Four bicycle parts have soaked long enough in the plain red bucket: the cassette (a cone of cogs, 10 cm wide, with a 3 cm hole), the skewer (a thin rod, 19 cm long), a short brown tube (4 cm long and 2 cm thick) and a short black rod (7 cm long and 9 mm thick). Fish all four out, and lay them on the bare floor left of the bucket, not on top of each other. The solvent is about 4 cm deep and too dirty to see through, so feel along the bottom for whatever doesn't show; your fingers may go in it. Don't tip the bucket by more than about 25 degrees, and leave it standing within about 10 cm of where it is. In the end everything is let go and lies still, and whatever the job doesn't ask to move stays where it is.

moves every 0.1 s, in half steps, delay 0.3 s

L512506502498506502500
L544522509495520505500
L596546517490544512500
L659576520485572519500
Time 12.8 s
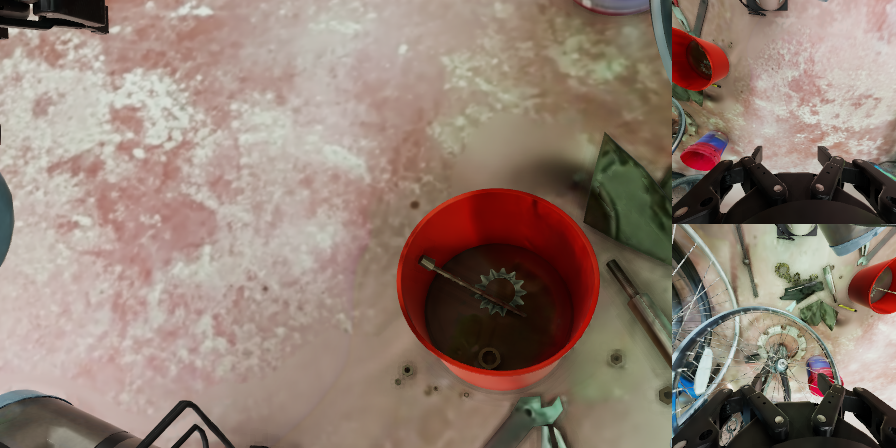C563 R600612336505588547401499511087 L416611353506588547401500511088

L722606512480600527500
L689590507483586523500
L726610485480604527500
L758630452479620532500
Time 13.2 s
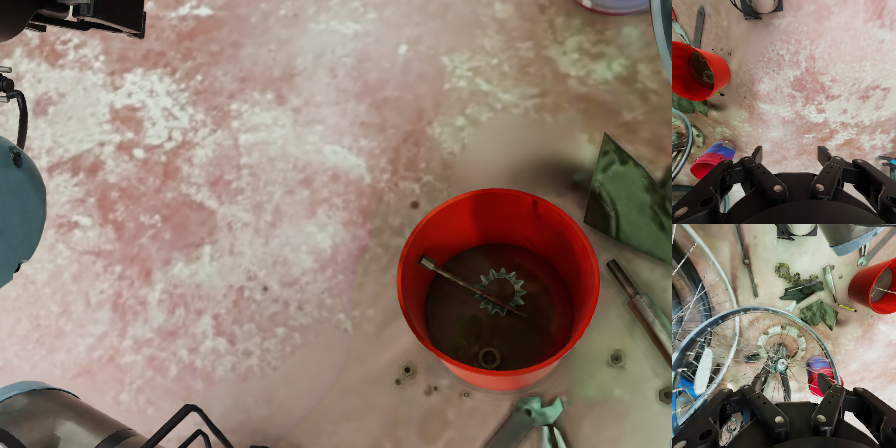C563 R600612336505588547401499511087 L429617356510590542405496531088

L711608453484598527500
L738628418483616531500
L675596430487586522500
L698616394486606526500
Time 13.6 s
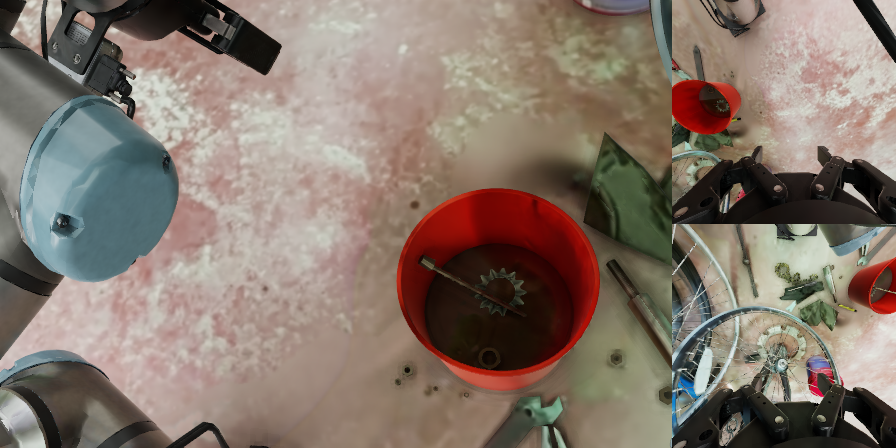C563 R600612336505588547401499511087 L457631354515595528429490570088

L711634358484620529500
L671610376486600525500
L672622346486610526500
L658622330486610526500
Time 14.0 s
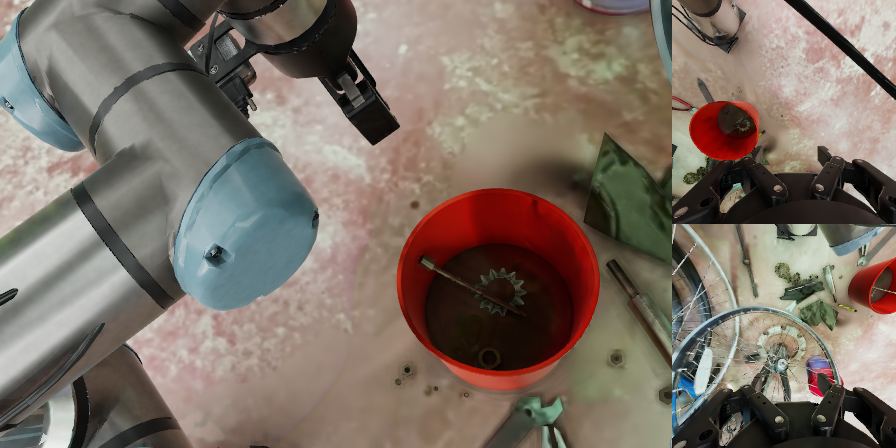C563 R600612336505588547401499511087 L481644344514598517464489593088

L618598362489586522500
L605596356489586520500
L585584367491576518500
L564568391492562515500
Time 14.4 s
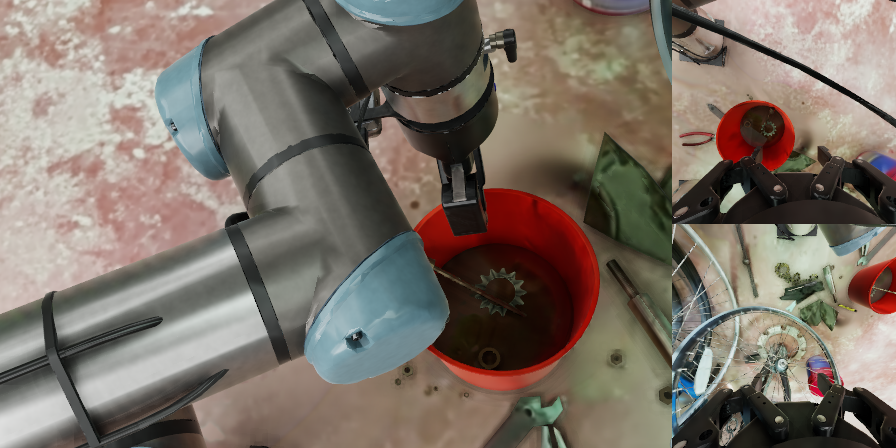C563 R600612336505588547401499511087 L499656328509599507504493600088

L542548421496544511500
L525530452497526507500
L512518474499514504500
L506510487498506502500
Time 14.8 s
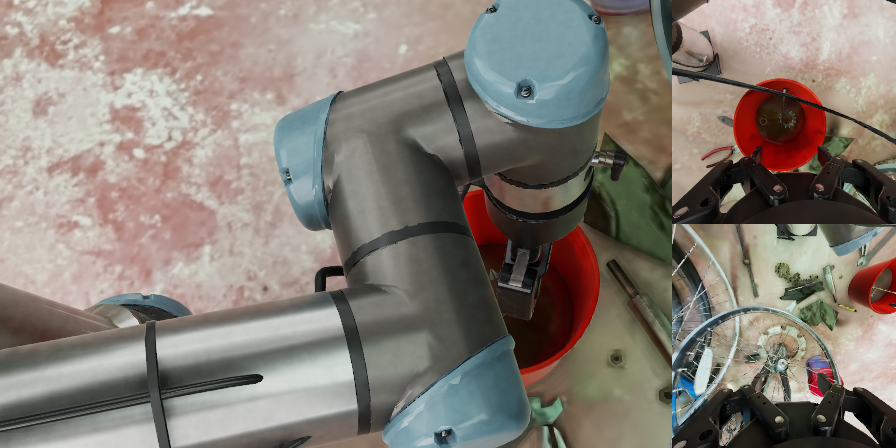C563 R600612336505588547401499511087 L511667311502600501539499592088

L503506493
L501504496
hold
hold
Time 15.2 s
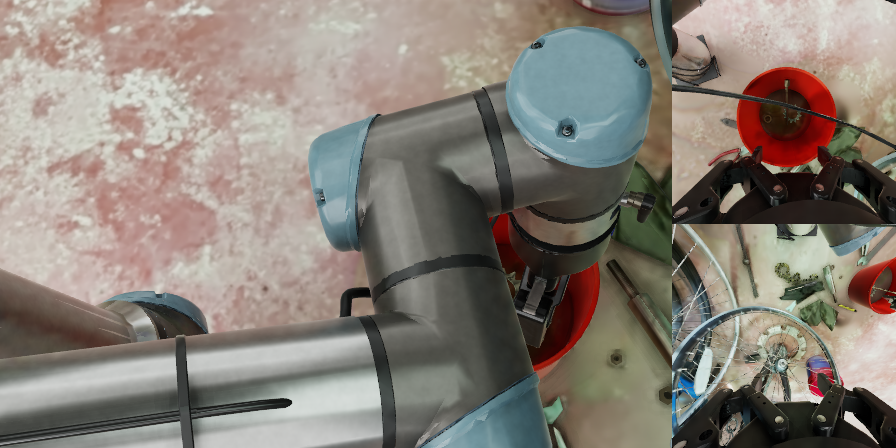C563 R600612336505588547401499511087 L513669308500600500544500590088

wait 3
L470536517506496513500
L412600546518492540500
L380628561526490553500
L391612555524490547500
L419578541517494534500
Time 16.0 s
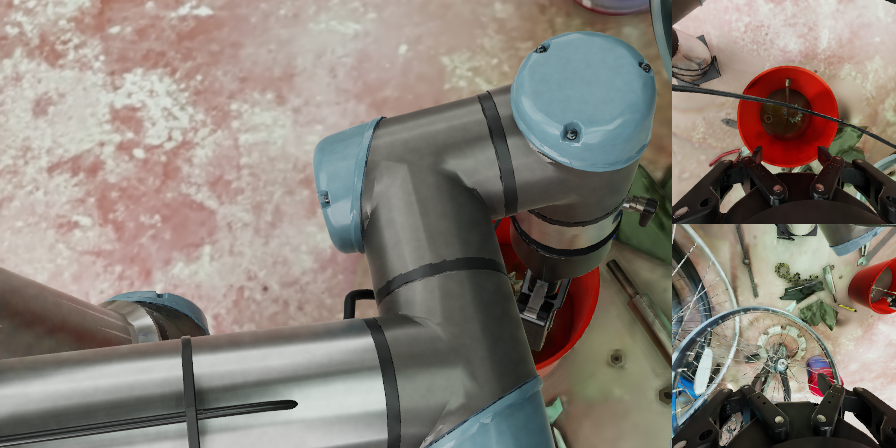C563 R600612336505588547401499511087 L512671308498600500544501590088

L451542524509496521500
L476520512506498511500
L487508506503498506500
L492504503
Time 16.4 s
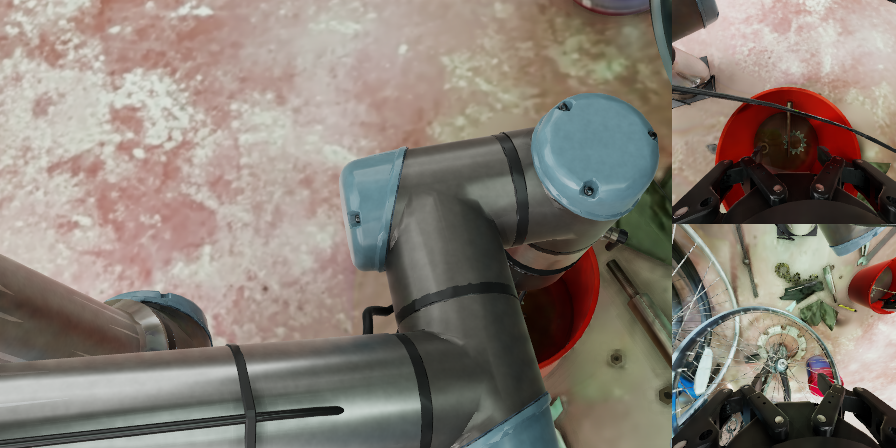C563 R600612336505588547401499511087 L500684315480598509540500592088

L496502503
hold
hold
hold
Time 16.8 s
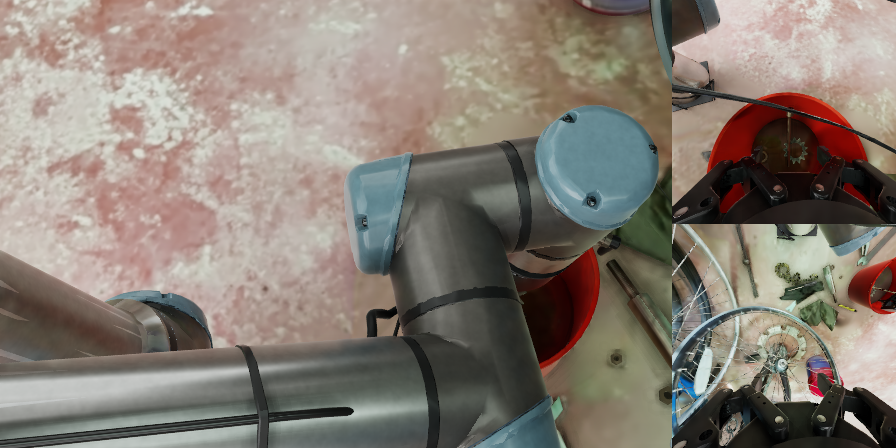C563 R600612336505588547401499511087 L497686316476597510539500592088

hold
L502510500500500500460
L502522500500500500460
L502532500500500500460
L502540500
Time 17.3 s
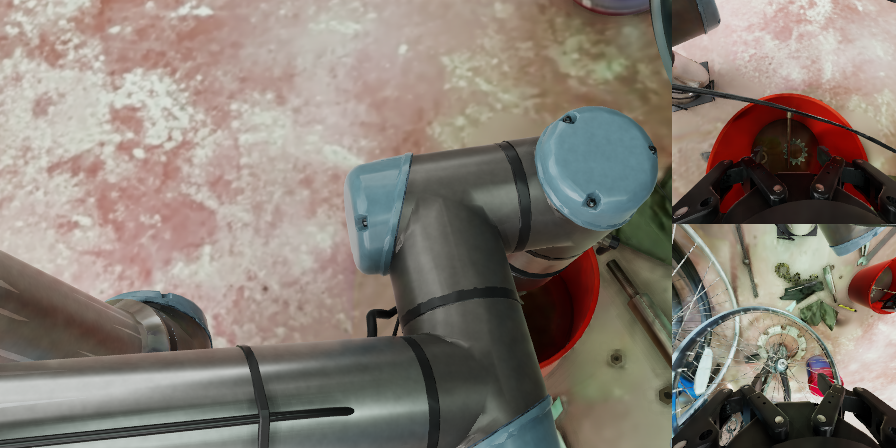C563 R600612336505588547401499511087 L497686316476596511539500592088

L502544500500500500460
L502546502500500500466
L502538502500500500480
L500532502500500500483
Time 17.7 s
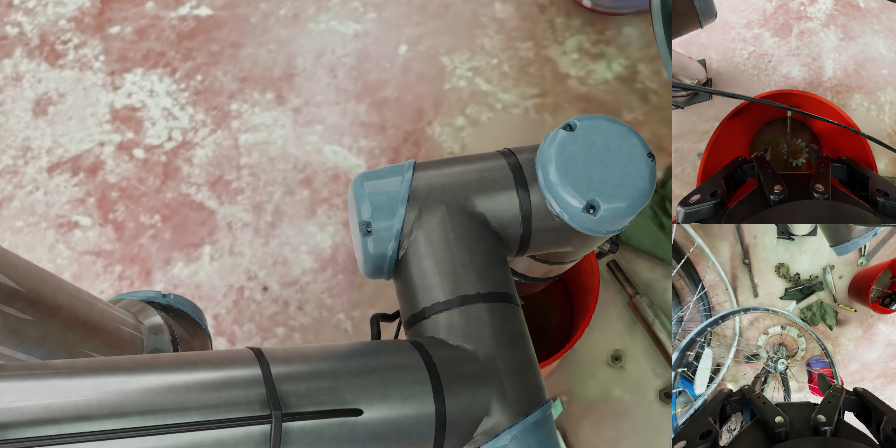C563 R600612336505588547401499511087 L498690316476596511539500592050

L500528500500502500487
L500522500
L500520500
L500514500
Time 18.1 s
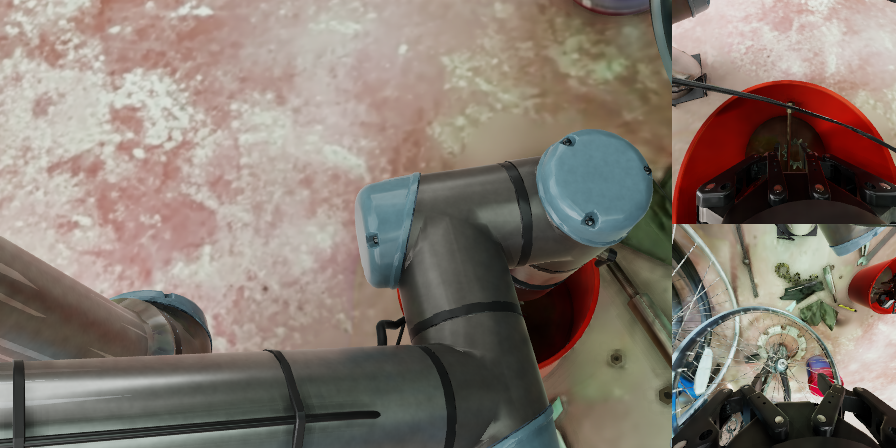C563 R600612336505588547401499511087 L498694316476596511539500592032

L502510500
L502506500500500500470
L502502500500500500470
L500500500500500500470
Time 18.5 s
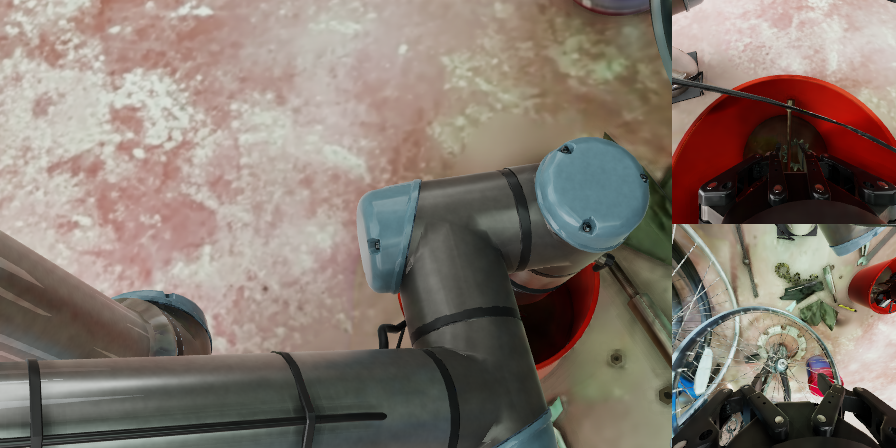C563 R600612336505588547401499511087 L498697316476596511540500592030

hold
L500488500500500498479
L500476500500500498494
L500466500500500500495
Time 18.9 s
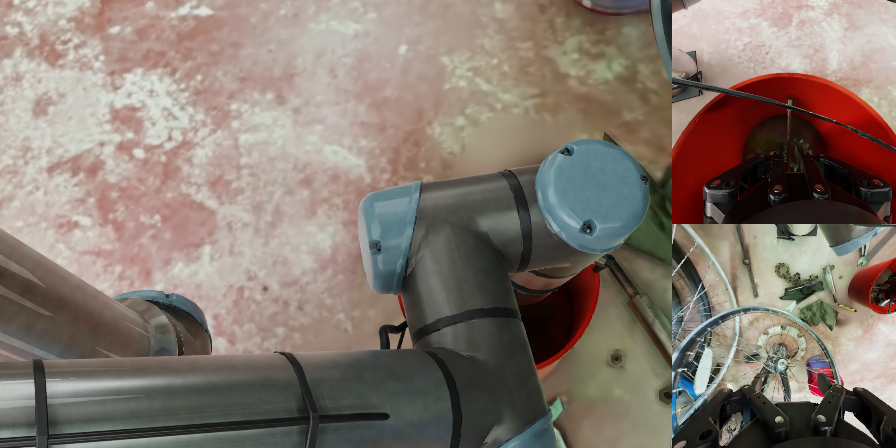C563 R600612336505588547401499511087 L498697316476596511540500592007

L500458500500500500495
L502454500500500500495
L502452500
L502462500
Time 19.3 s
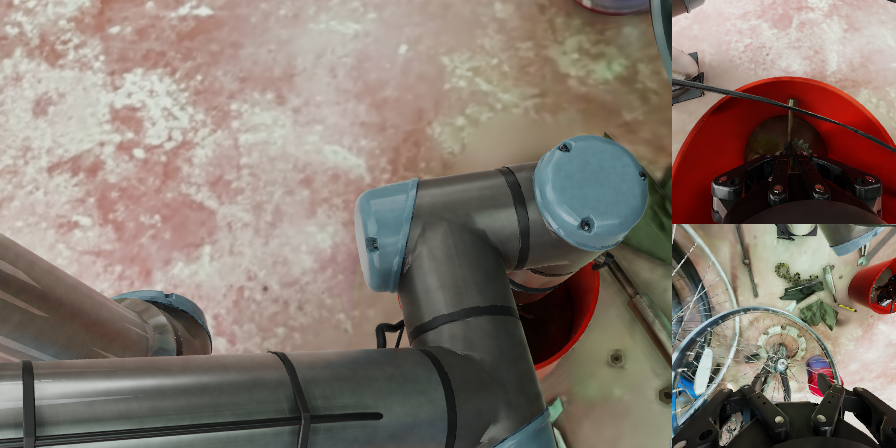C563 R600612336505588547401499511087 L498694316476597511540500592006

L502472500
L502484500
L502490500
L502496500
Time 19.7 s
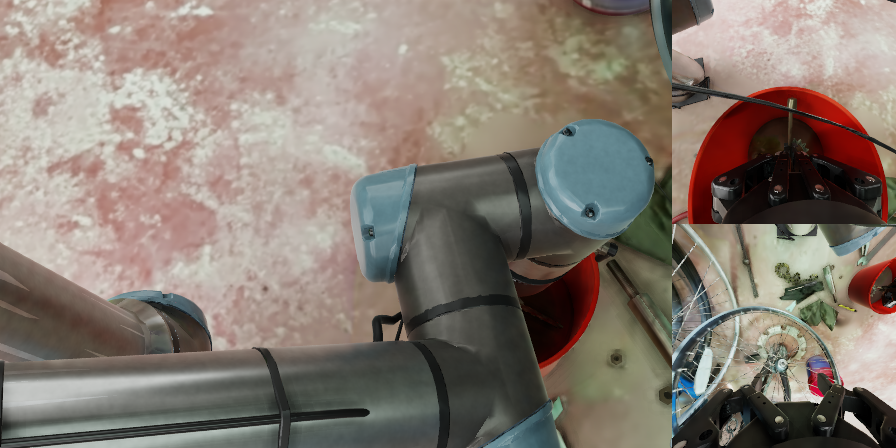C563 R600612336505588547401499511087 L498690316476596511540500592006

hold
hold
hold
hold
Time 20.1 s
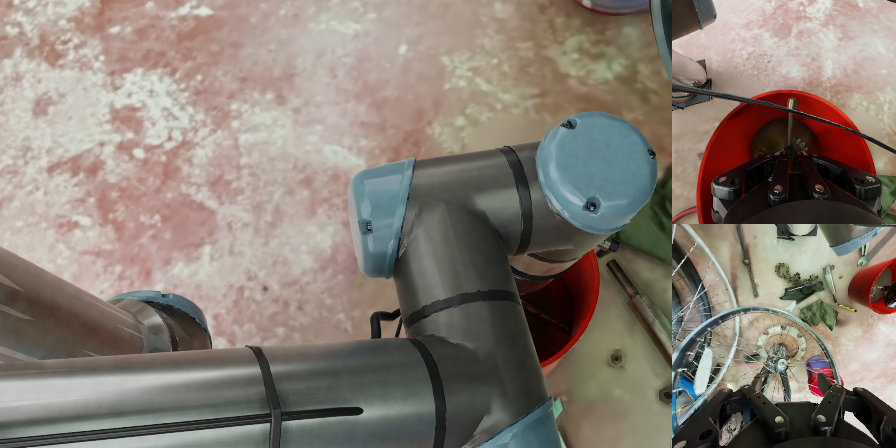C563 R600612336505588547401499511087 L498688316476597511540500592006

L493482509501492496495
L474432530504470489495
L444368555509444478495
L410310575513420470495
L386286576517408467495
L402328558514426474495
L413362542511440478495
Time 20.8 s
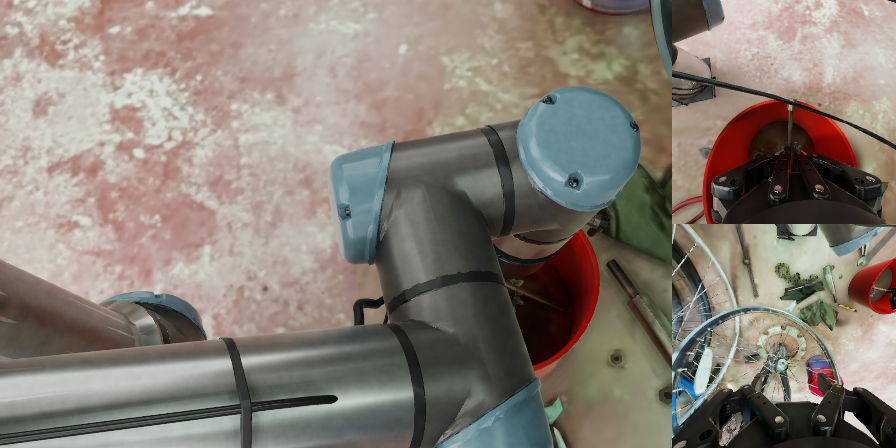C563 R600612336505588547401499511087 L495679320480598510526496596006

L441414525506462487495
L462448514503478491495
L479472507501488496495
L488486504500494498495
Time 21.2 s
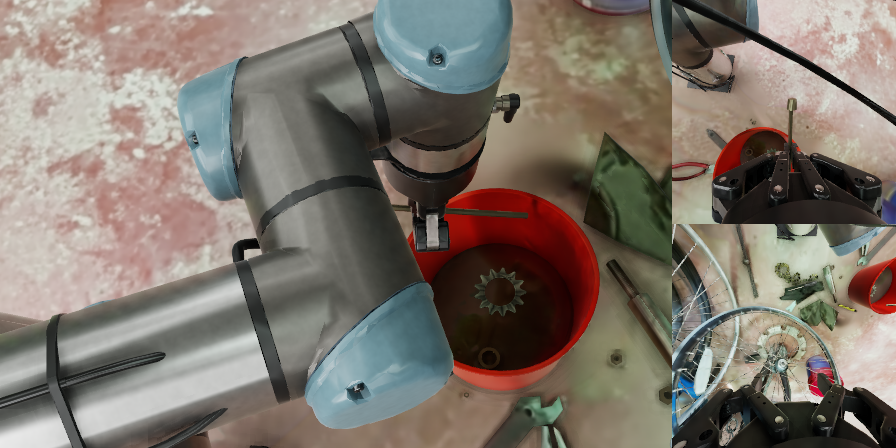C563 R600612336505588547401499511087 L483658327488599510495489599006

L494494501
L496496501
hold
hold
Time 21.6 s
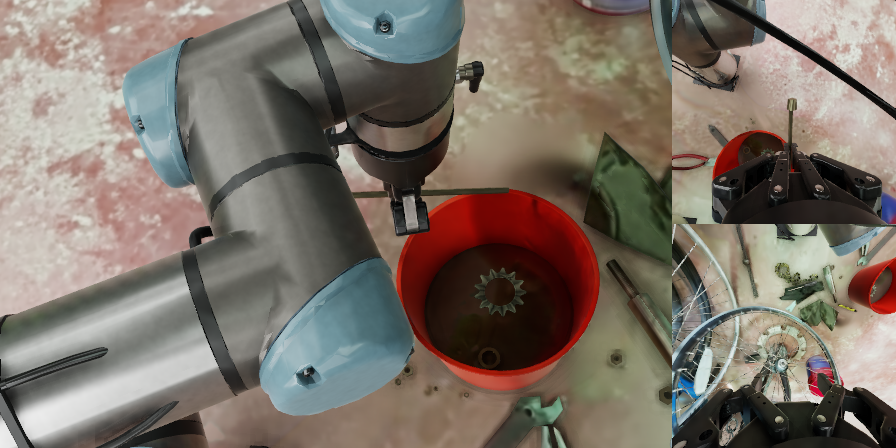C563 R600612336505588547401499511087 L481655328490599510490489599006

hold
hold
hold
L499506504502498500495
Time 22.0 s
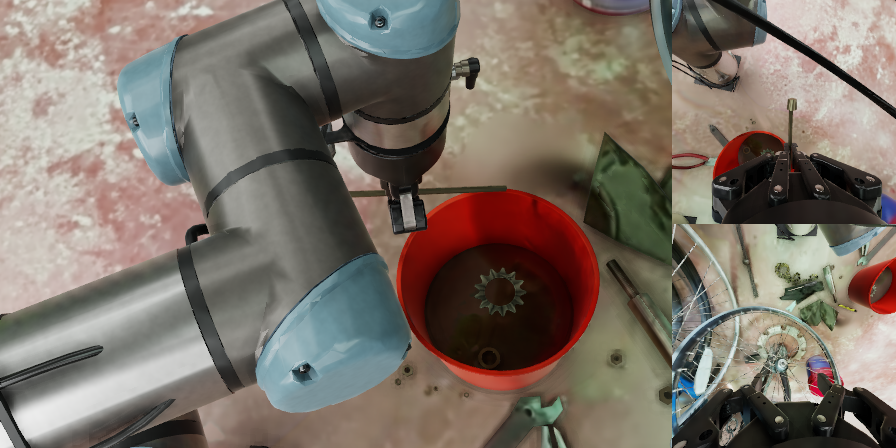C563 R600612336505588547401499511087 L481655328490599510490489599006

L492520513501492496495
L482542527503480493495
L466568544504468487495
L448592559505454483495
L426614570509442478495
L403632576510430474495
L380642575512422472495
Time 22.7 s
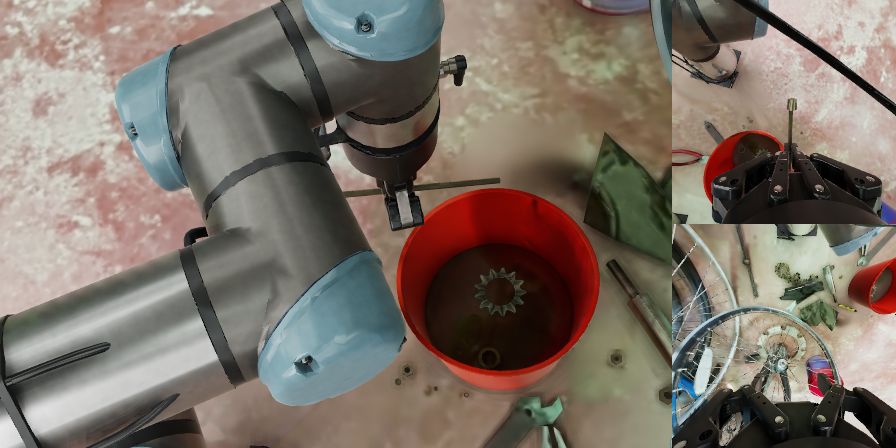C563 R600612336505588547401499511087 L479659331492599511482488598006

L357648569513414470495
L339648558513412470495
L324644542515410469495
L317636522515410469495
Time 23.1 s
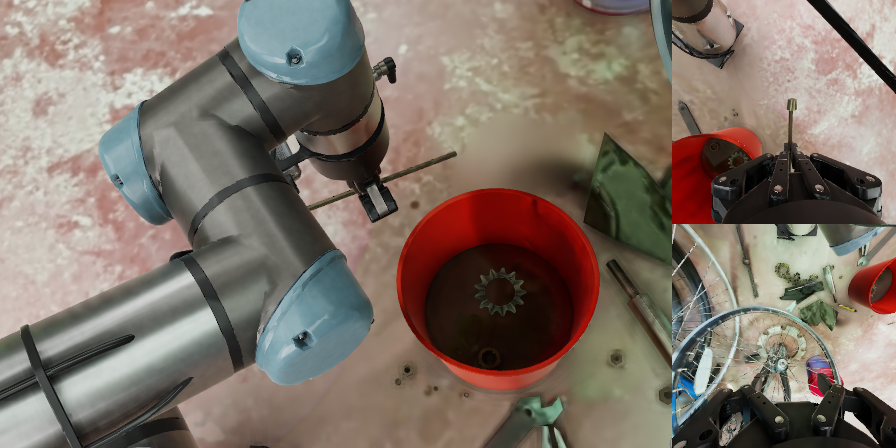C563 R600612336505588547401499511087 L469673340499599513456488589006

L316622502517414469495
L324608485516418471495
L338590471516426473495
L357574464515436477495
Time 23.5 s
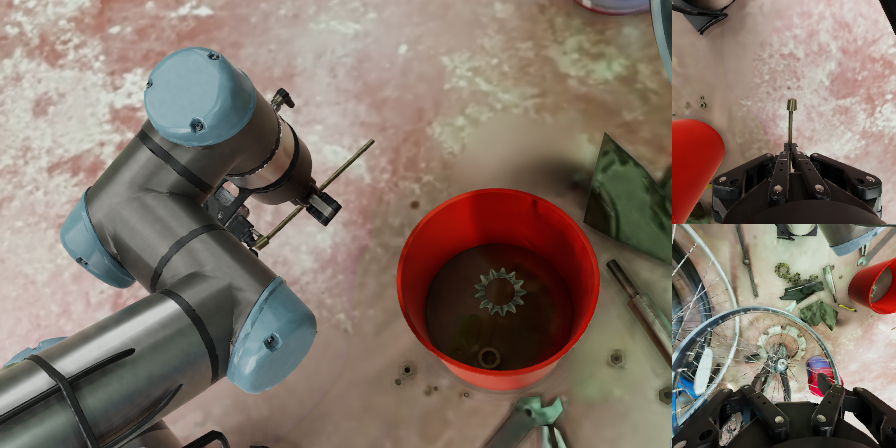C563 R600612336505588547401499511087 L449690346505598520425491566006

L383556462511448482495
L414540467508462487495
L446524476505476491495
L469514485503486495495
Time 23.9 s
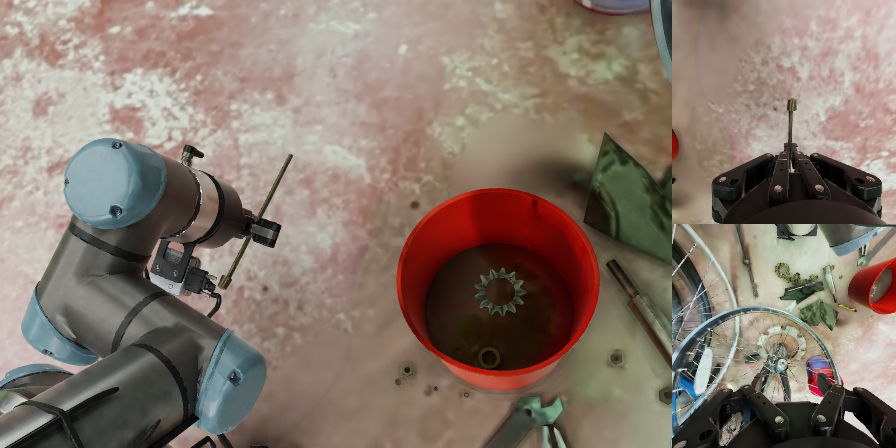C563 R600612336505588547401499511087 L429702344509595529408497539006

L484508490502492498495
L491506495
L495504497
L496502499
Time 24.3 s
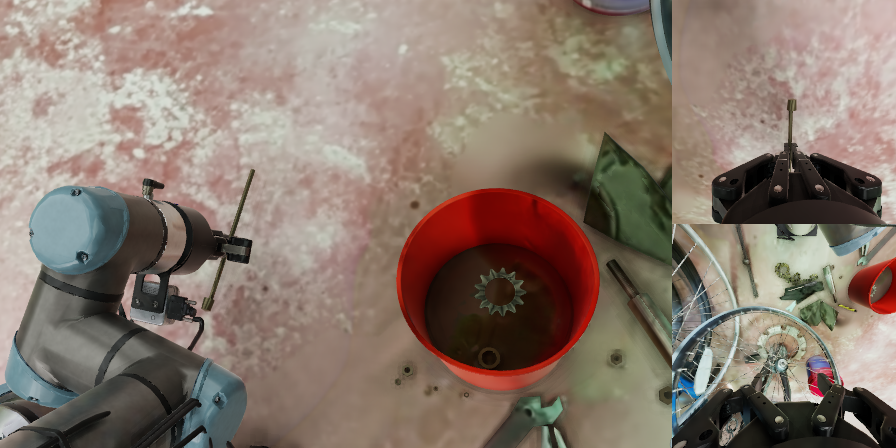C563 R600612336505588547401499511087 L421705341509594533404500526006

hold
hold
hold
hold
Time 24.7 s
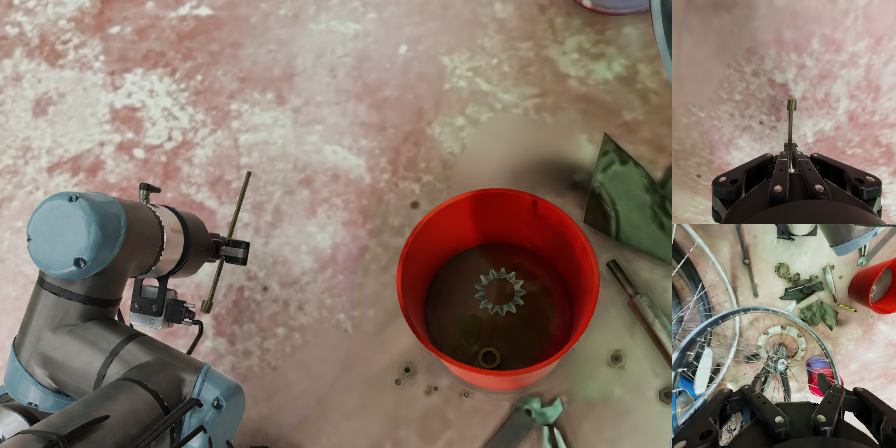C563 R600612336505588547401499511087 L420706341509594533403500525006

hold
L502510500
L502520500
L502520500
L502522500
L502522500
L502520500
L500518500
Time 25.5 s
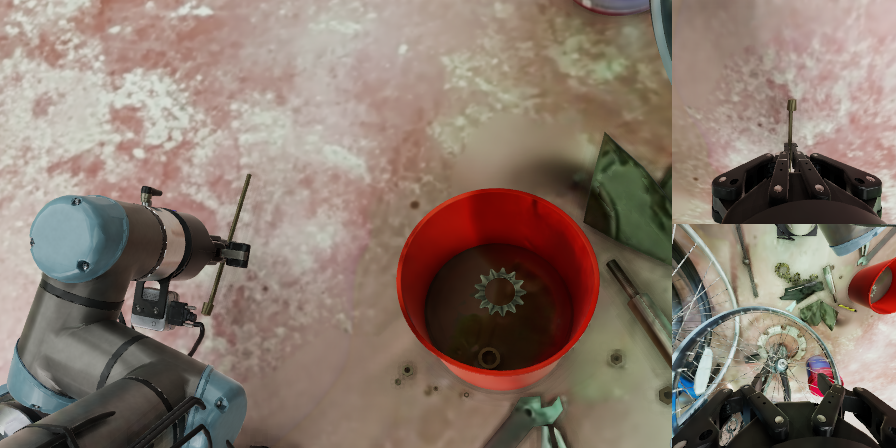C563 R600612336505588547401499511087 L420708340509594533403500525006

L500512500
L500508500
L502504500500500500525
L502502500500500500525
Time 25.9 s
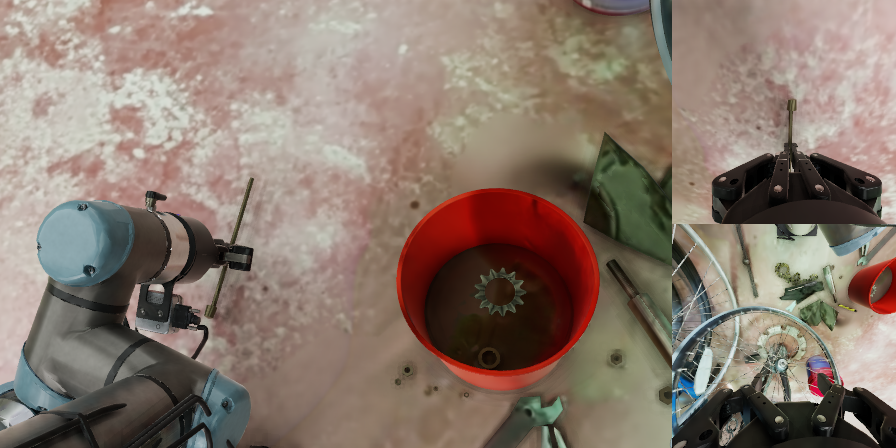C563 R600612336505588547401499511087 L420710340509594533403500525006

L502490500500500500525
L502478500500500500525
L500468500500500500518
L502458502
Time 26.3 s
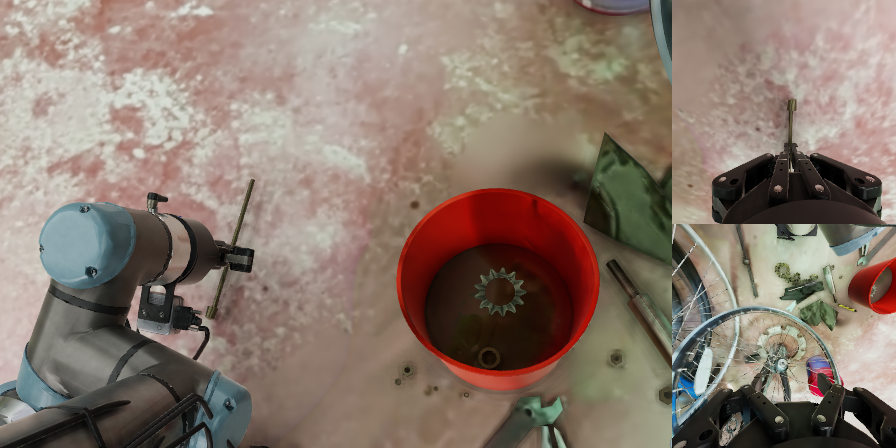C563 R600612336505588547401499511087 L420711340509594533403500525012

L502454502500500500512
L502452502500500500512
L502462502500502500512
L500474502500502500512
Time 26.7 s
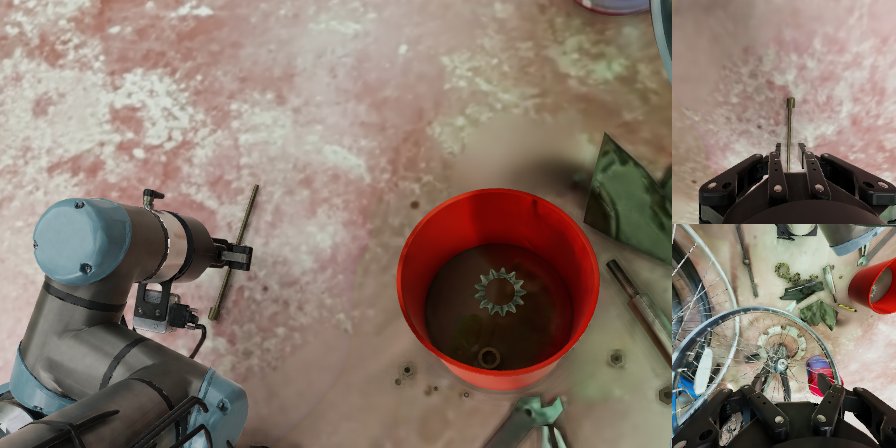C563 R600612336505588547401499511087 L420708340508594533403500525030

L500484502500502500506
L500490502
L500494502
L502496502
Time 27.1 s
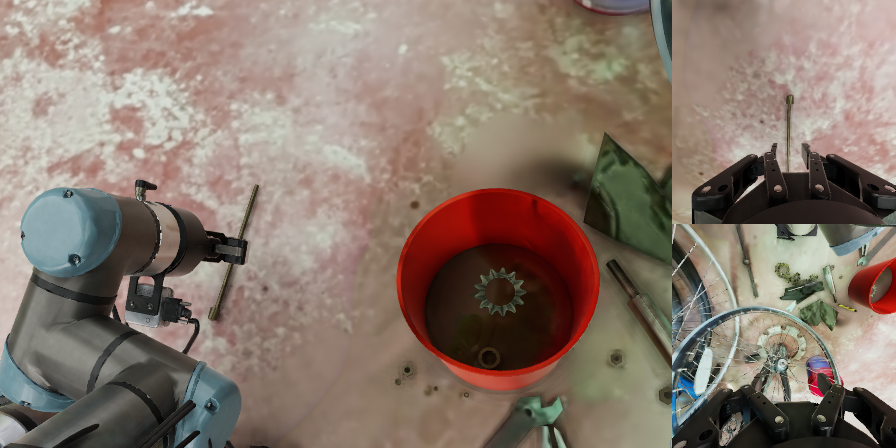C563 R600612336505588547401499511087 L420703340508594533403500525042

hold
hold
hold
hold
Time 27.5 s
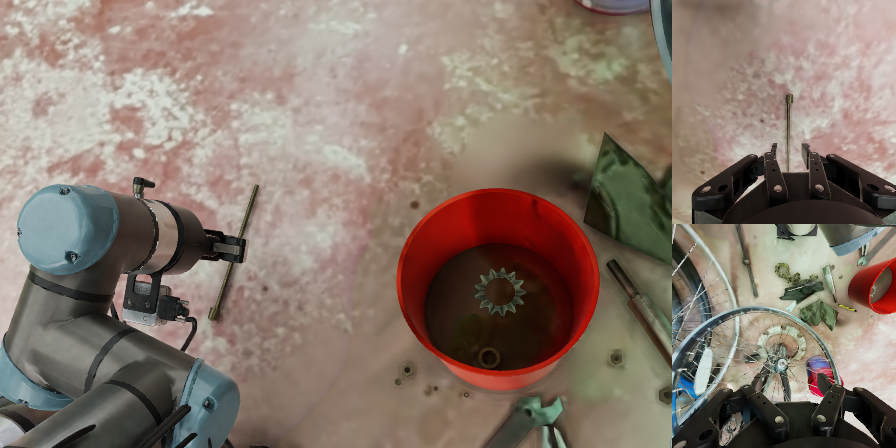C563 R600612336505588547401499511087 L420702340509594533403500526042

hold
L504500501
L517494503496500499500
L537486506491500497500
L562476509483500497500
L588464506477502495500
L612452503471502496500
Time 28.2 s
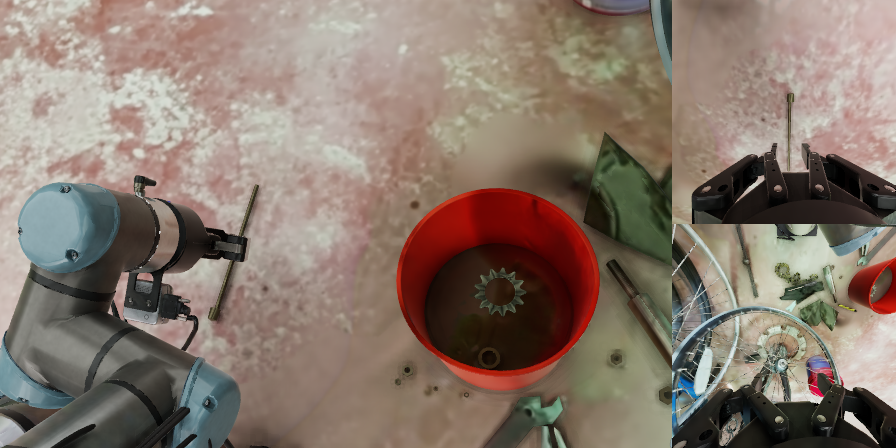C563 R600612336505588547401499511087 L421702341509594532403500526042

L631438496465502497500
L643422484462502500500
L651408468458502503500
L652394452456500505500
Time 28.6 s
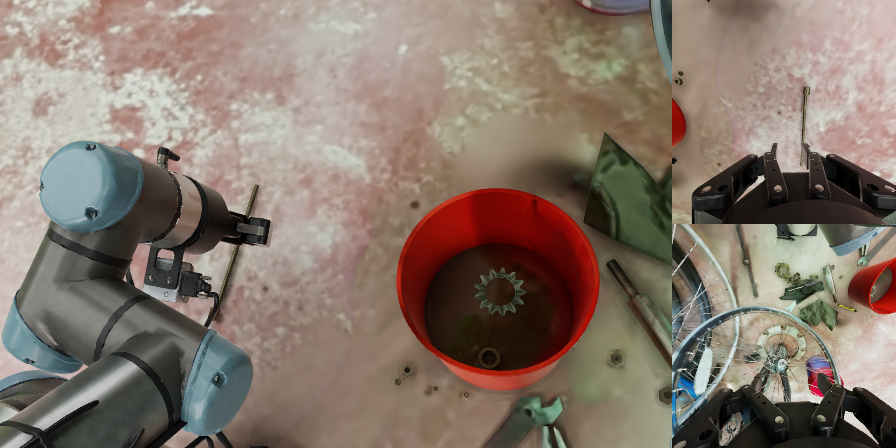C563 R600612336505588547401499511087 L432697342511597523404505526042

L648382436455500509500
L640374422455498513500
L628368411456498515500
L610366404460496518500
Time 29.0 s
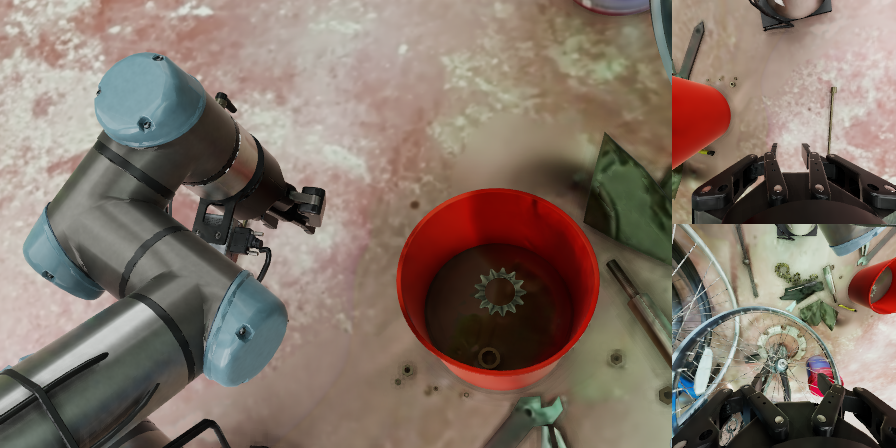C563 R600612336505588547401499511087 L448688339511599508404508526042

L594368400463496520500
L576376403469496519500
L559390412473496518500
L543408424478498516500
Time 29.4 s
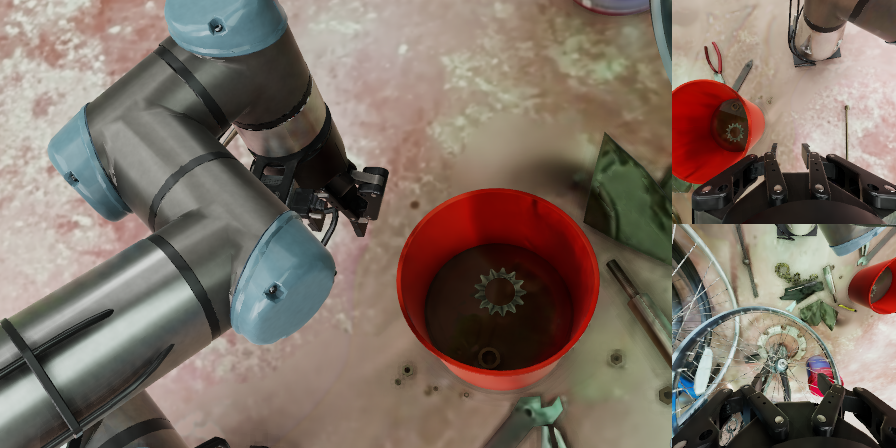C563 R600612336505588547401499511087 L464673329505599490403508524042

L528432443484498513500
L516456463491500509500
L509476478495500505500
L504488489
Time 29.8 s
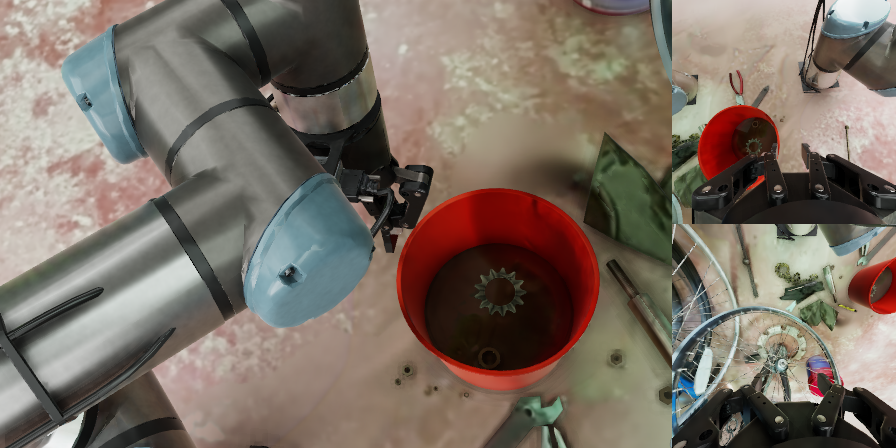C563 R600612336505588547401499511087 L473658318497597477402502521042

L501494496
hold
hold
hold
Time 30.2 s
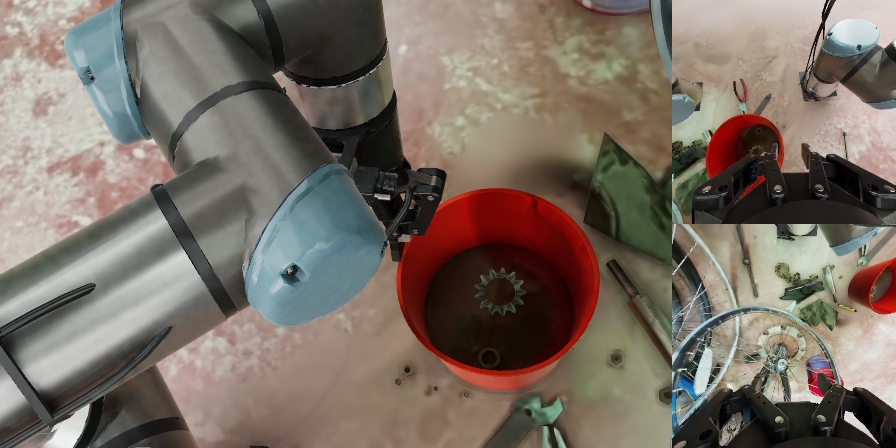C563 R600612336505588547401499511087 L474655315495597475402501521042

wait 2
L516518498496500501500
L553566490488500502500
L598630477476498504500
L630698453467498507500
L611674456471498507500
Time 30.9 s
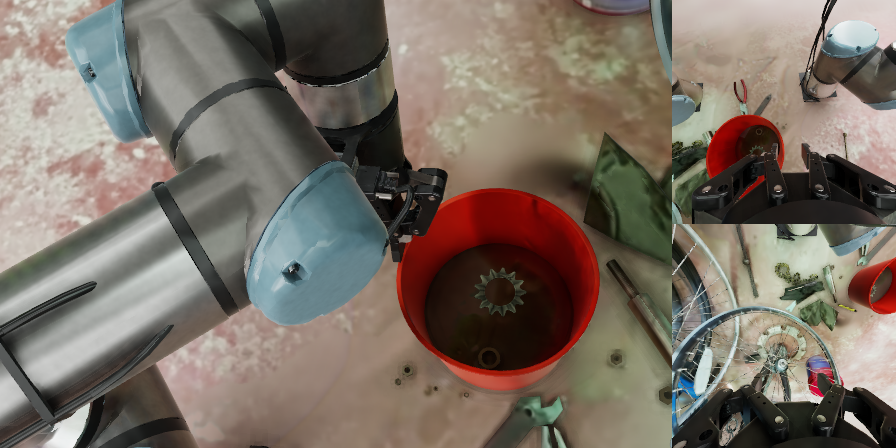C563 R600612336505588547401499511087 L475655315495596474402501521042

L606700439467498509500
L588696430467498509500
L568672433471498509500
L544626447479498507500
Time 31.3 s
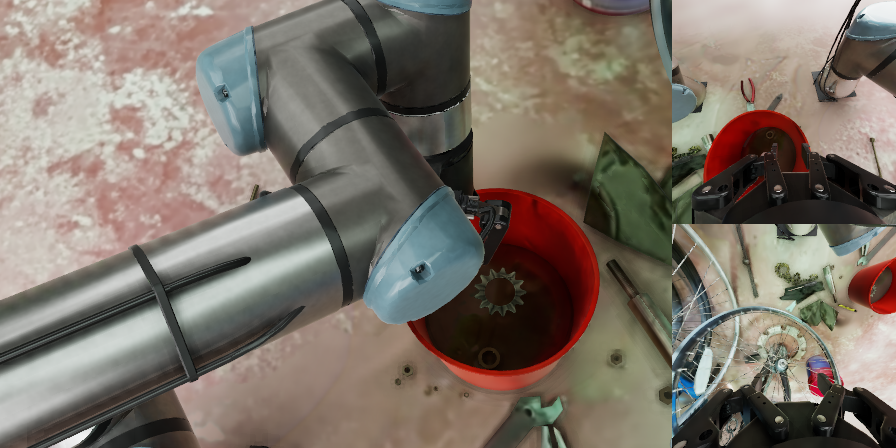C563 R600612336505588547401499511087 L488673311494593464402501521042

L525580464486498504500
L511544480494498503500
L504522489
L501512494
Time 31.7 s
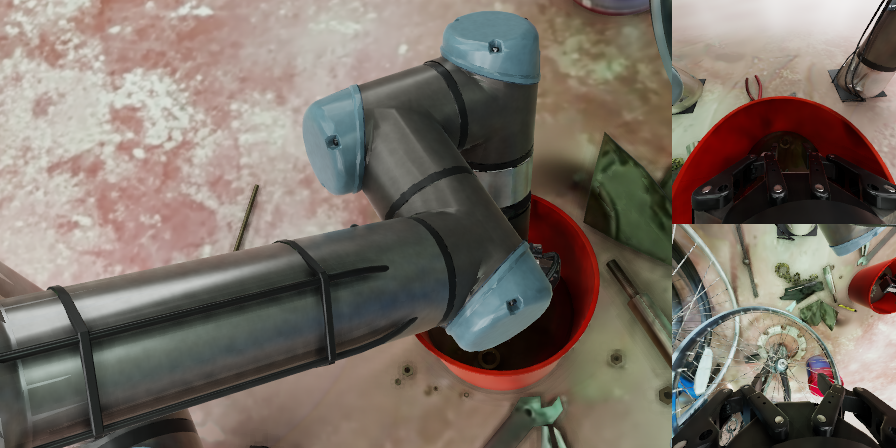C563 R600612336505588547401499511087 L497694303491587452402500520042

L499506496
hold
hold
hold
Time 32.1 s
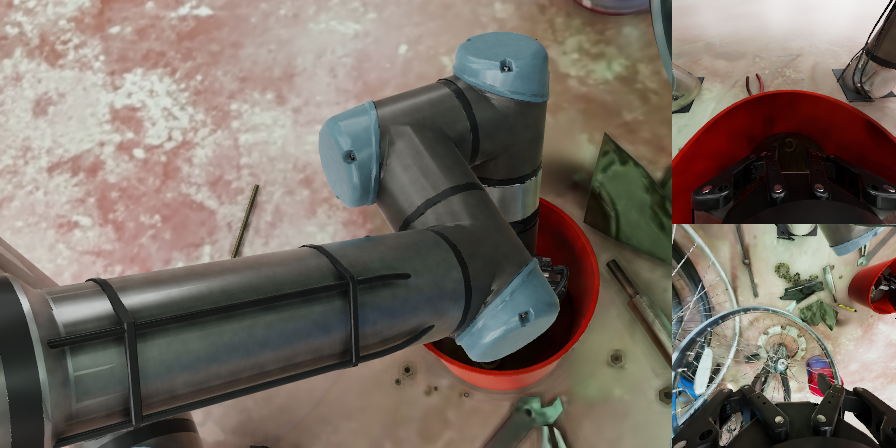C563 R600612336505588547401499511087 L498697302490587451402500519042

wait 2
L500508498
L499518496
L499528494
L499536492
L499530492
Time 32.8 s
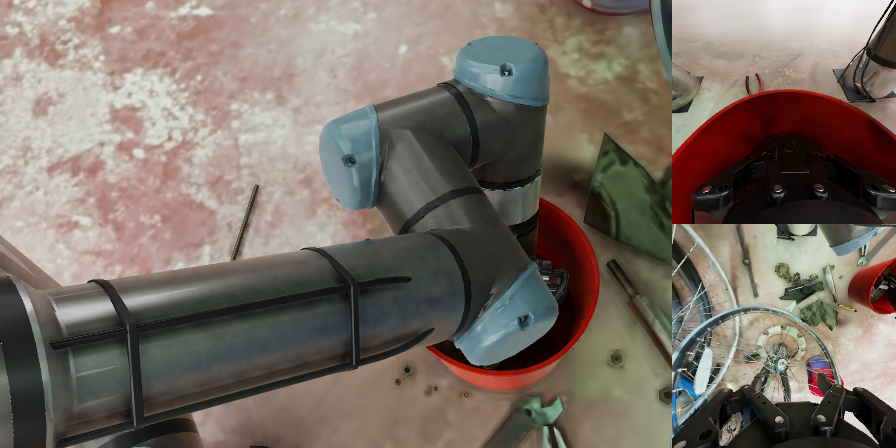C563 R600612336505588547401499511087 L498698302490587451402500519042

L499528492
L499524492
L499520494
L499518496
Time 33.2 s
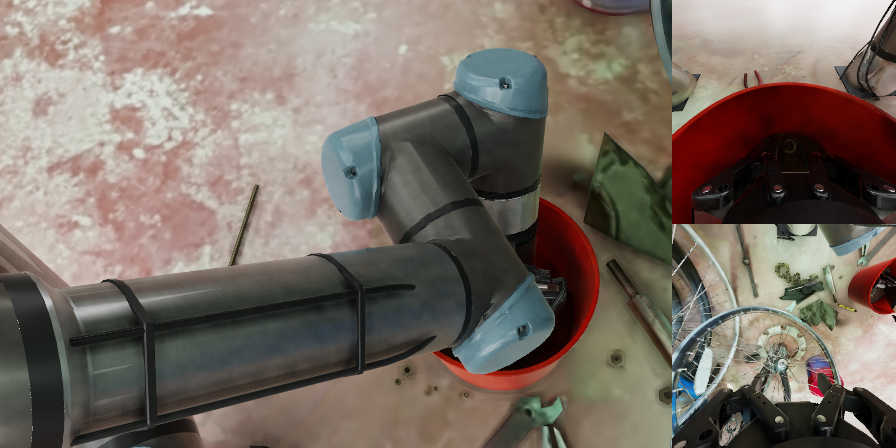C563 R600612336505588547401499511087 L497701301490587451402500519042

L499514496
L500510498
L500506498498500500460
L500502500498500500460
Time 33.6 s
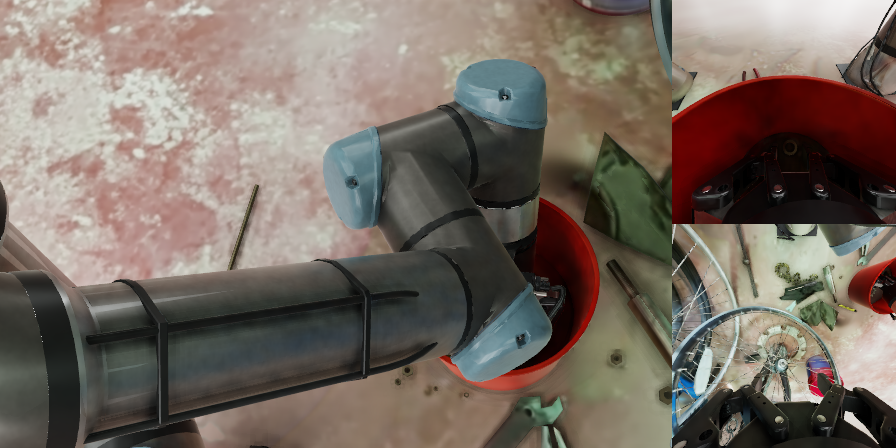C563 R600612336505588547401499511087 L497704300490587451402500519042

L500500500500500500460
hold
L500488502500500500468
L500476502500500500478
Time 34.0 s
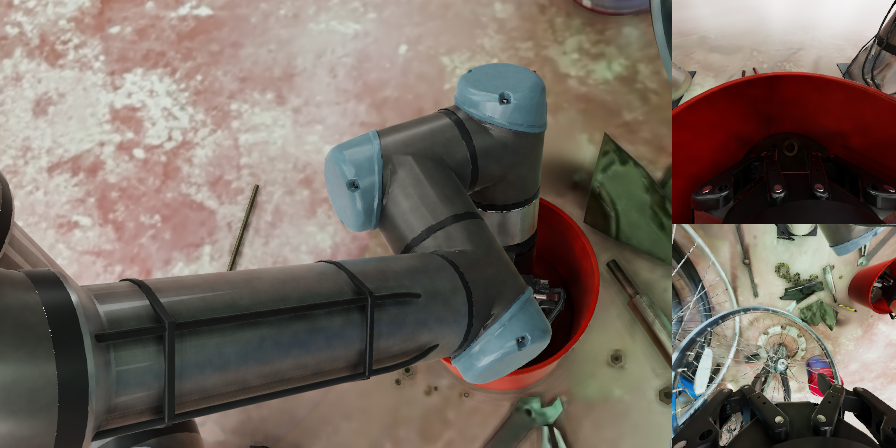C563 R600612336505588547401499511087 L497704300490587451402500519033

L500466502500500500478
L500458502500500500478
L500454500
L500452500
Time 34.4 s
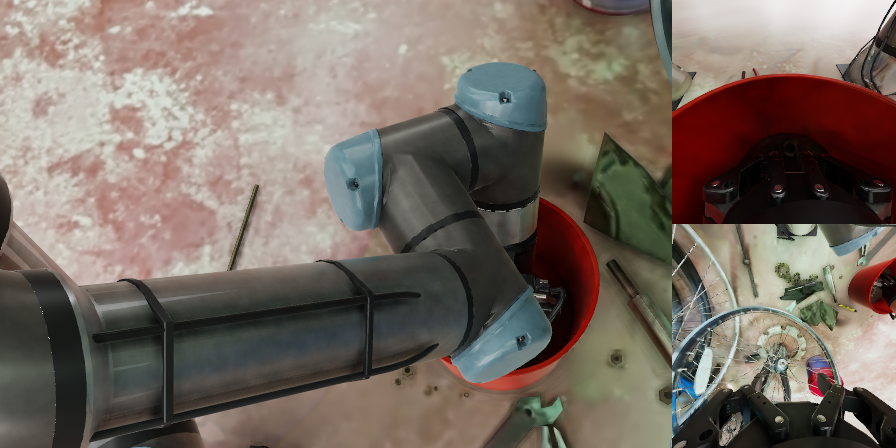C563 R600612336505588547401499511087 L497703300490587451402500519023

L502462500
L502474500
L502484502
L502490502
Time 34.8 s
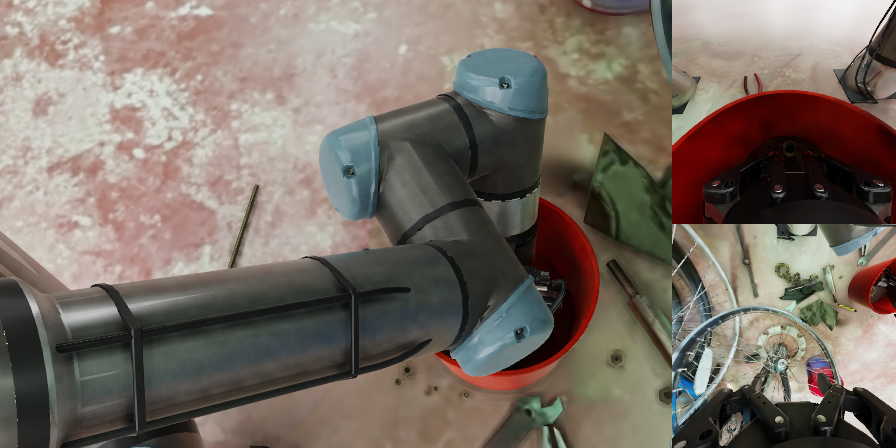C563 R600612336505588547401499511087 L497698300490586451402499519023

L502494500
L500496500
hold
hold
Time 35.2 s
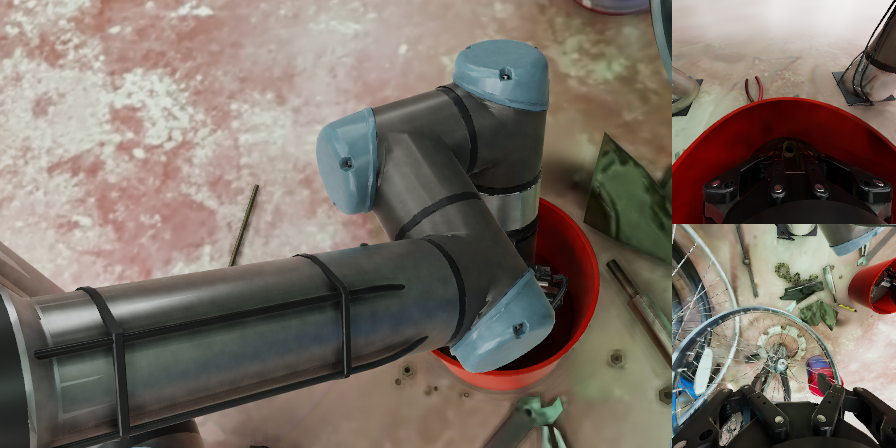C563 R600612336505588547401499511087 L497696300490586451402499519023

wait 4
L497490505
L484460517500496500490
L466416530500492500490
L442368543500488498490
L414328548500484498490
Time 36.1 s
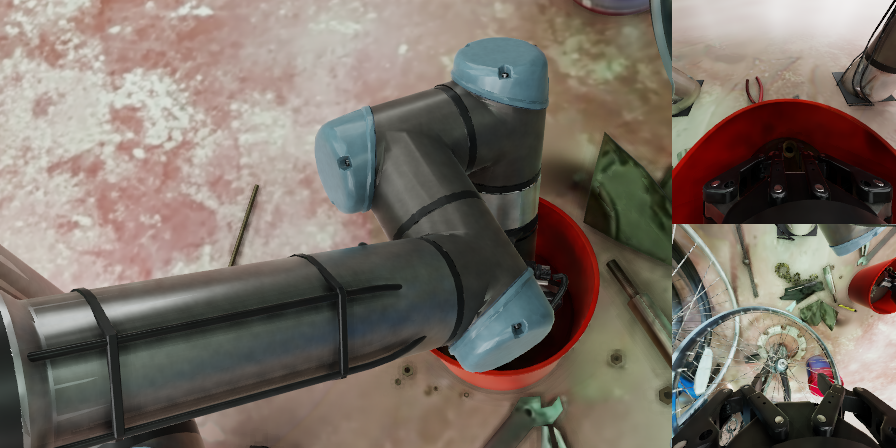C563 R600612336505588547401499511087 L497695300490586451402499519023

L390302546500482500490
L376298534500482500490
L376314519500484500490
L396352508500488500490
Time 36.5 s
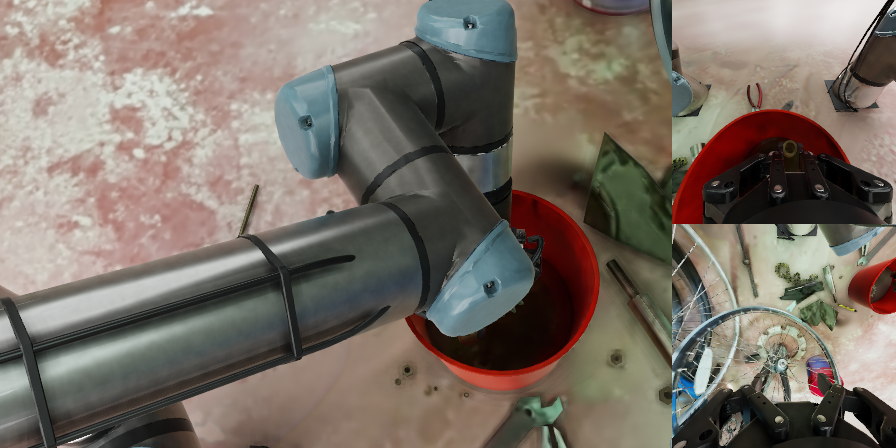C563 R600612336505588547401499511087 L491682305493586450401500515023

L427400501500492500490
L455440499
L476468500
L488486500
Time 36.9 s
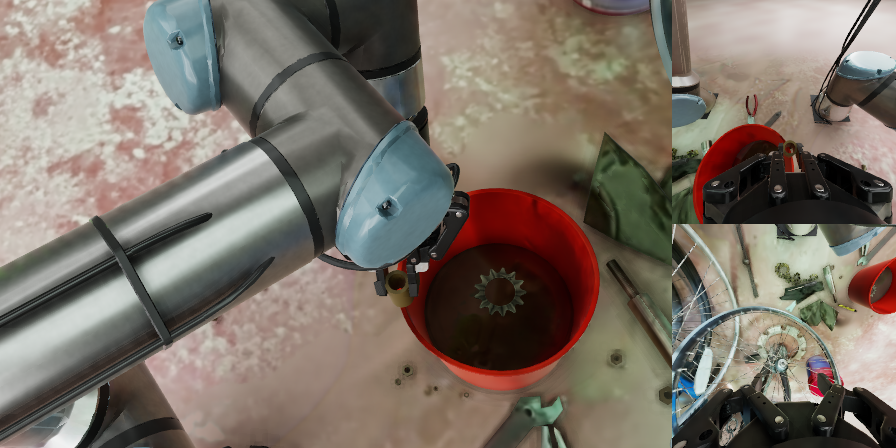C563 R600612336505588547401499511087 L477660308496586450400500508023

L494494501
hold
hold
hold
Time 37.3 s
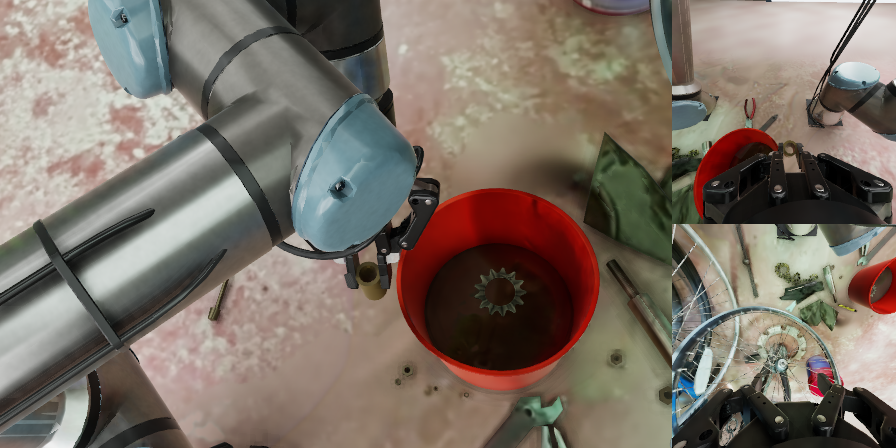C563 R600612336505588547401499511087 L473655308497586450400500506023

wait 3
L493524505
L465584511500498500490
L422660516500496500490
L372732508500494500490
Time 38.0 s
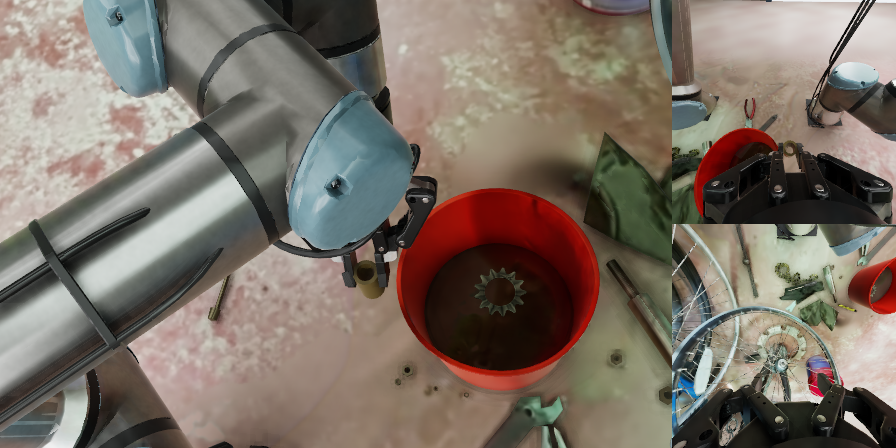C563 R600612336505588547401499511087 L473654308497587450400500506023

L383700502
L356720482500494500490
L350706463
L379658464
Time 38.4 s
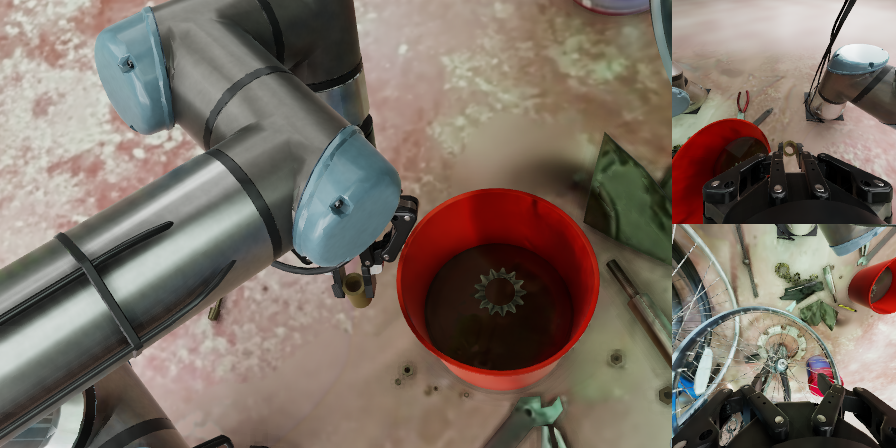C563 R600612336505588547401499511087 L464674310498587450400500505023

L397626461500496500490
L433580470
L458548480
L478526487
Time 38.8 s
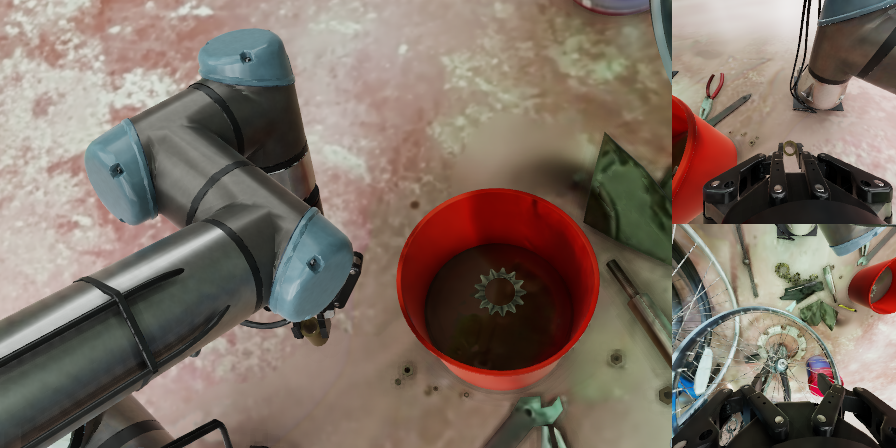C563 R600612336505588547401499511087 L450694307499587450400500503023

L489512494
L493506497
L495502497
hold
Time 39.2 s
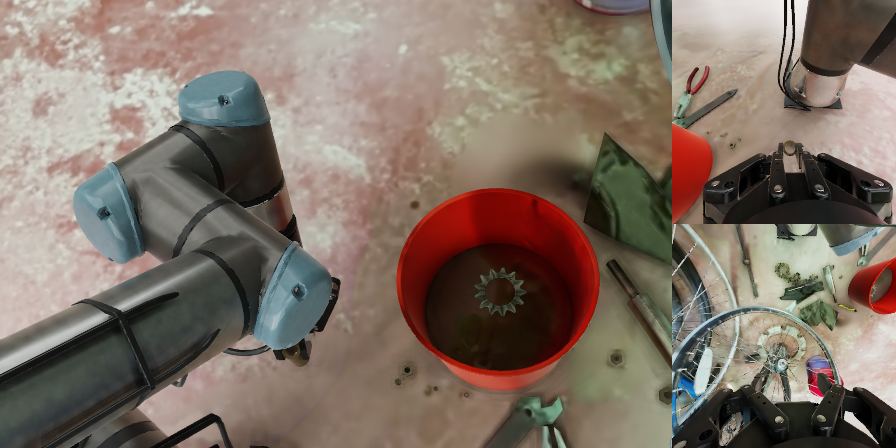C563 R600612336505588547401499511087 L444702305499587450400500502023

hold
hold
hold
hold
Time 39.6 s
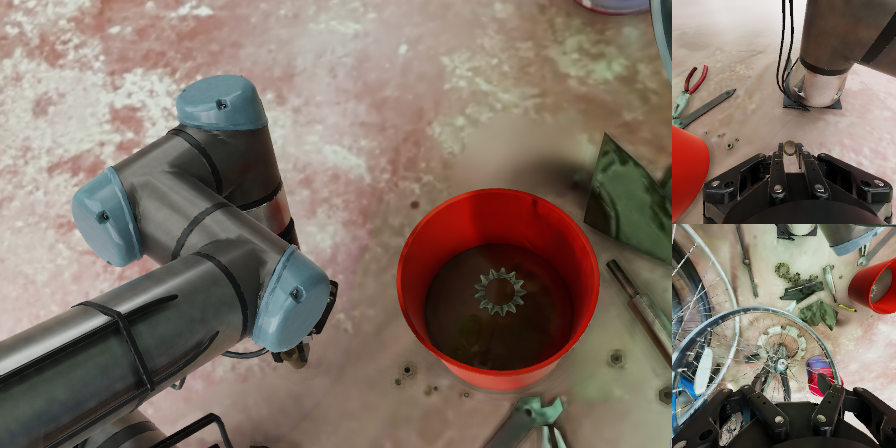C563 R600612336505588547401499511087 L443702304499587450400500502023

L502510502
L502520502
L502520502
L500522502
L500522500
L500520500
L500518500
L500514500
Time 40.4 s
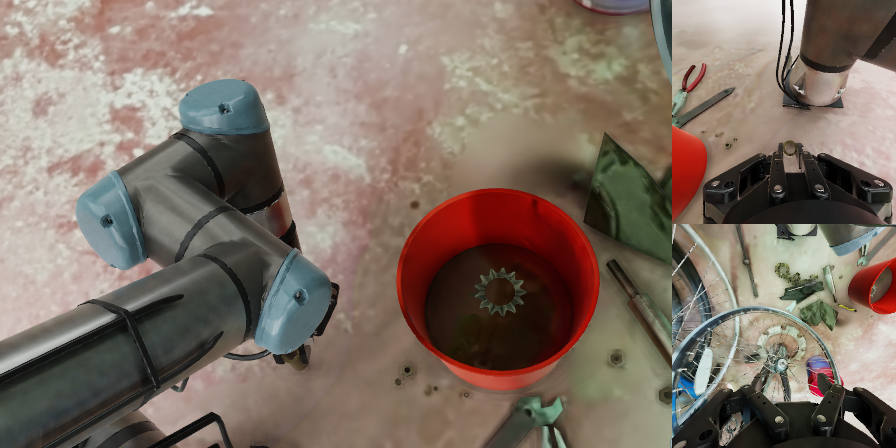C563 R600612336505588547401499511087 L443704304499587450400500502023

L500512500
L500506500500500500520
L500504500500500500520
L502490502500500500520
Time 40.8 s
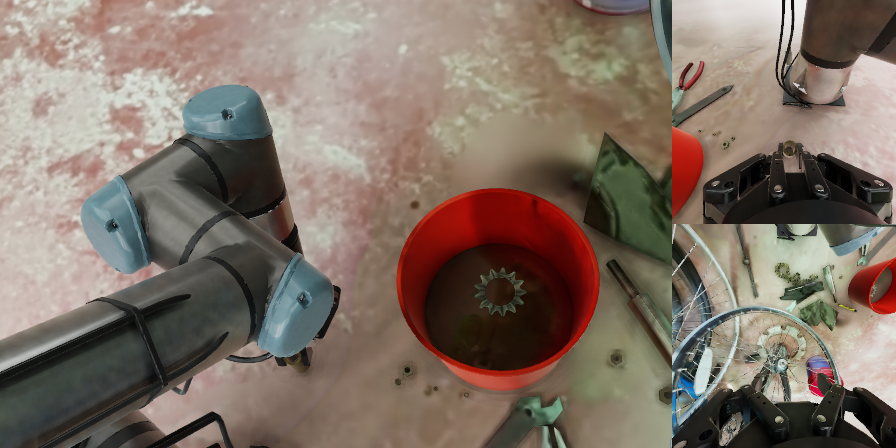C563 R600612336505588547401499511087 L443706304499587450400500502023

L502480502500500500520
L502468502500500500519
L502460502
L502456502500500500494
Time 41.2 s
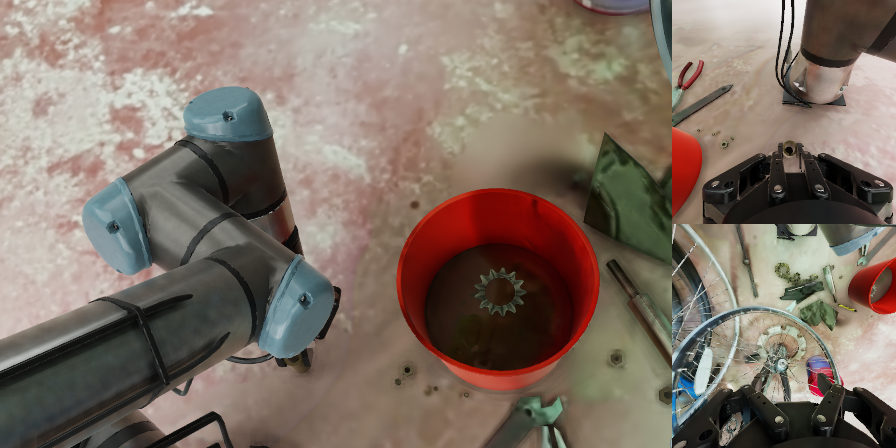C563 R600612336505588547401499511087 L443706304499587450400500502039

L502452502500500500494
L502464502500500500494
L502474502
L502484502
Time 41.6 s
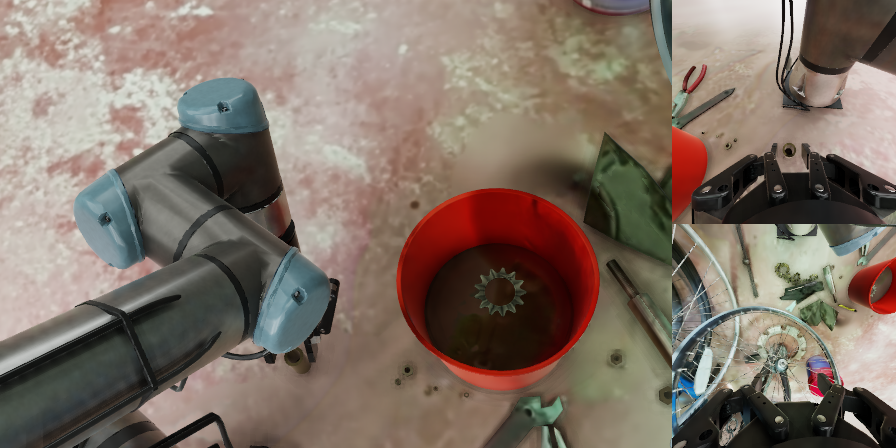C563 R600612336505588547401499511087 L443702304499587450400500502043

L502492502
L502494502
hold
hold
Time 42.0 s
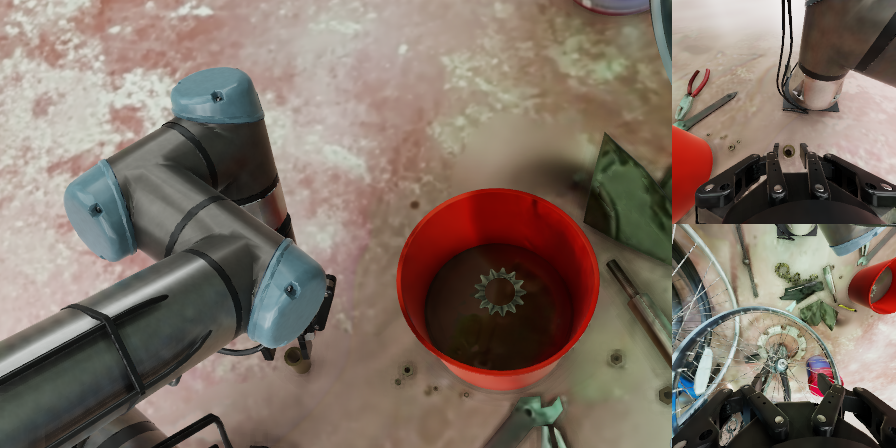C563 R600612336505588547401499511087 L443699304499586450400500502037

hold
hold
hold
hold
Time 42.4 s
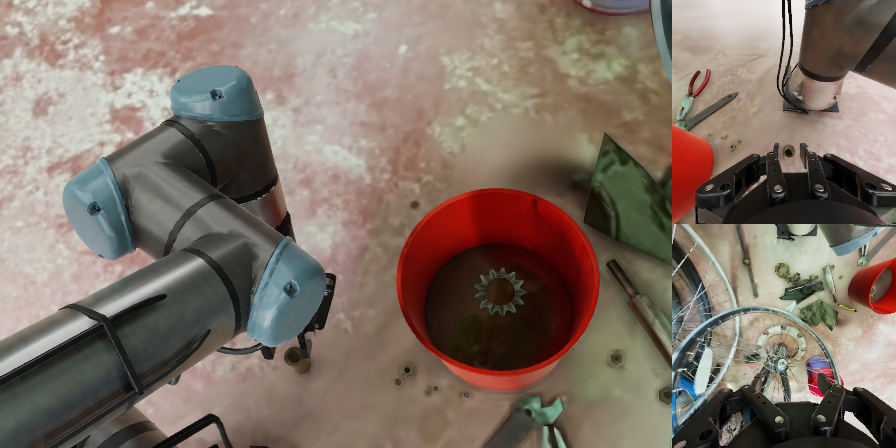C563 R600612336505588547401499511087 L443698304499587450400500502037

L507492507502500502500
L533466529509500507500
L567426554520498513500
L607378576533496519500
L643332585544492521500
L664296578549488519500
L632332556541490514500
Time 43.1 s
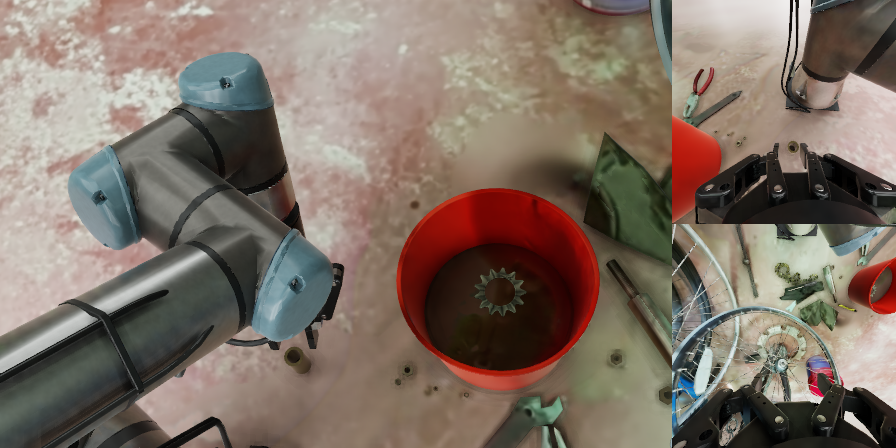C563 R600612336505588547401499511087 L447695307497588453400498502037

L629328538540488508500
L613340521535488505500
L591364512529490502500
L564402506520494501500
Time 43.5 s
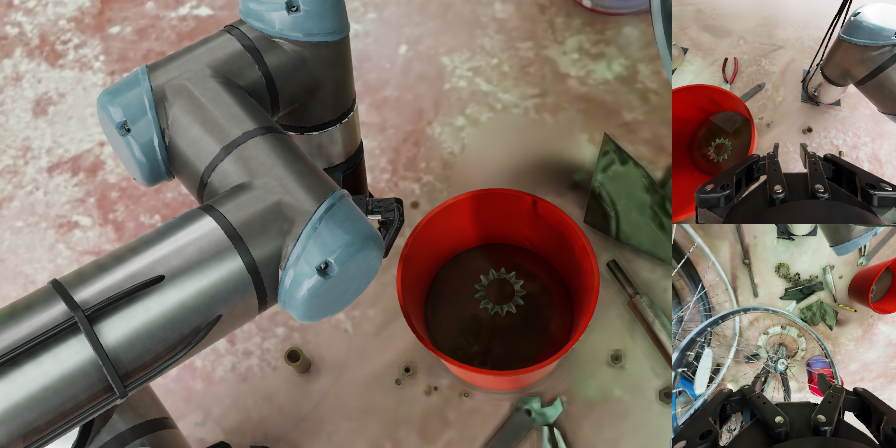C563 R600612336505588547401499511087 L466672318491595471401489496037

L537438502512496500500
L518468501508498499500
L508484501
L504494499
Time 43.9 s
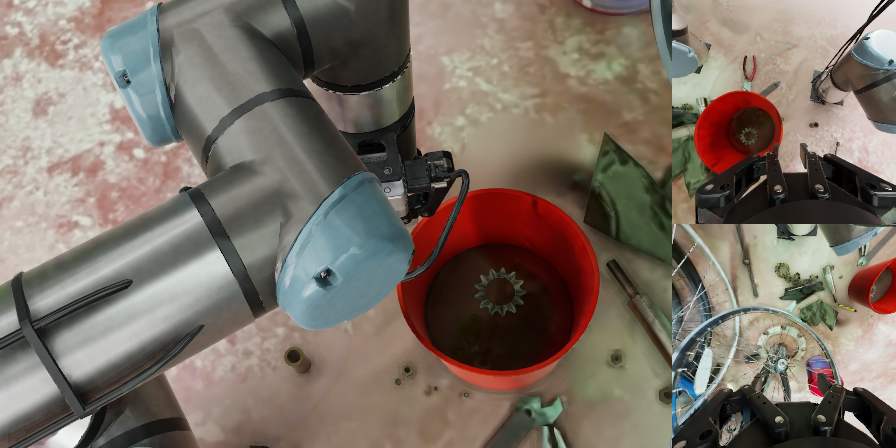C563 R600612336505588547401499511087 L476657319491598482401489491037

hold
hold
hold
hold
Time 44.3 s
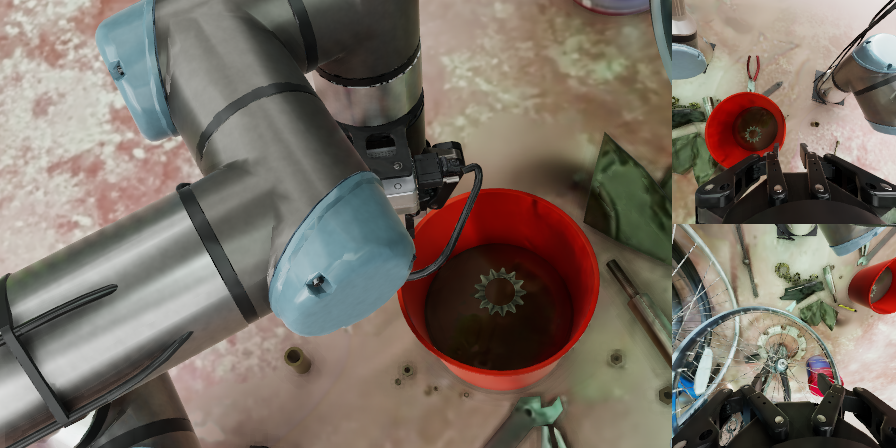C563 R600612336505588547401499511087 L477655319491598483401489491037

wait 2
L507514503
L525546506503498504500
L550590510507498505500
L576638508513496508500
L590678504518496509500
L592700496522494509500
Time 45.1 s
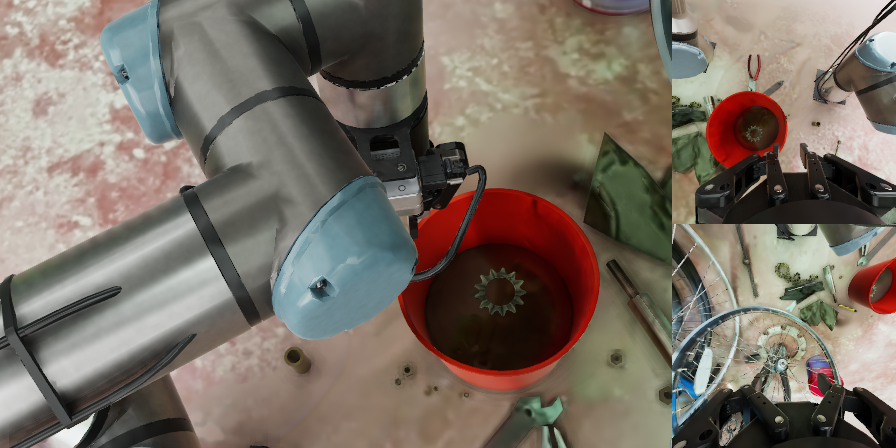C563 R600612336505588547401499511087 L479658319491598484401489490037

L583704487521494507500
L568684481519494505500
L548646482515496504500
L528598485510498502500
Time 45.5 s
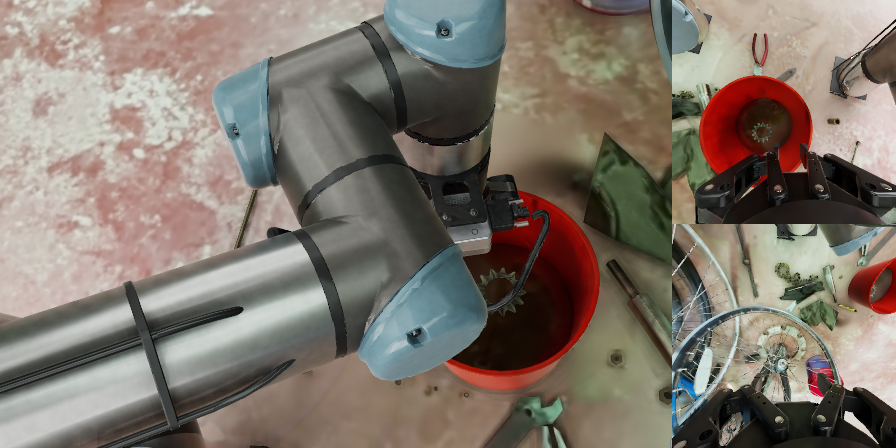C563 R600612336505588547401499511087 L488675320488599490402487488037

L515558492506498501500
L507530495
L502514498
L500506498
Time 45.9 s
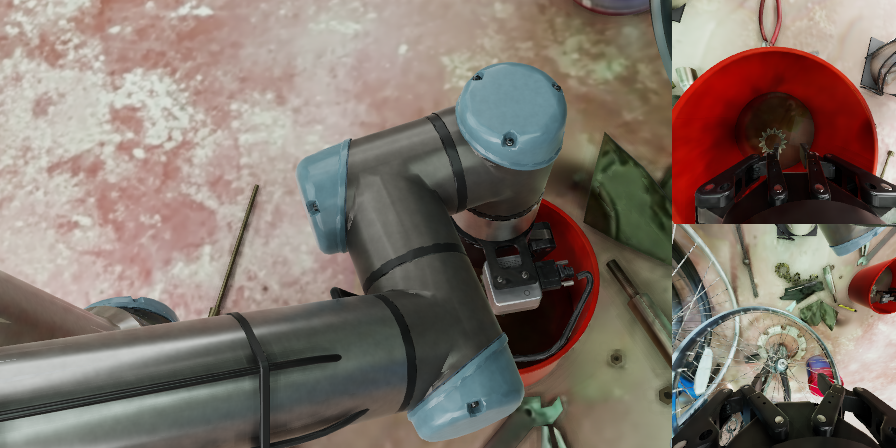C563 R600612336505588547401499511087 L495695318487599497402486485037

hold
hold
hold
hold
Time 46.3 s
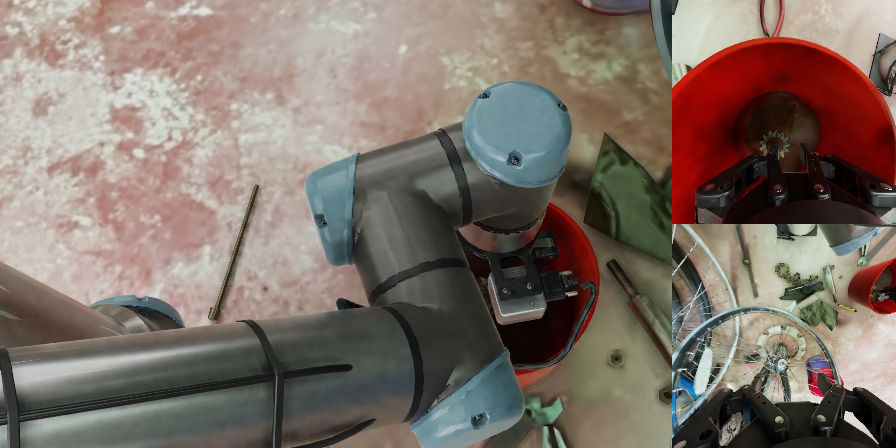C563 R600612336505588547401499511087 L496697318487599498402486484037

hold
L500506500
L500512498
L500516498
L500516498
L500516498
L500516500
L500514500
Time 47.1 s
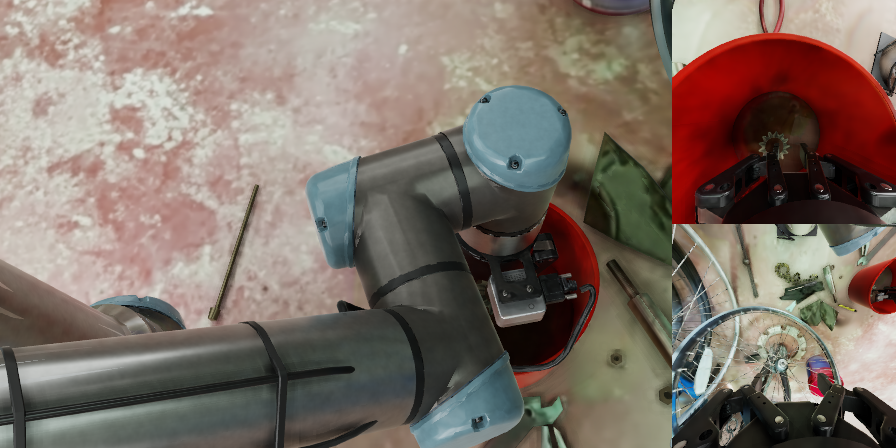C563 R600612336505588547401499511087 L496698318486599498402486484037

L500514500
L500512500
L500510500
L500510500
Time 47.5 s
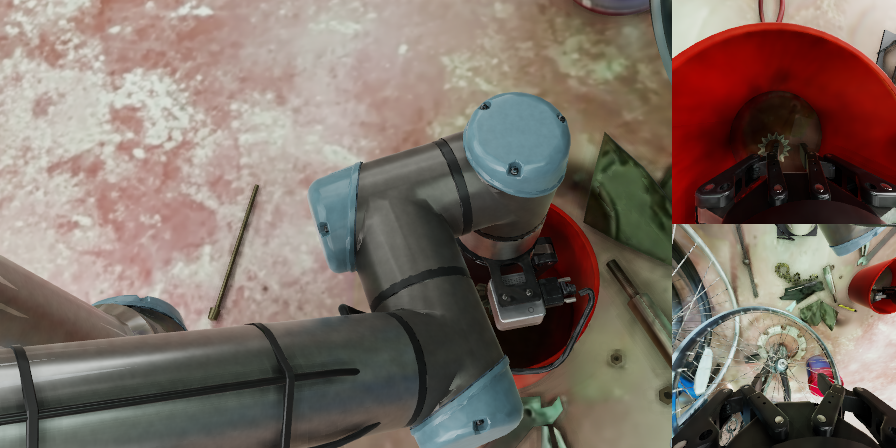C563 R600612336505588547401499511087 L496700318486599498402486484037

L500510500
L500510500
L502510500
L502510500
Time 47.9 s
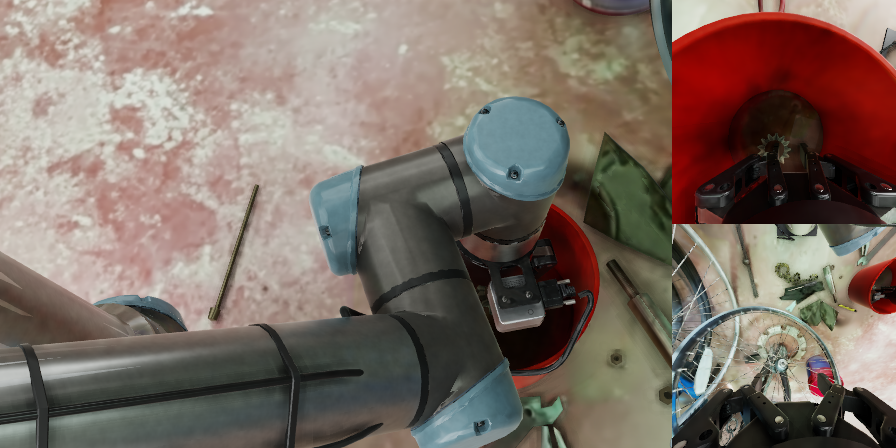C563 R600612336505588547401499511087 L495701318486599498402486484037

L502508500
L500508500
L500506500
L500508500
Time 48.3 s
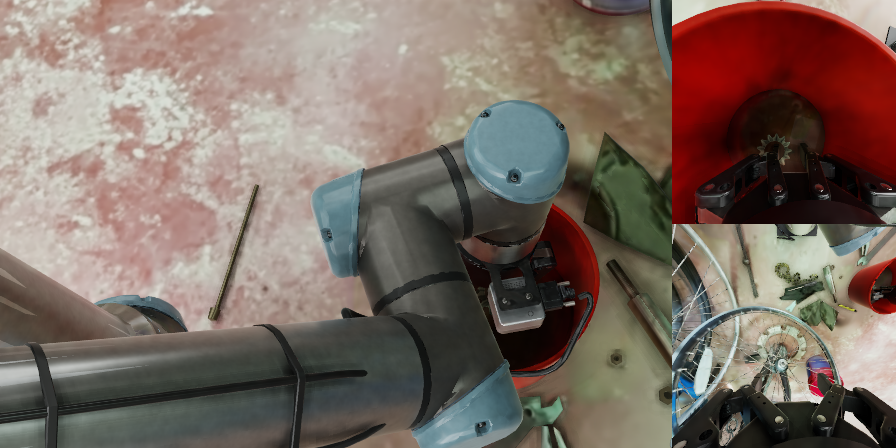C563 R600612336505588547401499511087 L496702318486599498402486484037

L500508500
L500508500
L500508500
L500506500
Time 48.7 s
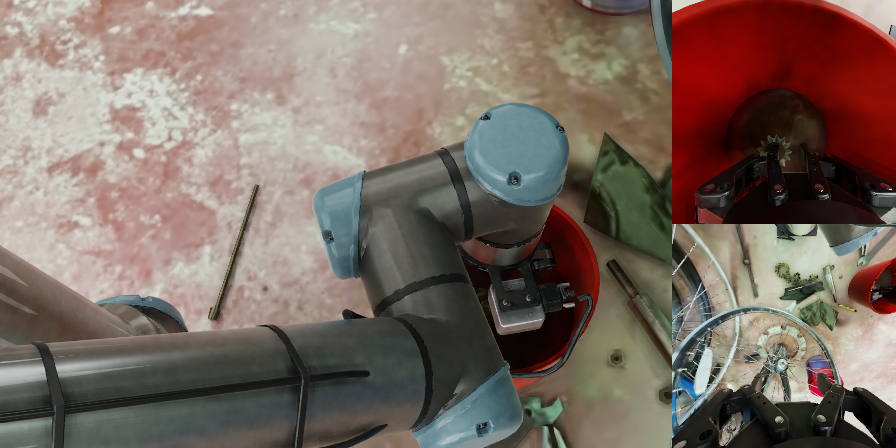C563 R600612336505588547401499511087 L496703318486599498402486484037

L500504500
L500504500
L500502500500500500464
L500500500500500500464
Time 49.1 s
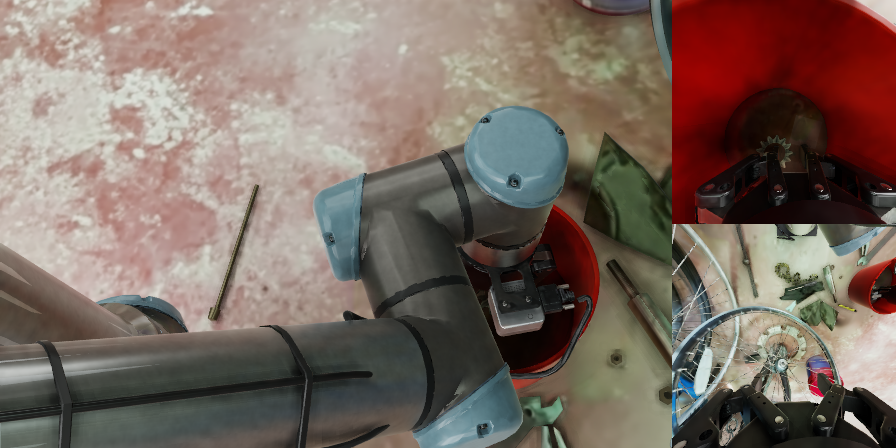C563 R600612336505588547401499511087 L495704318486599498402486484037

L500500500500500500464
hold
L500498500500500500473
L500498500500500500478
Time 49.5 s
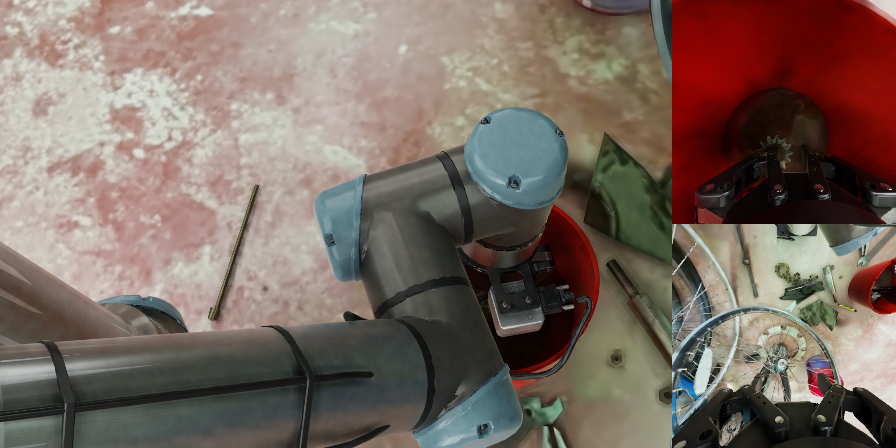C563 R600612336505588547401499511087 L495704318486599498402486484032

L500500500500500500478
L500492500500500500478
L500484500
L502472498
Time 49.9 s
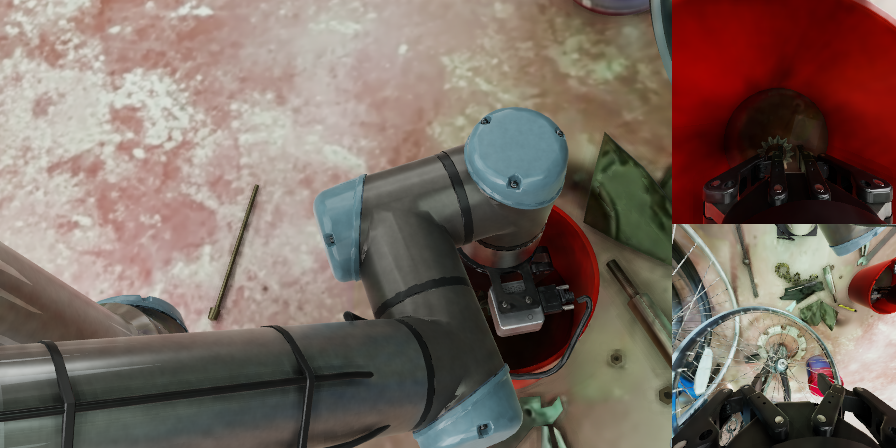C563 R600612336505588547401499511087 L495704317486599498402486484023

L504462497
L504456497
L504452497
L502460498
L502466498
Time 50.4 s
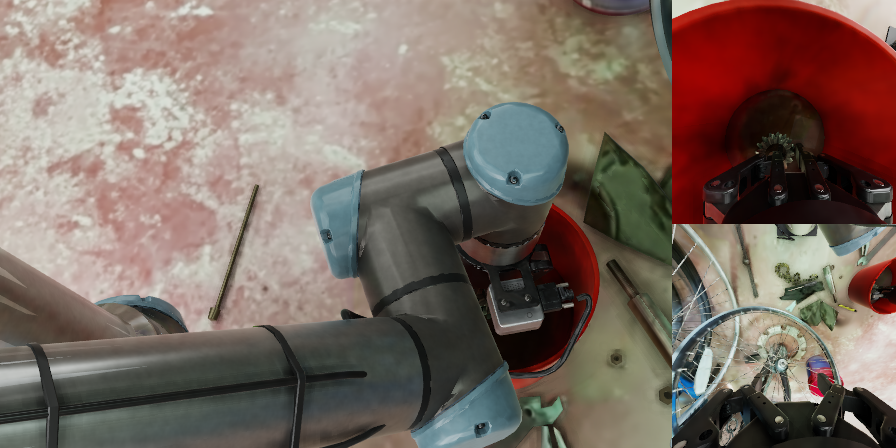C563 R600612336505588547401499511087 L495701317486599498402486484023

L502478500
L502486500
L504492499
L504494499
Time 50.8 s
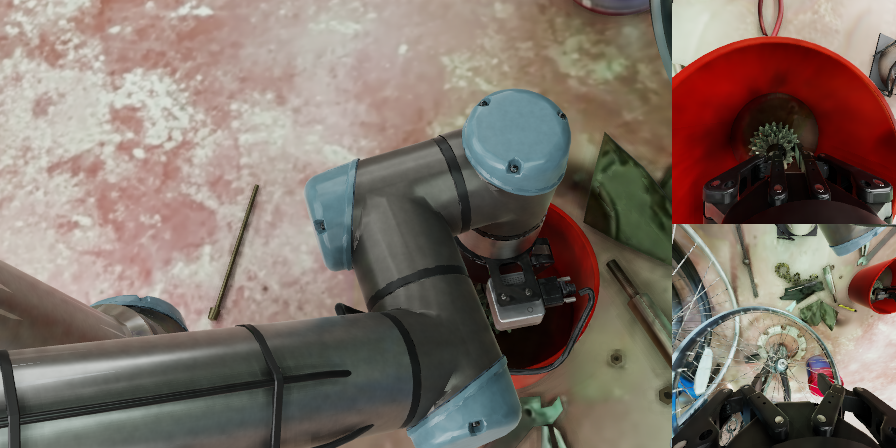C563 R600612336505588547401499511087 L495697317486599498402486484023

L504496499
L504498499
hold
hold
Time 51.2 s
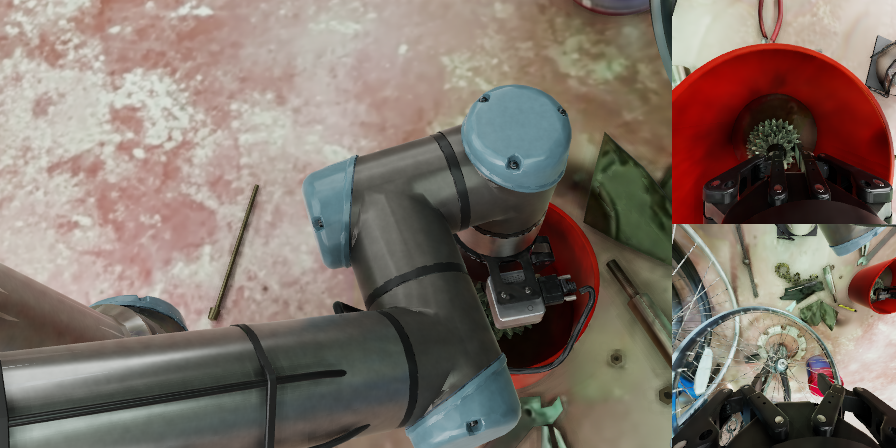C563 R600612336505588547401499511087 L495696317486599498402486484023

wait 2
L500492502
L499466506500496500490
L495426509500490500490
L488376512500484500490
L474328514500478500490
L455284511500472500490
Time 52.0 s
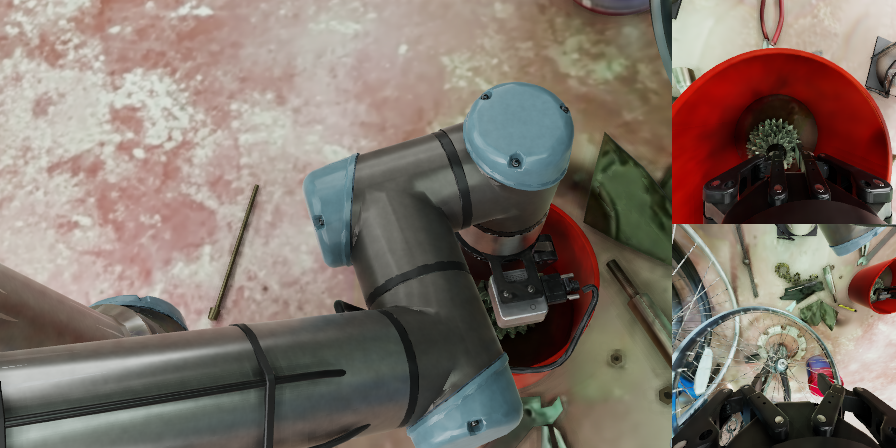C563 R600612336505588547401499511087 L496694317487599498402486484023

L430254503500468500490
L435302500500474500490
L414294491500474500490
L392292482500474502490
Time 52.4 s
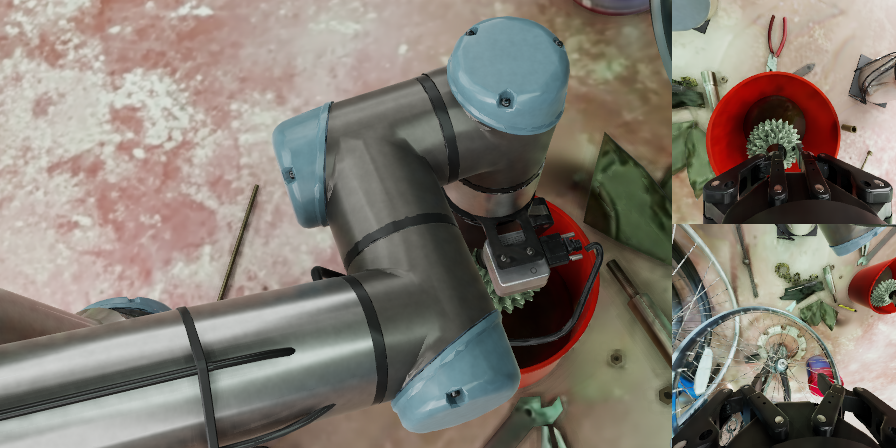C563 R600612336505588547401499511087 L494676318487599497404486476023

L372286473500472502490
L393332476500478502490
L388346471500480500490
L396372470500482500490
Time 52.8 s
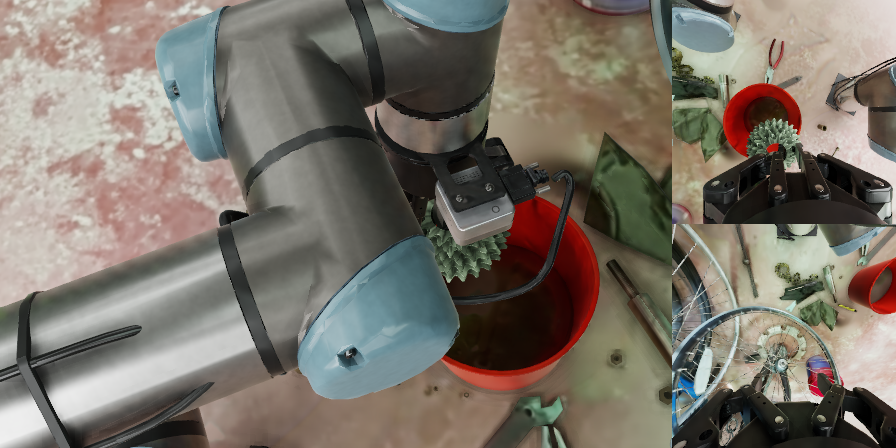C563 R600612336505588547401499511087 L483647318487599495408486464023

L411398473500486500490
L436430480500490500490
L460458488500494500490
L477478494
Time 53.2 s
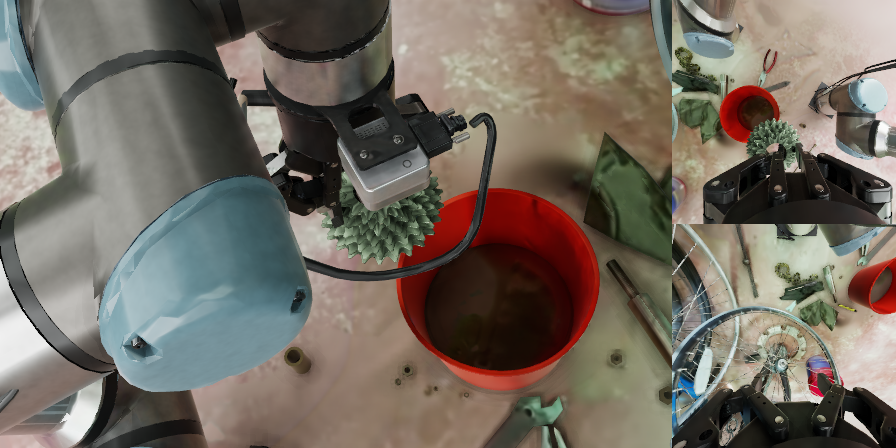C563 R600612336505588547401499511087 L470629314488599494411486457023

L488490498
L492494499
L496498499
hold
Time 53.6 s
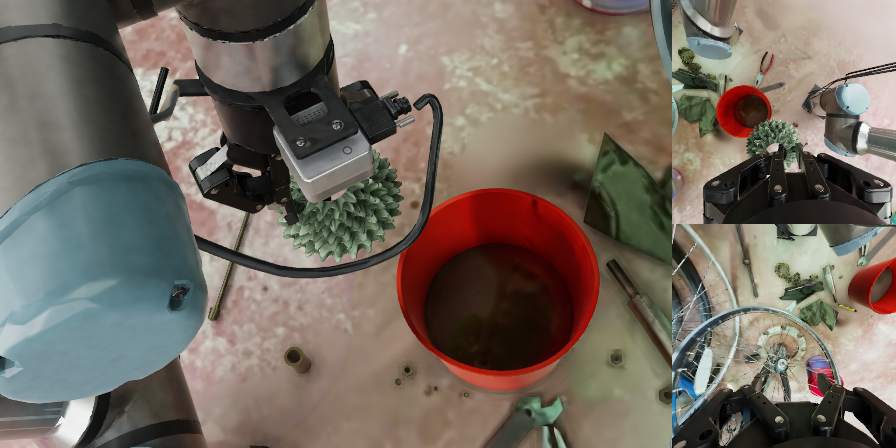C563 R600612336505588547401499511087 L466624313488599494412487455023

hold
hold
hold
hold
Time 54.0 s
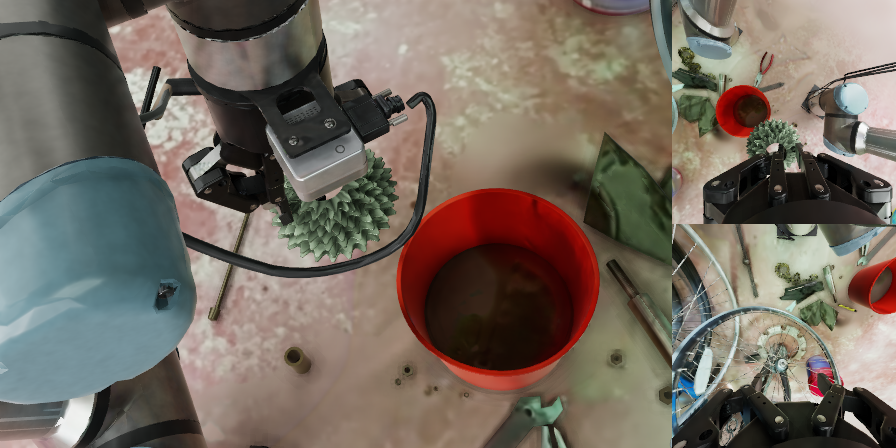C563 R600612336505588547401499511087 L465624313488599494412486454023

L503508504
L504532514500496500490
L507566529500492500490
L505610546500486500490
L499654561500482500490
L485692571500478500490
L465724574500474500490
L440746570500472500490
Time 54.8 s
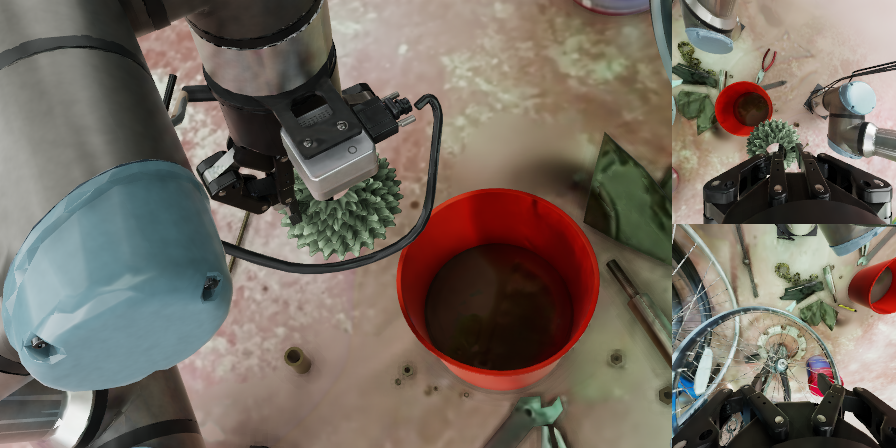C563 R600612336505588547401499511087 L466630315488599494413487452022

L445694551500478500490
L428698542500478502490
L411698528500478502490
L393706517500476502490
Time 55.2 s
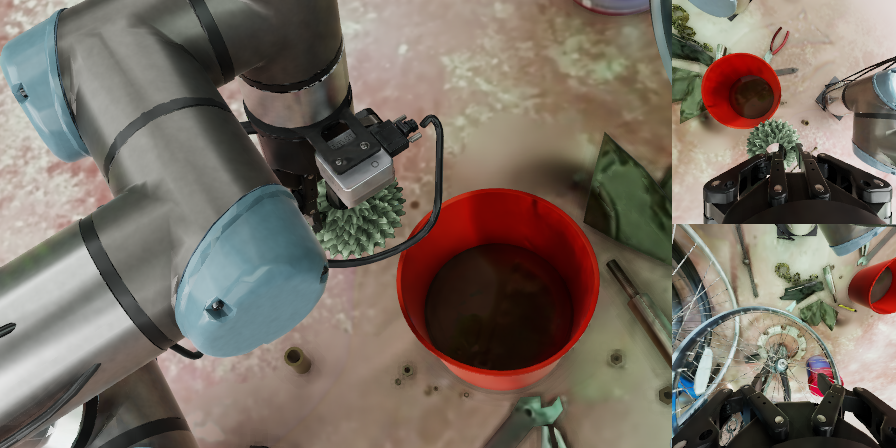C563 R600612336505588547401499511087 L462658325489599492420487442022

L381704504500476500490
L381684490500478500490
L394654482500480500490
L418612480500486500490
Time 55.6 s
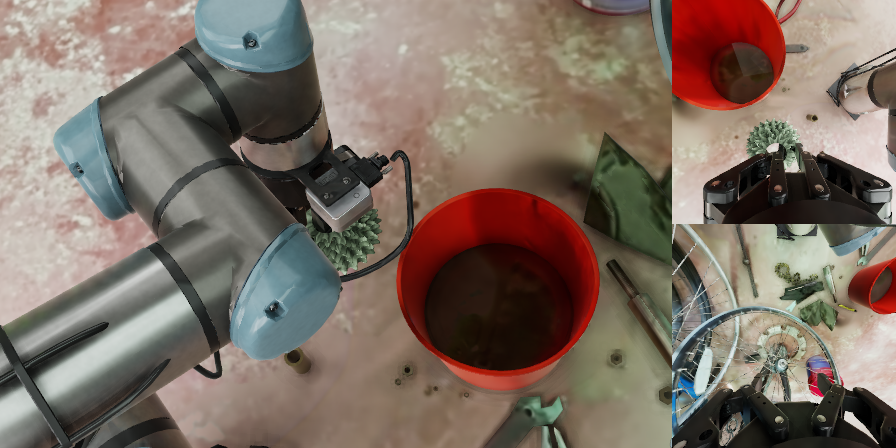C563 R600612336505588547401499511087 L452682329489599491426486435022

L445572484500490500490
L466542489
L481522495
L490512498
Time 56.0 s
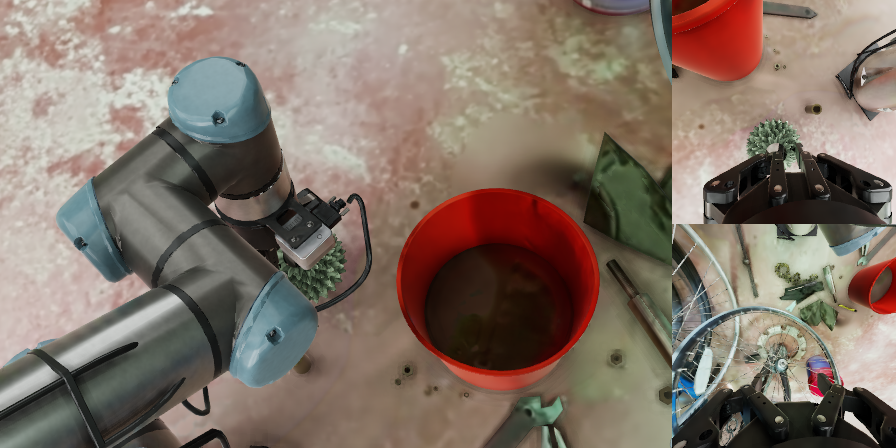C563 R600612336505588547401499511087 L441698327490599491430486430022

L496506499
L498504498
hold
hold
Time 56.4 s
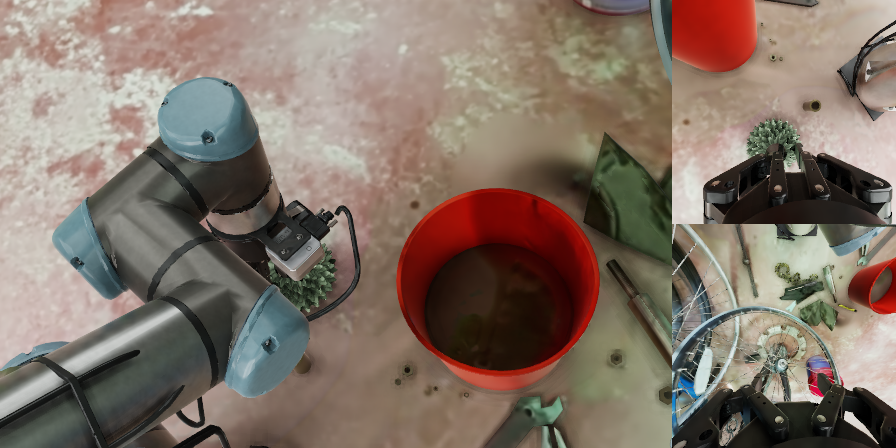C563 R600612336505588547401499511087 L438701326491599490432487428022

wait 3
L500508502
L500520502
L500524502
L500528500
L500524500
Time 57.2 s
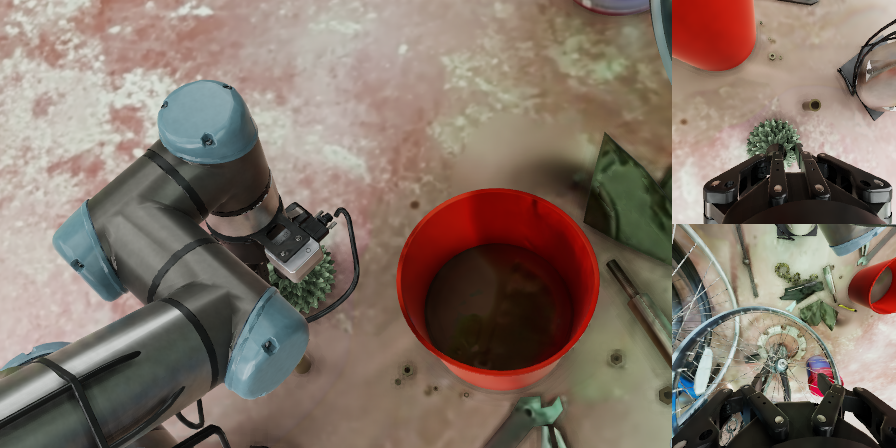C563 R600612336505588547401499511087 L438702326490599490432486428022

L500520500
L500514500
L500510500
L500506500500500500514
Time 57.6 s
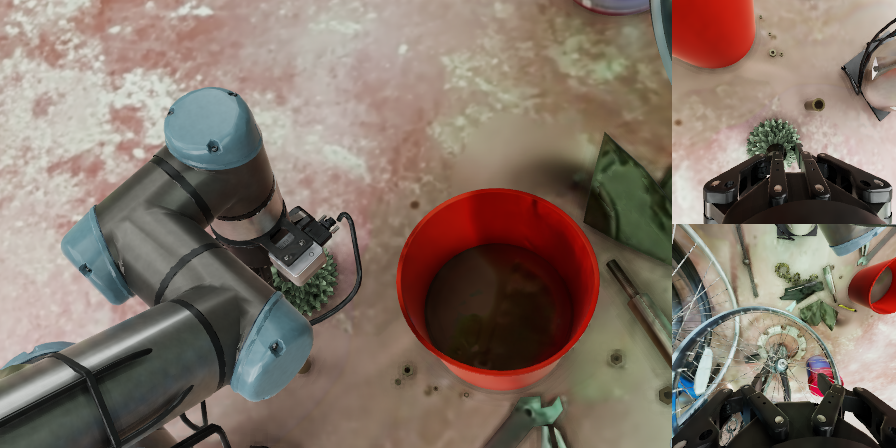C563 R600612336505588547401499511087 L438705326490599490432486428022

L500502500500500500514
L500492500500500500514
L500482500500500500514
L500472500500500500514
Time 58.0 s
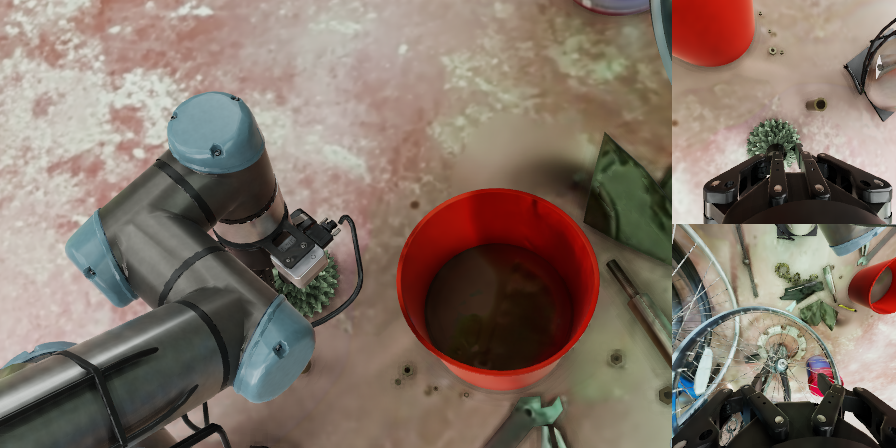C563 R600612336505588547401499511087 L438707326490599490432486428022

L500464502
L500462502
L500460502
L500458500
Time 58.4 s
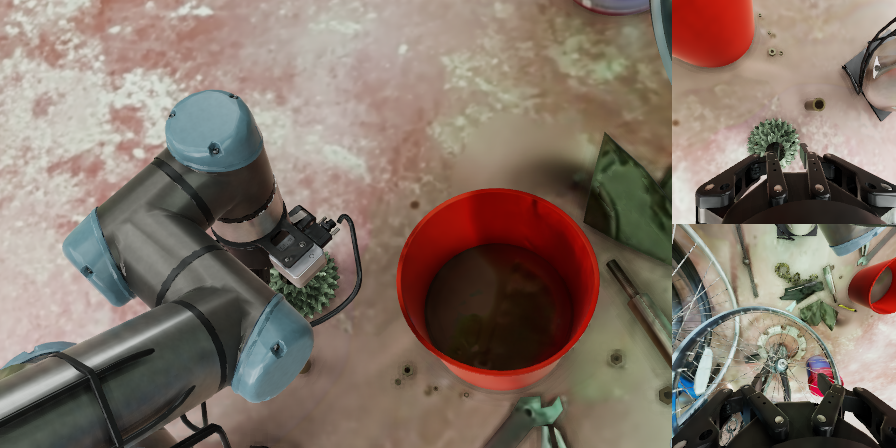C563 R600612336505588547401499511087 L437705326490599490432486428036

L500458500
L500458500500500500537
L502458502500500500537
L502468502500500500537
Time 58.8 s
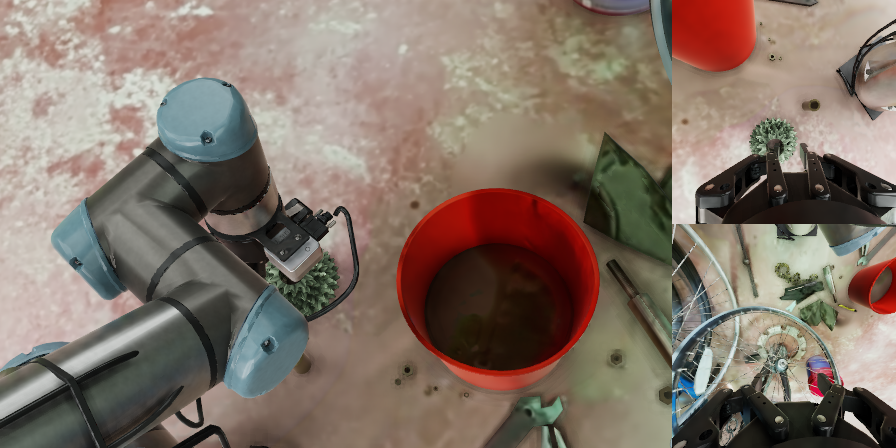C563 R600612336505588547401499511087 L438701326490599490432486428036

L502476502500500500537
L502486502500500500528
L500492500500500500514
L500494500
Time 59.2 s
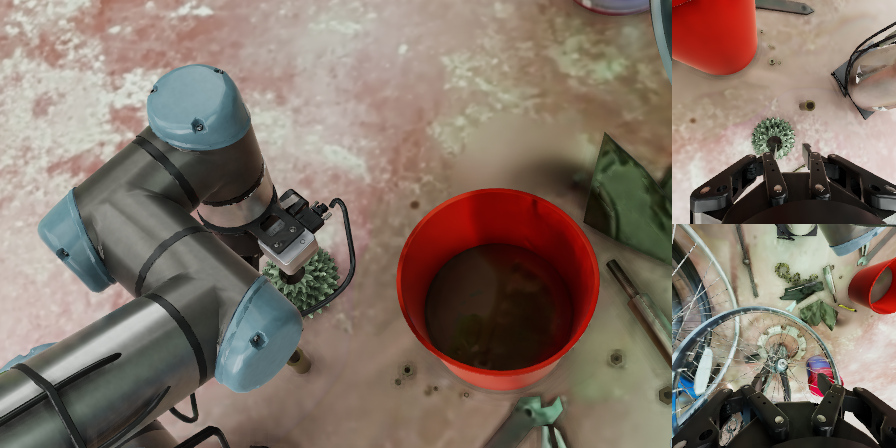C563 R600612336505588547401499511087 L438696326490599490432486428060

hold
hold
hold
hold
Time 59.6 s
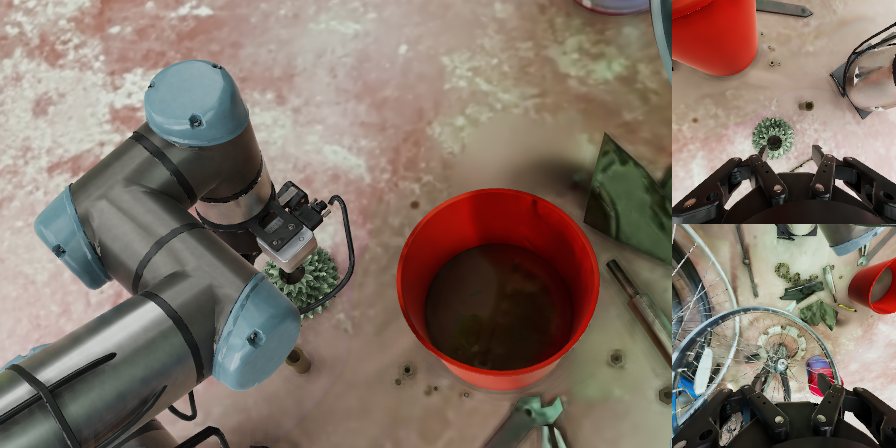C563 R600612336505588547401499511087 L438695326490599490432486428074

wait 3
L512494502
L548470507502496500500
L597436509502490500500
L649398505504484499500
L691364492504480497500
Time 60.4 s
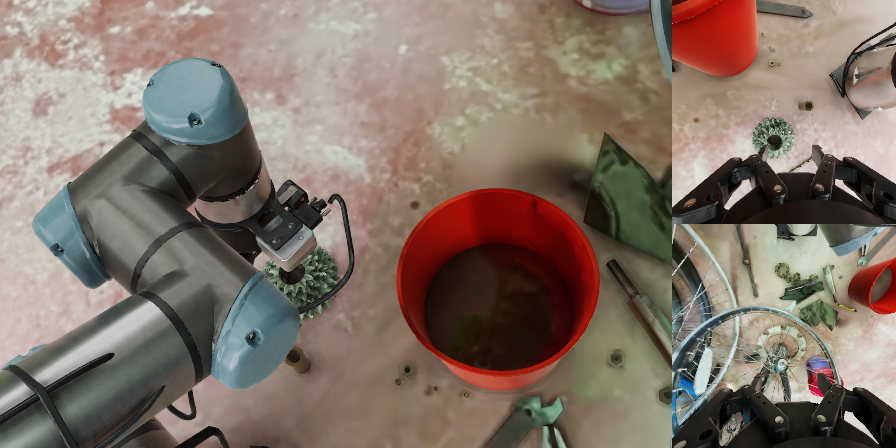C563 R600612336505588547401499511087 L438694326490599490432486428074

L714342473504478497500
L672372471504482497500
L663372454502482498500
L642384448502484498500
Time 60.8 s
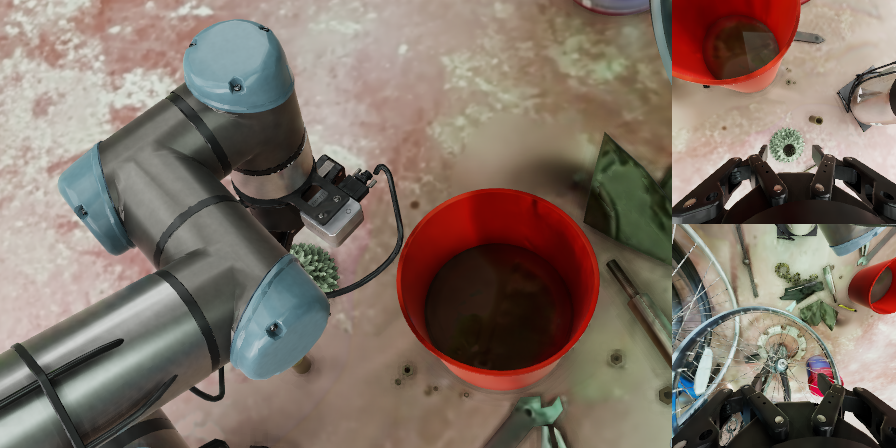C563 R600612336505588547401499511087 L456682327491599491437488424074

L616404450502488500500
L581432461500490500500
L549458474
L526478486
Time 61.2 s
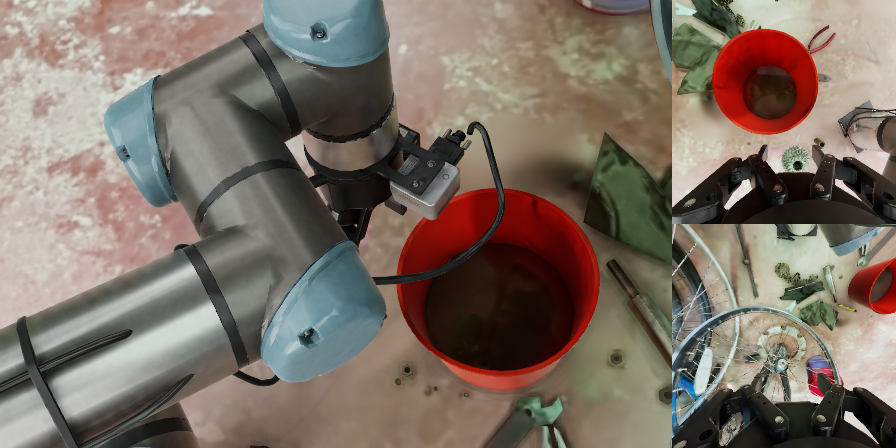C563 R600612336505588547401499511087 L476666322493599492442489419073

L513490492
L506496497
hold
hold
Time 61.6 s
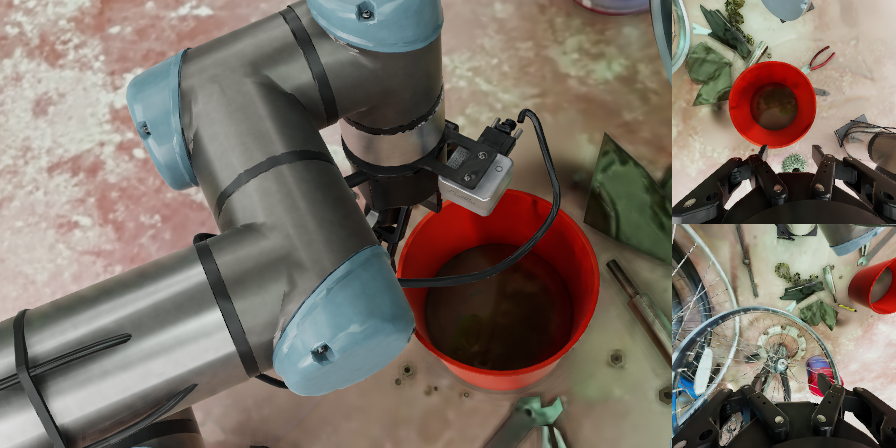C563 R600612336505588547401499511087 L481661319493599492444489418073

hold
hold
hold
L502508502
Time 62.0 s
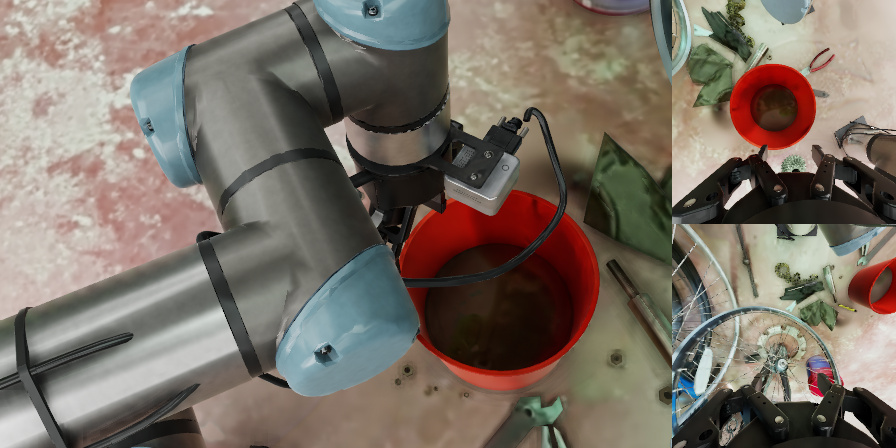C563 R600612336505588547401499511087 L482661319493599492444489418073

L516530501502492500500
L536562500506484499500
L558598497508472499500
L574630493510462498500
L581656485512454496500
L579672477512448496500
L570678469511446494500
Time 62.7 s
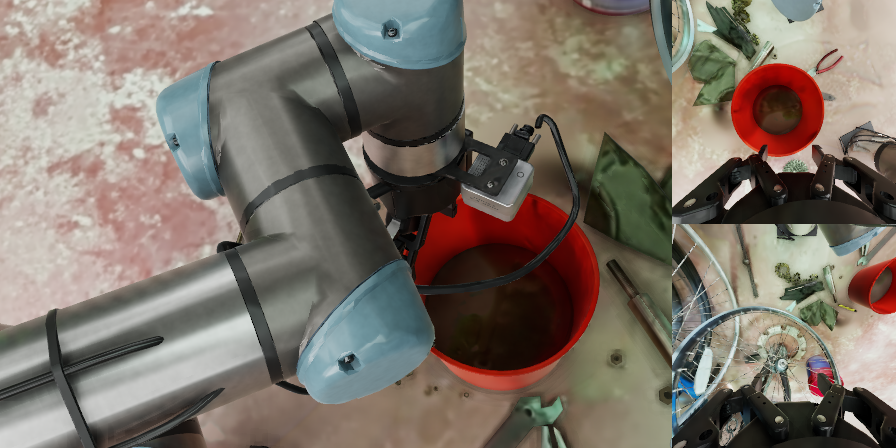C563 R600612336505588547401499511087 L486667319494600493449491414073

L557672465509446495500
L543656463509450495500
L529630465507458495500
L518596471505468495500
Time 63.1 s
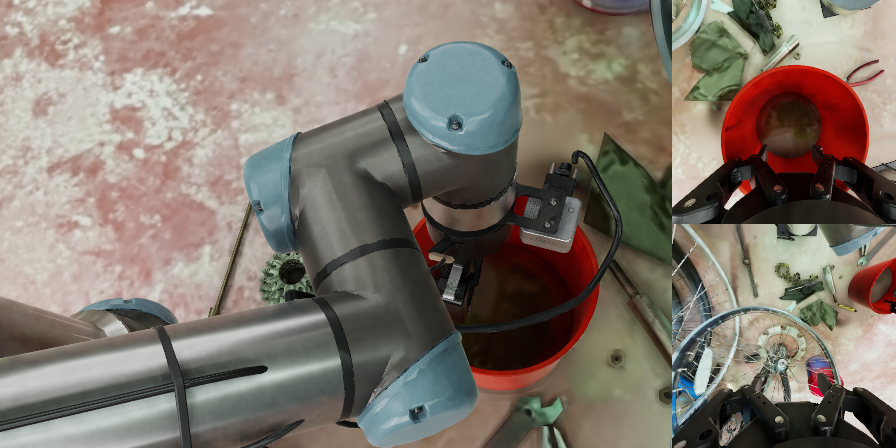C563 R600612336505588547401499511087 L497689316497600497470496405073

L509562480504480497500
L504536487502488498500
L501518494502494500500
L499510496
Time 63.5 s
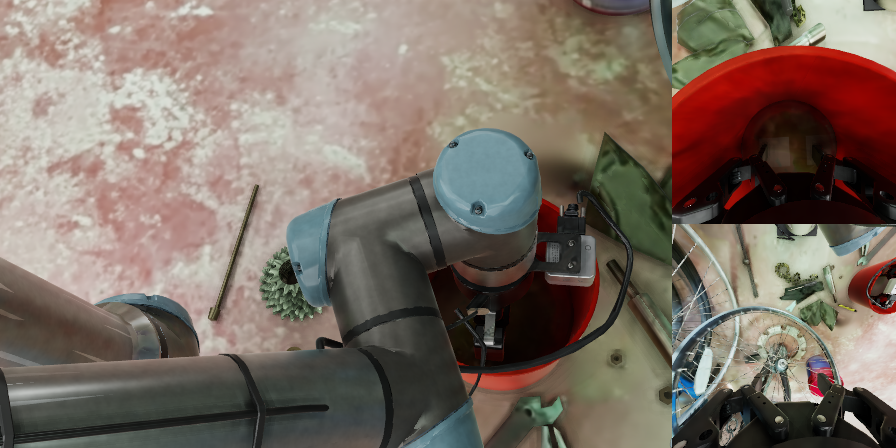C563 R600612336505588547401499511087 L500704313500600499487499401073

L500504498
hold
hold
hold
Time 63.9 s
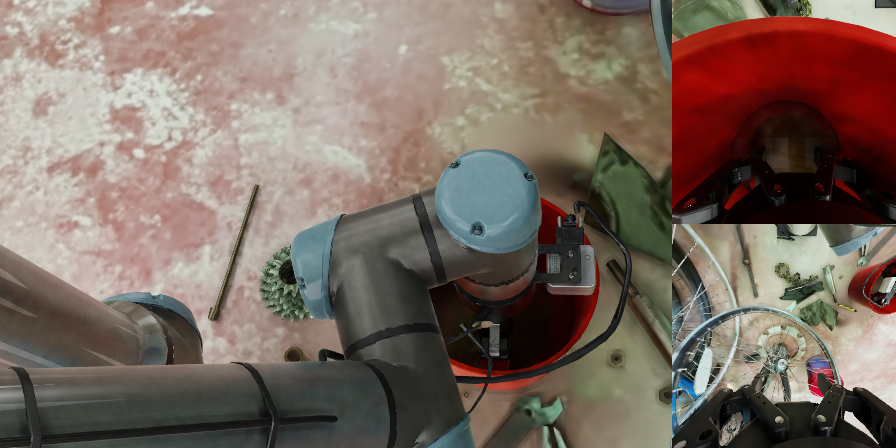C563 R600612336505588547401499511087 L500706312500600500489500401073

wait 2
L500504500
L500506500
L500510500
L500510500
L500512500
L500508500
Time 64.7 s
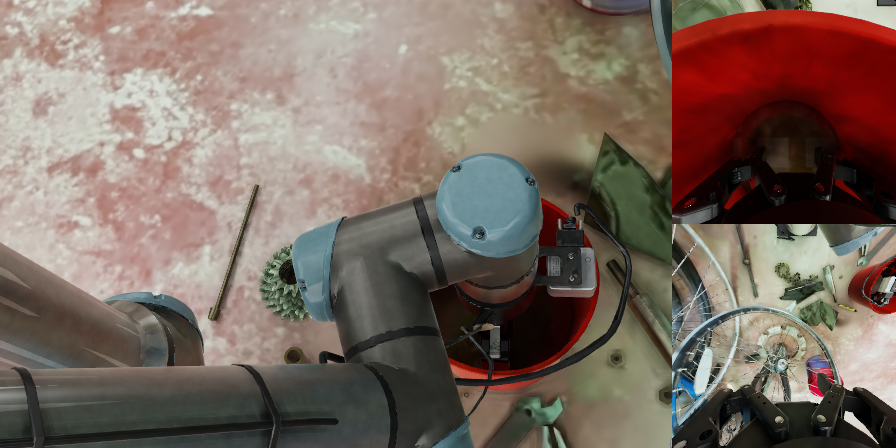C563 R600612336505588547401499511087 L500707312500600500489500401073

L500508500
L500508500
L500508500
L500508500
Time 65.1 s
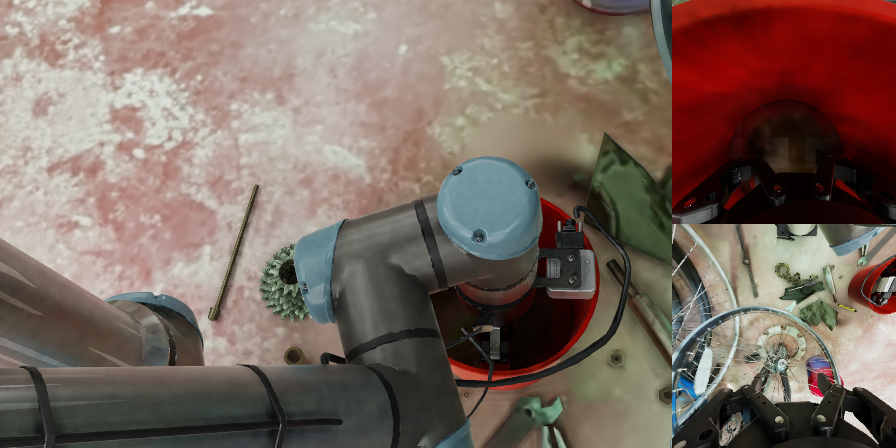C563 R600612336505588547401499511087 L500708312500600500489500401073

L500508500
L500508500
L500508500
L500506500
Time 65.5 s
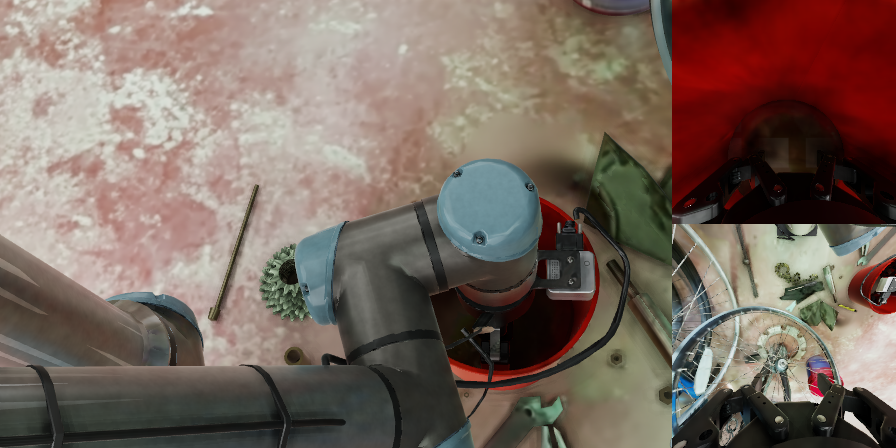C563 R600612336505588547401499511087 L500709312500600500489500401073

L500506500
L500506500
L500506500
L500506500
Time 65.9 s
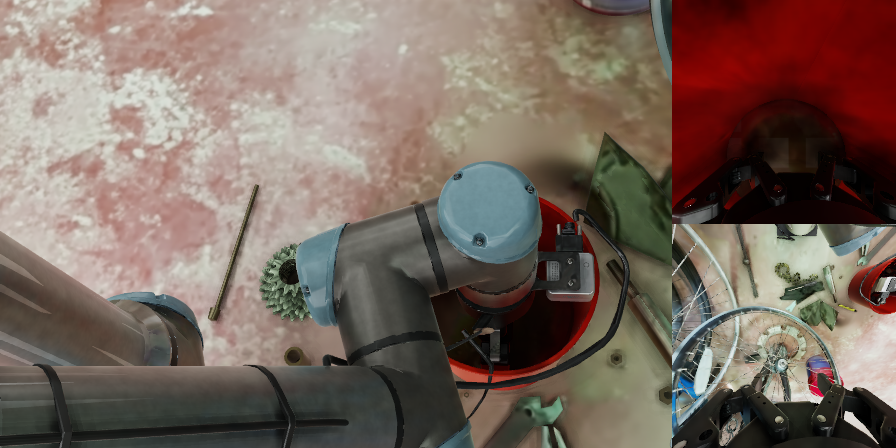C563 R600612336505588547401499511087 L500710312500600500489500401073

L500506500
L500504500
hold
hold
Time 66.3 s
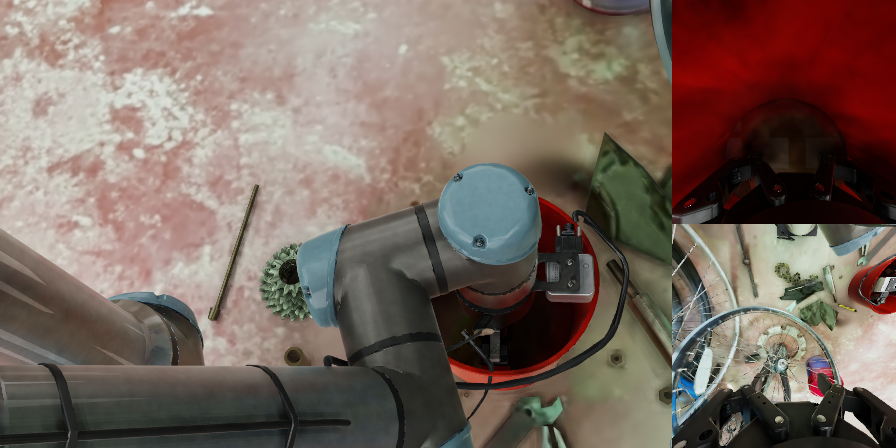C563 R600612336505588547401499511087 L500711312500600500489500401073

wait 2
L500498500
L500494500
L500492500500500500490
L500490500500500500490
L502488502500500500476
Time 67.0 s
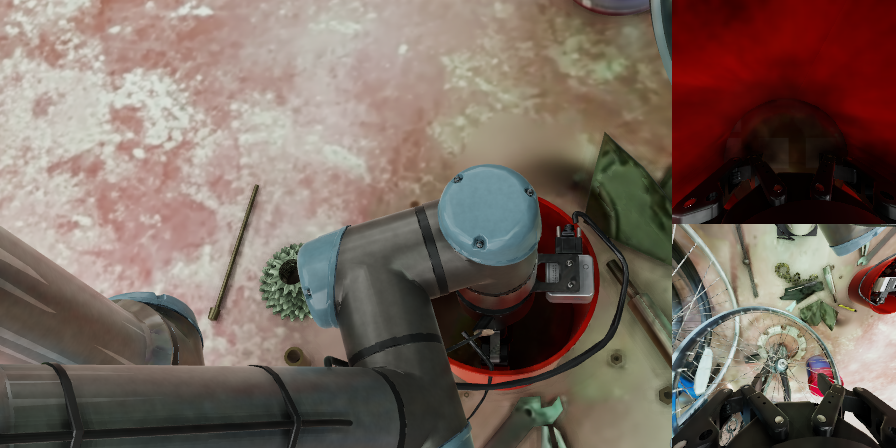C563 R600612336505588547401499511087 L500711312500600500489500401073

L502488502500500498476
L502490502500500498468
L502492502500500498472
L502494502500500500460
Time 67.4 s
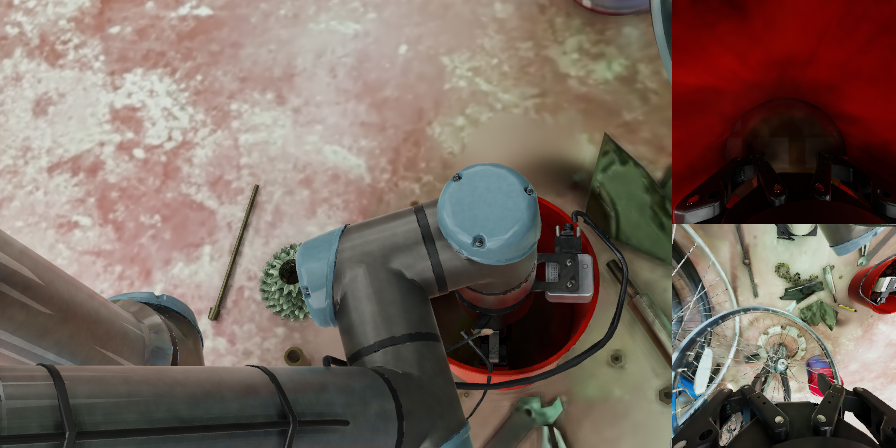C563 R600612336505588547401499511087 L500710312499600500489500401066

L502494500500500500460
L502496500500500500460
L502496500500500500465
L500486500500500500473
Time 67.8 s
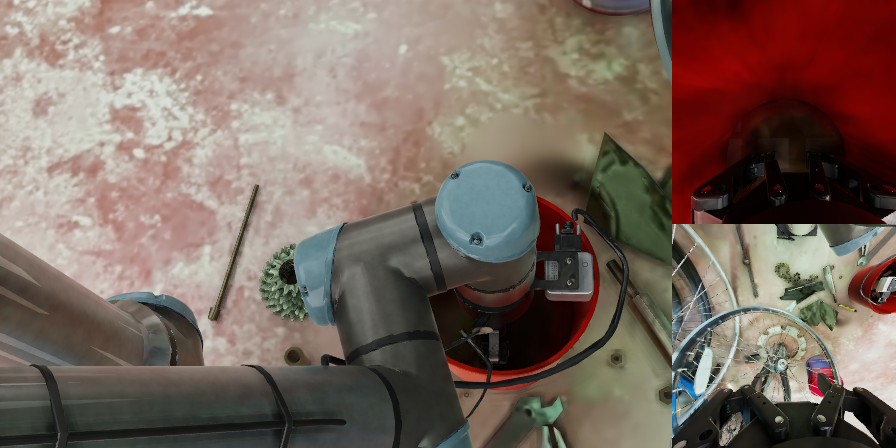C563 R600612336505588547401499511087 L500709312500600500489500401039

L500476500500500500488
L500478500500500500492
L500484500500500500493
L500490500500500500493
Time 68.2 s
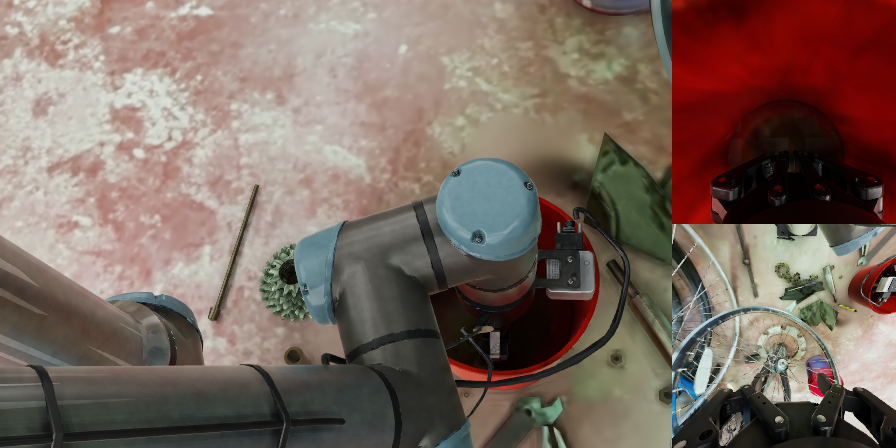C563 R600612336505588547401499511087 L500708312500600500489500401008

hold
hold
hold
hold
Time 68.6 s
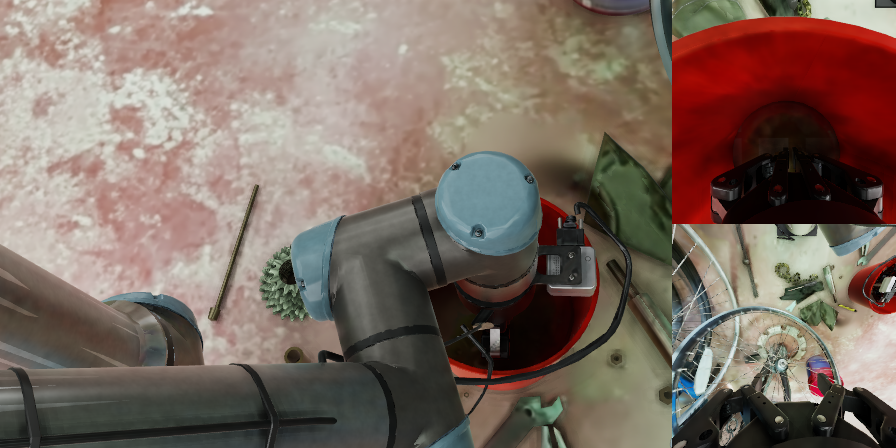C563 R600612336505588547401499511087 L500706312500600500489500401008

hold
L503494504
L508470511
L514432522
L515386534
L511340545
L498300551
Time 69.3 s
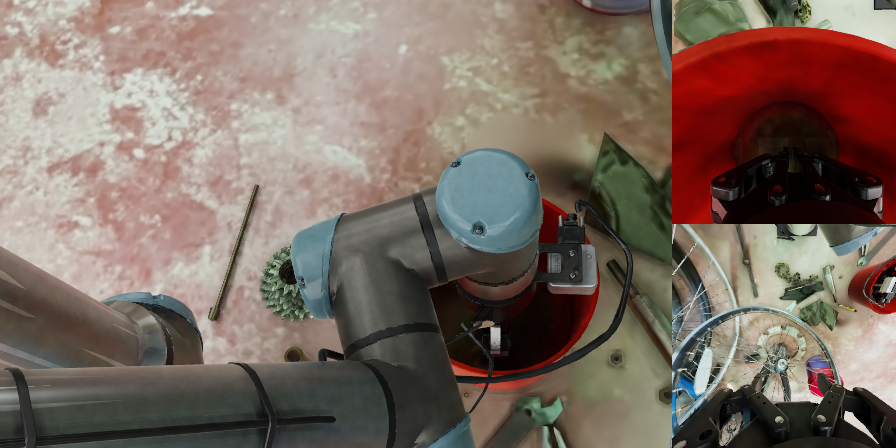C563 R600612336505588547401499511087 L501704312500600500489500401008

L480268552
L457250547
L459304535
L443306525
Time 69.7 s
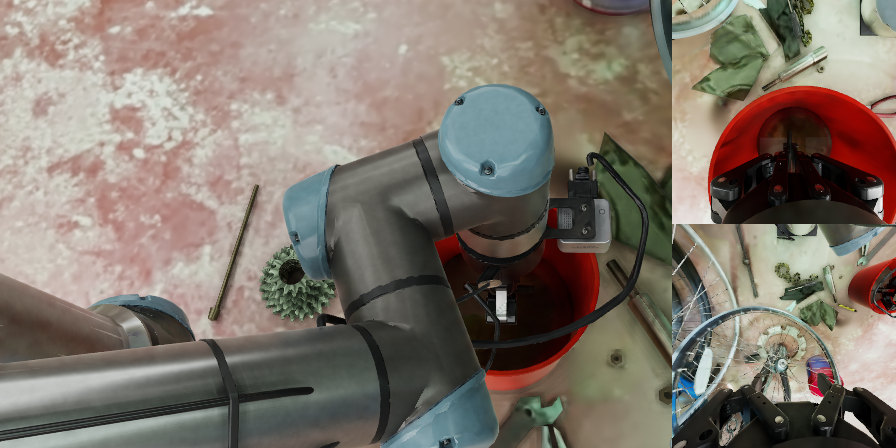C563 R600612336505588547401499511087 L502688317500600500489500401008

L434320518
L429334511
L436366508
L454408503
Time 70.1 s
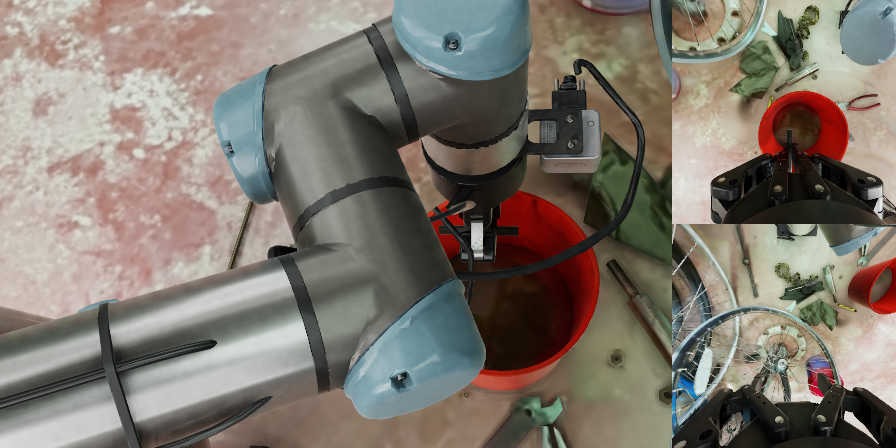C563 R600612336505588547401499511087 L498662322500600500489500401008

L470444501
L484472500
L492486499
L498494500
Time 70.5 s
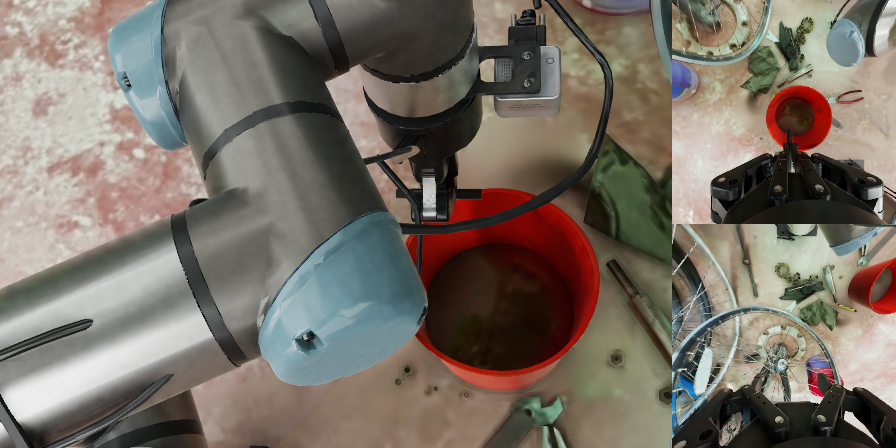C563 R600612336505588547401499511087 L490645323500600500489500401008

hold
hold
hold
hold
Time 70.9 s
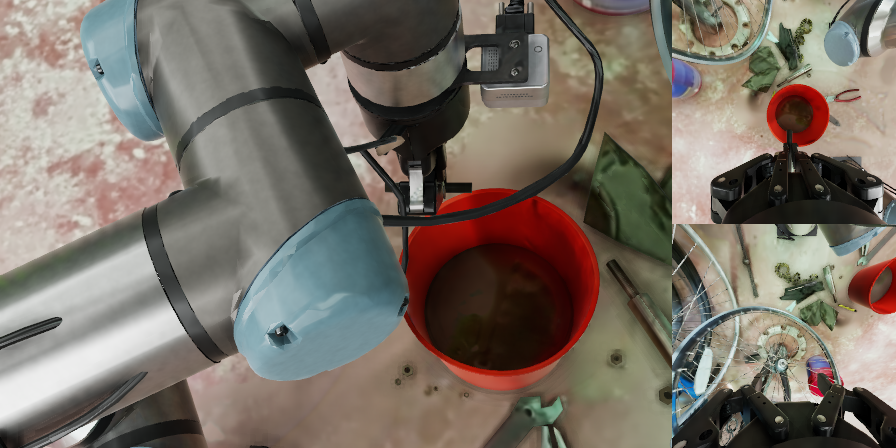C563 R600612336505588547401499511087 L489642323500600500489500401008

hold
L499510506
L496536527
L488572554
L473620587
L449662615
L420700634
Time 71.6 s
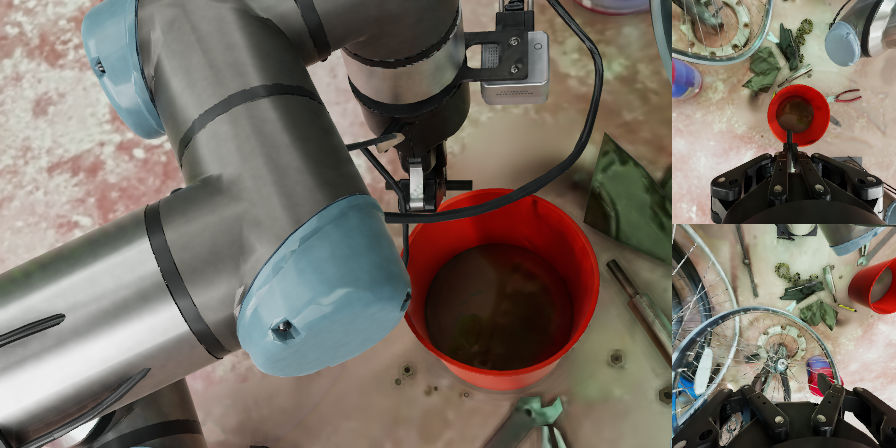C563 R600612336505588547401499511087 L489644325500600500489500401008

L428664606
L399680607
L372690599
L392652574
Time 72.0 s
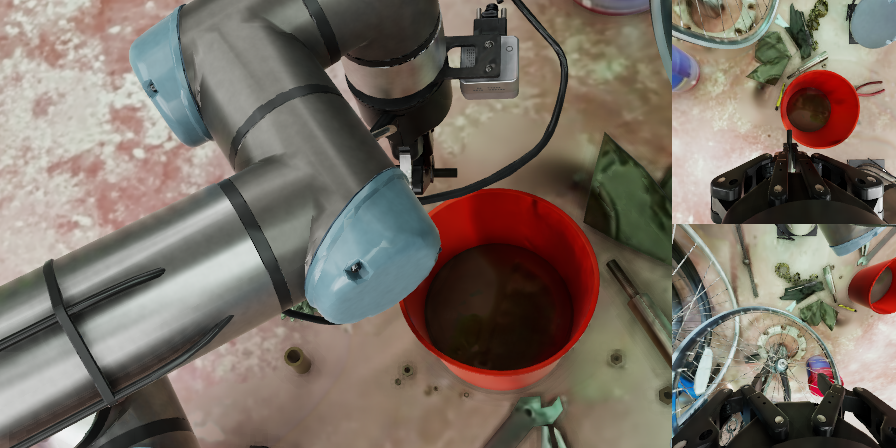C563 R600612336505588547401499511087 L483663339500600500489500401008

L369662567
L354660551
L344658540
L350642525
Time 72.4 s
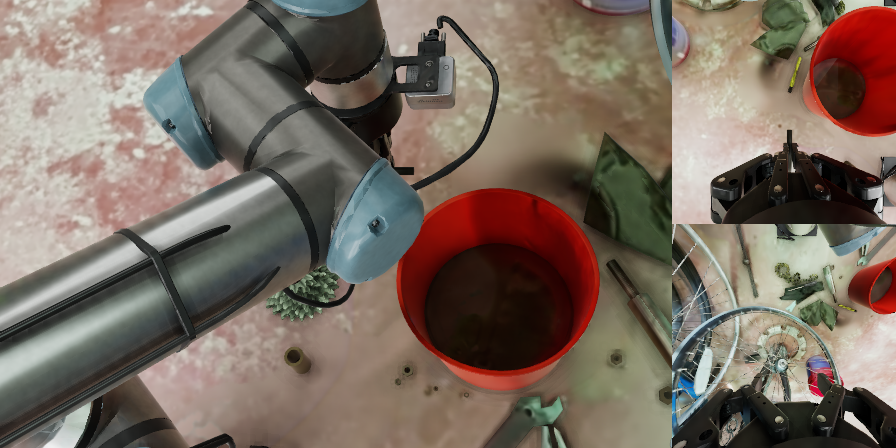C563 R600612336505588547401499511087 L472681349500600500489500401008

L379610513
L418574505
L449544500
L473524498
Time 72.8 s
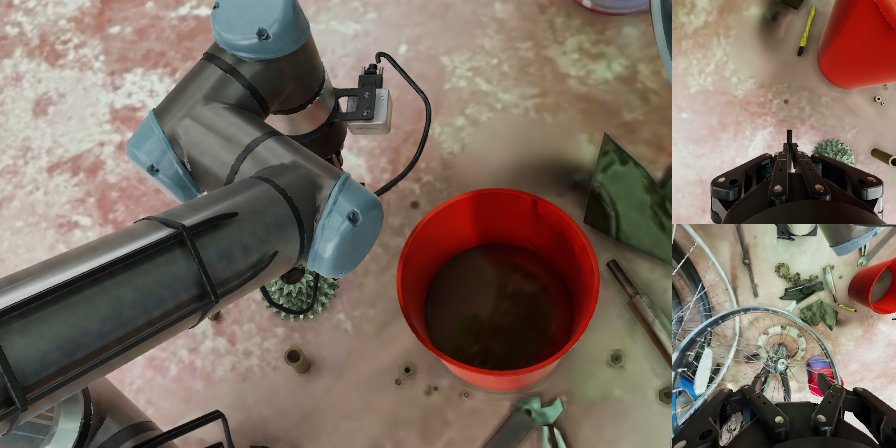C563 R600612336505588547401499511087 L453701355500600500489500401008

L488512498
L493506497
L498504498
hold
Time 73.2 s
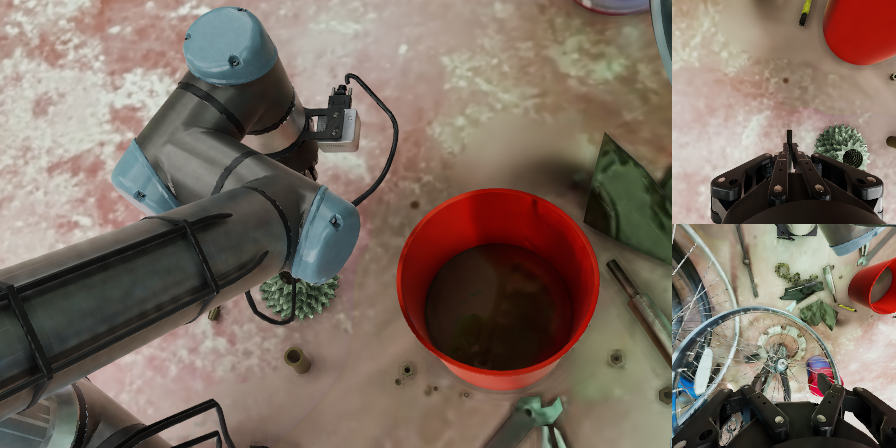C563 R600612336505588547401499511087 L447706355500600500489500401008

hold
hold
hold
hold
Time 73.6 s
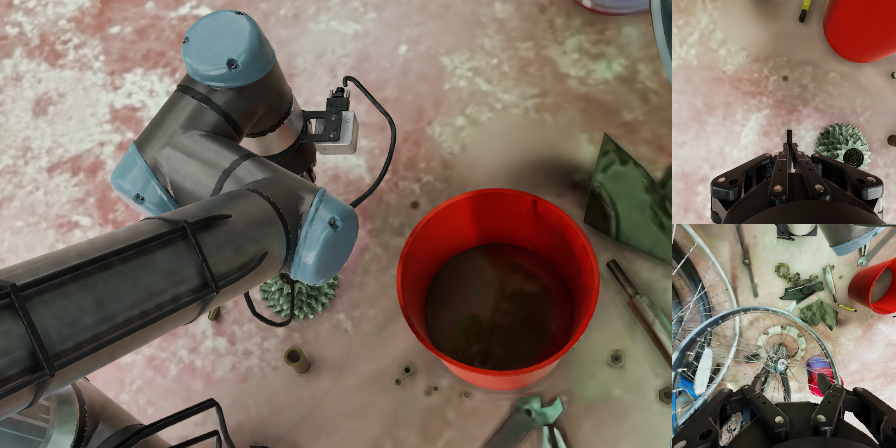C563 R600612336505588547401499511087 L447707355500600500489500401008

L500508500
L500518500
L500518500
L500522500
L500522500
L500520500
L500518500
L500514500
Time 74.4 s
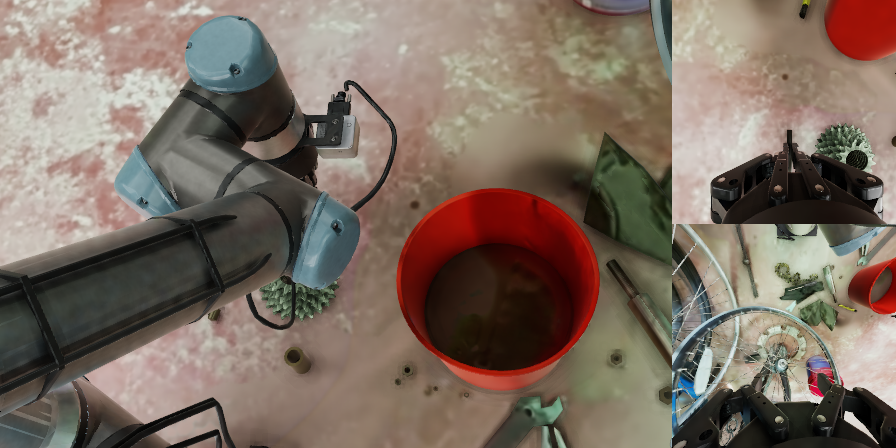C563 R600612336505588547401499511087 L447709355500600500489500401008

L500510500
L500506500500500500518
L500502500500500500518
L500490500500500500518
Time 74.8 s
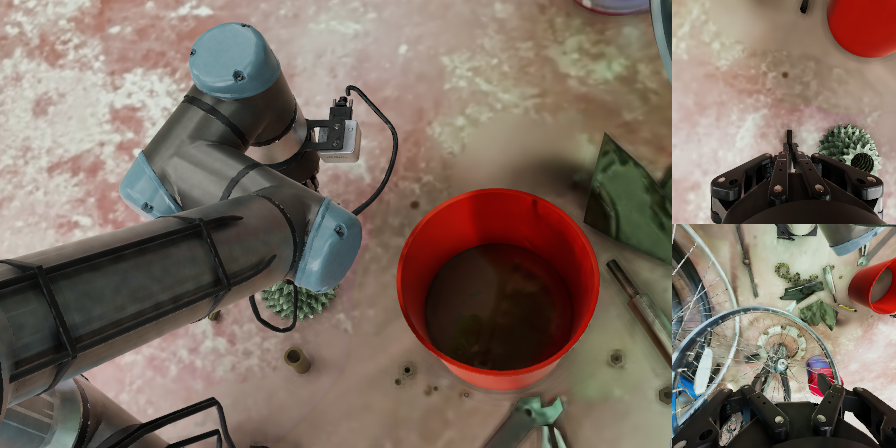C563 R600612336505588547401499511087 L447711355500600500489500401008

L500478500500500500518
L500466500500500500513
L502458502
L502452502500500500540
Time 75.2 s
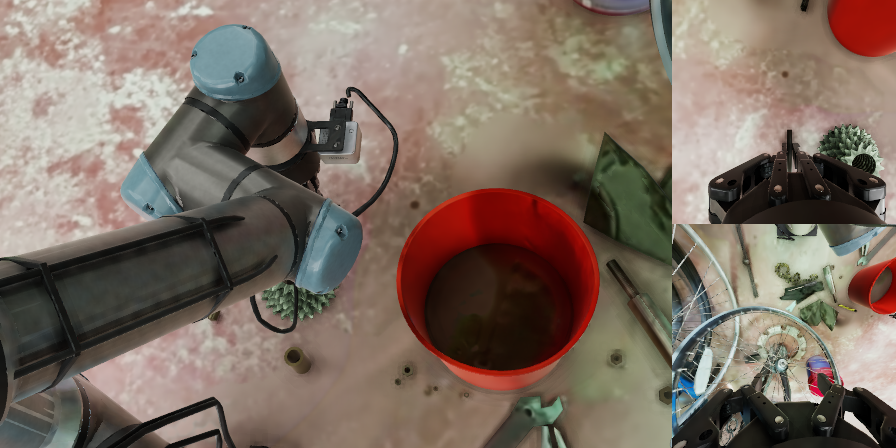C563 R600612336505588547401499511087 L447711355500600500489500401026

L502452502500500500540
L500462502500500500540
L500472502500500500540
L500482502500500500540
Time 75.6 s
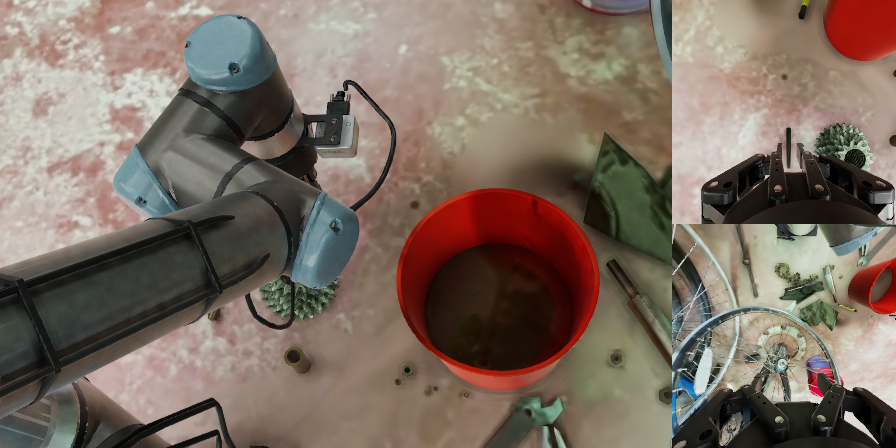C563 R600612336505588547401499511087 L447707355500600500489500401026

L500490502500500500539
L502494502500500500525
L502496502500500500522
L500496502500500500518
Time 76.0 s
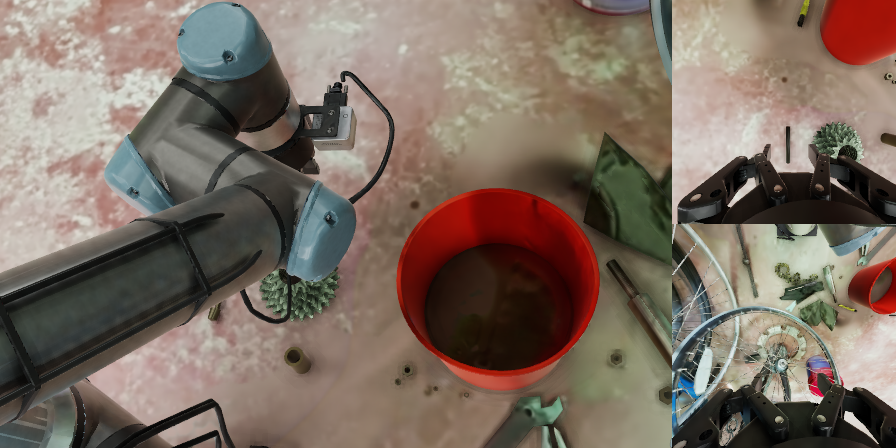C563 R600612336505588547401499511087 L447704355500600500489500401066

L500498502500500500507
L500498500
hold
hold
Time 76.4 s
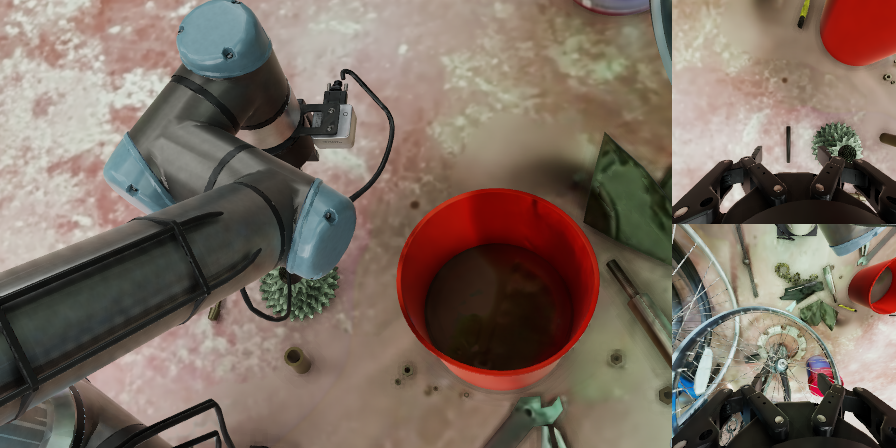C563 R600612336505588547401499511087 L447703355500600500489500401088

hold
L502488502
L505456505
L507410509
L507362509
L503328504
L497320496
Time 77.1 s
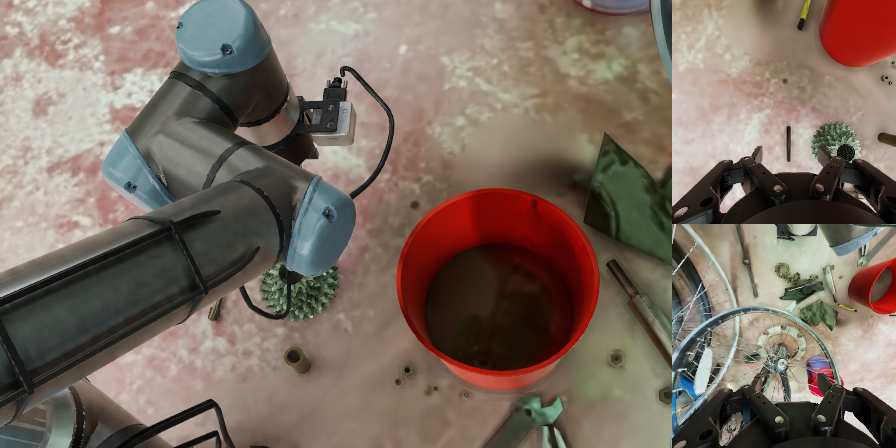C563 R600612336505588547401499511087 L447701355500600500489500401088

L495346491
L492392489
L495434491
L497466494
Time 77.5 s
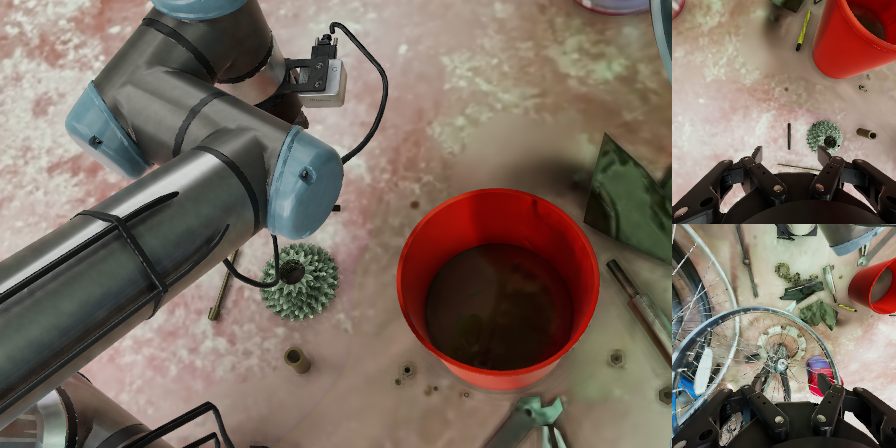C563 R600612336505588547401499511087 L447683356500600500489500401088

L500484498
L500492500
hold
hold
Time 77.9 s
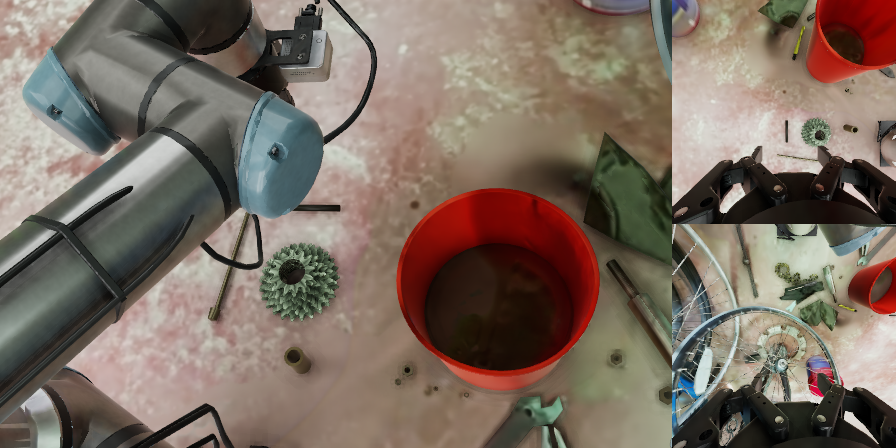C563 R600612336505588547401499511087 L447673355500600500489500401088

hold
hold
hold
hold
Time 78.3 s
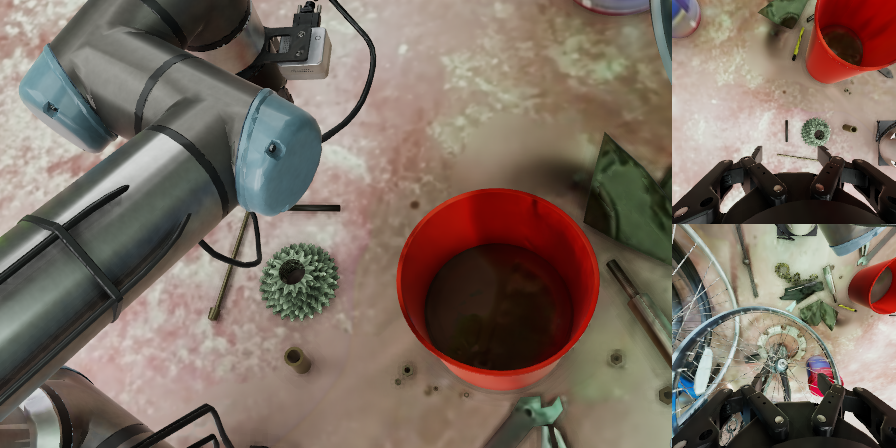C563 R600612336505588547401499511087 L447672355500600500489500401088

hold
hold
hold
hold
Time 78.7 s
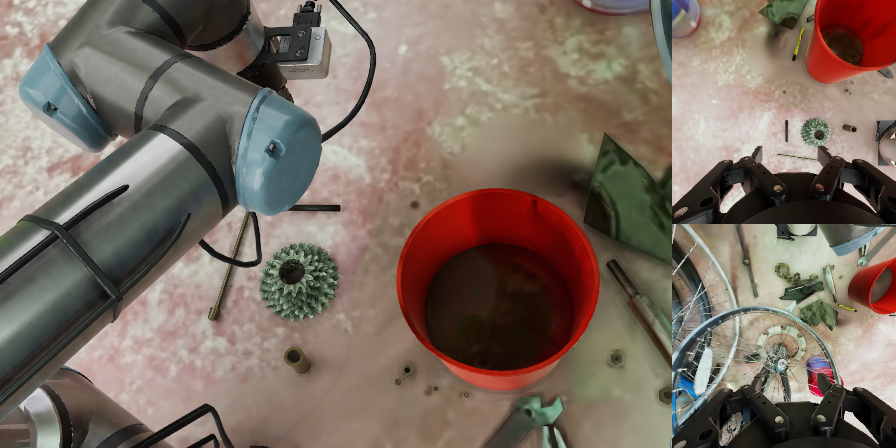C563 R600612336505588547401499511087 L447672355500600500489500401088

hold
hold
hold
hold
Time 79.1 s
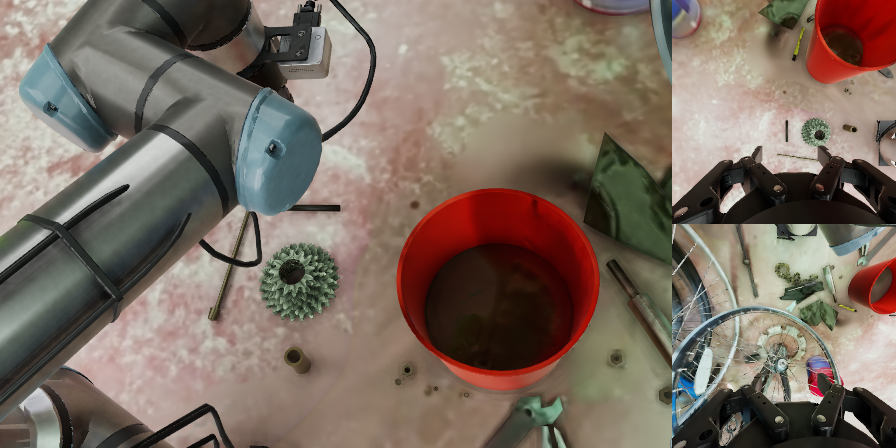C563 R600612336505588547401499511087 L447672355500600500489500401088

hold
hold
hold
hold
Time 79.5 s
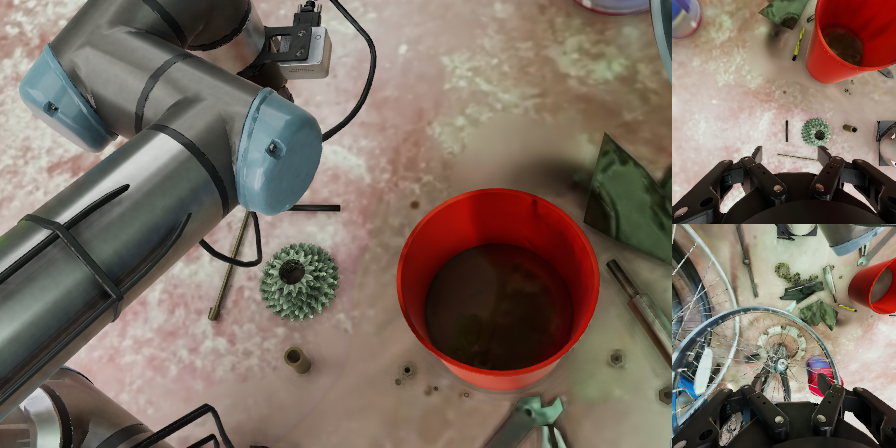C563 R600612336505588547401499511087 L447672355500600500489500401088

done
